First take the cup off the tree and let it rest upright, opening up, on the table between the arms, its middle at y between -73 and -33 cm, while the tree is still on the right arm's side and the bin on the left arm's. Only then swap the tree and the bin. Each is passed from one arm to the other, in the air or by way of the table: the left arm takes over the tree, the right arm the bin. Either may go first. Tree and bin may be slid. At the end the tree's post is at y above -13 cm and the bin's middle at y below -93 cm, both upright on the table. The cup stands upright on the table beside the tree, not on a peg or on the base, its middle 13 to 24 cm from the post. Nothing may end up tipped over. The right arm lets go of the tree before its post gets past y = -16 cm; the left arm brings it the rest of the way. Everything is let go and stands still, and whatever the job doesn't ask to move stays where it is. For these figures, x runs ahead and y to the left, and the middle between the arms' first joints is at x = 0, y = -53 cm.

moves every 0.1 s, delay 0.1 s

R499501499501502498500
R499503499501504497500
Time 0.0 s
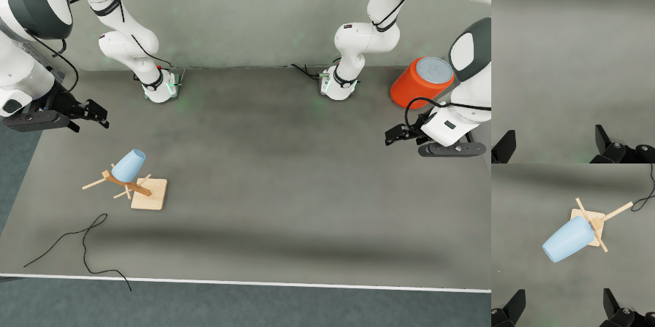C570 R380639326502600496401502489089e363592444 L615655317500600507400500501090e623594430

R498506497503508493500
R498508496504513489500
R497510495505517485500
R496511494506519482500
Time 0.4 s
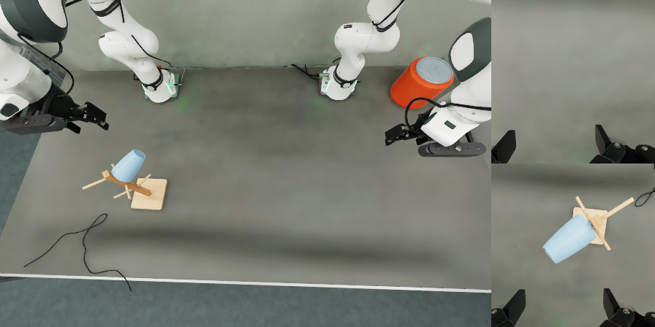C570 R379642325512599499401512500089e362592443 L615655317500600507400500501090e623594430

R496511493506520481500
R496510492506521481500
R498510492506521481500
R499509492506521482500
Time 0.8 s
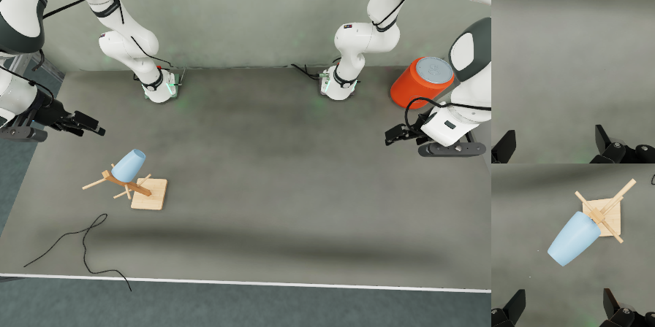C570 R377645323530595501407529520089e360592441 L615655317500600507400500501090e623594430

R499509492507521482500
R499509492507521481500
R498509491507521481500
R497509491507521481500
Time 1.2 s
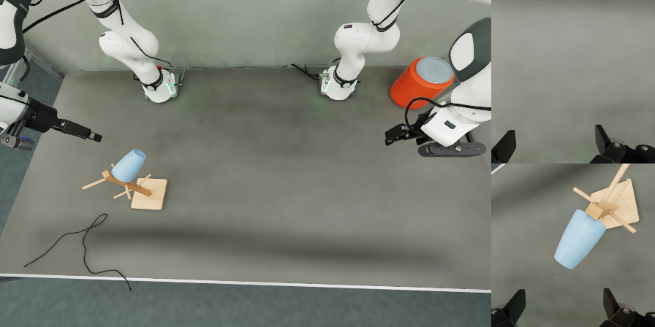C570 R376648322545589500417541538089e358593440 L615655317500600507400500501090e623594430

R496510491507521481500
R497510491507521481500
R497510490507521481500
R496510490508521481500
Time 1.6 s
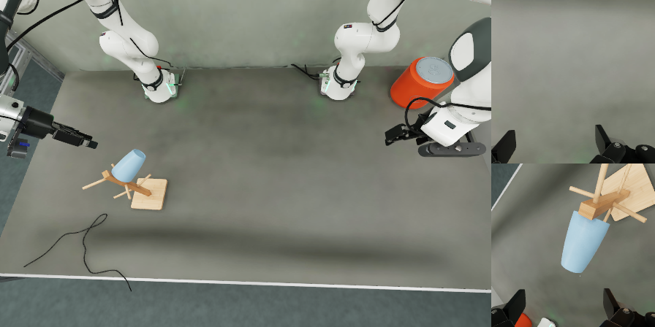C570 R374653319562578495438553558089e357593439 L615655317500600507400500501090e623594430

R498507493506515487500
R498506493505513488500
R500504492504512489500
R500503492504512490500
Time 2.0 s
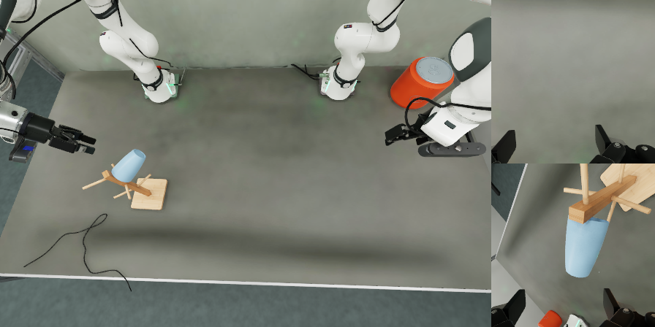C570 R373656318569572492450556566089e356593438 L615655317500600507400500501090e623594430

R499504493504511491500
R499504494504510491500
R499503494503509492500
R499503494503508493500
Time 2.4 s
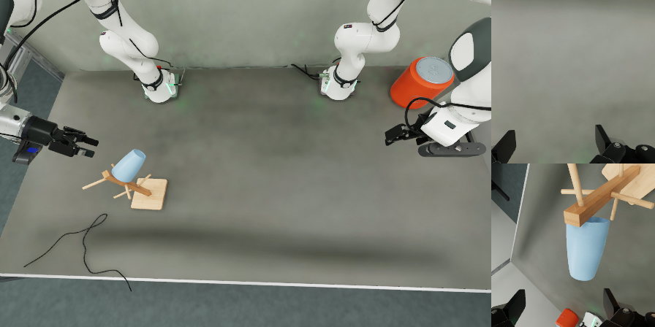C570 R372658317573567489459557572089e355593438 L615655317500600507400500501090e623594430

R500502494503507494500
R500500495502505495500
R500498495501504496500
R500496496500504497500
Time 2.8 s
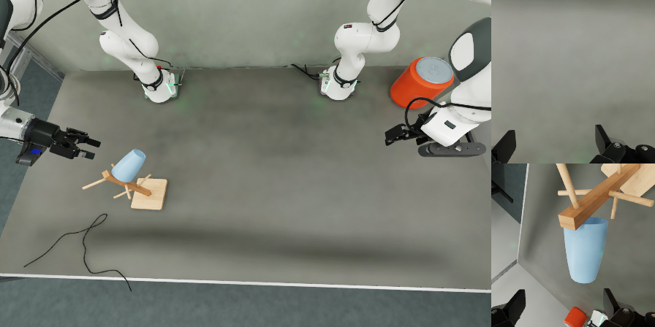C570 R372660316575565488463556574089e355593438 L615655317500600507400500501090e623594430

R500496496500503497500
R501495496500503497500
R501495497500503497500
R500496498500503498500
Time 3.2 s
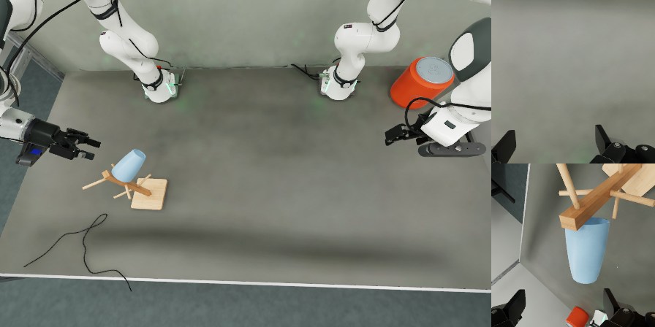C570 R372659316575564486465557574089e355593438 L615655317500600507400500501090e623594430

R500498499
hold
hold
hold
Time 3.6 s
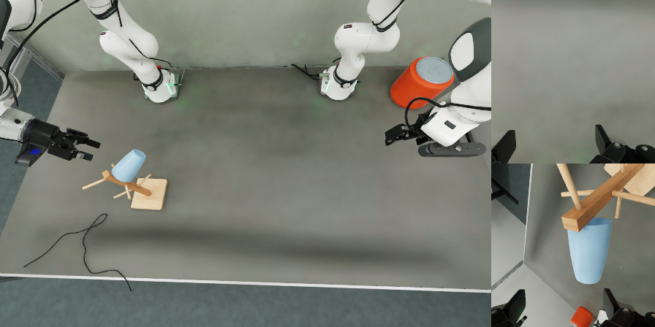C570 R372659315576563485467557575089e355593438 L615655317500600507400500501090e623594430

hold
R500499501
R500499501
R500499501
R501499502
R501499502
R501506501
R501514501
R501528501
R502540500
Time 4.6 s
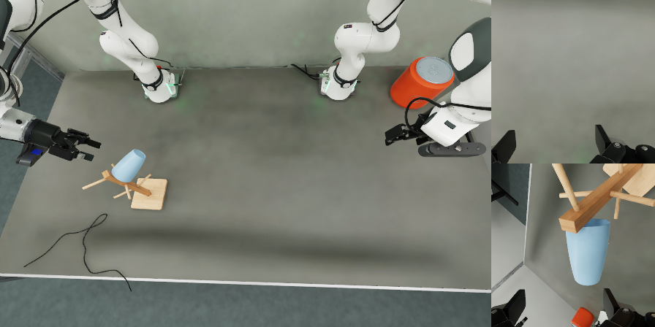C570 R372662315576564484468556576089e355593438 L615655317500600507400500501090e623594430

R503537500
R509540497499497500500
R515543494498496500500
R515536492498496501500
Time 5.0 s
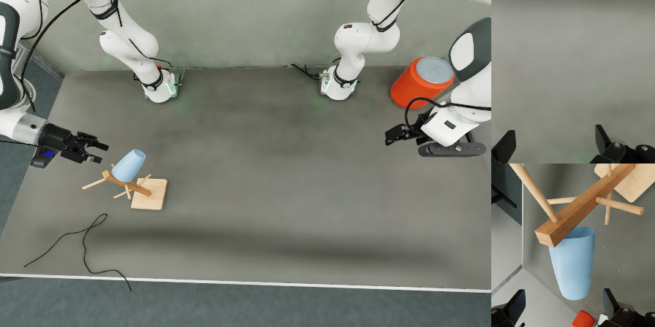C570 R373672317576563484469556577089e355593437 L615655317500600507400500501090e623594430

R520534490498496501500
R525530489498496501500
R528528488498497500500
R529529489498497500500
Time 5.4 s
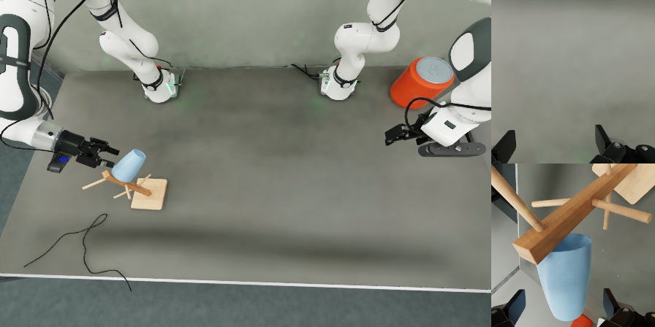C570 R380681315576564484469556577089e356594434 L615655317500600507400500501090e623594430

R524525490498497500500
R519522491498496501500
R511515492498496501500
R506510493498497500500
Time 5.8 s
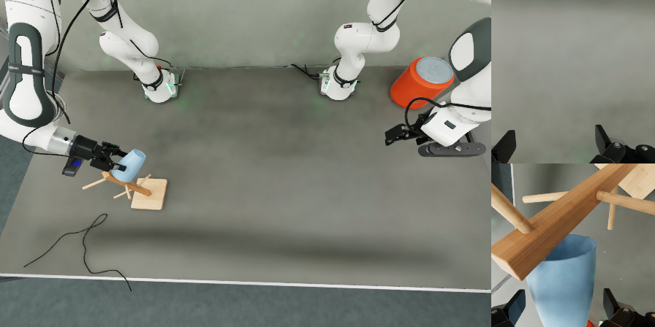C570 R385685314575564485468555577089e357594433 L615655317500600507400500501090e623594430

R504507493497497500460
R503506493497497500460
R503507494498497500460
R503507494498497500460
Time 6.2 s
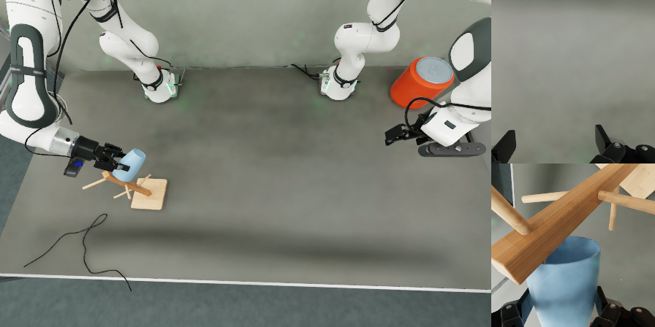C570 R385685314576564485468556576072e357595432 L615655317500600507400500501090e623594430

R503507494498497500460
R502507495499498500460
R502507495
R501507496
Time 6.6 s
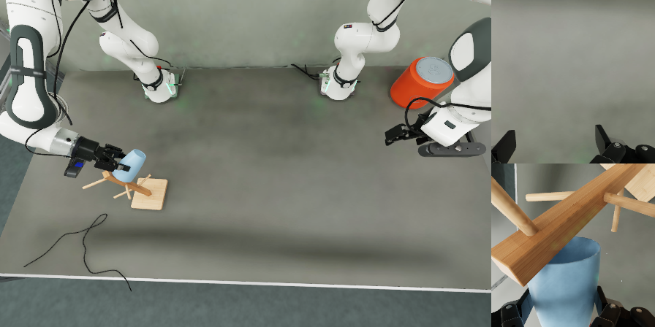C570 R386685313576563484467558574072e357595432 L615655317500600507400500501090e623594430

R500507497
R498507499
R503502504
R508497509
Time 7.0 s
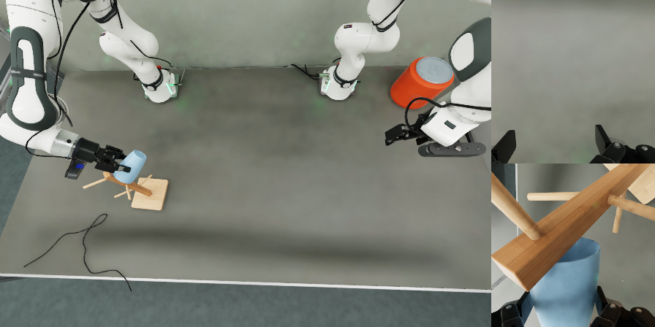C570 R387685313576563485467558574072e357595431 L615655317500600507400500501090e623594430

R517489516
R524481523
R529474531
R531466537
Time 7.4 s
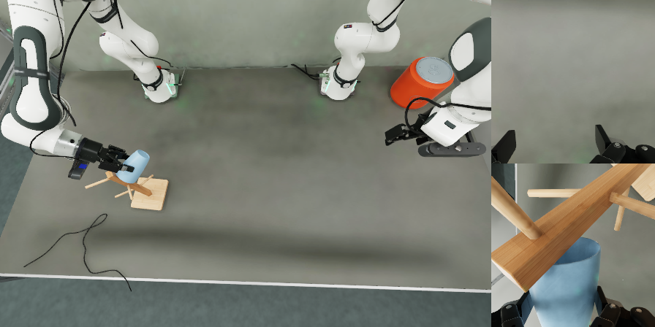C570 R392684314577563487465558573072e358594433 L615655317500600507400500501090e623594430

R528462539501503501490
R525461539501503501490
R518467535501503501490
R512473530501503501490
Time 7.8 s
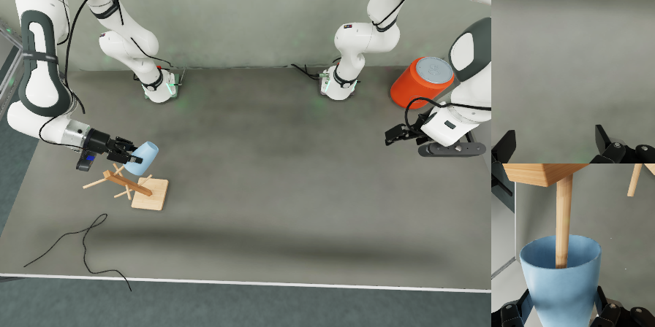C570 R402676321577563487465558573072e360592440 L615655317500600507400500501090e623594430

R504481523501504501490
R499486518501504501490
R497488515501503501490
R497488514501503501490
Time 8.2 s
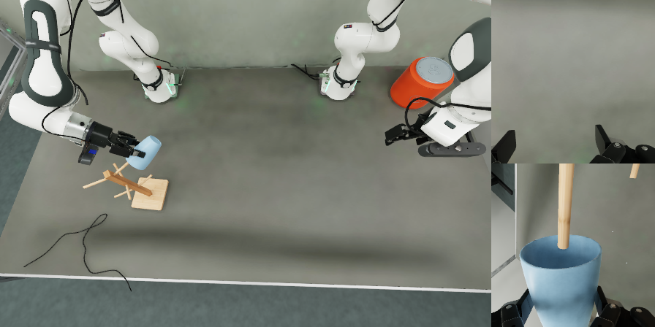C570 R403675323577563487465558573072e360592444 L615655317500600507400500501090e623594430

R497487513501503501490
R497487513501503501490
R497487512
R497489510
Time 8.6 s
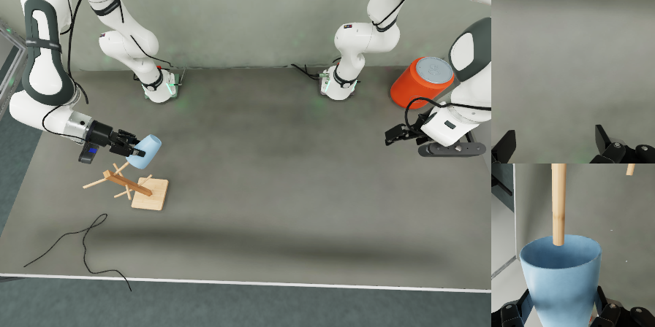C570 R403674324577563487466557575072e360591446 L615655317500600507400500501090e623594430

R497491507
R498495503
hold
R499502498
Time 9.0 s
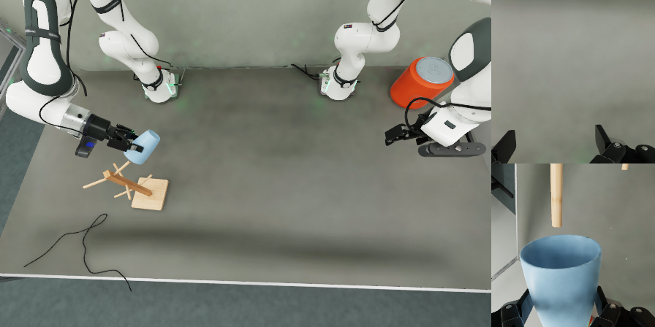C570 R403671327576563485467557575072e360591450 L615655317500600507400500501090e623594430

R500503497
R500503497
R500502496
R500502496
R500502496
R500502496
R500502496
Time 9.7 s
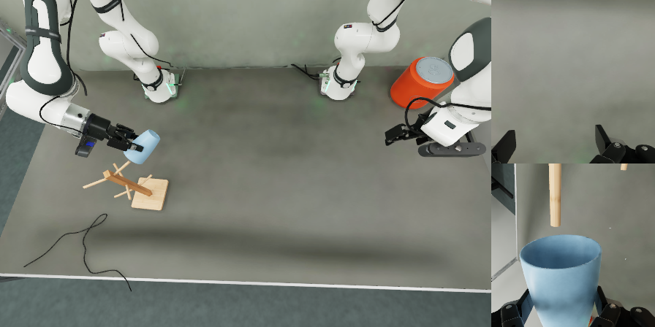C570 R403672327576564485466557575072e360591450 L615655317500600507400500501090e623594430

R500501496
R500500497
R500499497
R500498498
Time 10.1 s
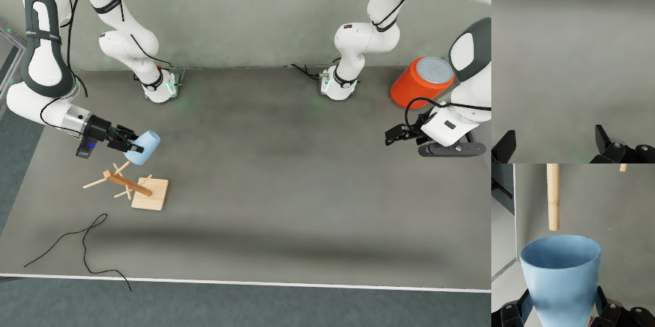C570 R403672326576564486466557575072e360591449 L615655317500600507400500501090e623594430

hold
hold
hold
hold
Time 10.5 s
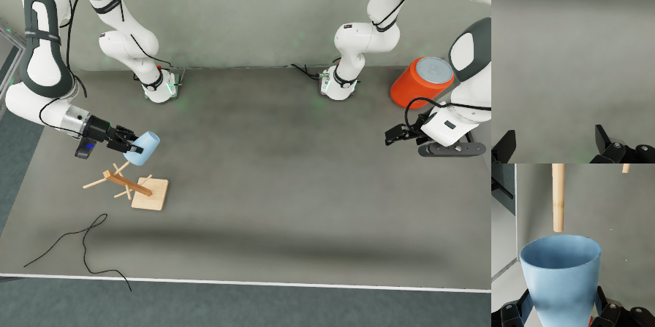C570 R403672326575564486465557575072e360591449 L615655317500600507400500501090e623594431

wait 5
R508499503499499502490 L505501503500499500500
R515497504499499505490 L511501506500497500500
R528499501497499509490 L521502512500495499500
R538501496496500513490 L529503518499492499500
R537501495497501512490 L527502520499493499500
R540503494496501513490 L530501524498491499500
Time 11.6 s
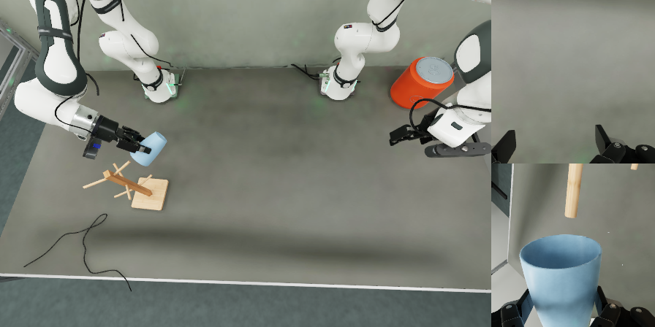C570 R412674325569571487457555571072e362591449 L621657319500600508400500496090e624594432

R539506492496501513490 L532501527498490498500
R540510489495501514490 L535502528498489497500
R531508490496501510490 L528501523498492497500
R532511488496501511490 L529502524498491497500
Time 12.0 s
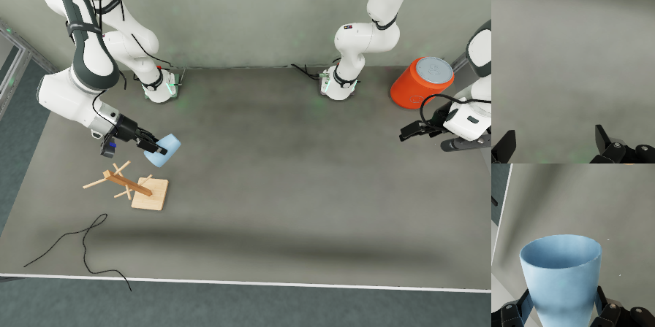C570 R424676325559579485448552567072e365591448 L630657324499600508401500487090e626593437

R534514487495500512490 L532502525498490497500
R539515485494500514490 L537503527498489496500
R546517487493499514490 L541503529497487496500
R548517488492498514490 L542503531497486496500
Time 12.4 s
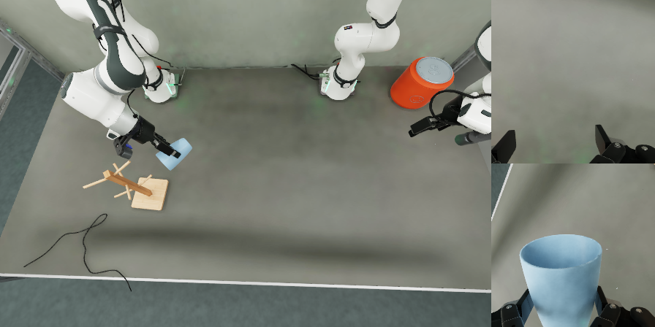C570 R433681322547586482438547562072e367592444 L640659329500600508403502477090e627592443

R547517488492498512490 L540503531497487496500
R546517489491498512490 L539503531497487496500
R546517489491497512490 L539504531498486496500
R545517490491497511490 L538504530498486496500
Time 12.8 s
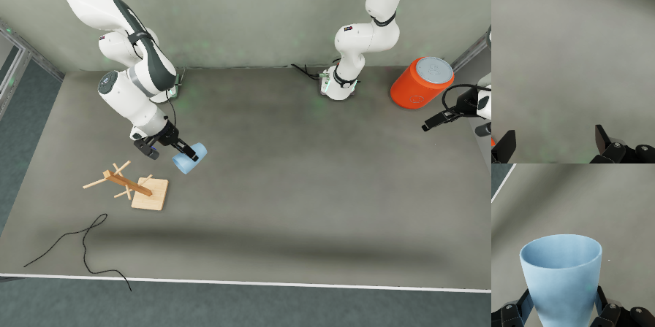C570 R445687321533591477427541555072e371594438 L652660337501600507407503463090e628592449

R547517492490496510490 L539504530498486496500
R548517493489496510490 L540503530497485496500
R548517495490496509490 L538503529497486496500
R549517497489495508490 L538503529498486496500
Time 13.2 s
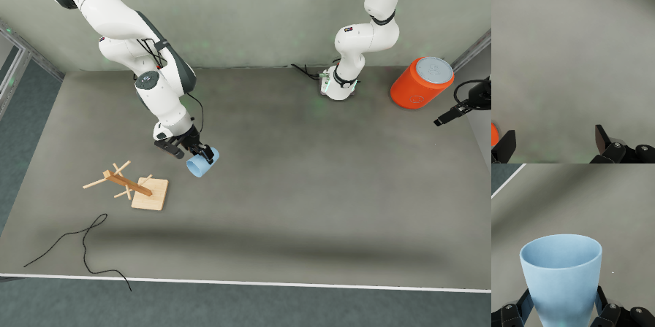C570 R459695320520593468417533545072e376597430 L666662344502600506414505449090e629592454

R550517497489495508490 L538503530498485496500
R547516497489495507490 L537503528498486496500
R548517498488495507490 L538503528498486496500
R548518498487494507490 L538503529498485496500
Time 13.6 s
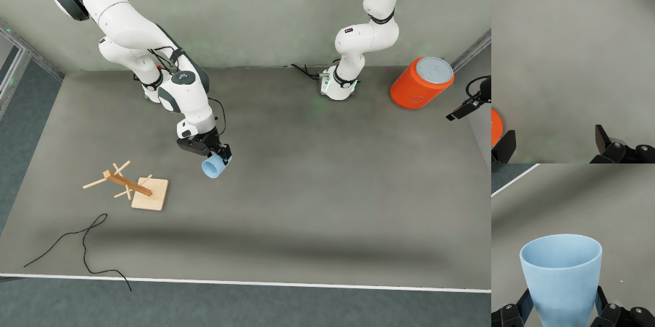C570 R471701320512590459410528534072e383601424 L678663351502600506423506437090e629592457

R547518499487495507490 L536502528498486496500
R548519502487494506490 L537502528498486496500
R548519503486494506490 L538502529498486495500
R545518503486495506490 L536503528498486495500
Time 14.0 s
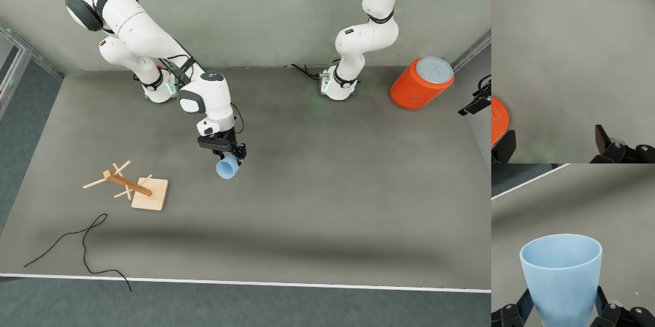C570 R482707320508586449406524525072e390605420 L688664357503600506432506427090e630592459

R545518505486495506490 L536503528498486496500
R546518506485495506490 L537503529498486496500
R545517506485495506490 L536502528498487496500
R546518508485496505490 L537502528499487496500
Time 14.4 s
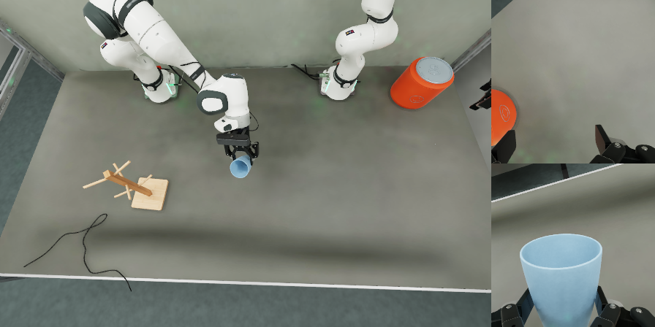C570 R493714322505578438403518515072e399611419 L700666364504600505443507418090e630592460

R546519509484496505490 L537502527499487496500
R545518509484496504490 L536503526499487496500
R545519510483496504490 L537503525499488496500
R546520511483495503490 L537504524500488496500
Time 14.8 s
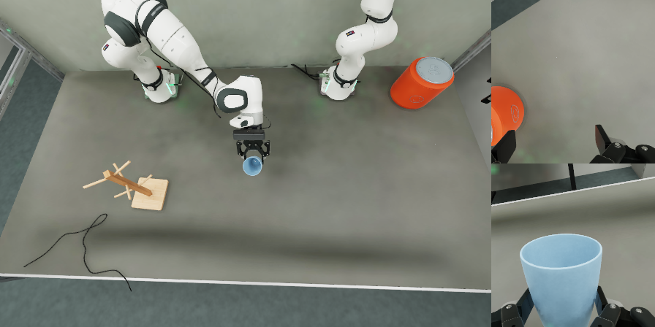C570 R504721325503568427401512507072e410619420 L711666372505600504454506412090e631592460

R545519512483496503490 L537505522500488496500
R546520513483496502490 L535505520501490496500
R546521514482496502490 L533504517501491496500
R546521515482496502490 L531503516502491496500
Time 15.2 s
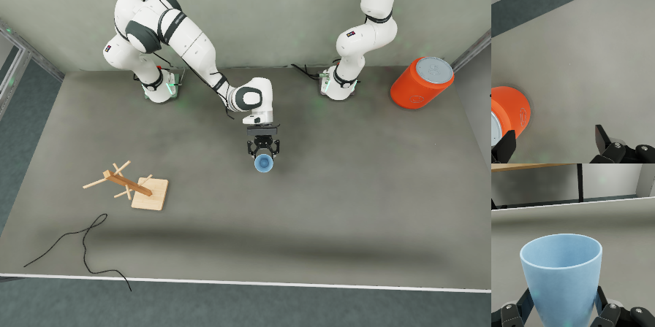C570 R516728329504555416400507500072e420628422 L720668378506600503463505407090e631592460

R546522517482497501490 L529502514502492497500
R546523517482497501490 L528500513502493497500
R542520516484497500490 L526499510502494497500
R537518514486497499490 L522498508502495497500
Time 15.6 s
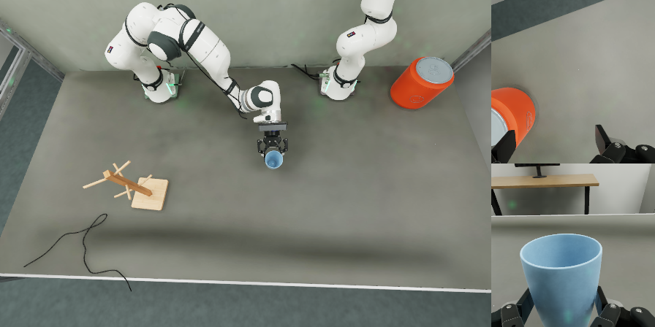C570 R526736334504541409400502497072e430641426 L726669382507600504469506405090e632592459

R532515512488497499490 L518497505502496497500
R528511509489498498490 L515497504501497497500
R522506507492498498490 L512497503501498498500
R517505506493498497490 L510497503501498498500
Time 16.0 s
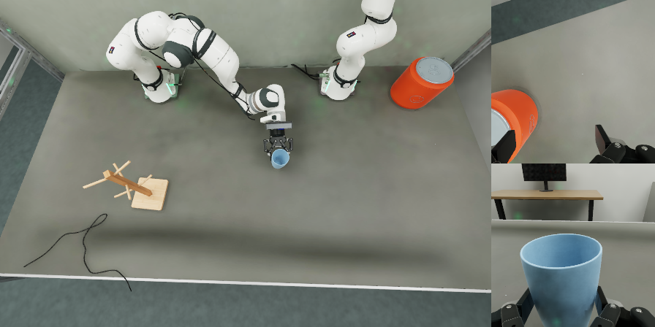C570 R533742336505531405400499495072e435652429 L729670383507600504471506404090e633592458

R513505505495498497490 L509497502502498498500
R510505504496499497490 L508497501
R509505505496499498490 L508497501
R509503505497499498490 L508497501
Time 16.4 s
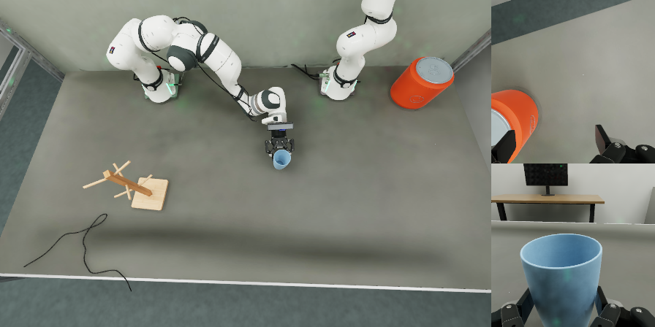C570 R534745336505530405400499495072e436657430 L730670383508600504472506404090e633592457

R509503506497499497490 L507497501
R509504506497498497490 L505498501
R508505506497498497490 L502499501
R507503506498499497490 L500499501
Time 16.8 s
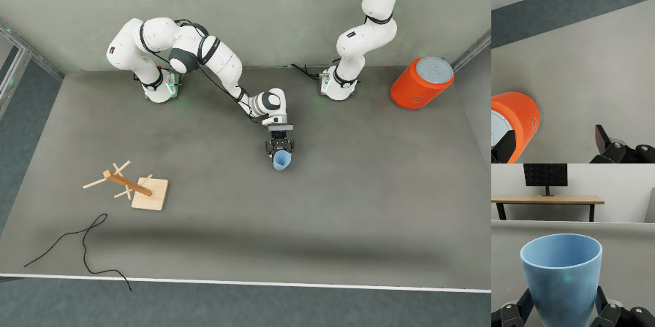C570 R534746336505529404400499495072e437659430 L731669383509599505473508404090e634592457

R507500506498499498490
R508497506498499498490 L498499501
R507496506498499498490 L498499501
R507496506498499498490 L498499501
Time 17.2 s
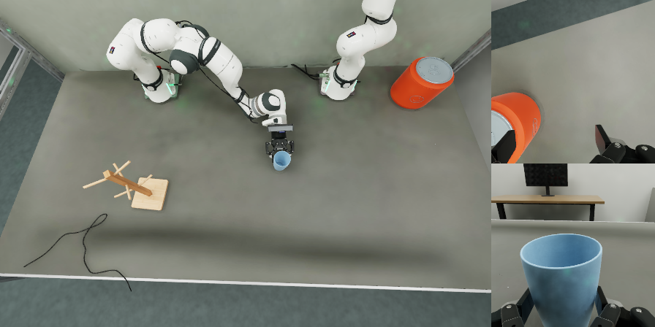C570 R534747336505529404400500495072e437660430 L732669383509599506473508404090e634592456

R507497506498499498490 L498499501
R506498506
R503499504
hold
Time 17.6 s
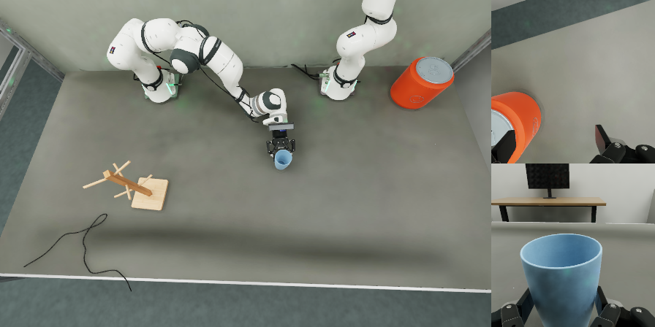C570 R536746337506527404400501494072e437660431 L731669383509599506473508404090e634592456

hold
R499500498
hold
hold
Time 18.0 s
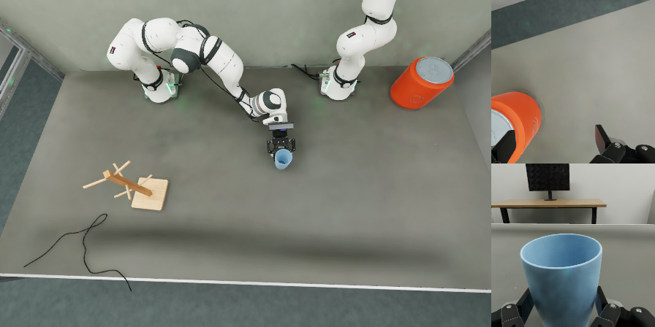C570 R536746337506526404400501494072e438661431 L731669383509599506473508404090e634592456

hold
hold
R499501500501500500517
R499501500501500500517
R499501500501500500517
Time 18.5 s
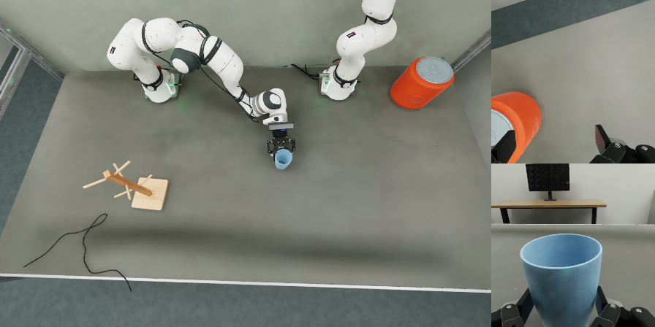C570 R536746337506526404400501494083e438661431 L731669383509599506473508404090e634592456

R499501500501500500511
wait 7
R500496508 L500502502
R499491515 L501503505
R498482526 L502505508500499502500
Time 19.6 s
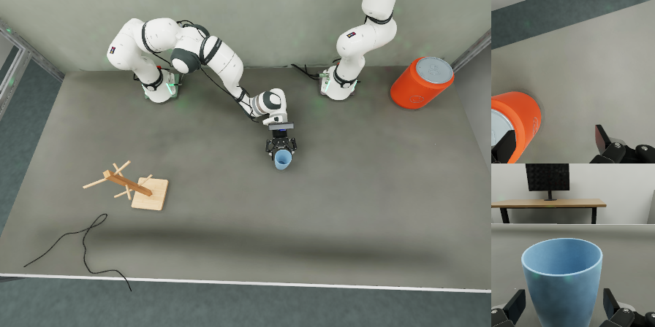C570 R536746338506527404400501494089e438659432 L731669384509599506473508404090e634592457

R495473535 L502507511501498502500
R492474531 L502507509
R487470534 L503509511501498503500
R484469536500503501500 L504512513501498504500
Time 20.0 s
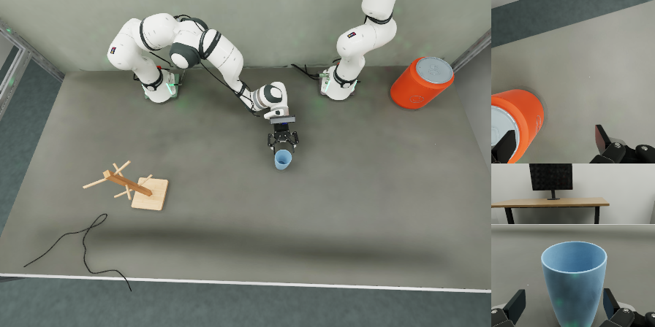C570 R539741346508528404400502492089e437654435 L732669387508599507475509403090e634592457

R483475529500503501500 L504512511501498503500
R473472520502506500500 L505513511501498504500
R463470511505509498500 L505515511501498504500
R455467505507512498500 L506516512501498505500
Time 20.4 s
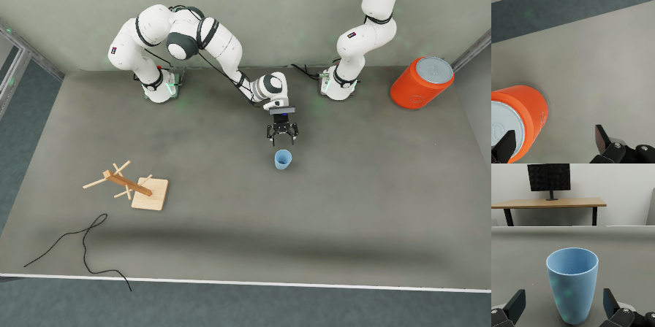C570 R535734352505530405400504496089e435645437 L732670391505600509478510403090e634592457

R451464502508513497500 L507518514501497505500
R448464500509513497500 L508519514501497506500
R447466498509513497500 L508519514501497506500
R455475500507510499500 L506517508501498506500
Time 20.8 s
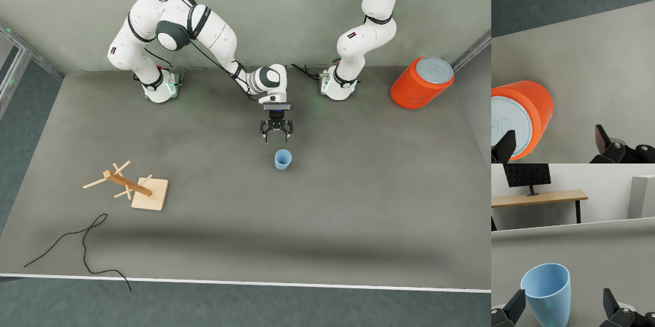C570 R524724351495538408401509509089e430634437 L734673397502599511482511402090e635592457

R455476499508510499500 L506516507500497506500
R454477499508511499500 L506516507500497507500
R451475498509512498500 L507516509500496508500
R458477499508509499500 L507514506499497507500
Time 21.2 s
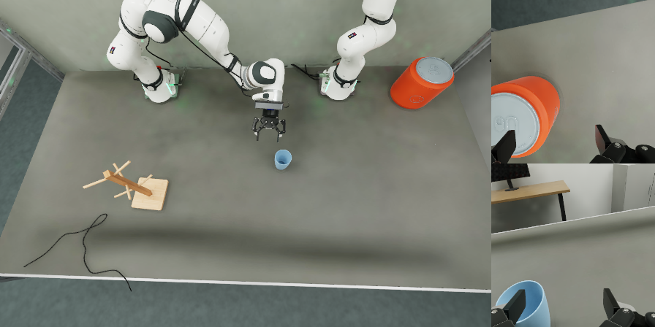C570 R512717348486546412403512522089e423624435 L735677403497599514486513402090e636592455

R457476499508509500500 L509513506499496507500
R455476499509510500500 L509512506499496507500
R452475497510511500500 L510512508500495507500
R459478498508508500500 L509510505499496506500
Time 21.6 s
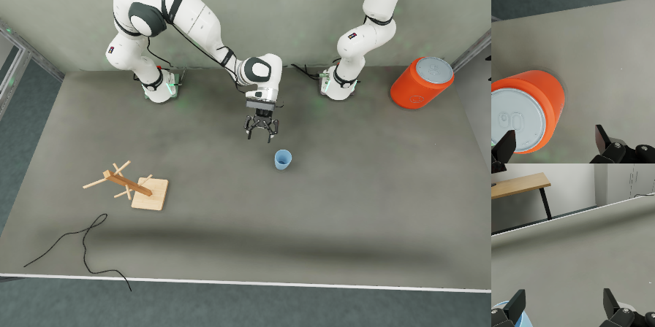C570 R502711346479554418407514533089e416617434 L736679408492598515490515402090e638593453

R458477497508508500500 L510511505499496506500
R455478498509509500500 L510511506499496507500
R452476497510509500500 L511512508499496507500
R460479499508507500500 L511510505499496506500
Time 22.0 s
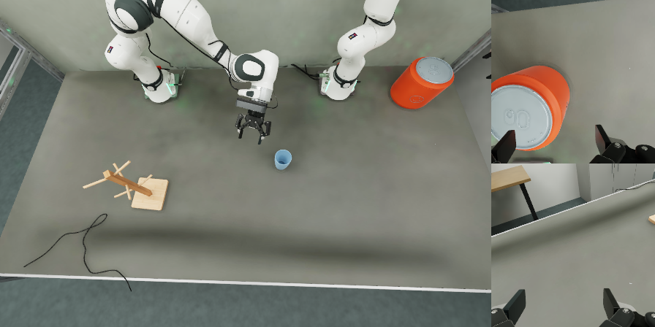C570 R493706343474560424411515543089e410612434 L737681412488598516493515401090e639593451

R459478498508507500500 L511511505499496506500
R457479499509508500500 L511511506499496507500
R453478497510509500500 L511511508499495507500
R460481498508507500500 L511510505499496506500
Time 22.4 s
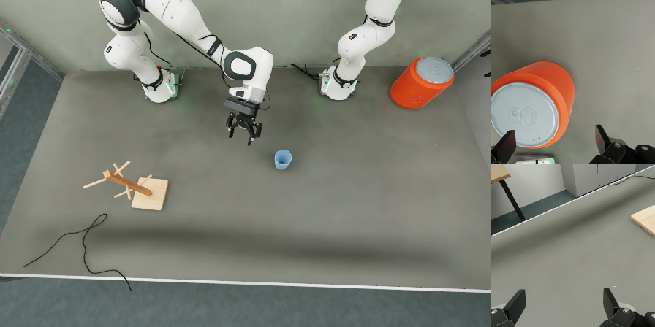C570 R481699340469567432416514553089e403606434 L738684417482597517498517401090e642593448

R458480497508506500500 L512510505499496506500
R456480498508507500500 L512510506499496506500
R453478497509508500500 L512511508499495507500
R460481498507506500500 L512510506499496506500
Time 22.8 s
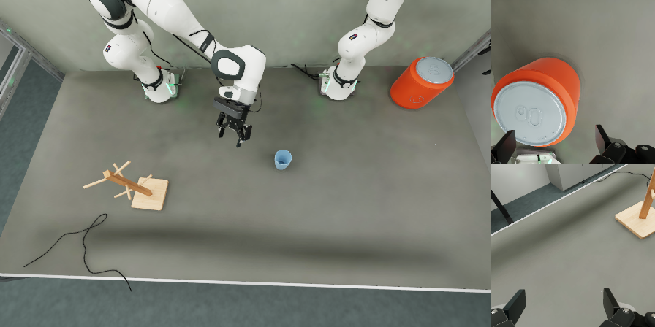C570 R471694337465572440422513561089e397603434 L739685421476596517502518402090e645594445

R459481497507506500500 L513511506499496506500
R456481497508506500500 L513511507499496506500
R452480496509507500500 L513512508499495506500
R459483497507505500500 L513510506499496505500
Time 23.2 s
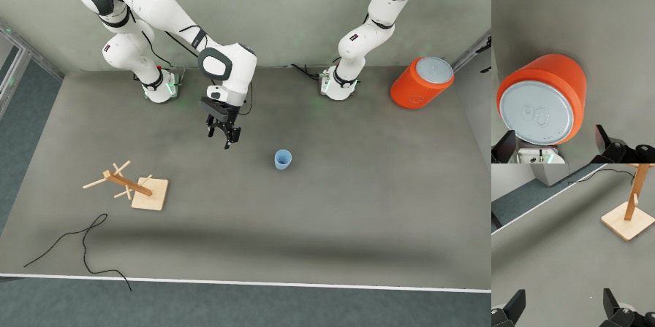C570 R462690335463576446426511566089e391600435 L740687425472594518505520402090e648596442

R458482496507505500500 L513510507499496505500
R456483497507505500500 L513511507499496505500
R453481496508505500500 L514512509499495506500
R460484498507504500500 L514511506498496505500
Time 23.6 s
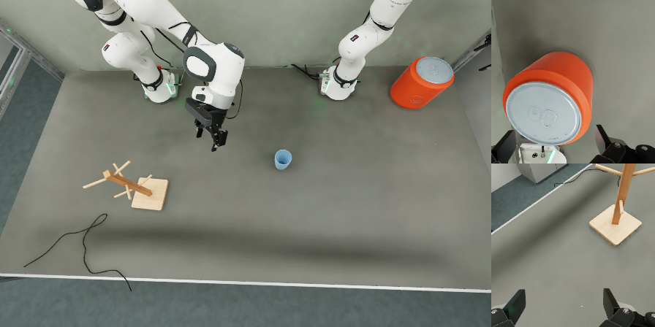C570 R451685331461579452431510572089e386598436 L741689430467593518509522403090e651597439

R459484497507504500500 L515511507498496505500
R457484497507504500500 L515511508498495505500
R454483495507504499500 L515512510499495505500
R461486497506503500500 L514511508499496504500
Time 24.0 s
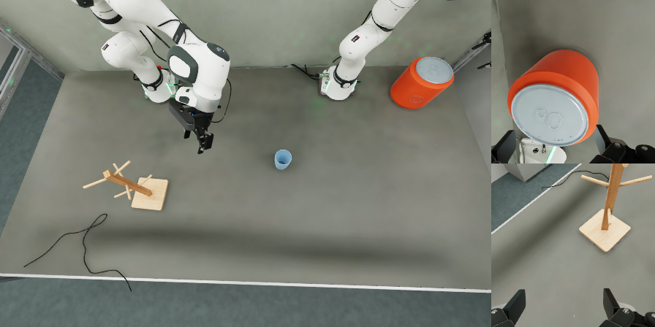C570 R440680328460582458435508576089e382596437 L743691434462591517513523404090e655599436

R460486497506503500500 L514512507498496504500
R458486498506503500500 L514512507498496504500
R455485496507503499500 L515512509498496505500
R462488498506502499500 L514511507498497504500
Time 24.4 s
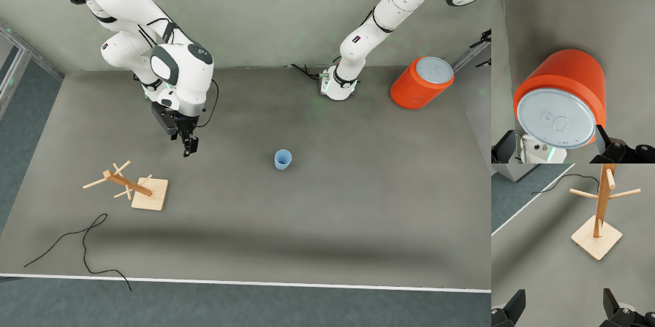C570 R429676324460583463439506579089e378595437 L744693439457589516516525404090e659602434

R460487497506502499500 L515511507498497503500
R459488497505501500500 L515512506498497503500
R455488495506502500500 L514512507498496503500
R463490498505501500500 L513510505498497503500
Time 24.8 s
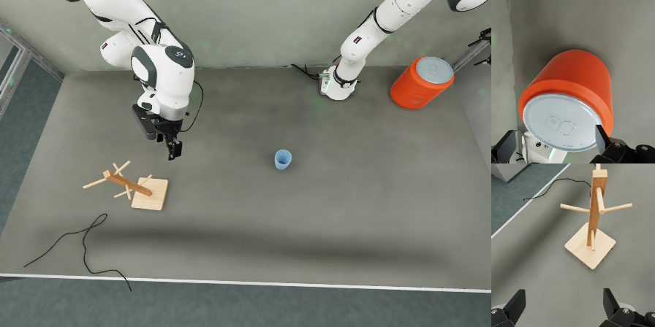C570 R417673320459585466442505581089e374594438 L745695443454587515518526405090e663604432

R462491498505501499500 L513511505498497503500
R460491497505500499500 L514511504498498503500
R456490495505500499500 L514512505498497503500
R463492496505500499500 L513511503498498502500
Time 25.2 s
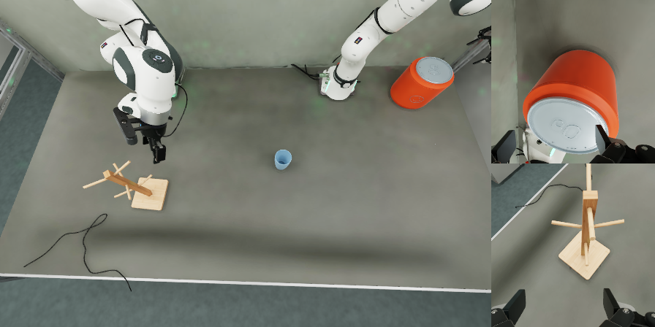C570 R406670316459586469444503583089e372593439 L746696446451586514521528406090e667607431

R463493495504500499500 L513511503497498502500
R463495493504499499500 L513511502497498502500
R459495491503499499500 L513511503497498502500
R468496493503498498500 L513511502497499501500
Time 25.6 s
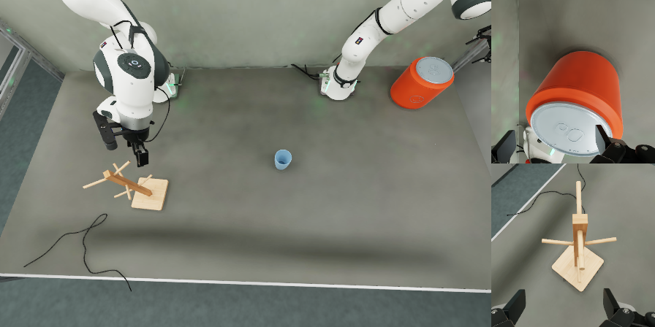C570 R392668312458586472446501584089e369593439 L747698449448584513523529407090e670609431

R467497492503498498500 L512511501497499501500
R469499492502498498500 L512511500497499501500
R469500492502498498500 L511511500497499501500
R476500494502498498500 L511510499
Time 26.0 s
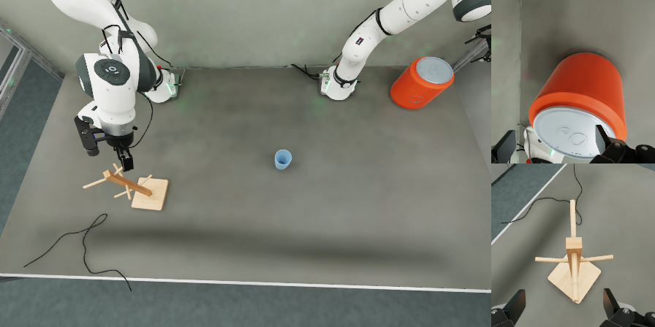C570 R383668308458587473447501585089e367593438 L748699451447584513523529407090e672610431

R480502496502497498500 L511510498
R484503497502497499500 L511510497497499501500
R485504498502497499500 L511510497497499501500
R487504499502497499500 L511510497
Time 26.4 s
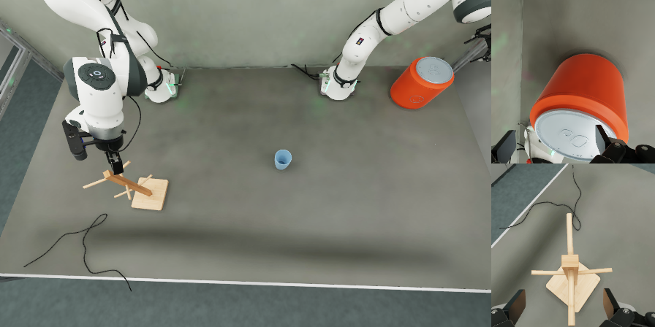C570 R377668307459587473447501585089e367593438 L748699451446583513524530408090e673611431

R488504498502498499500 L511510497
R492503499502498499500 L510509496497500500500
R492503499502497499500 L509509496497500500500
R493504498502497499500 L508508498
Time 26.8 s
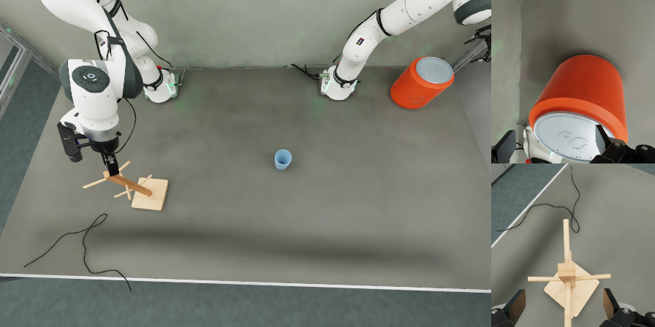C570 R375668306459587473447501585089e366593438 L750701451446583511524528407090e675613430

R491505498502497499500 L506506500
R492505498502497499500 L504504500
R495504499502498499500 L503502500
R498503500502498499500 L502501500
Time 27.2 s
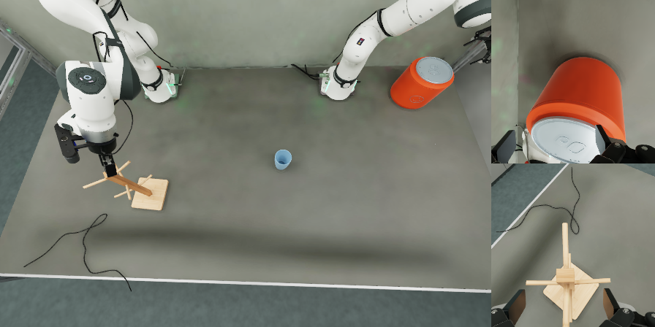C570 R373669305459587473447501585089e366593438 L751702451445583511524528407090e676614430

R500503500502498499500 L502501499
R500502500502497499500 L502501500
R500502500502497499500
R499502500
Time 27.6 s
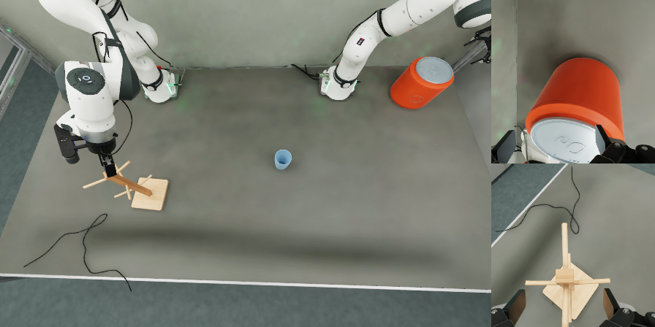C570 R373669305460588474446500584089e366593438 L751702451446583510524527407090e676614430

hold
hold
hold
hold
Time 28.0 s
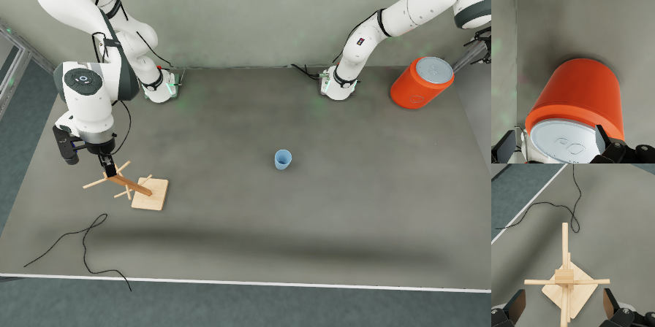C570 R372670305460588474445500583089e366593437 L751703451446583510524527407090e677615429

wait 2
R499507498 L499507499
R497513496 L500515499
R493523493 L502529500
R489531490 L504542502
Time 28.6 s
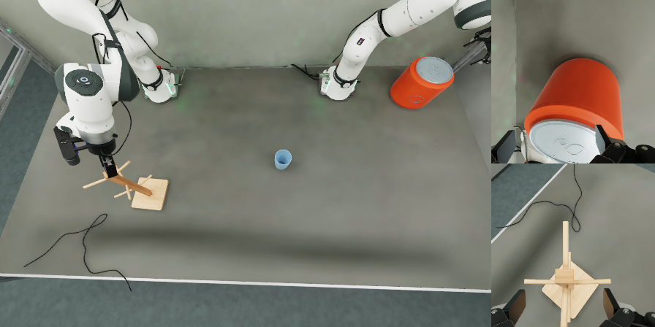C570 R372672305461588473444500583089e366593437 L751704451445583510524527407090e678616429

R490527490 L504540503
R489525490 L503544503
R490522490 L504546503
R491519491 L504544502
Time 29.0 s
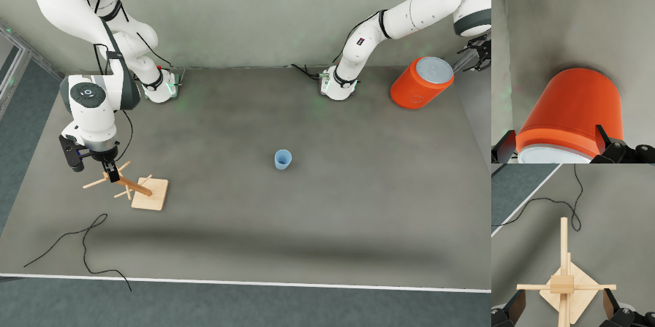C570 R369681303461588474444500583089e366594434 L753718451445583512524529407090e681621426

R492515492 L502547502
R493512493 L500549501
R495509494 L498545501
R496506495499501501460 L492546499
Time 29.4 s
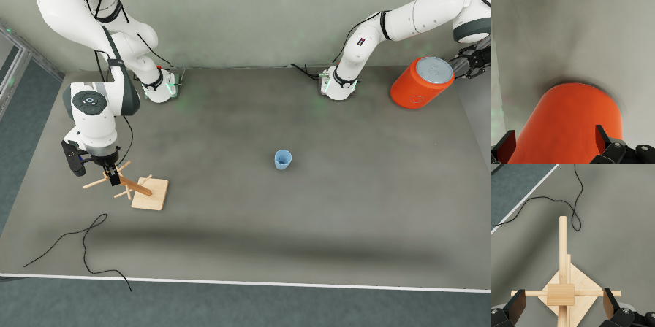C570 R367684302461588474444500583089e367595433 L754730452445583512524529407090e684625425

R497504496499501501460 L488546497
R498502496499501501460 L487538497
R498501497499501501460 L483535495
R498501497499501501460 L479533494
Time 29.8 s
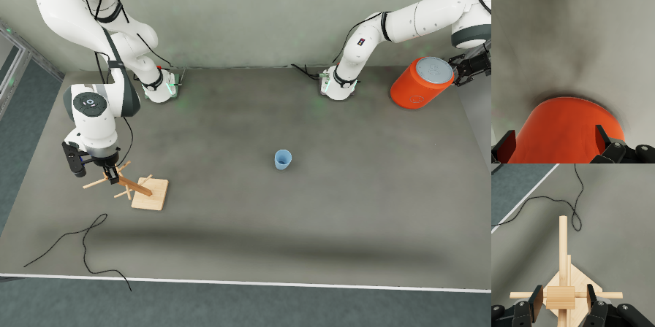C570 R367685301462589474444500583046e367595432 L751742451445583512523529407090e686628423

R498501497499501501460 L476527493
R498501497499501501470 L473523491499498499500
R498501498499501501472 L465514487498497499500
R498501498500501501472 L457507484498495499500
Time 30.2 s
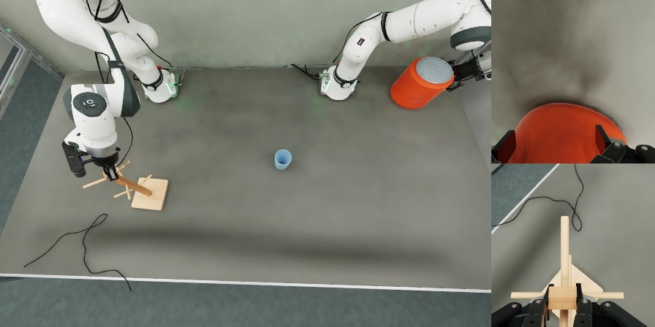C570 R367685301462588474444501583028e367595432 L746749450444582511524529407090e685628421

R498501498500501502472 L450501480498493499500
R498501498 L443496478498492500500
R499501498 L448494478498492499500
R499497499 L446495476498492500500
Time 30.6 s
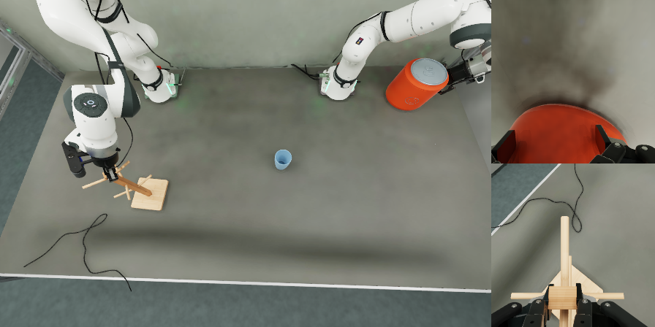C570 R367685301461588473445501583028e367595432 L735751447443581509527529408090e681624420

R500492500 L445495475497492500500
R500490500 L450496477497492500500
R500485500 L449497475497492500500
R500479500 L447497473498492501500
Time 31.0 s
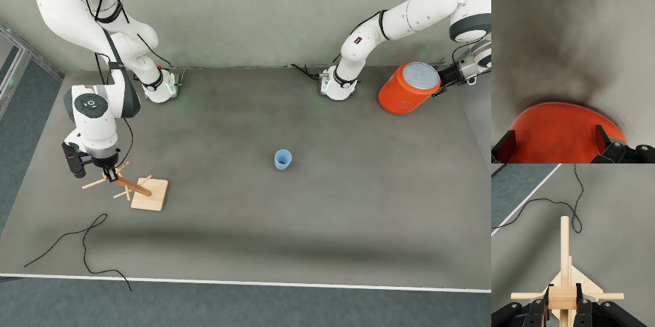C570 R366685300460588473445500583028e367595431 L724750442441580504532528410090e675618420

R500477501 L452497475498493501500
R501475501 L450497473498494501500
R502475501 L449496472497494501500
R503477502 L453496474497494501500
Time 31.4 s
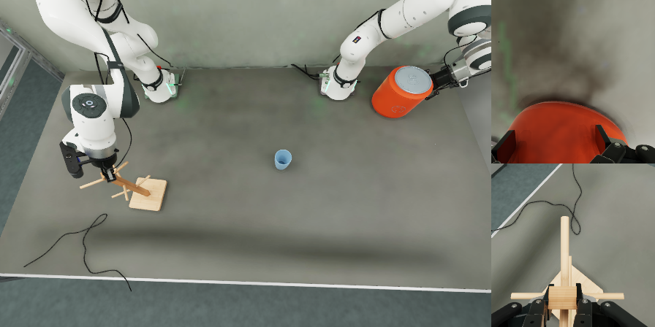C570 R366683300459588474446500584028e367595431 L711750436438578500535529411090e670613421

R503479503 L453496473497495501500
R503481503 L456496474497496500500
R503482504 L459496475498496500500
R503483504 L466496479498497500500
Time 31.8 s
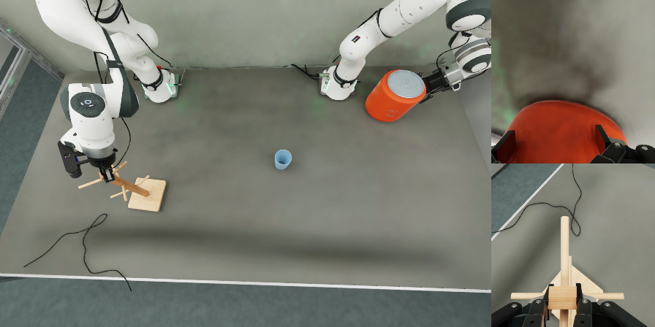C570 R366682300459587474446500584028e367595431 L702750431436577498537528411090e666610422

R503483504 L469496481498497500500
R503485504 L472497482498497500500
R502488504 L474497483
R501493505 L475497483
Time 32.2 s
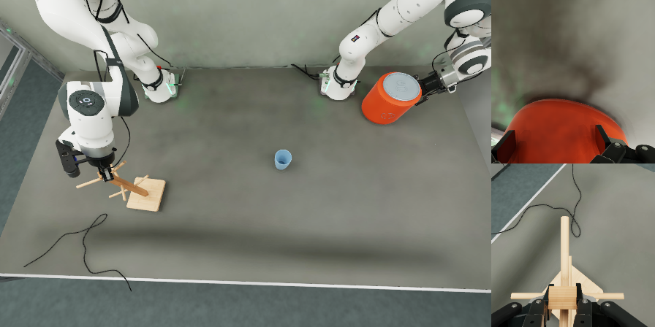C570 R366678299459587474446499584028e367595432 L697750428435576496537528411090e664608422

R500497505 L477497484
R501500504 L478497484
R501503503 L478497485
R501504503 L478497485499499499500
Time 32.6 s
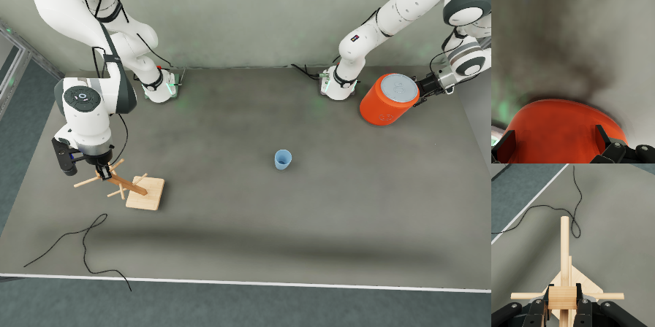C570 R366677300459588474445499584028e367594433 L695750427435576496537528411090e663607422

R501504502 L480496486
R501503502 L482496487
L484497489
L486497490
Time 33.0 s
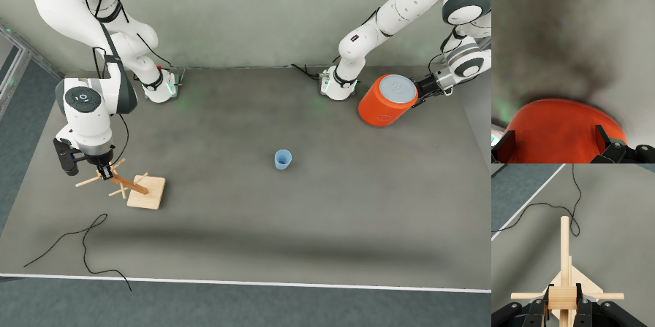C570 R366678301459588475445499584028e367594433 L693750426434575497536528411090e661606423

L486497491
L488496492
L491495494
L495495497
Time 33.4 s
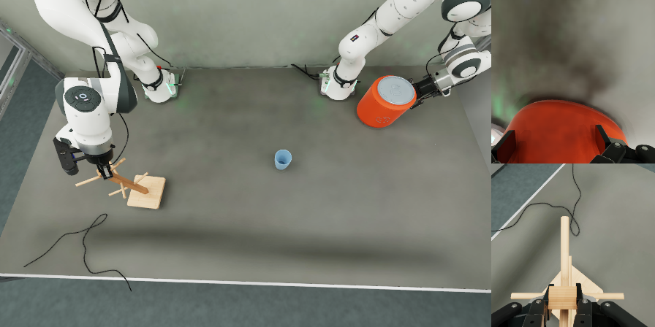C570 R366678301460588474445499584028e367594433 L690750423435576495538527412090e660605425

L499496499
L502498502
L503500503
L503501504
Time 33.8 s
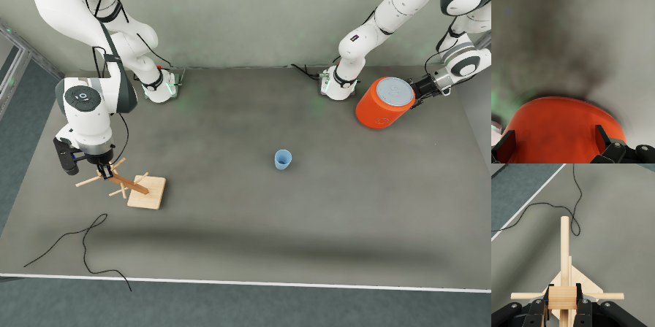C570 R367678301460588474445499583028e367594433 L689749422436576494539525412090e658603427

L503502505
L503502505
L503502505
L503502504
L503502504
L503502503
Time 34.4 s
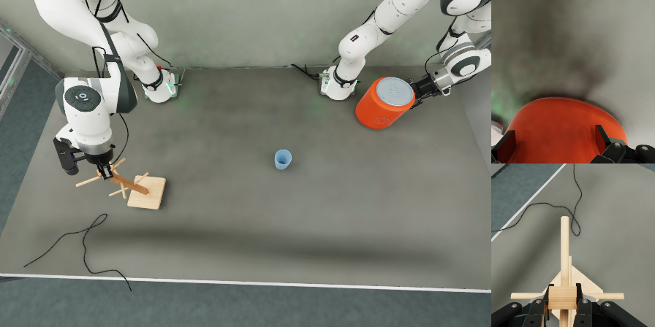C570 R367678301460588474445500583028e367594433 L689749423436576494538526411090e658603427

L503502502
L502502502
L501502501
hold
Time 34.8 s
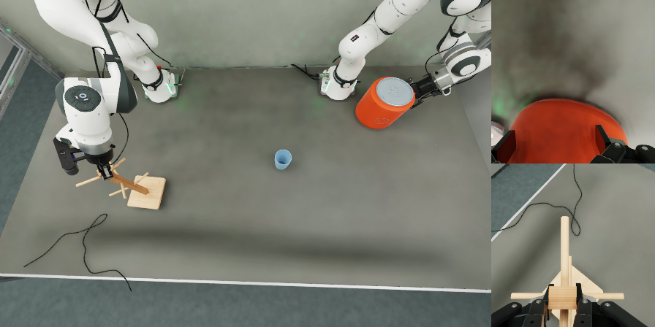C570 R367678301460588474445500583028e367594433 L690749424436576495538527412090e659604426

hold
hold
hold
L499499498
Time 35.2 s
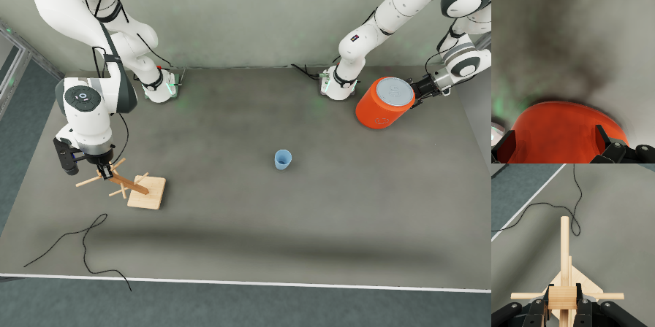C570 R367678301460588474445500584028e367594433 L690750424435576496538527412090e659604426

L499498499
L499498499
hold
R502498500 L493499494499500501500
R505497500 L487499490498500502500
R510495502500499500490 L475499481498501502500
R515494503 L466500474498502502500
R514494503 L466499475498501502500
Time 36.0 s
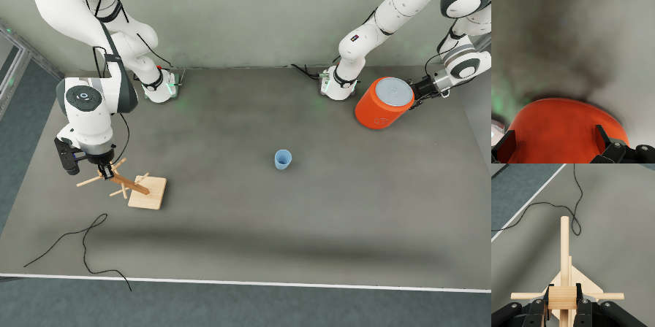C570 R368678301460588474444500583028e367594433 L687750421433575497535528410090e658604425

R518493505500499500490 L460498470497502502500
R520493506 L458497467496502501500
R520492507500499500490 L460496467496501501500
R524492509501498501490 L457496466496502500500
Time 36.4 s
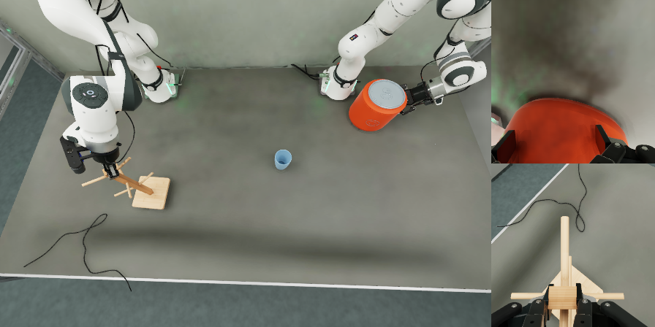C570 R375677301462588472443502582028e368594434 L676750414430572503526529408090e655603423

R527492511 L456497465496502500500
R525493512 L459497468496502499500
R527493512501499501490 L457497468497503499500
R529493512501498501490 L455497468497504499500
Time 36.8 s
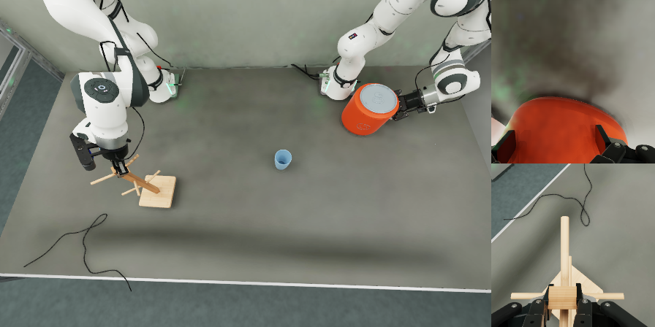C570 R383677303463588471441502581028e368594435 L666750407430571509518529406090e651602422

R525493511 L458497470497504499500
R527493513501499502490 L455497471497504499500
R528493513501499502490 L453497472497505498500
R525493512501499502490 L456497475496504498500
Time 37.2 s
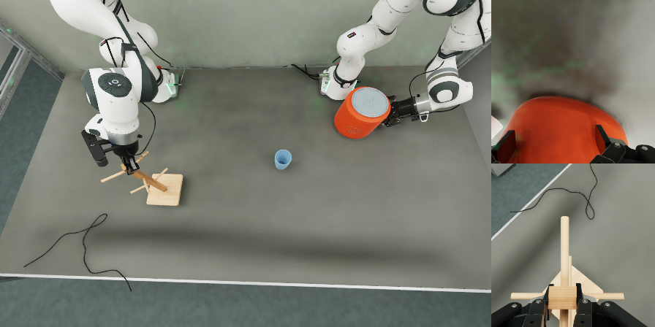C570 R391676306464588470439502579028e369594435 L657750401430570515509529405090e647601421

R526493511501498502490 L453497477496504498500
R527493512501498502490 L450497478497504499500
R524493511 L454497482497502499500
R525493511501498502490 L451497483497502499500
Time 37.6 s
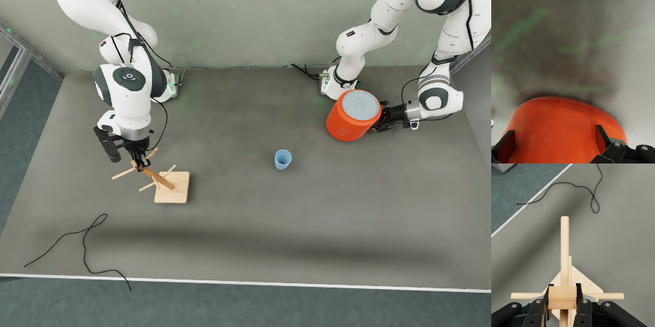C570 R399676308465588469437502577028e371594436 L645750395432570521500529404090e643600421

R527493511501498502490 L450497485497502499500
R524494510 L453496487497502499500
R526495511501499502490 L450496489497502498500
R528496511501498502490 L448496491497501498500
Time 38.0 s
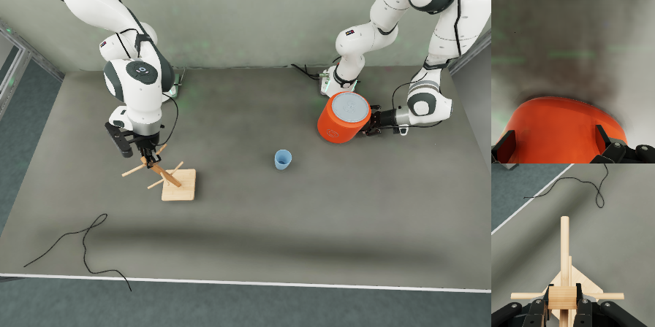C570 R407675311466588467435503576028e372594436 L633750391434570525493528404090e639599420

R525496510502498502490 L452496493498500499500
R527497510502498502490 L450496495498500499500
R528497509502499502490 L449496497498500499500
R527498508 L454497498497499499500
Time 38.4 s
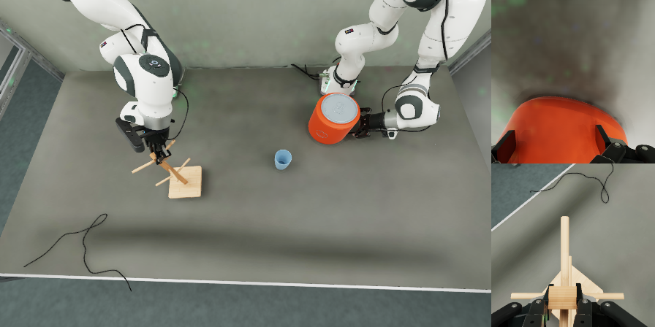C570 R416674315467588466432503573028e373594437 L619750389435570529488528405090e634598421

R529499508501499502490 L451496500498498498500
R532501508502498502490 L450496501498498498500
R529502506502499502490 L454496502498498498500
R530502506502499502490 L452496503498498499500
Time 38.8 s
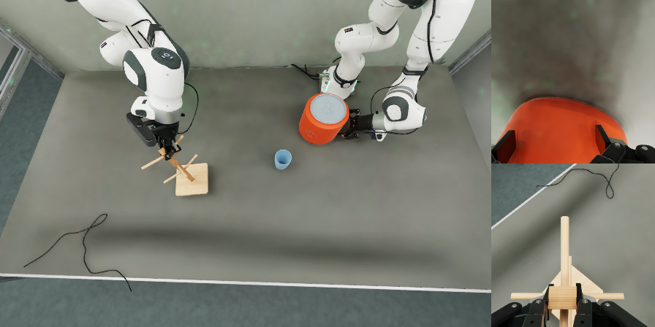C570 R424674318468588465430503571028e375594437 L607750389436570531485528405090e630598421

R532502506502499502490 L451496504498498499500
R529502505502499502490 L456496505498497499500
R531502506502499502490 L455496506498497498500
R532503507502499502490 L454496507498497498500
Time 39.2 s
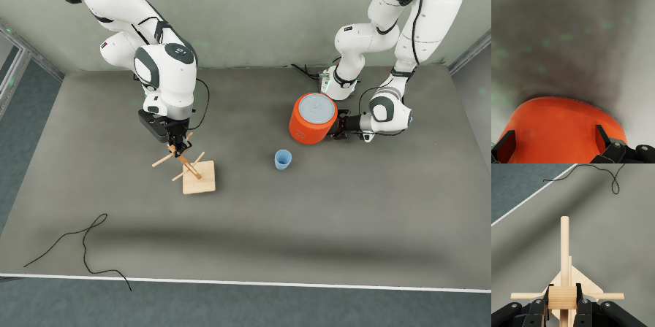C570 R432674320469588464428503569028e377595437 L594750389436570532483528405090e626597422

R529503507502499502490 L458496507498497498500
R531503507502499502490 L457496509498497498500
R532503508502499502490 L456496509498497498500
R529502507502499502490 L460497509498496498500
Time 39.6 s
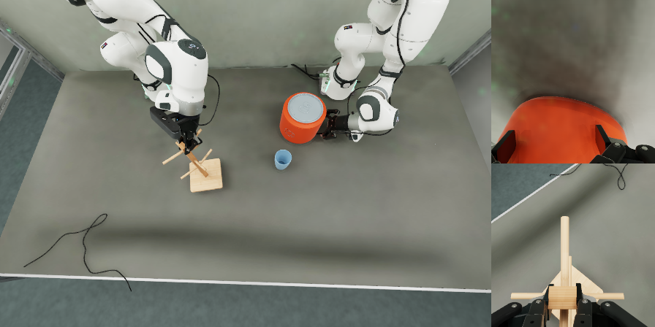C570 R440674323470588463426503567028e379596436 L581750390436570532482527405090e622597422

R531503508502499503490 L459497510498496498500
R532503508502499503490 L458496511499496498500
R530503507502499502490 L463496510499496498500
R531503507 L461497510499497498500
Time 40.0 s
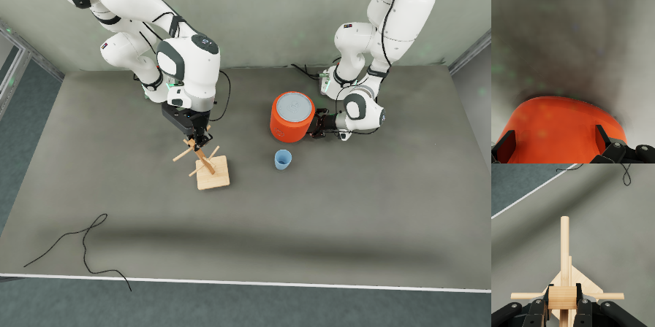C570 R449674326471588462424503565028e382597435 L568750392436570532482527406090e618597423

R532503507501499502490 L459497509498496498500
R529503507501499503490 L462497507498496498500
R531504508501499503490 L460498507499496498500
R532504508501499503490 L458498506499496498500
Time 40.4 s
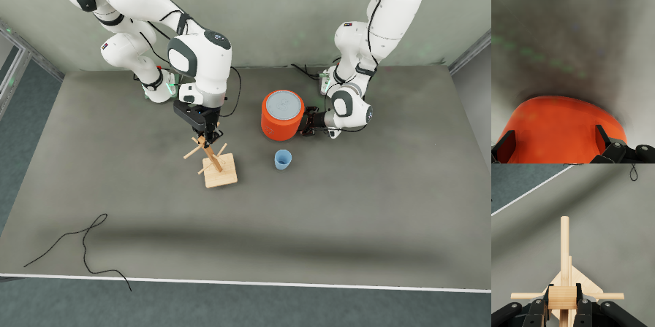C570 R458675330472588461422503562028e386598433 L555749395437570532482527405090e613597425

R529504506501499503490 L462499505499496498500
R530504506501499503490 L459500505499496498500
R530504507501499503490 L457502505500496498500
R527503506 L461504505500496498500
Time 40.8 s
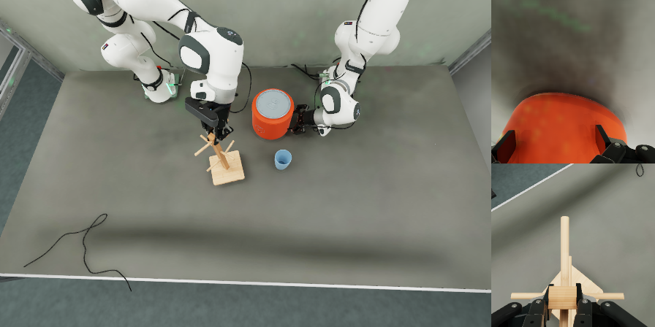C570 R465676333473588461420503561028e389600432 L544748397436571531482526405090e610597426

R528503506 L459505505500496498500
R528504506500500503490 L457507505500496498500
R525504505 L461507504501496498500
R524504504500499503490 L459508505501496498500
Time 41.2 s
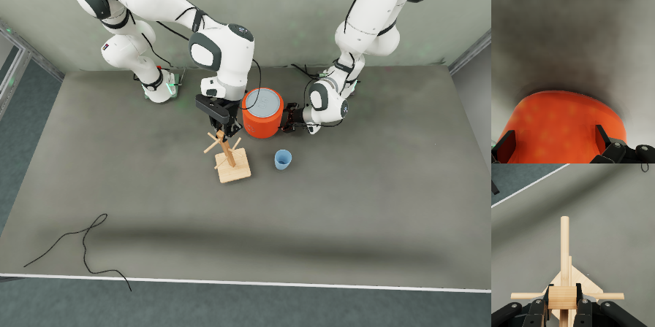C570 R473676335474588461420503559028e393602431 L531747399437571531482525405090e606598425

R523504504500499503490 L457508504501495498500
R519504503500500503490 L461508504500495498500
R518504503500500504490 L458508505500496498500
R518504503500500504490 L457507505501496498500
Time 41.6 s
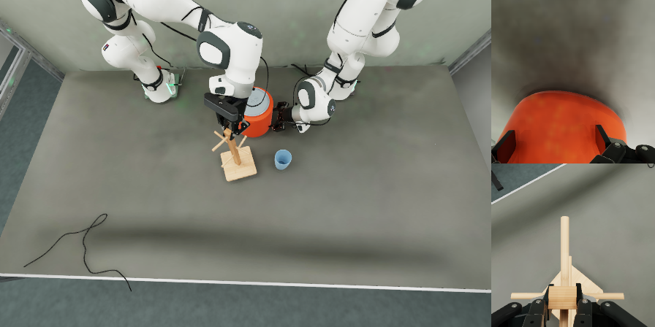C570 R479677338475589461419503558028e396603430 L519747401437571531482525405090e602600423

R516504502500500504490 L461507504501496498500
R514506501499500503490 L458507504501495498500
R511507500499501503490 L456508504500495498500
R508507499499501503490 L460508504500495498500
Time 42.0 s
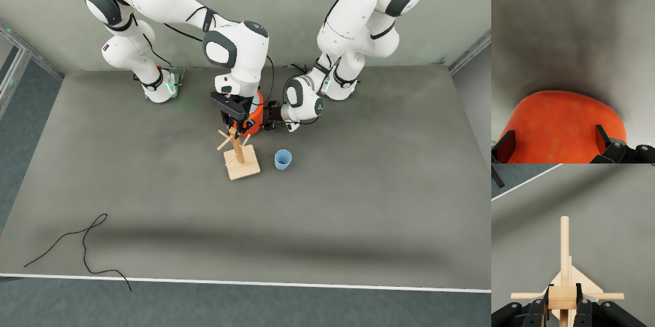C570 R483678339476589461418502557028e398605429 L507747403437571531482526405090e597603421

R506508498499501503490 L460508504501495499500
R505509497499501503490 L463508503501496499500
R504510496499501503490 L466508502501496498500
R504508496499500503490 L475508501500495498500
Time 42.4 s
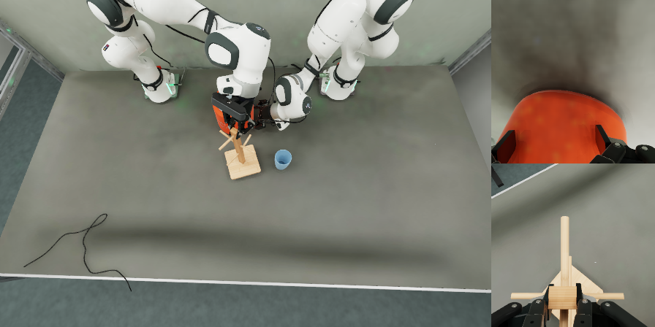C570 R483680339475589462418502558028e398605429 L495747405436570531482526405090e592605419

R504509496499500503490 L479508501500496498500
R504508496498500503490 L482508502500496498500
R505508496498500503490 L484507501501496498500
R505508496498500502490 L486507501501496498500
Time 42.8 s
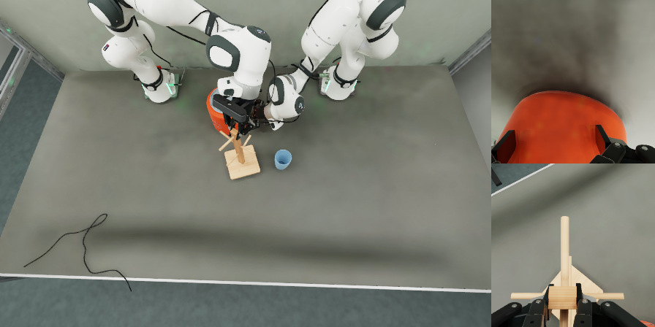C570 R483681340474589462418501558028e399606429 L489748405436570531482526405090e589608418

R504507496 L488507501500496498500
R504507496498500502490 L489507501500496497500
R504507496498500502490 L490506501500496497500
R503508496498500502490 L490506502500496497500
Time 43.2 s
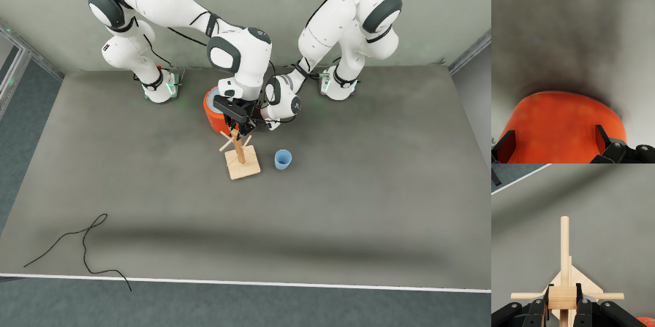C570 R483682339474589462419501558028e399606428 L485748405436570531483526405090e587609417

R503508496498500502490 L492506501500497497500
R503507496498499503490 L495507501500497498500
R502506496498499503490 L498507501500497498500
R502505496498499503490 L500508500500497497500
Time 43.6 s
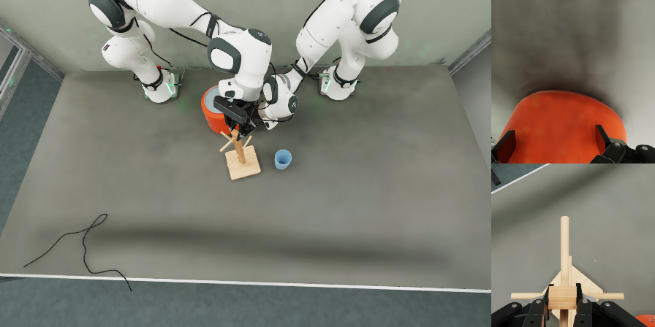C570 R484683339474589462419501558028e400606428 L484747406436570530483526405090e586610417

R502504496498499502490 L501507500500497497500
R502504496498499502490 L501507500500497497500
R503504497 L501506501500497498500
R502503497 L500504501
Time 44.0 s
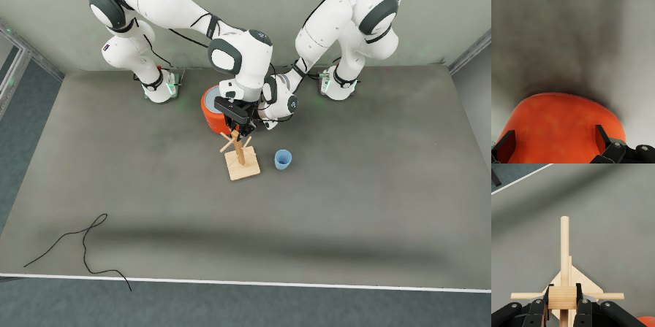C570 R484684339474588461418501557028e400607428 L484749406437572529485526405090e586610417

R502501498
R501499498
R501497498
R500497498
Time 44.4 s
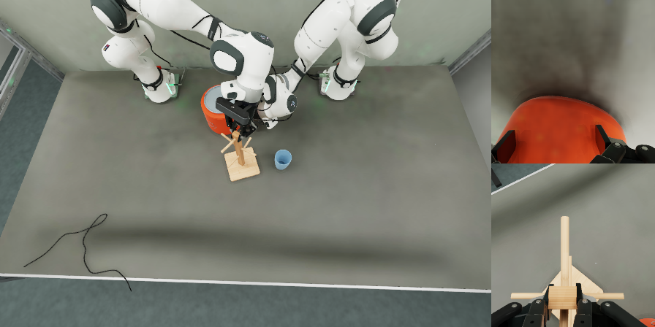C570 R484684339473588461418501557028e401607428 L484750406437572529487527405090e585610417

R500498498
hold
hold
hold
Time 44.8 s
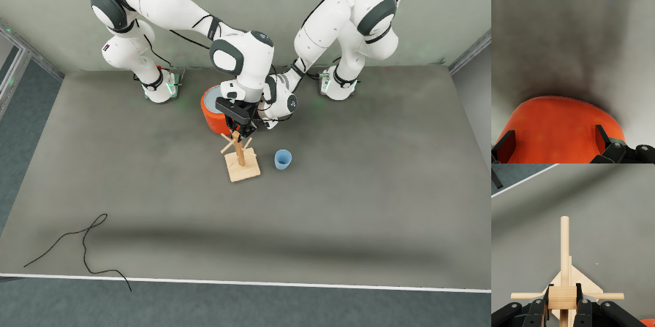C570 R484684338473588460418501558028e401607428 L484750406437572529487527404090e585610417

hold
hold
hold
hold
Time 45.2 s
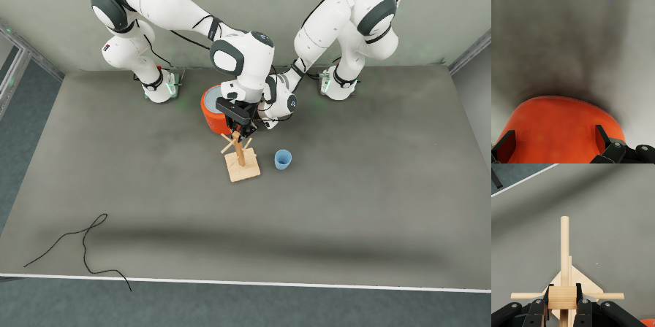C570 R484684338473588460418501557028e401607428 L484750406436572529487526404090e585610417

R499500501500500501540
R499500501500500501540
R499500501500500501540
R498502501501500501540
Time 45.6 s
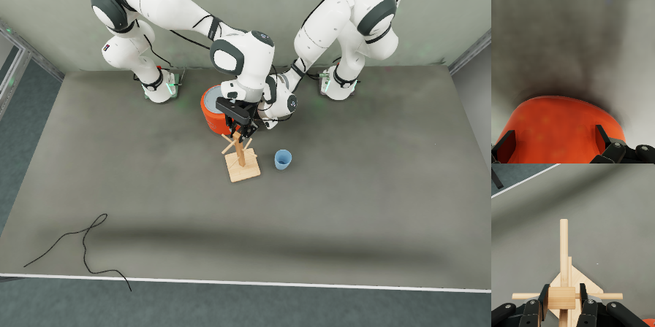C570 R485683338474588460418502558051e401607428 L484750406436572528487526404090e585610417

R497505502501500501538
R498506502501500501526
R499505501501500501512
R499505501
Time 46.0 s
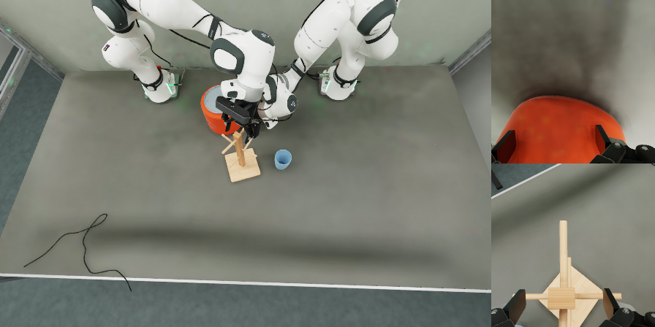C570 R484683338473588460418501558089e401607428 L484750406436572528487526404090e585610417

R499503501
hold
hold
hold
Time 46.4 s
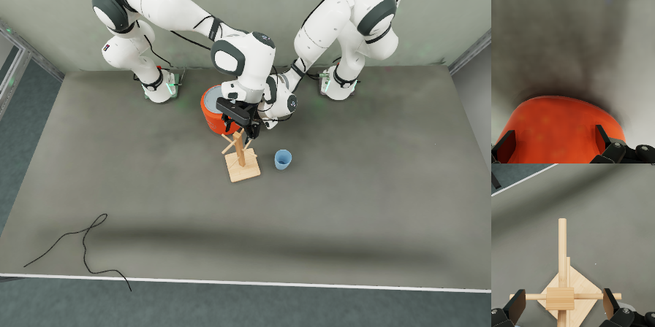C570 R484684338472588461418500558089e402608427 L483749406436572528487526404090e586610418

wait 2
R501495502 L505492498
R502491504 L509486496
R503484506 L517474493
R505477508 L526465492
R506470510 L534458493
R507467512 L540456495501503498500
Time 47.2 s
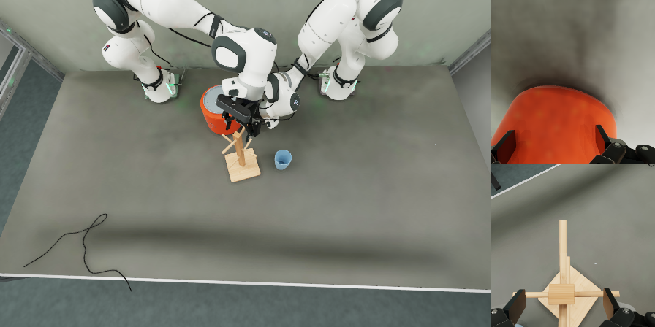C570 R485680340472587460419500558089e402608428 L485741401434570527488525404090e590606421

R507468512 L548461498500508497500
R506470512 L553468501498512496500
R505474511 L554476502497514496500
R504479514 L555480502496516496500
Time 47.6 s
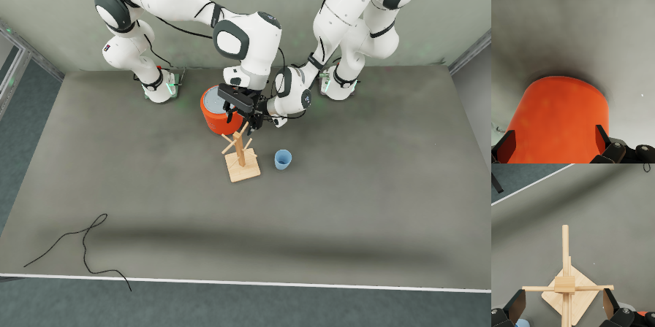C570 R487671342471587460419500558089e403608429 L496729398436571530479521405090e600599429

R503482517502500499500 L555481502496517496500
R502484519 L554481501496517496500
R499488527502502499500 L554479500494518496500
R497491533502504499500 L554478499493519496500
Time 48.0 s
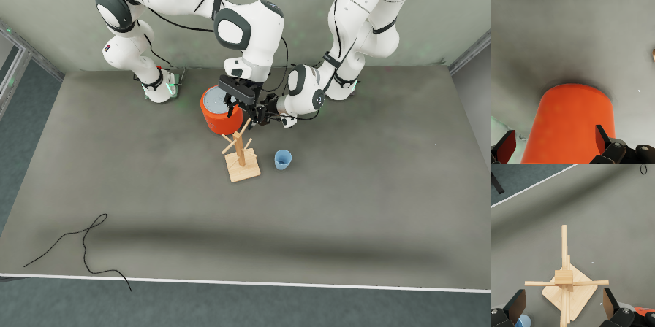C570 R488667346471587460419500558089e403607431 L508723396441573536464517408090e607595436

R496494536502505499500 L551480500493518497500
R494497540502507499500 L551479498492519497500
R492499543502507499500 L552479497492520497500
R491501541501507499500 L548482497492518497500
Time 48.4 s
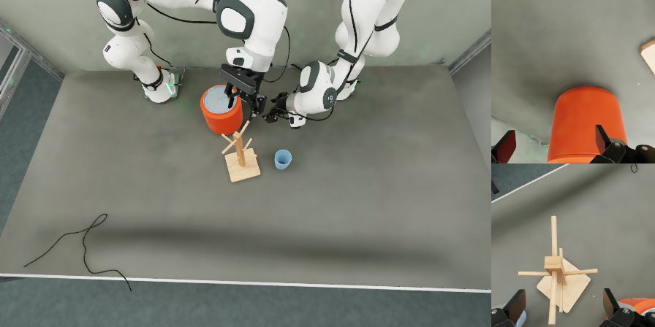C570 R488666356468587462422498562089e402606434 L521714393448575541446508416090e614593443

R490501543501507499500 L548480495492518497500
R489502545502508499500 L548479494491519497500
R489501541502507499500 L543481495492517496500
R489502542502508499500 L542478491491517497500
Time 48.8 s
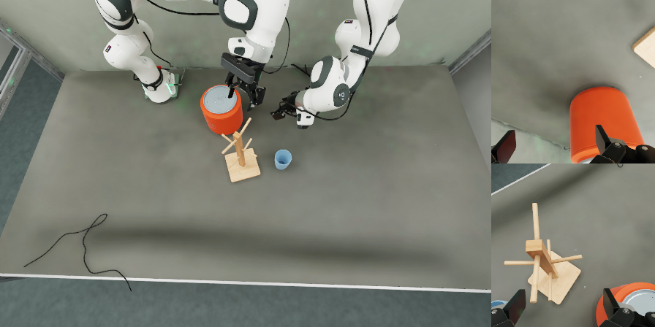C570 R487666366465586464425497566089e401604437 L530708391454578542434502425090e617592447

R489502543502508499500 L542475488490519497500
R490503539502508499500 L538478488492517497500
R490503541502508500500 L537475485491517496500
R489504544502508500500 L537473483490518496500
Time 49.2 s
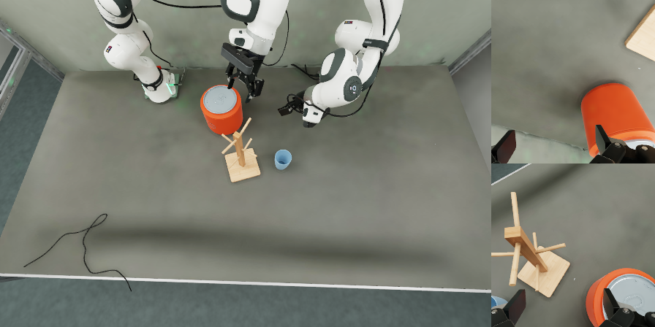C570 R485667377461586467430495571089e400603439 L539699388460582541421493438090e621592452

R490504539502507500500 L533477484491516496500
R491504541502508500500 L531474481490517496500
R490505543502508500500 L530471478489518496500
R491504538502508500500 L526475480491516496500
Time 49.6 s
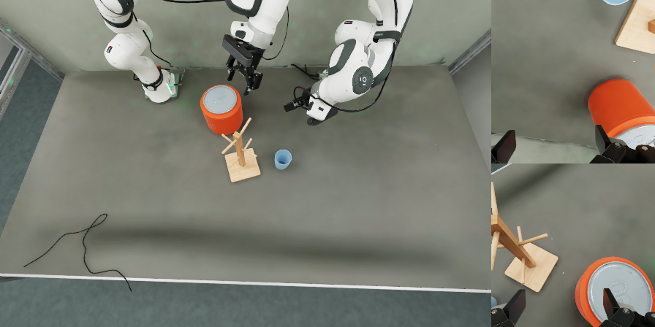C570 R484668388458586471434493575089e401603441 L544690383466586539413486453090e622592455

R491505540502508501500 L519472476490516496500
R491506543502508501500 L514471472489517495500
R492506538502507501500 L512477475490515495500
R493508539502508501500 L503477472490516495500
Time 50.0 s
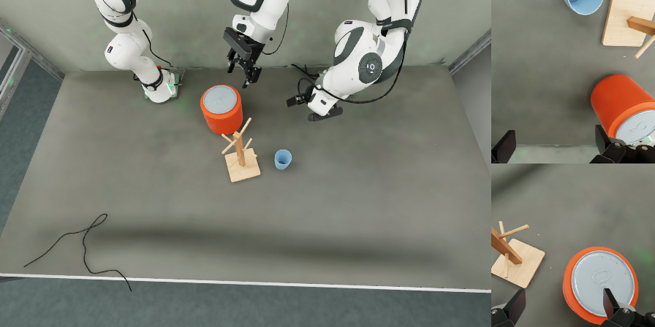C570 R483670397454585474438490578089e401603443 L545681377469589534408480467090e622592455

R493510541503508501500 L495480470489517495500
R493509536503508501500 L493485473491515494500
R495512537503508502500 L485488471490516494500
R496515539503508502500 L480491469489517493500
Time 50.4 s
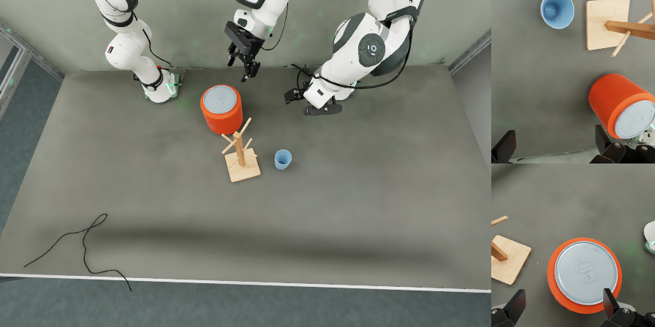C570 R482672407451585479443487581089e402603444 L541673372473592528404476483090e621592453

R498515535503507502500 L482495470491515494500
R500519535503507503500 L476496468490515494500
R501522536503508503500 L472497466488515494500
R502522532503508503500 L475498468489514494500
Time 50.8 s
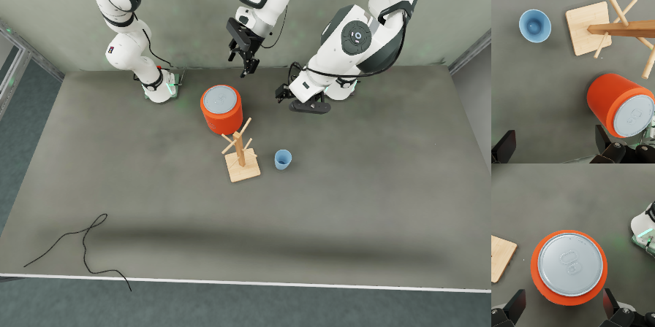C570 R482676416448583483447484584089e403604445 L533669367477595522403476501090e618592449

R504527528503508503500 L470499468488514494500
R506530525503508503500 L468499467487515494500
R507529521503507503500 L470501467487513495500
R510531515504507503500 L467501467487513495500
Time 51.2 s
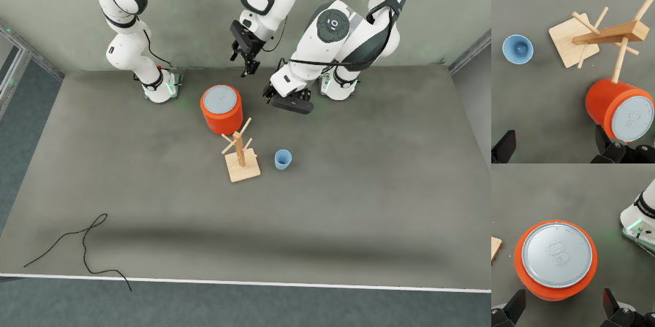C570 R482685423443581487453480586089e408607445 L521665361480597512404478520090e614593442

R513532509504507503500 L465502466487514495500
R515529506504507502500 L467503468487513494500
R516528502504507501500 L463504467487513494500
R516526499503507501500 L460504466486513494500
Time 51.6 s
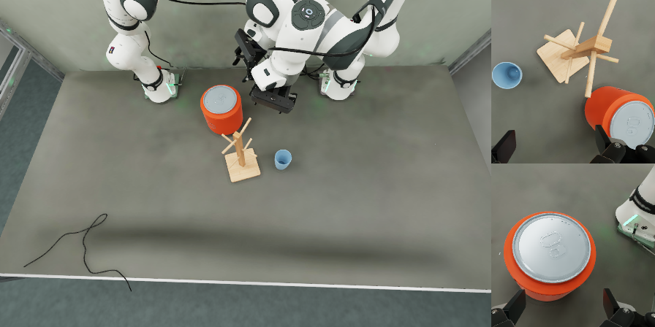C570 R484693423440579490456477587089e412610443 L511664357482598504407482533090e610594438

R515523497503507501500 L460504466487513495500
R514521496503507501500 L460505466487512495500
R513519497503507501500 L463507467488511495500
R511516499503507501500 L467507468489509495500
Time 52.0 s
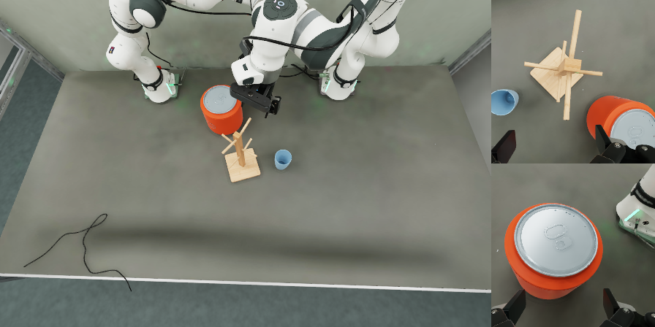C570 R487699421438578493459475588089e417615441 L499663353484599494413488547090e604597432

R508511501503506500500 L476507472491507496500
R507508502503505500500 L480507473492505496500
R505507503503505500500 L484507474493504496500
R505506504503505500500 L486507475493504496500
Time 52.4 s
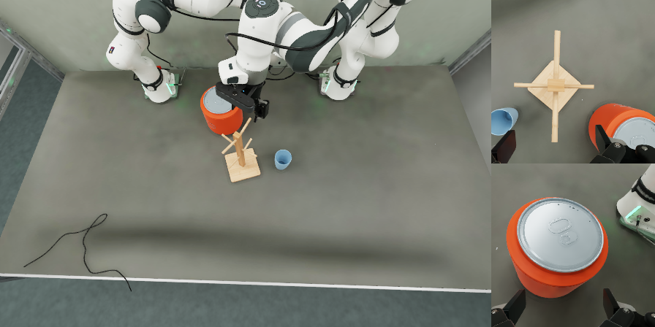C570 R488703420437577494460474588089e420618440 L492663349484598490416492554090e599599427

R504506504502505500500 L487508476493503496500
R504506504502505500500 L488508477494503496500
R504505504502505500500 L491508479494502496500
R504505504502505500500 L492509479495502496500
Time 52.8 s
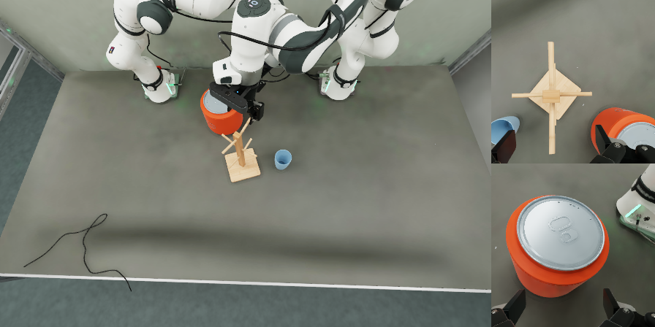C570 R488704420436577495461473588089e421619440 L489663348484598487418494557090e598601426

R504505505502505500500 L493509478494501496500
R503505505502505500500e505505502 L493509477494501496500
R503504505502505500500e504504502 L494509479495501496500
R504503504502504499500 L496509481496501497500
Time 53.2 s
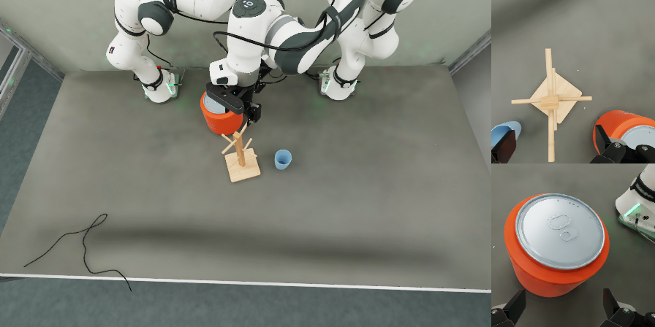C570 R488705420436577497463473589089e421620440 L487663346485598486419496558090e596602424

R505502505502503499500 L498509482496500497500
R505502505502503499500 L499508483496500497500
R505502505502503499500 L500508483496500497500
R504502503 L500508483496499496500
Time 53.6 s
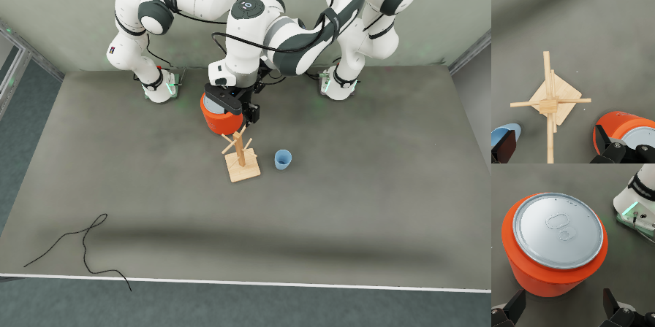C570 R488705421436577498464472589089e421620440 L487664345485598485419496559090e595602423

R503502502 L499507486497499497500
R502501501 L498506491
L499503496
hold
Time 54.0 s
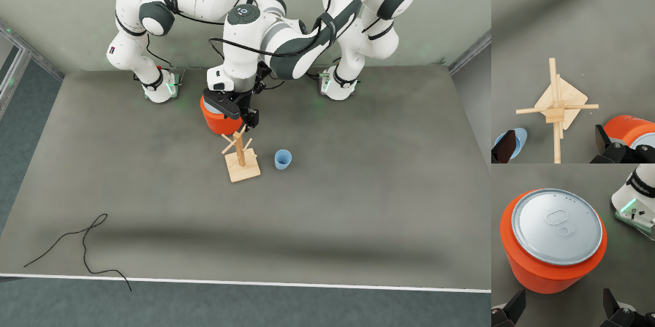C570 R489706421437577500465471589089e422621440 L486666342487598483420500559090e594604422

L502498501
R499499501 L503497502
R498499501 L503498502
L504499502
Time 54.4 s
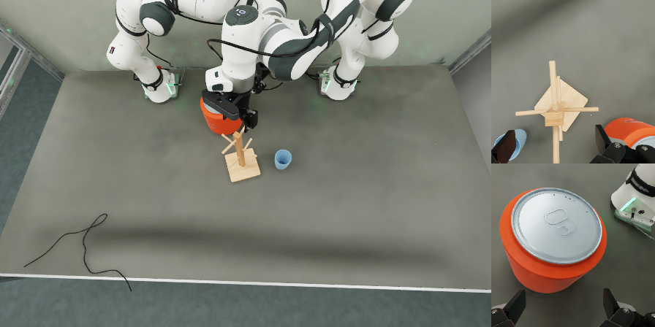C570 R489706421437577500465472589089e422621440 L485666341487598482419500558090e593604421

L504499502
L503499501
L503499501
L503499501
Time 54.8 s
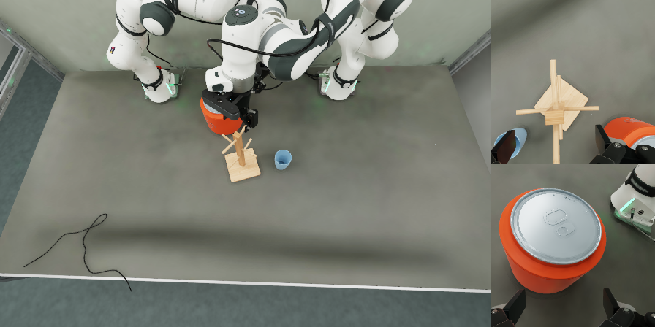C570 R489706421436577500465471589089e422621440 L486666342487598482419500558090e593604421

L502499501
L502499501
L502500501
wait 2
L501501501
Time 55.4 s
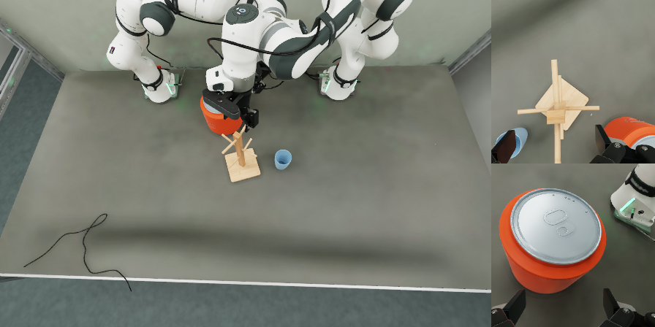C570 R489706421436577500465471589089e422621440 L486665342487598482419500558090e594604421

L501502501
R499508500 L501507500
R499516499 L501513499
R500531499 L501521497
R503544499 L499526494
R504545499 L499525494
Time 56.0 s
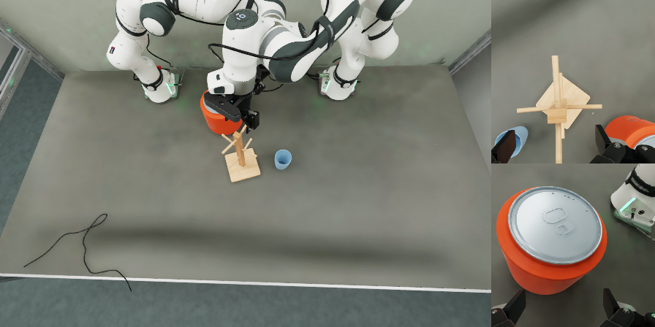C570 R489710422436577500465471589089e423622440 L487670341489598483419501558090e594604421

R504549498 L497525493
R505550498 L495524493
R505549497 L494524492
R501550496 L492523491
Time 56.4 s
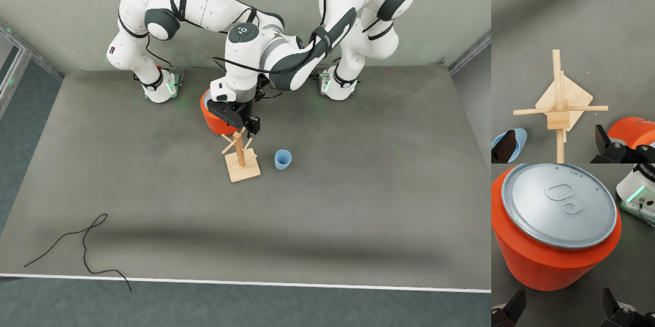C570 R489724422435576500466471589089e425626439 L488677341489598483419501558090e594604421

R498551494 L491523491
R496547493 L490521491
R490546490e504505501 L490519491
R485544488e501502500 L491516491
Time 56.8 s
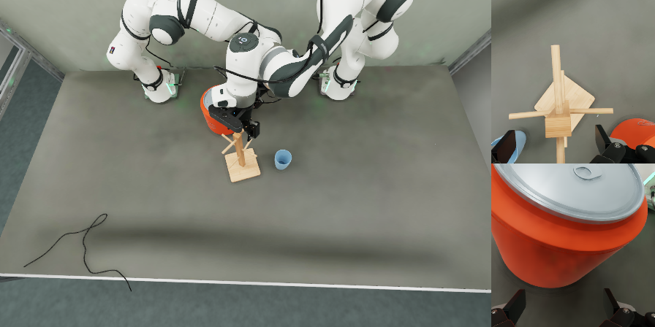C570 R486739420435576501467471590089e428629438 L487683340489598483419501558090e593605420

R482539488 L491512492499499502460
R481533491 L492508493499499502460
R476522488501500498500 L492505494499499502460
R470512483501502498500 L492504494500500502460
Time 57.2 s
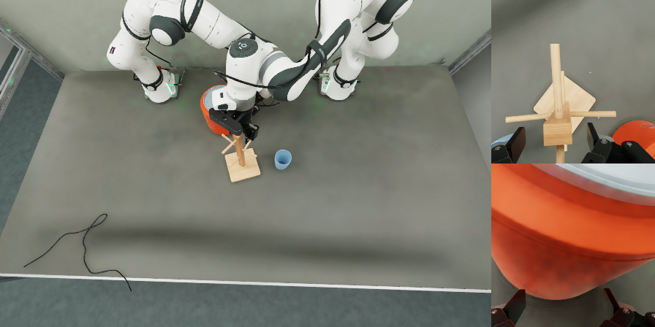C570 R480749417435576501468472591089e427629437 L487684340489598483419501558053e593605419

R462504480501503498500 L492504494500500502460
R454498479501503498500 L492504494500500502460
R455495482501503498500 L493504495500500501467
R453495485500502498500 L494504495500500501472
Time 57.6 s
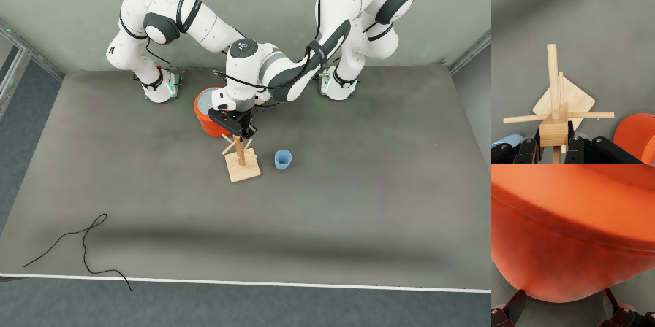C570 R471750412435576503473473592089e424625435 L487684339488598482419501558028e593605419

R452496486 L494504495500500501472
R455497488500500498500 L495504496500500501472
R453497488500500498500e474471505 L496504497
R451497486499499498500e473472506 L497504498
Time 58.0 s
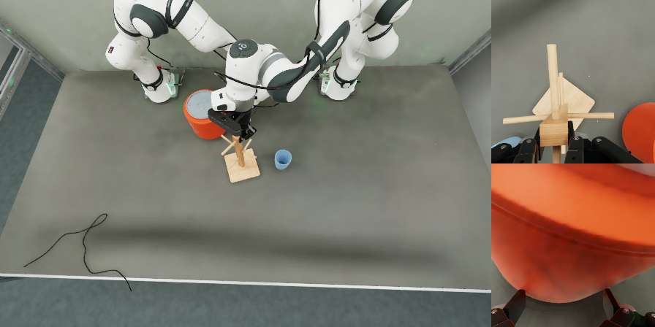C570 R459750408435576505477474594089e418619434 L486684338487597482419500558029e592606419

R455497488499499498500 L498504499
R454497489 L499499499
R453497488499497498500 L500495500
R456497488499497498500 L500493501
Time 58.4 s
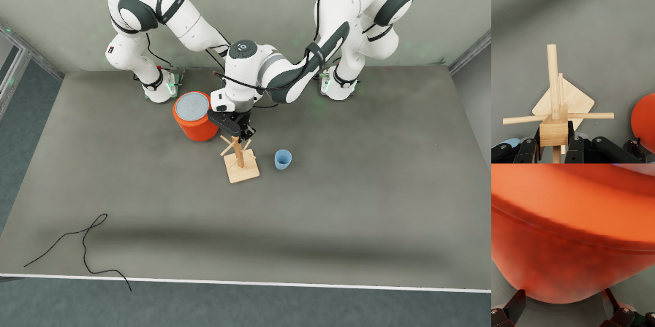C570 R446750404435575507481475595089e413613435 L485684338487597482419500558029e592606418

R453497486499496498500 L501488501
R451497485498496498500 L501483502
R454497485499496498500 L502480503
R452496486498496498500 L502478503
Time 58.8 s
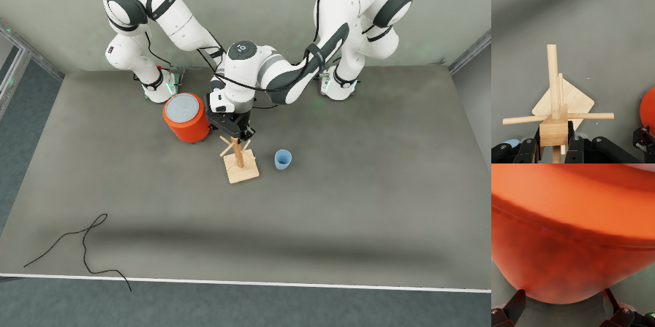C570 R432750401434575507484477596089e407608435 L484684337487598482418500558029e591607418

R451496486498495498500 L503476504
R455496487498495498500 L503475505
R455496489498494498500 L503475505
R457496490498494498500 L503476505
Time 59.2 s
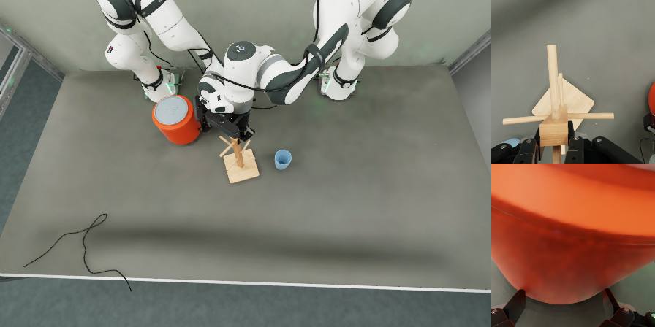C570 R419750398434575505484479596089e401605435 L484683337487598482418500558029e591607417

R460497491499494498500 L504477505
R470497493499494498500 L504478505
R475497493499494498500 L504479505
R478497493499494498500 L504481505
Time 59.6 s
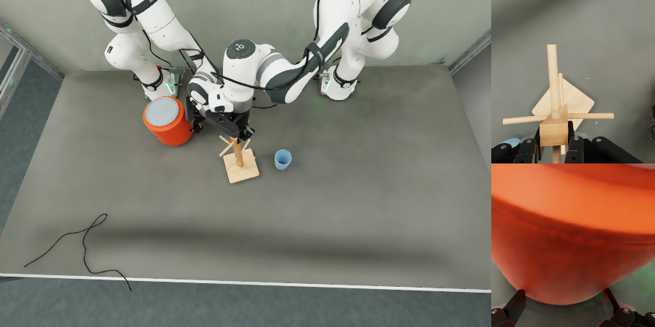C570 R411750397433574505484480597089e398602436 L484682337487598482418500557029e591607417

R480497493499494498500 L504485505
R482497493499494498500 L505490505
R484497493499494498500 L504496504
R488496493499494497500 L503500503
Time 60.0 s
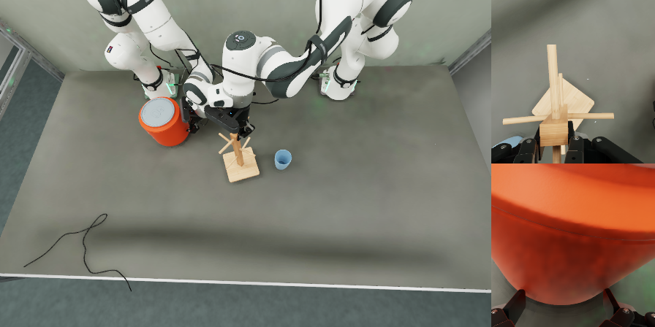C570 R406750397433574503483480596089e395601436 L485677338487597482418500558029e592606418

R488497493499495497500 L502504502
R488497493499495497500 L501505502
R487497493499495498500 L501504502
R489497493499495498500
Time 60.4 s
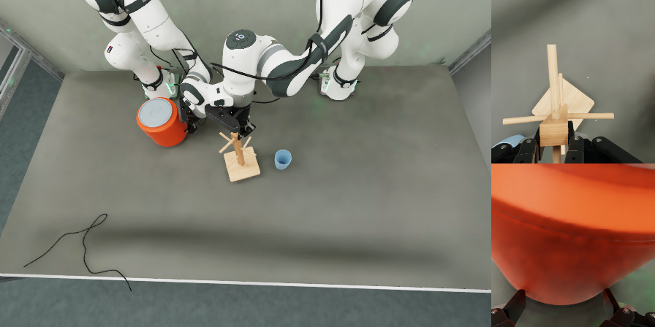C570 R404750396433574503483480596089e394601436 L485678338488598482419501558028e592606419

R492497494499495498500
R494497494499495498500 L499498500
R496497494499495498500 L499498500
R496497494499495497500
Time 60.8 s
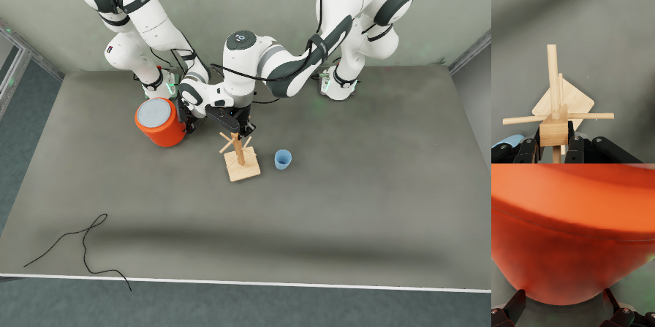C570 R402750396433574503482480596089e393600436 L485678338487598482419500558028e592606419

R496497494499495497500
R497497496500496498500
R498497498500497498500
R500498499
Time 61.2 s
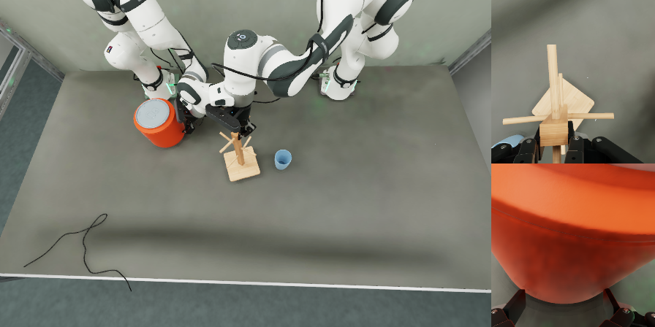C570 R401749395435576500479482596089e391599437 L485678338487598482419500558028e592606419

hold
hold
hold
R502501500
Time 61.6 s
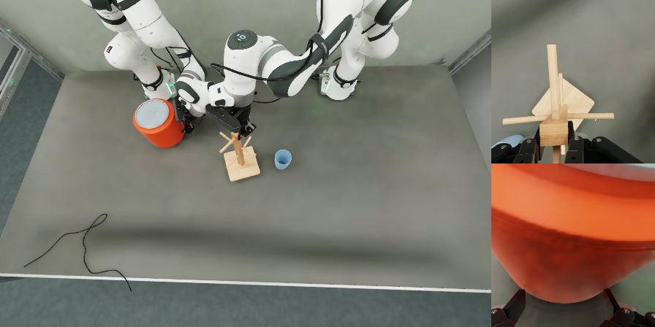C570 R401749395435576499478482596089e390599437 L485678338487598482419500558028e592606419

hold
hold
hold
hold
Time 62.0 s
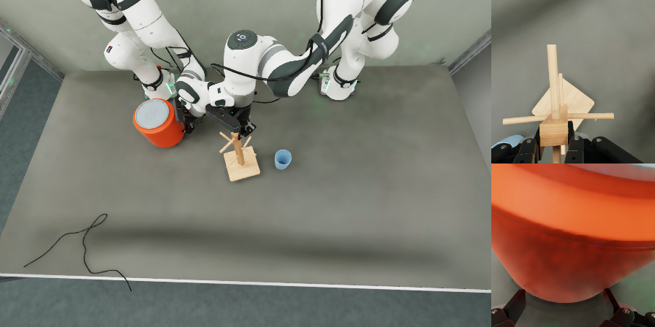C570 R401749395435576499477482596089e390599437 L486678338487598482418500558028e593606419

hold
R503498500 L503499492500498500490
R505495500 L506497485500496500490
R507491500 L513496473500492500490
R508487500 L517495463500489500490
R507486501 L516495464501489500490
R508483502 L517497462501487500490
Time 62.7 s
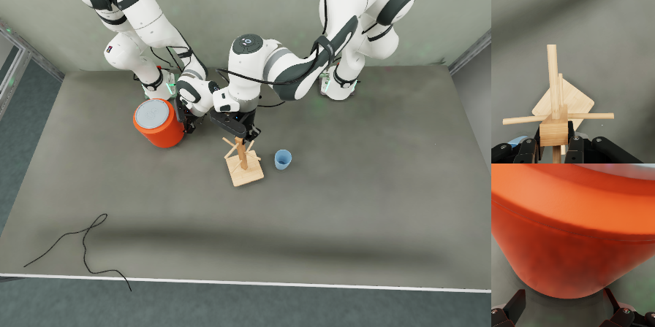C570 R403748394435576498476482596089e390598438 L491676330489597480415501552028e593606418

R508481504 L517499461502486500490
R509479505 L517501458502485500490
R508482506 L512502466502487500490
R508483507 L514502466502487500490
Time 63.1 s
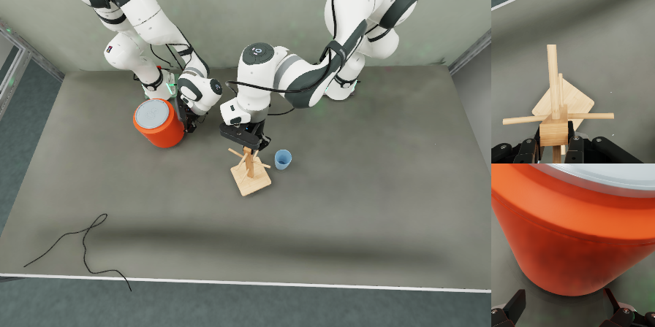C570 R405744393435576497476483596089e389598439 L499675319491597479409501542028e593607415

R509483508502502501500 L516502465502485500490
R510482508502502501500 L521501462502484500490
R509485508502502501500 L516501468501486500490
R508486508 L519502468501486500490
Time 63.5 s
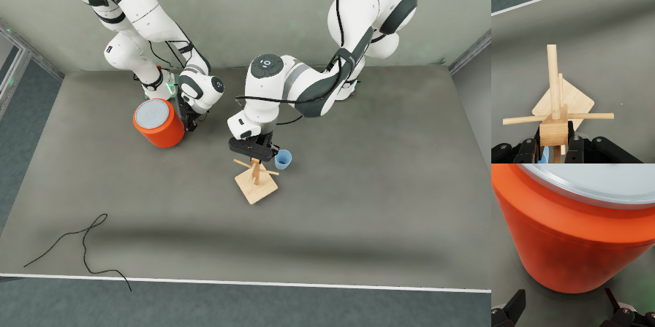C570 R408740393435576497476483596089e387597440 L506674309493597478404500529028e593610411

R508486509 L522502469501484500490
R508485509 L527502467502483499490
R507487509 L522502472502486499490
R507488509 L525502473501485500490
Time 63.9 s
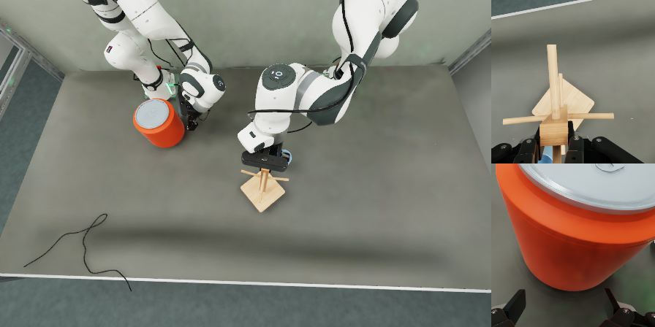C570 R409738392435576497476483596089e386597440 L514674302496597477402501518028e594611409

R506490510 L527502474501484500490
R506490510 L533502473501482500490
R506491510 L526502478501485500490
R506491510 L529502482501484500490
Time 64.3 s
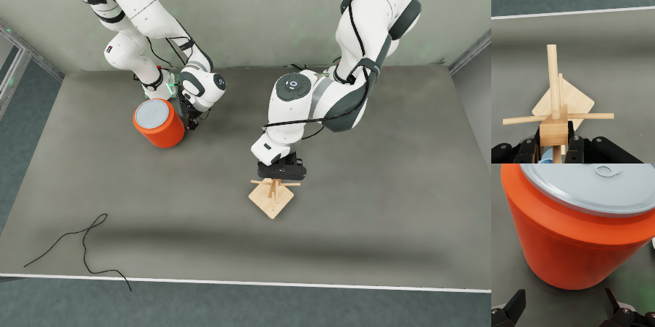C570 R410736392435576497476483596089e386596441 L525673294500597476400500503028e596612406

R506491510 L532502485502483500490
R506490510 L538502487502482500490
R505491510 L532501491502485500490
R504492510 L535499497501485499490
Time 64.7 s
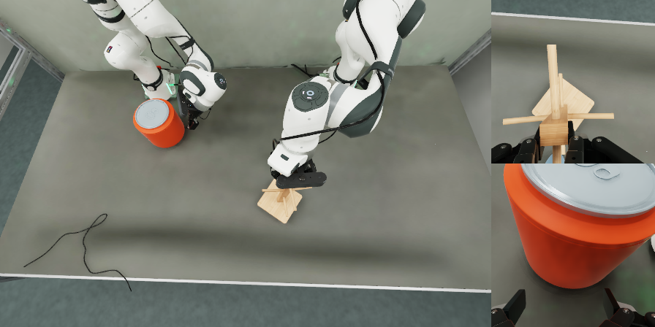C570 R410735392435576497476483596089e386596441 L534674289502597477401500490028e598611406

R504493510 L539498504501483499490
R503494510 L545498509501482499490
R503495508 L538499511501485499490
R502497504 L539500517501485499490
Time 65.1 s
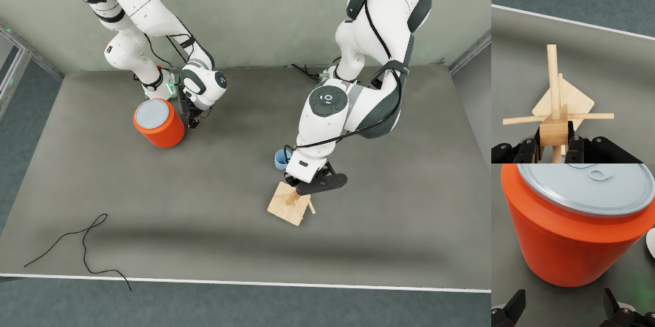C570 R411734395434575499477482596089e385596441 L545672288506597477403500476028e601609407

L540501522501484500490
L543502525501482500490
R498501498 L534502521501486500490
L534502525500485500490
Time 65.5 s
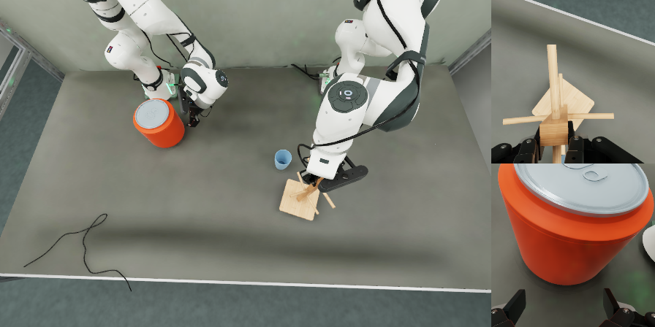C570 R411733395434575499477481596089e385596442 L557672292509598480407501462028e605604413

L533502528500484500490
L536503532499483500490
L529502527499487500490
L530502530499487499490
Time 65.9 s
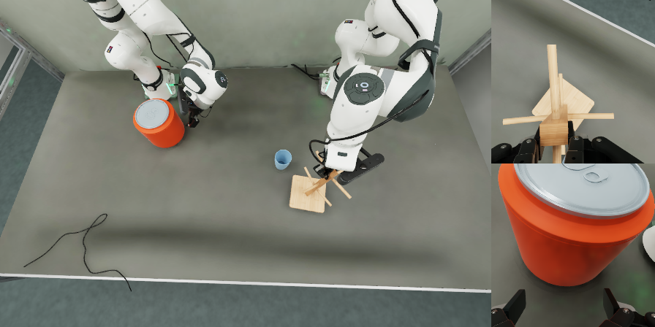C570 R411733395434575500478481596089e385596442 L566672299511598482414500450028e610600420

L530502533499486499490
L533502537499484499490
L527502530499487499490
L528501532498487498490
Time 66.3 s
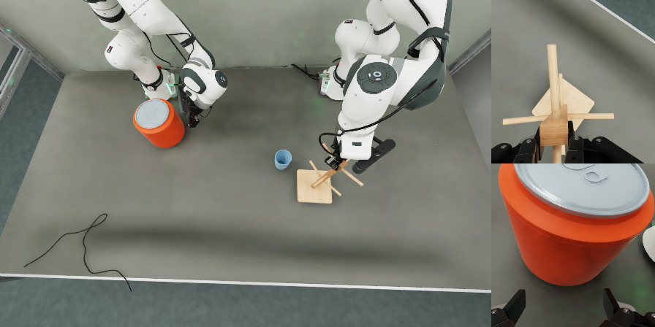C570 R411733395434575499477481596089e385596442 L575672308513598484421501439028e614596428

L528502535498486498490
L530503538498485498490
L525502531498488497490
L525502532498489497490
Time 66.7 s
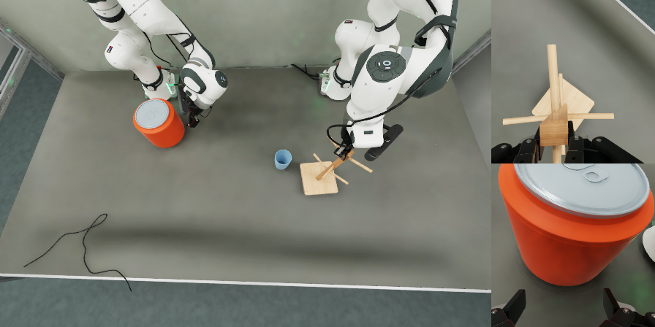C570 R411733395434575499477481596089e385596442 L582674318514598487429501429028e618593436

L525503533497488497490
L525503532497489497490
L523506530497490496490
L521506526497491496490
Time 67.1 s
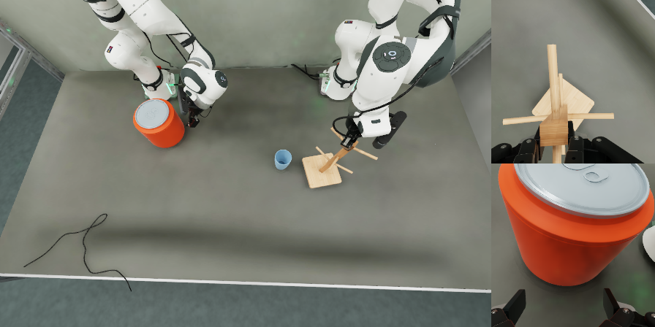C570 R411733395434575499477481596089e385596442 L587675327515598489437501423028e622592444

L518507521497492496490
L514504512497494496490
L511505505496496495490
L508506500496497495490
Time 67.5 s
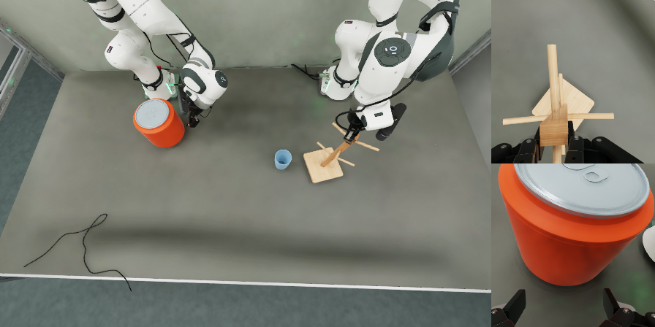C570 R411733395434575499477481596089e385596442 L590678334515598490441501419028e624591449

L507506497496498495490
L508506497497498495490
L508502496497498495490
L508502495497498495490
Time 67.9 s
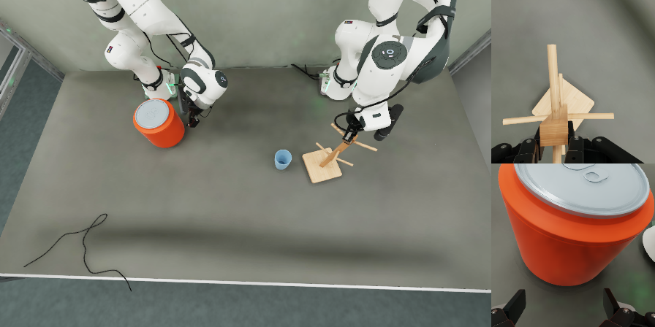C570 R411733395434575499477481596089e385596442 L590682334515598490442500419028e624591450

L507503495497499495490
L507504495497499495490
L507503495497499495490
L507501494497499494490
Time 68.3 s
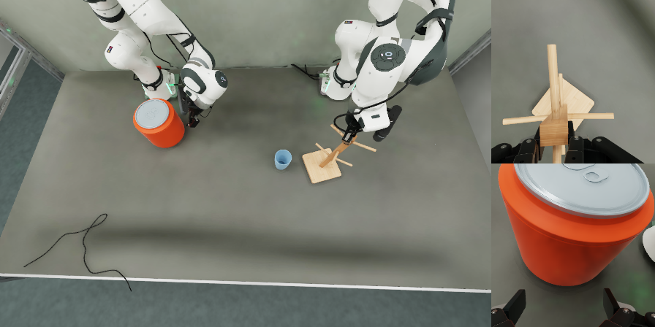C570 R411733395434575499477481596089e385596442 L590683334514598490442500419029e624591450

L507501494497499494490
L507501494497499494490
L507501494497499494490
L507501495497499494490
L506500495498499495490
L504499496499499497490
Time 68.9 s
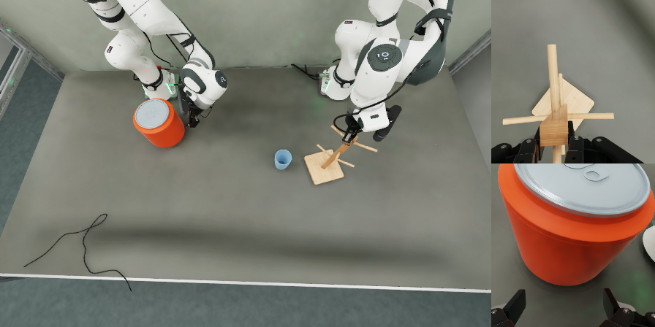C570 R411733395434575499477481596089e385596442 L591684334518598488442501418029e624591450

L502498496
L501498497
L500498497
L499498497
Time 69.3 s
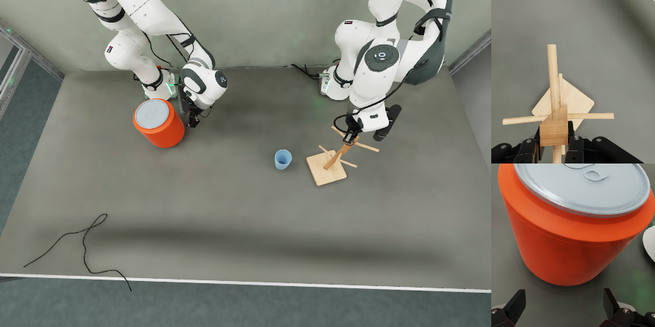C570 R411733395434575499477481596089e385596442 L592684333519597487443501418029e624591450

L499498498
L499499498
L499499498
hold
hold
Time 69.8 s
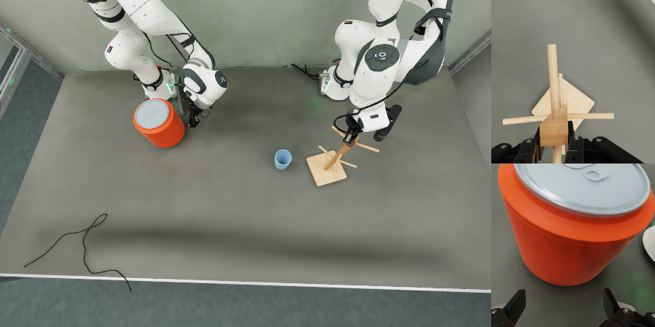C570 R411733395434575499477481596089e385596442 L592683333519597487443500418029e624591450

hold
hold
L500500502
L500499502
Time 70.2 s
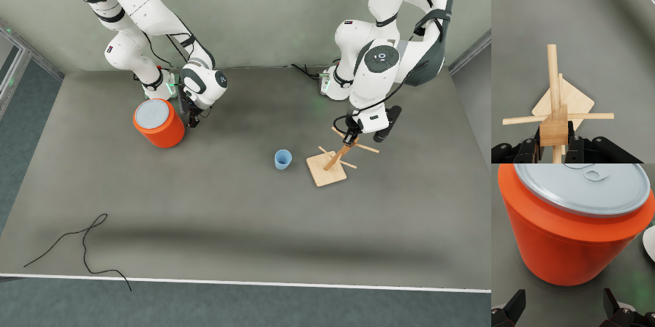C570 R411733395434575499477481596089e385596442 L592683332519597487443501418028e624591449

hold
hold
hold
hold
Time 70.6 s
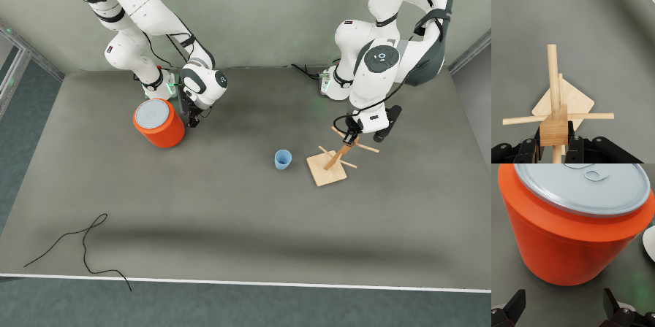C570 R411733395434575499477481596089e385596442 L592683333520597488443501418028e624591449

hold
L500500501500500500540
L500500501500500500540
L500500501500500500540
L500501502500500500540
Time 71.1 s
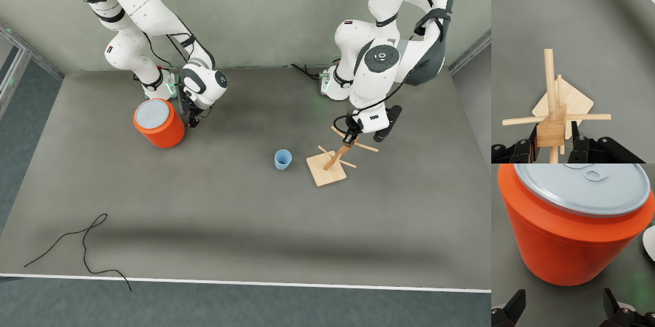C570 R411733395434575500478481596089e385596442 L592682332519597487443501418051e624591449

L501504503500500500539
L501505503500500500525
L501505503500500500513
L501505503
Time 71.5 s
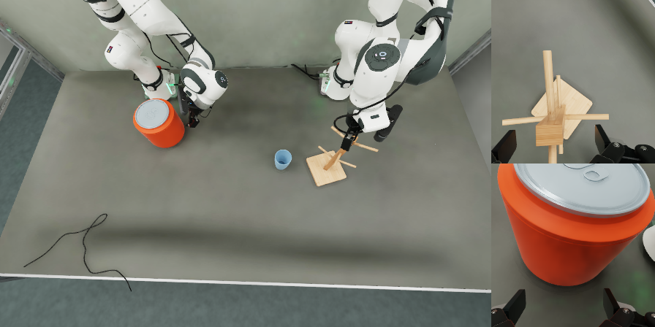C570 R411733395434575500478481596089e385596442 L592682332520597487443501418090e624591449

L501504503
L500503502
L500501500
hold
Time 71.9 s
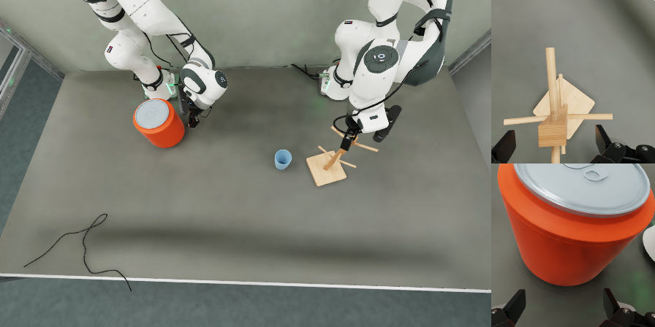C570 R411733395434575500478481596089e385596442 L592684333520597488443502418090e624591449

hold
hold
L500493501
L499488502
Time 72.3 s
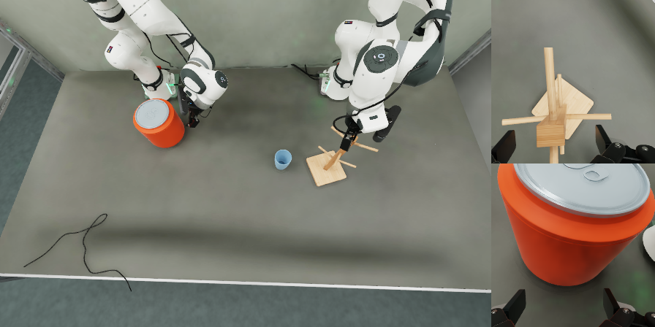C570 R411733395434575500478481596089e385596442 L592683333519597487443501418090e624591450

L497476503
L496466505
L494456506
L492450505
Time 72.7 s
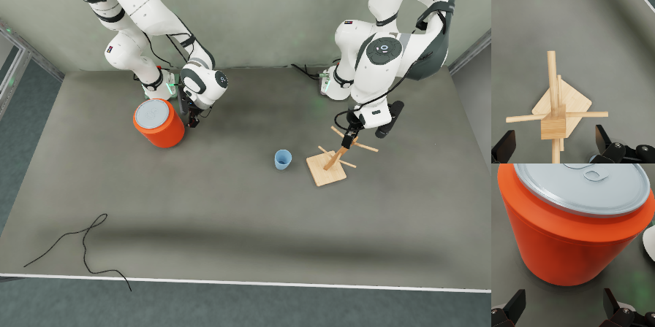C570 R411733395434575500478481596089e385596442 L591674334520597485443499418090e625591452

L491451505
L490454504
L490464503503501501500
L490473503504501501500
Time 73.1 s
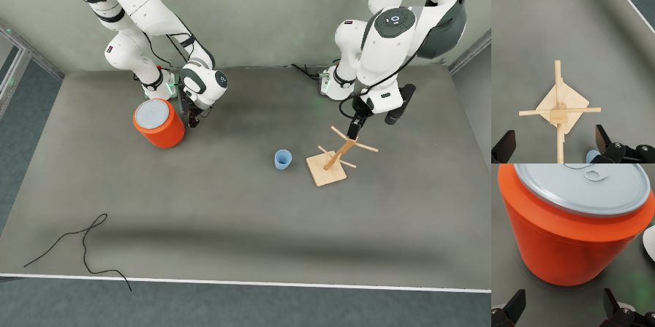C570 R411733395434576500478481596089e385596442 L590662335521597484444499417090e625591455

L491484502504501502500
L492492501504502502500
L492498501504502502500
L492500501504502502500
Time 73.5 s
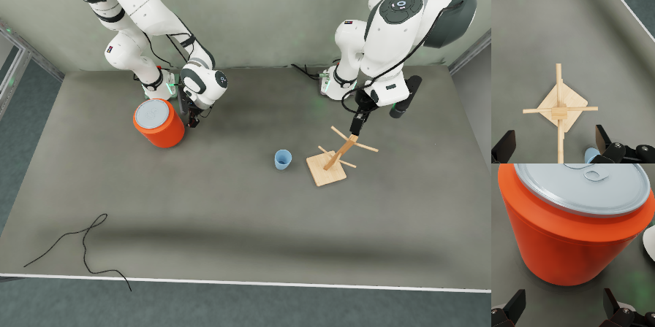C570 R411733395434576500478481596089e385596442 L590658335521596484444499417090e625591455

L492500501504502502500
L492500501504502502500
L492500500504502502500
L493500499503501502500
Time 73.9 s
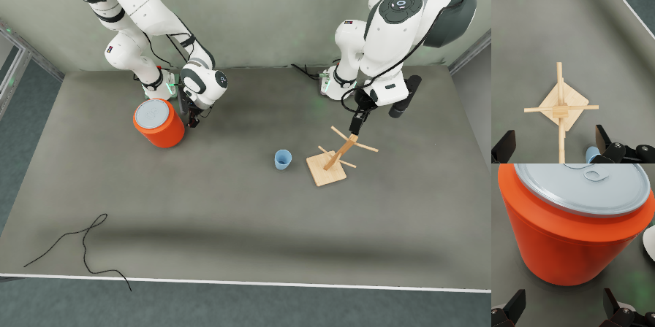C570 R411733395434576500478481596089e385596442 L589658336520597486443500418090e625591454

L495501497
L497502497
L499502498
hold
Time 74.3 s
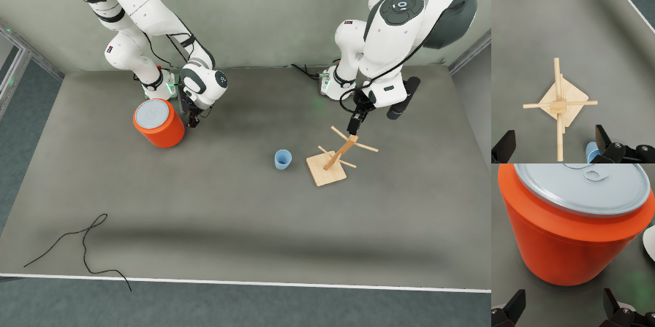C570 R411733395434576500478481596089e385596442 L588658335519597487443501418090e624591453

hold
L501499501
L501498501
L501499502
L501499502
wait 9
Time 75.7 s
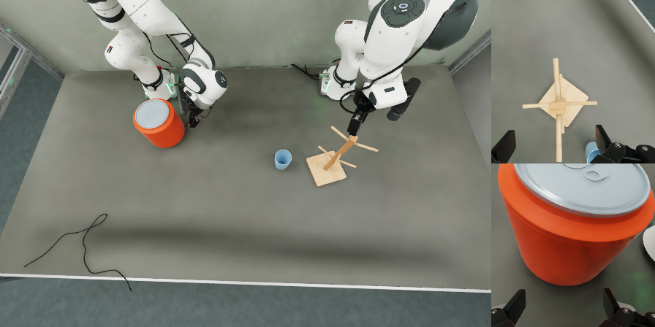C570 R411733395434576500478481596089e385596442 L588658335519597487443501418090e624591452

hold
hold
L500502501
L500502501
hold
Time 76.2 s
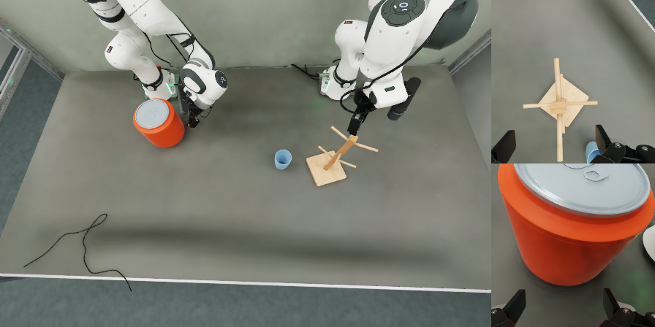C570 R411733395434576500478481596089e385596442 L588658335519597487443501418090e624591453

done
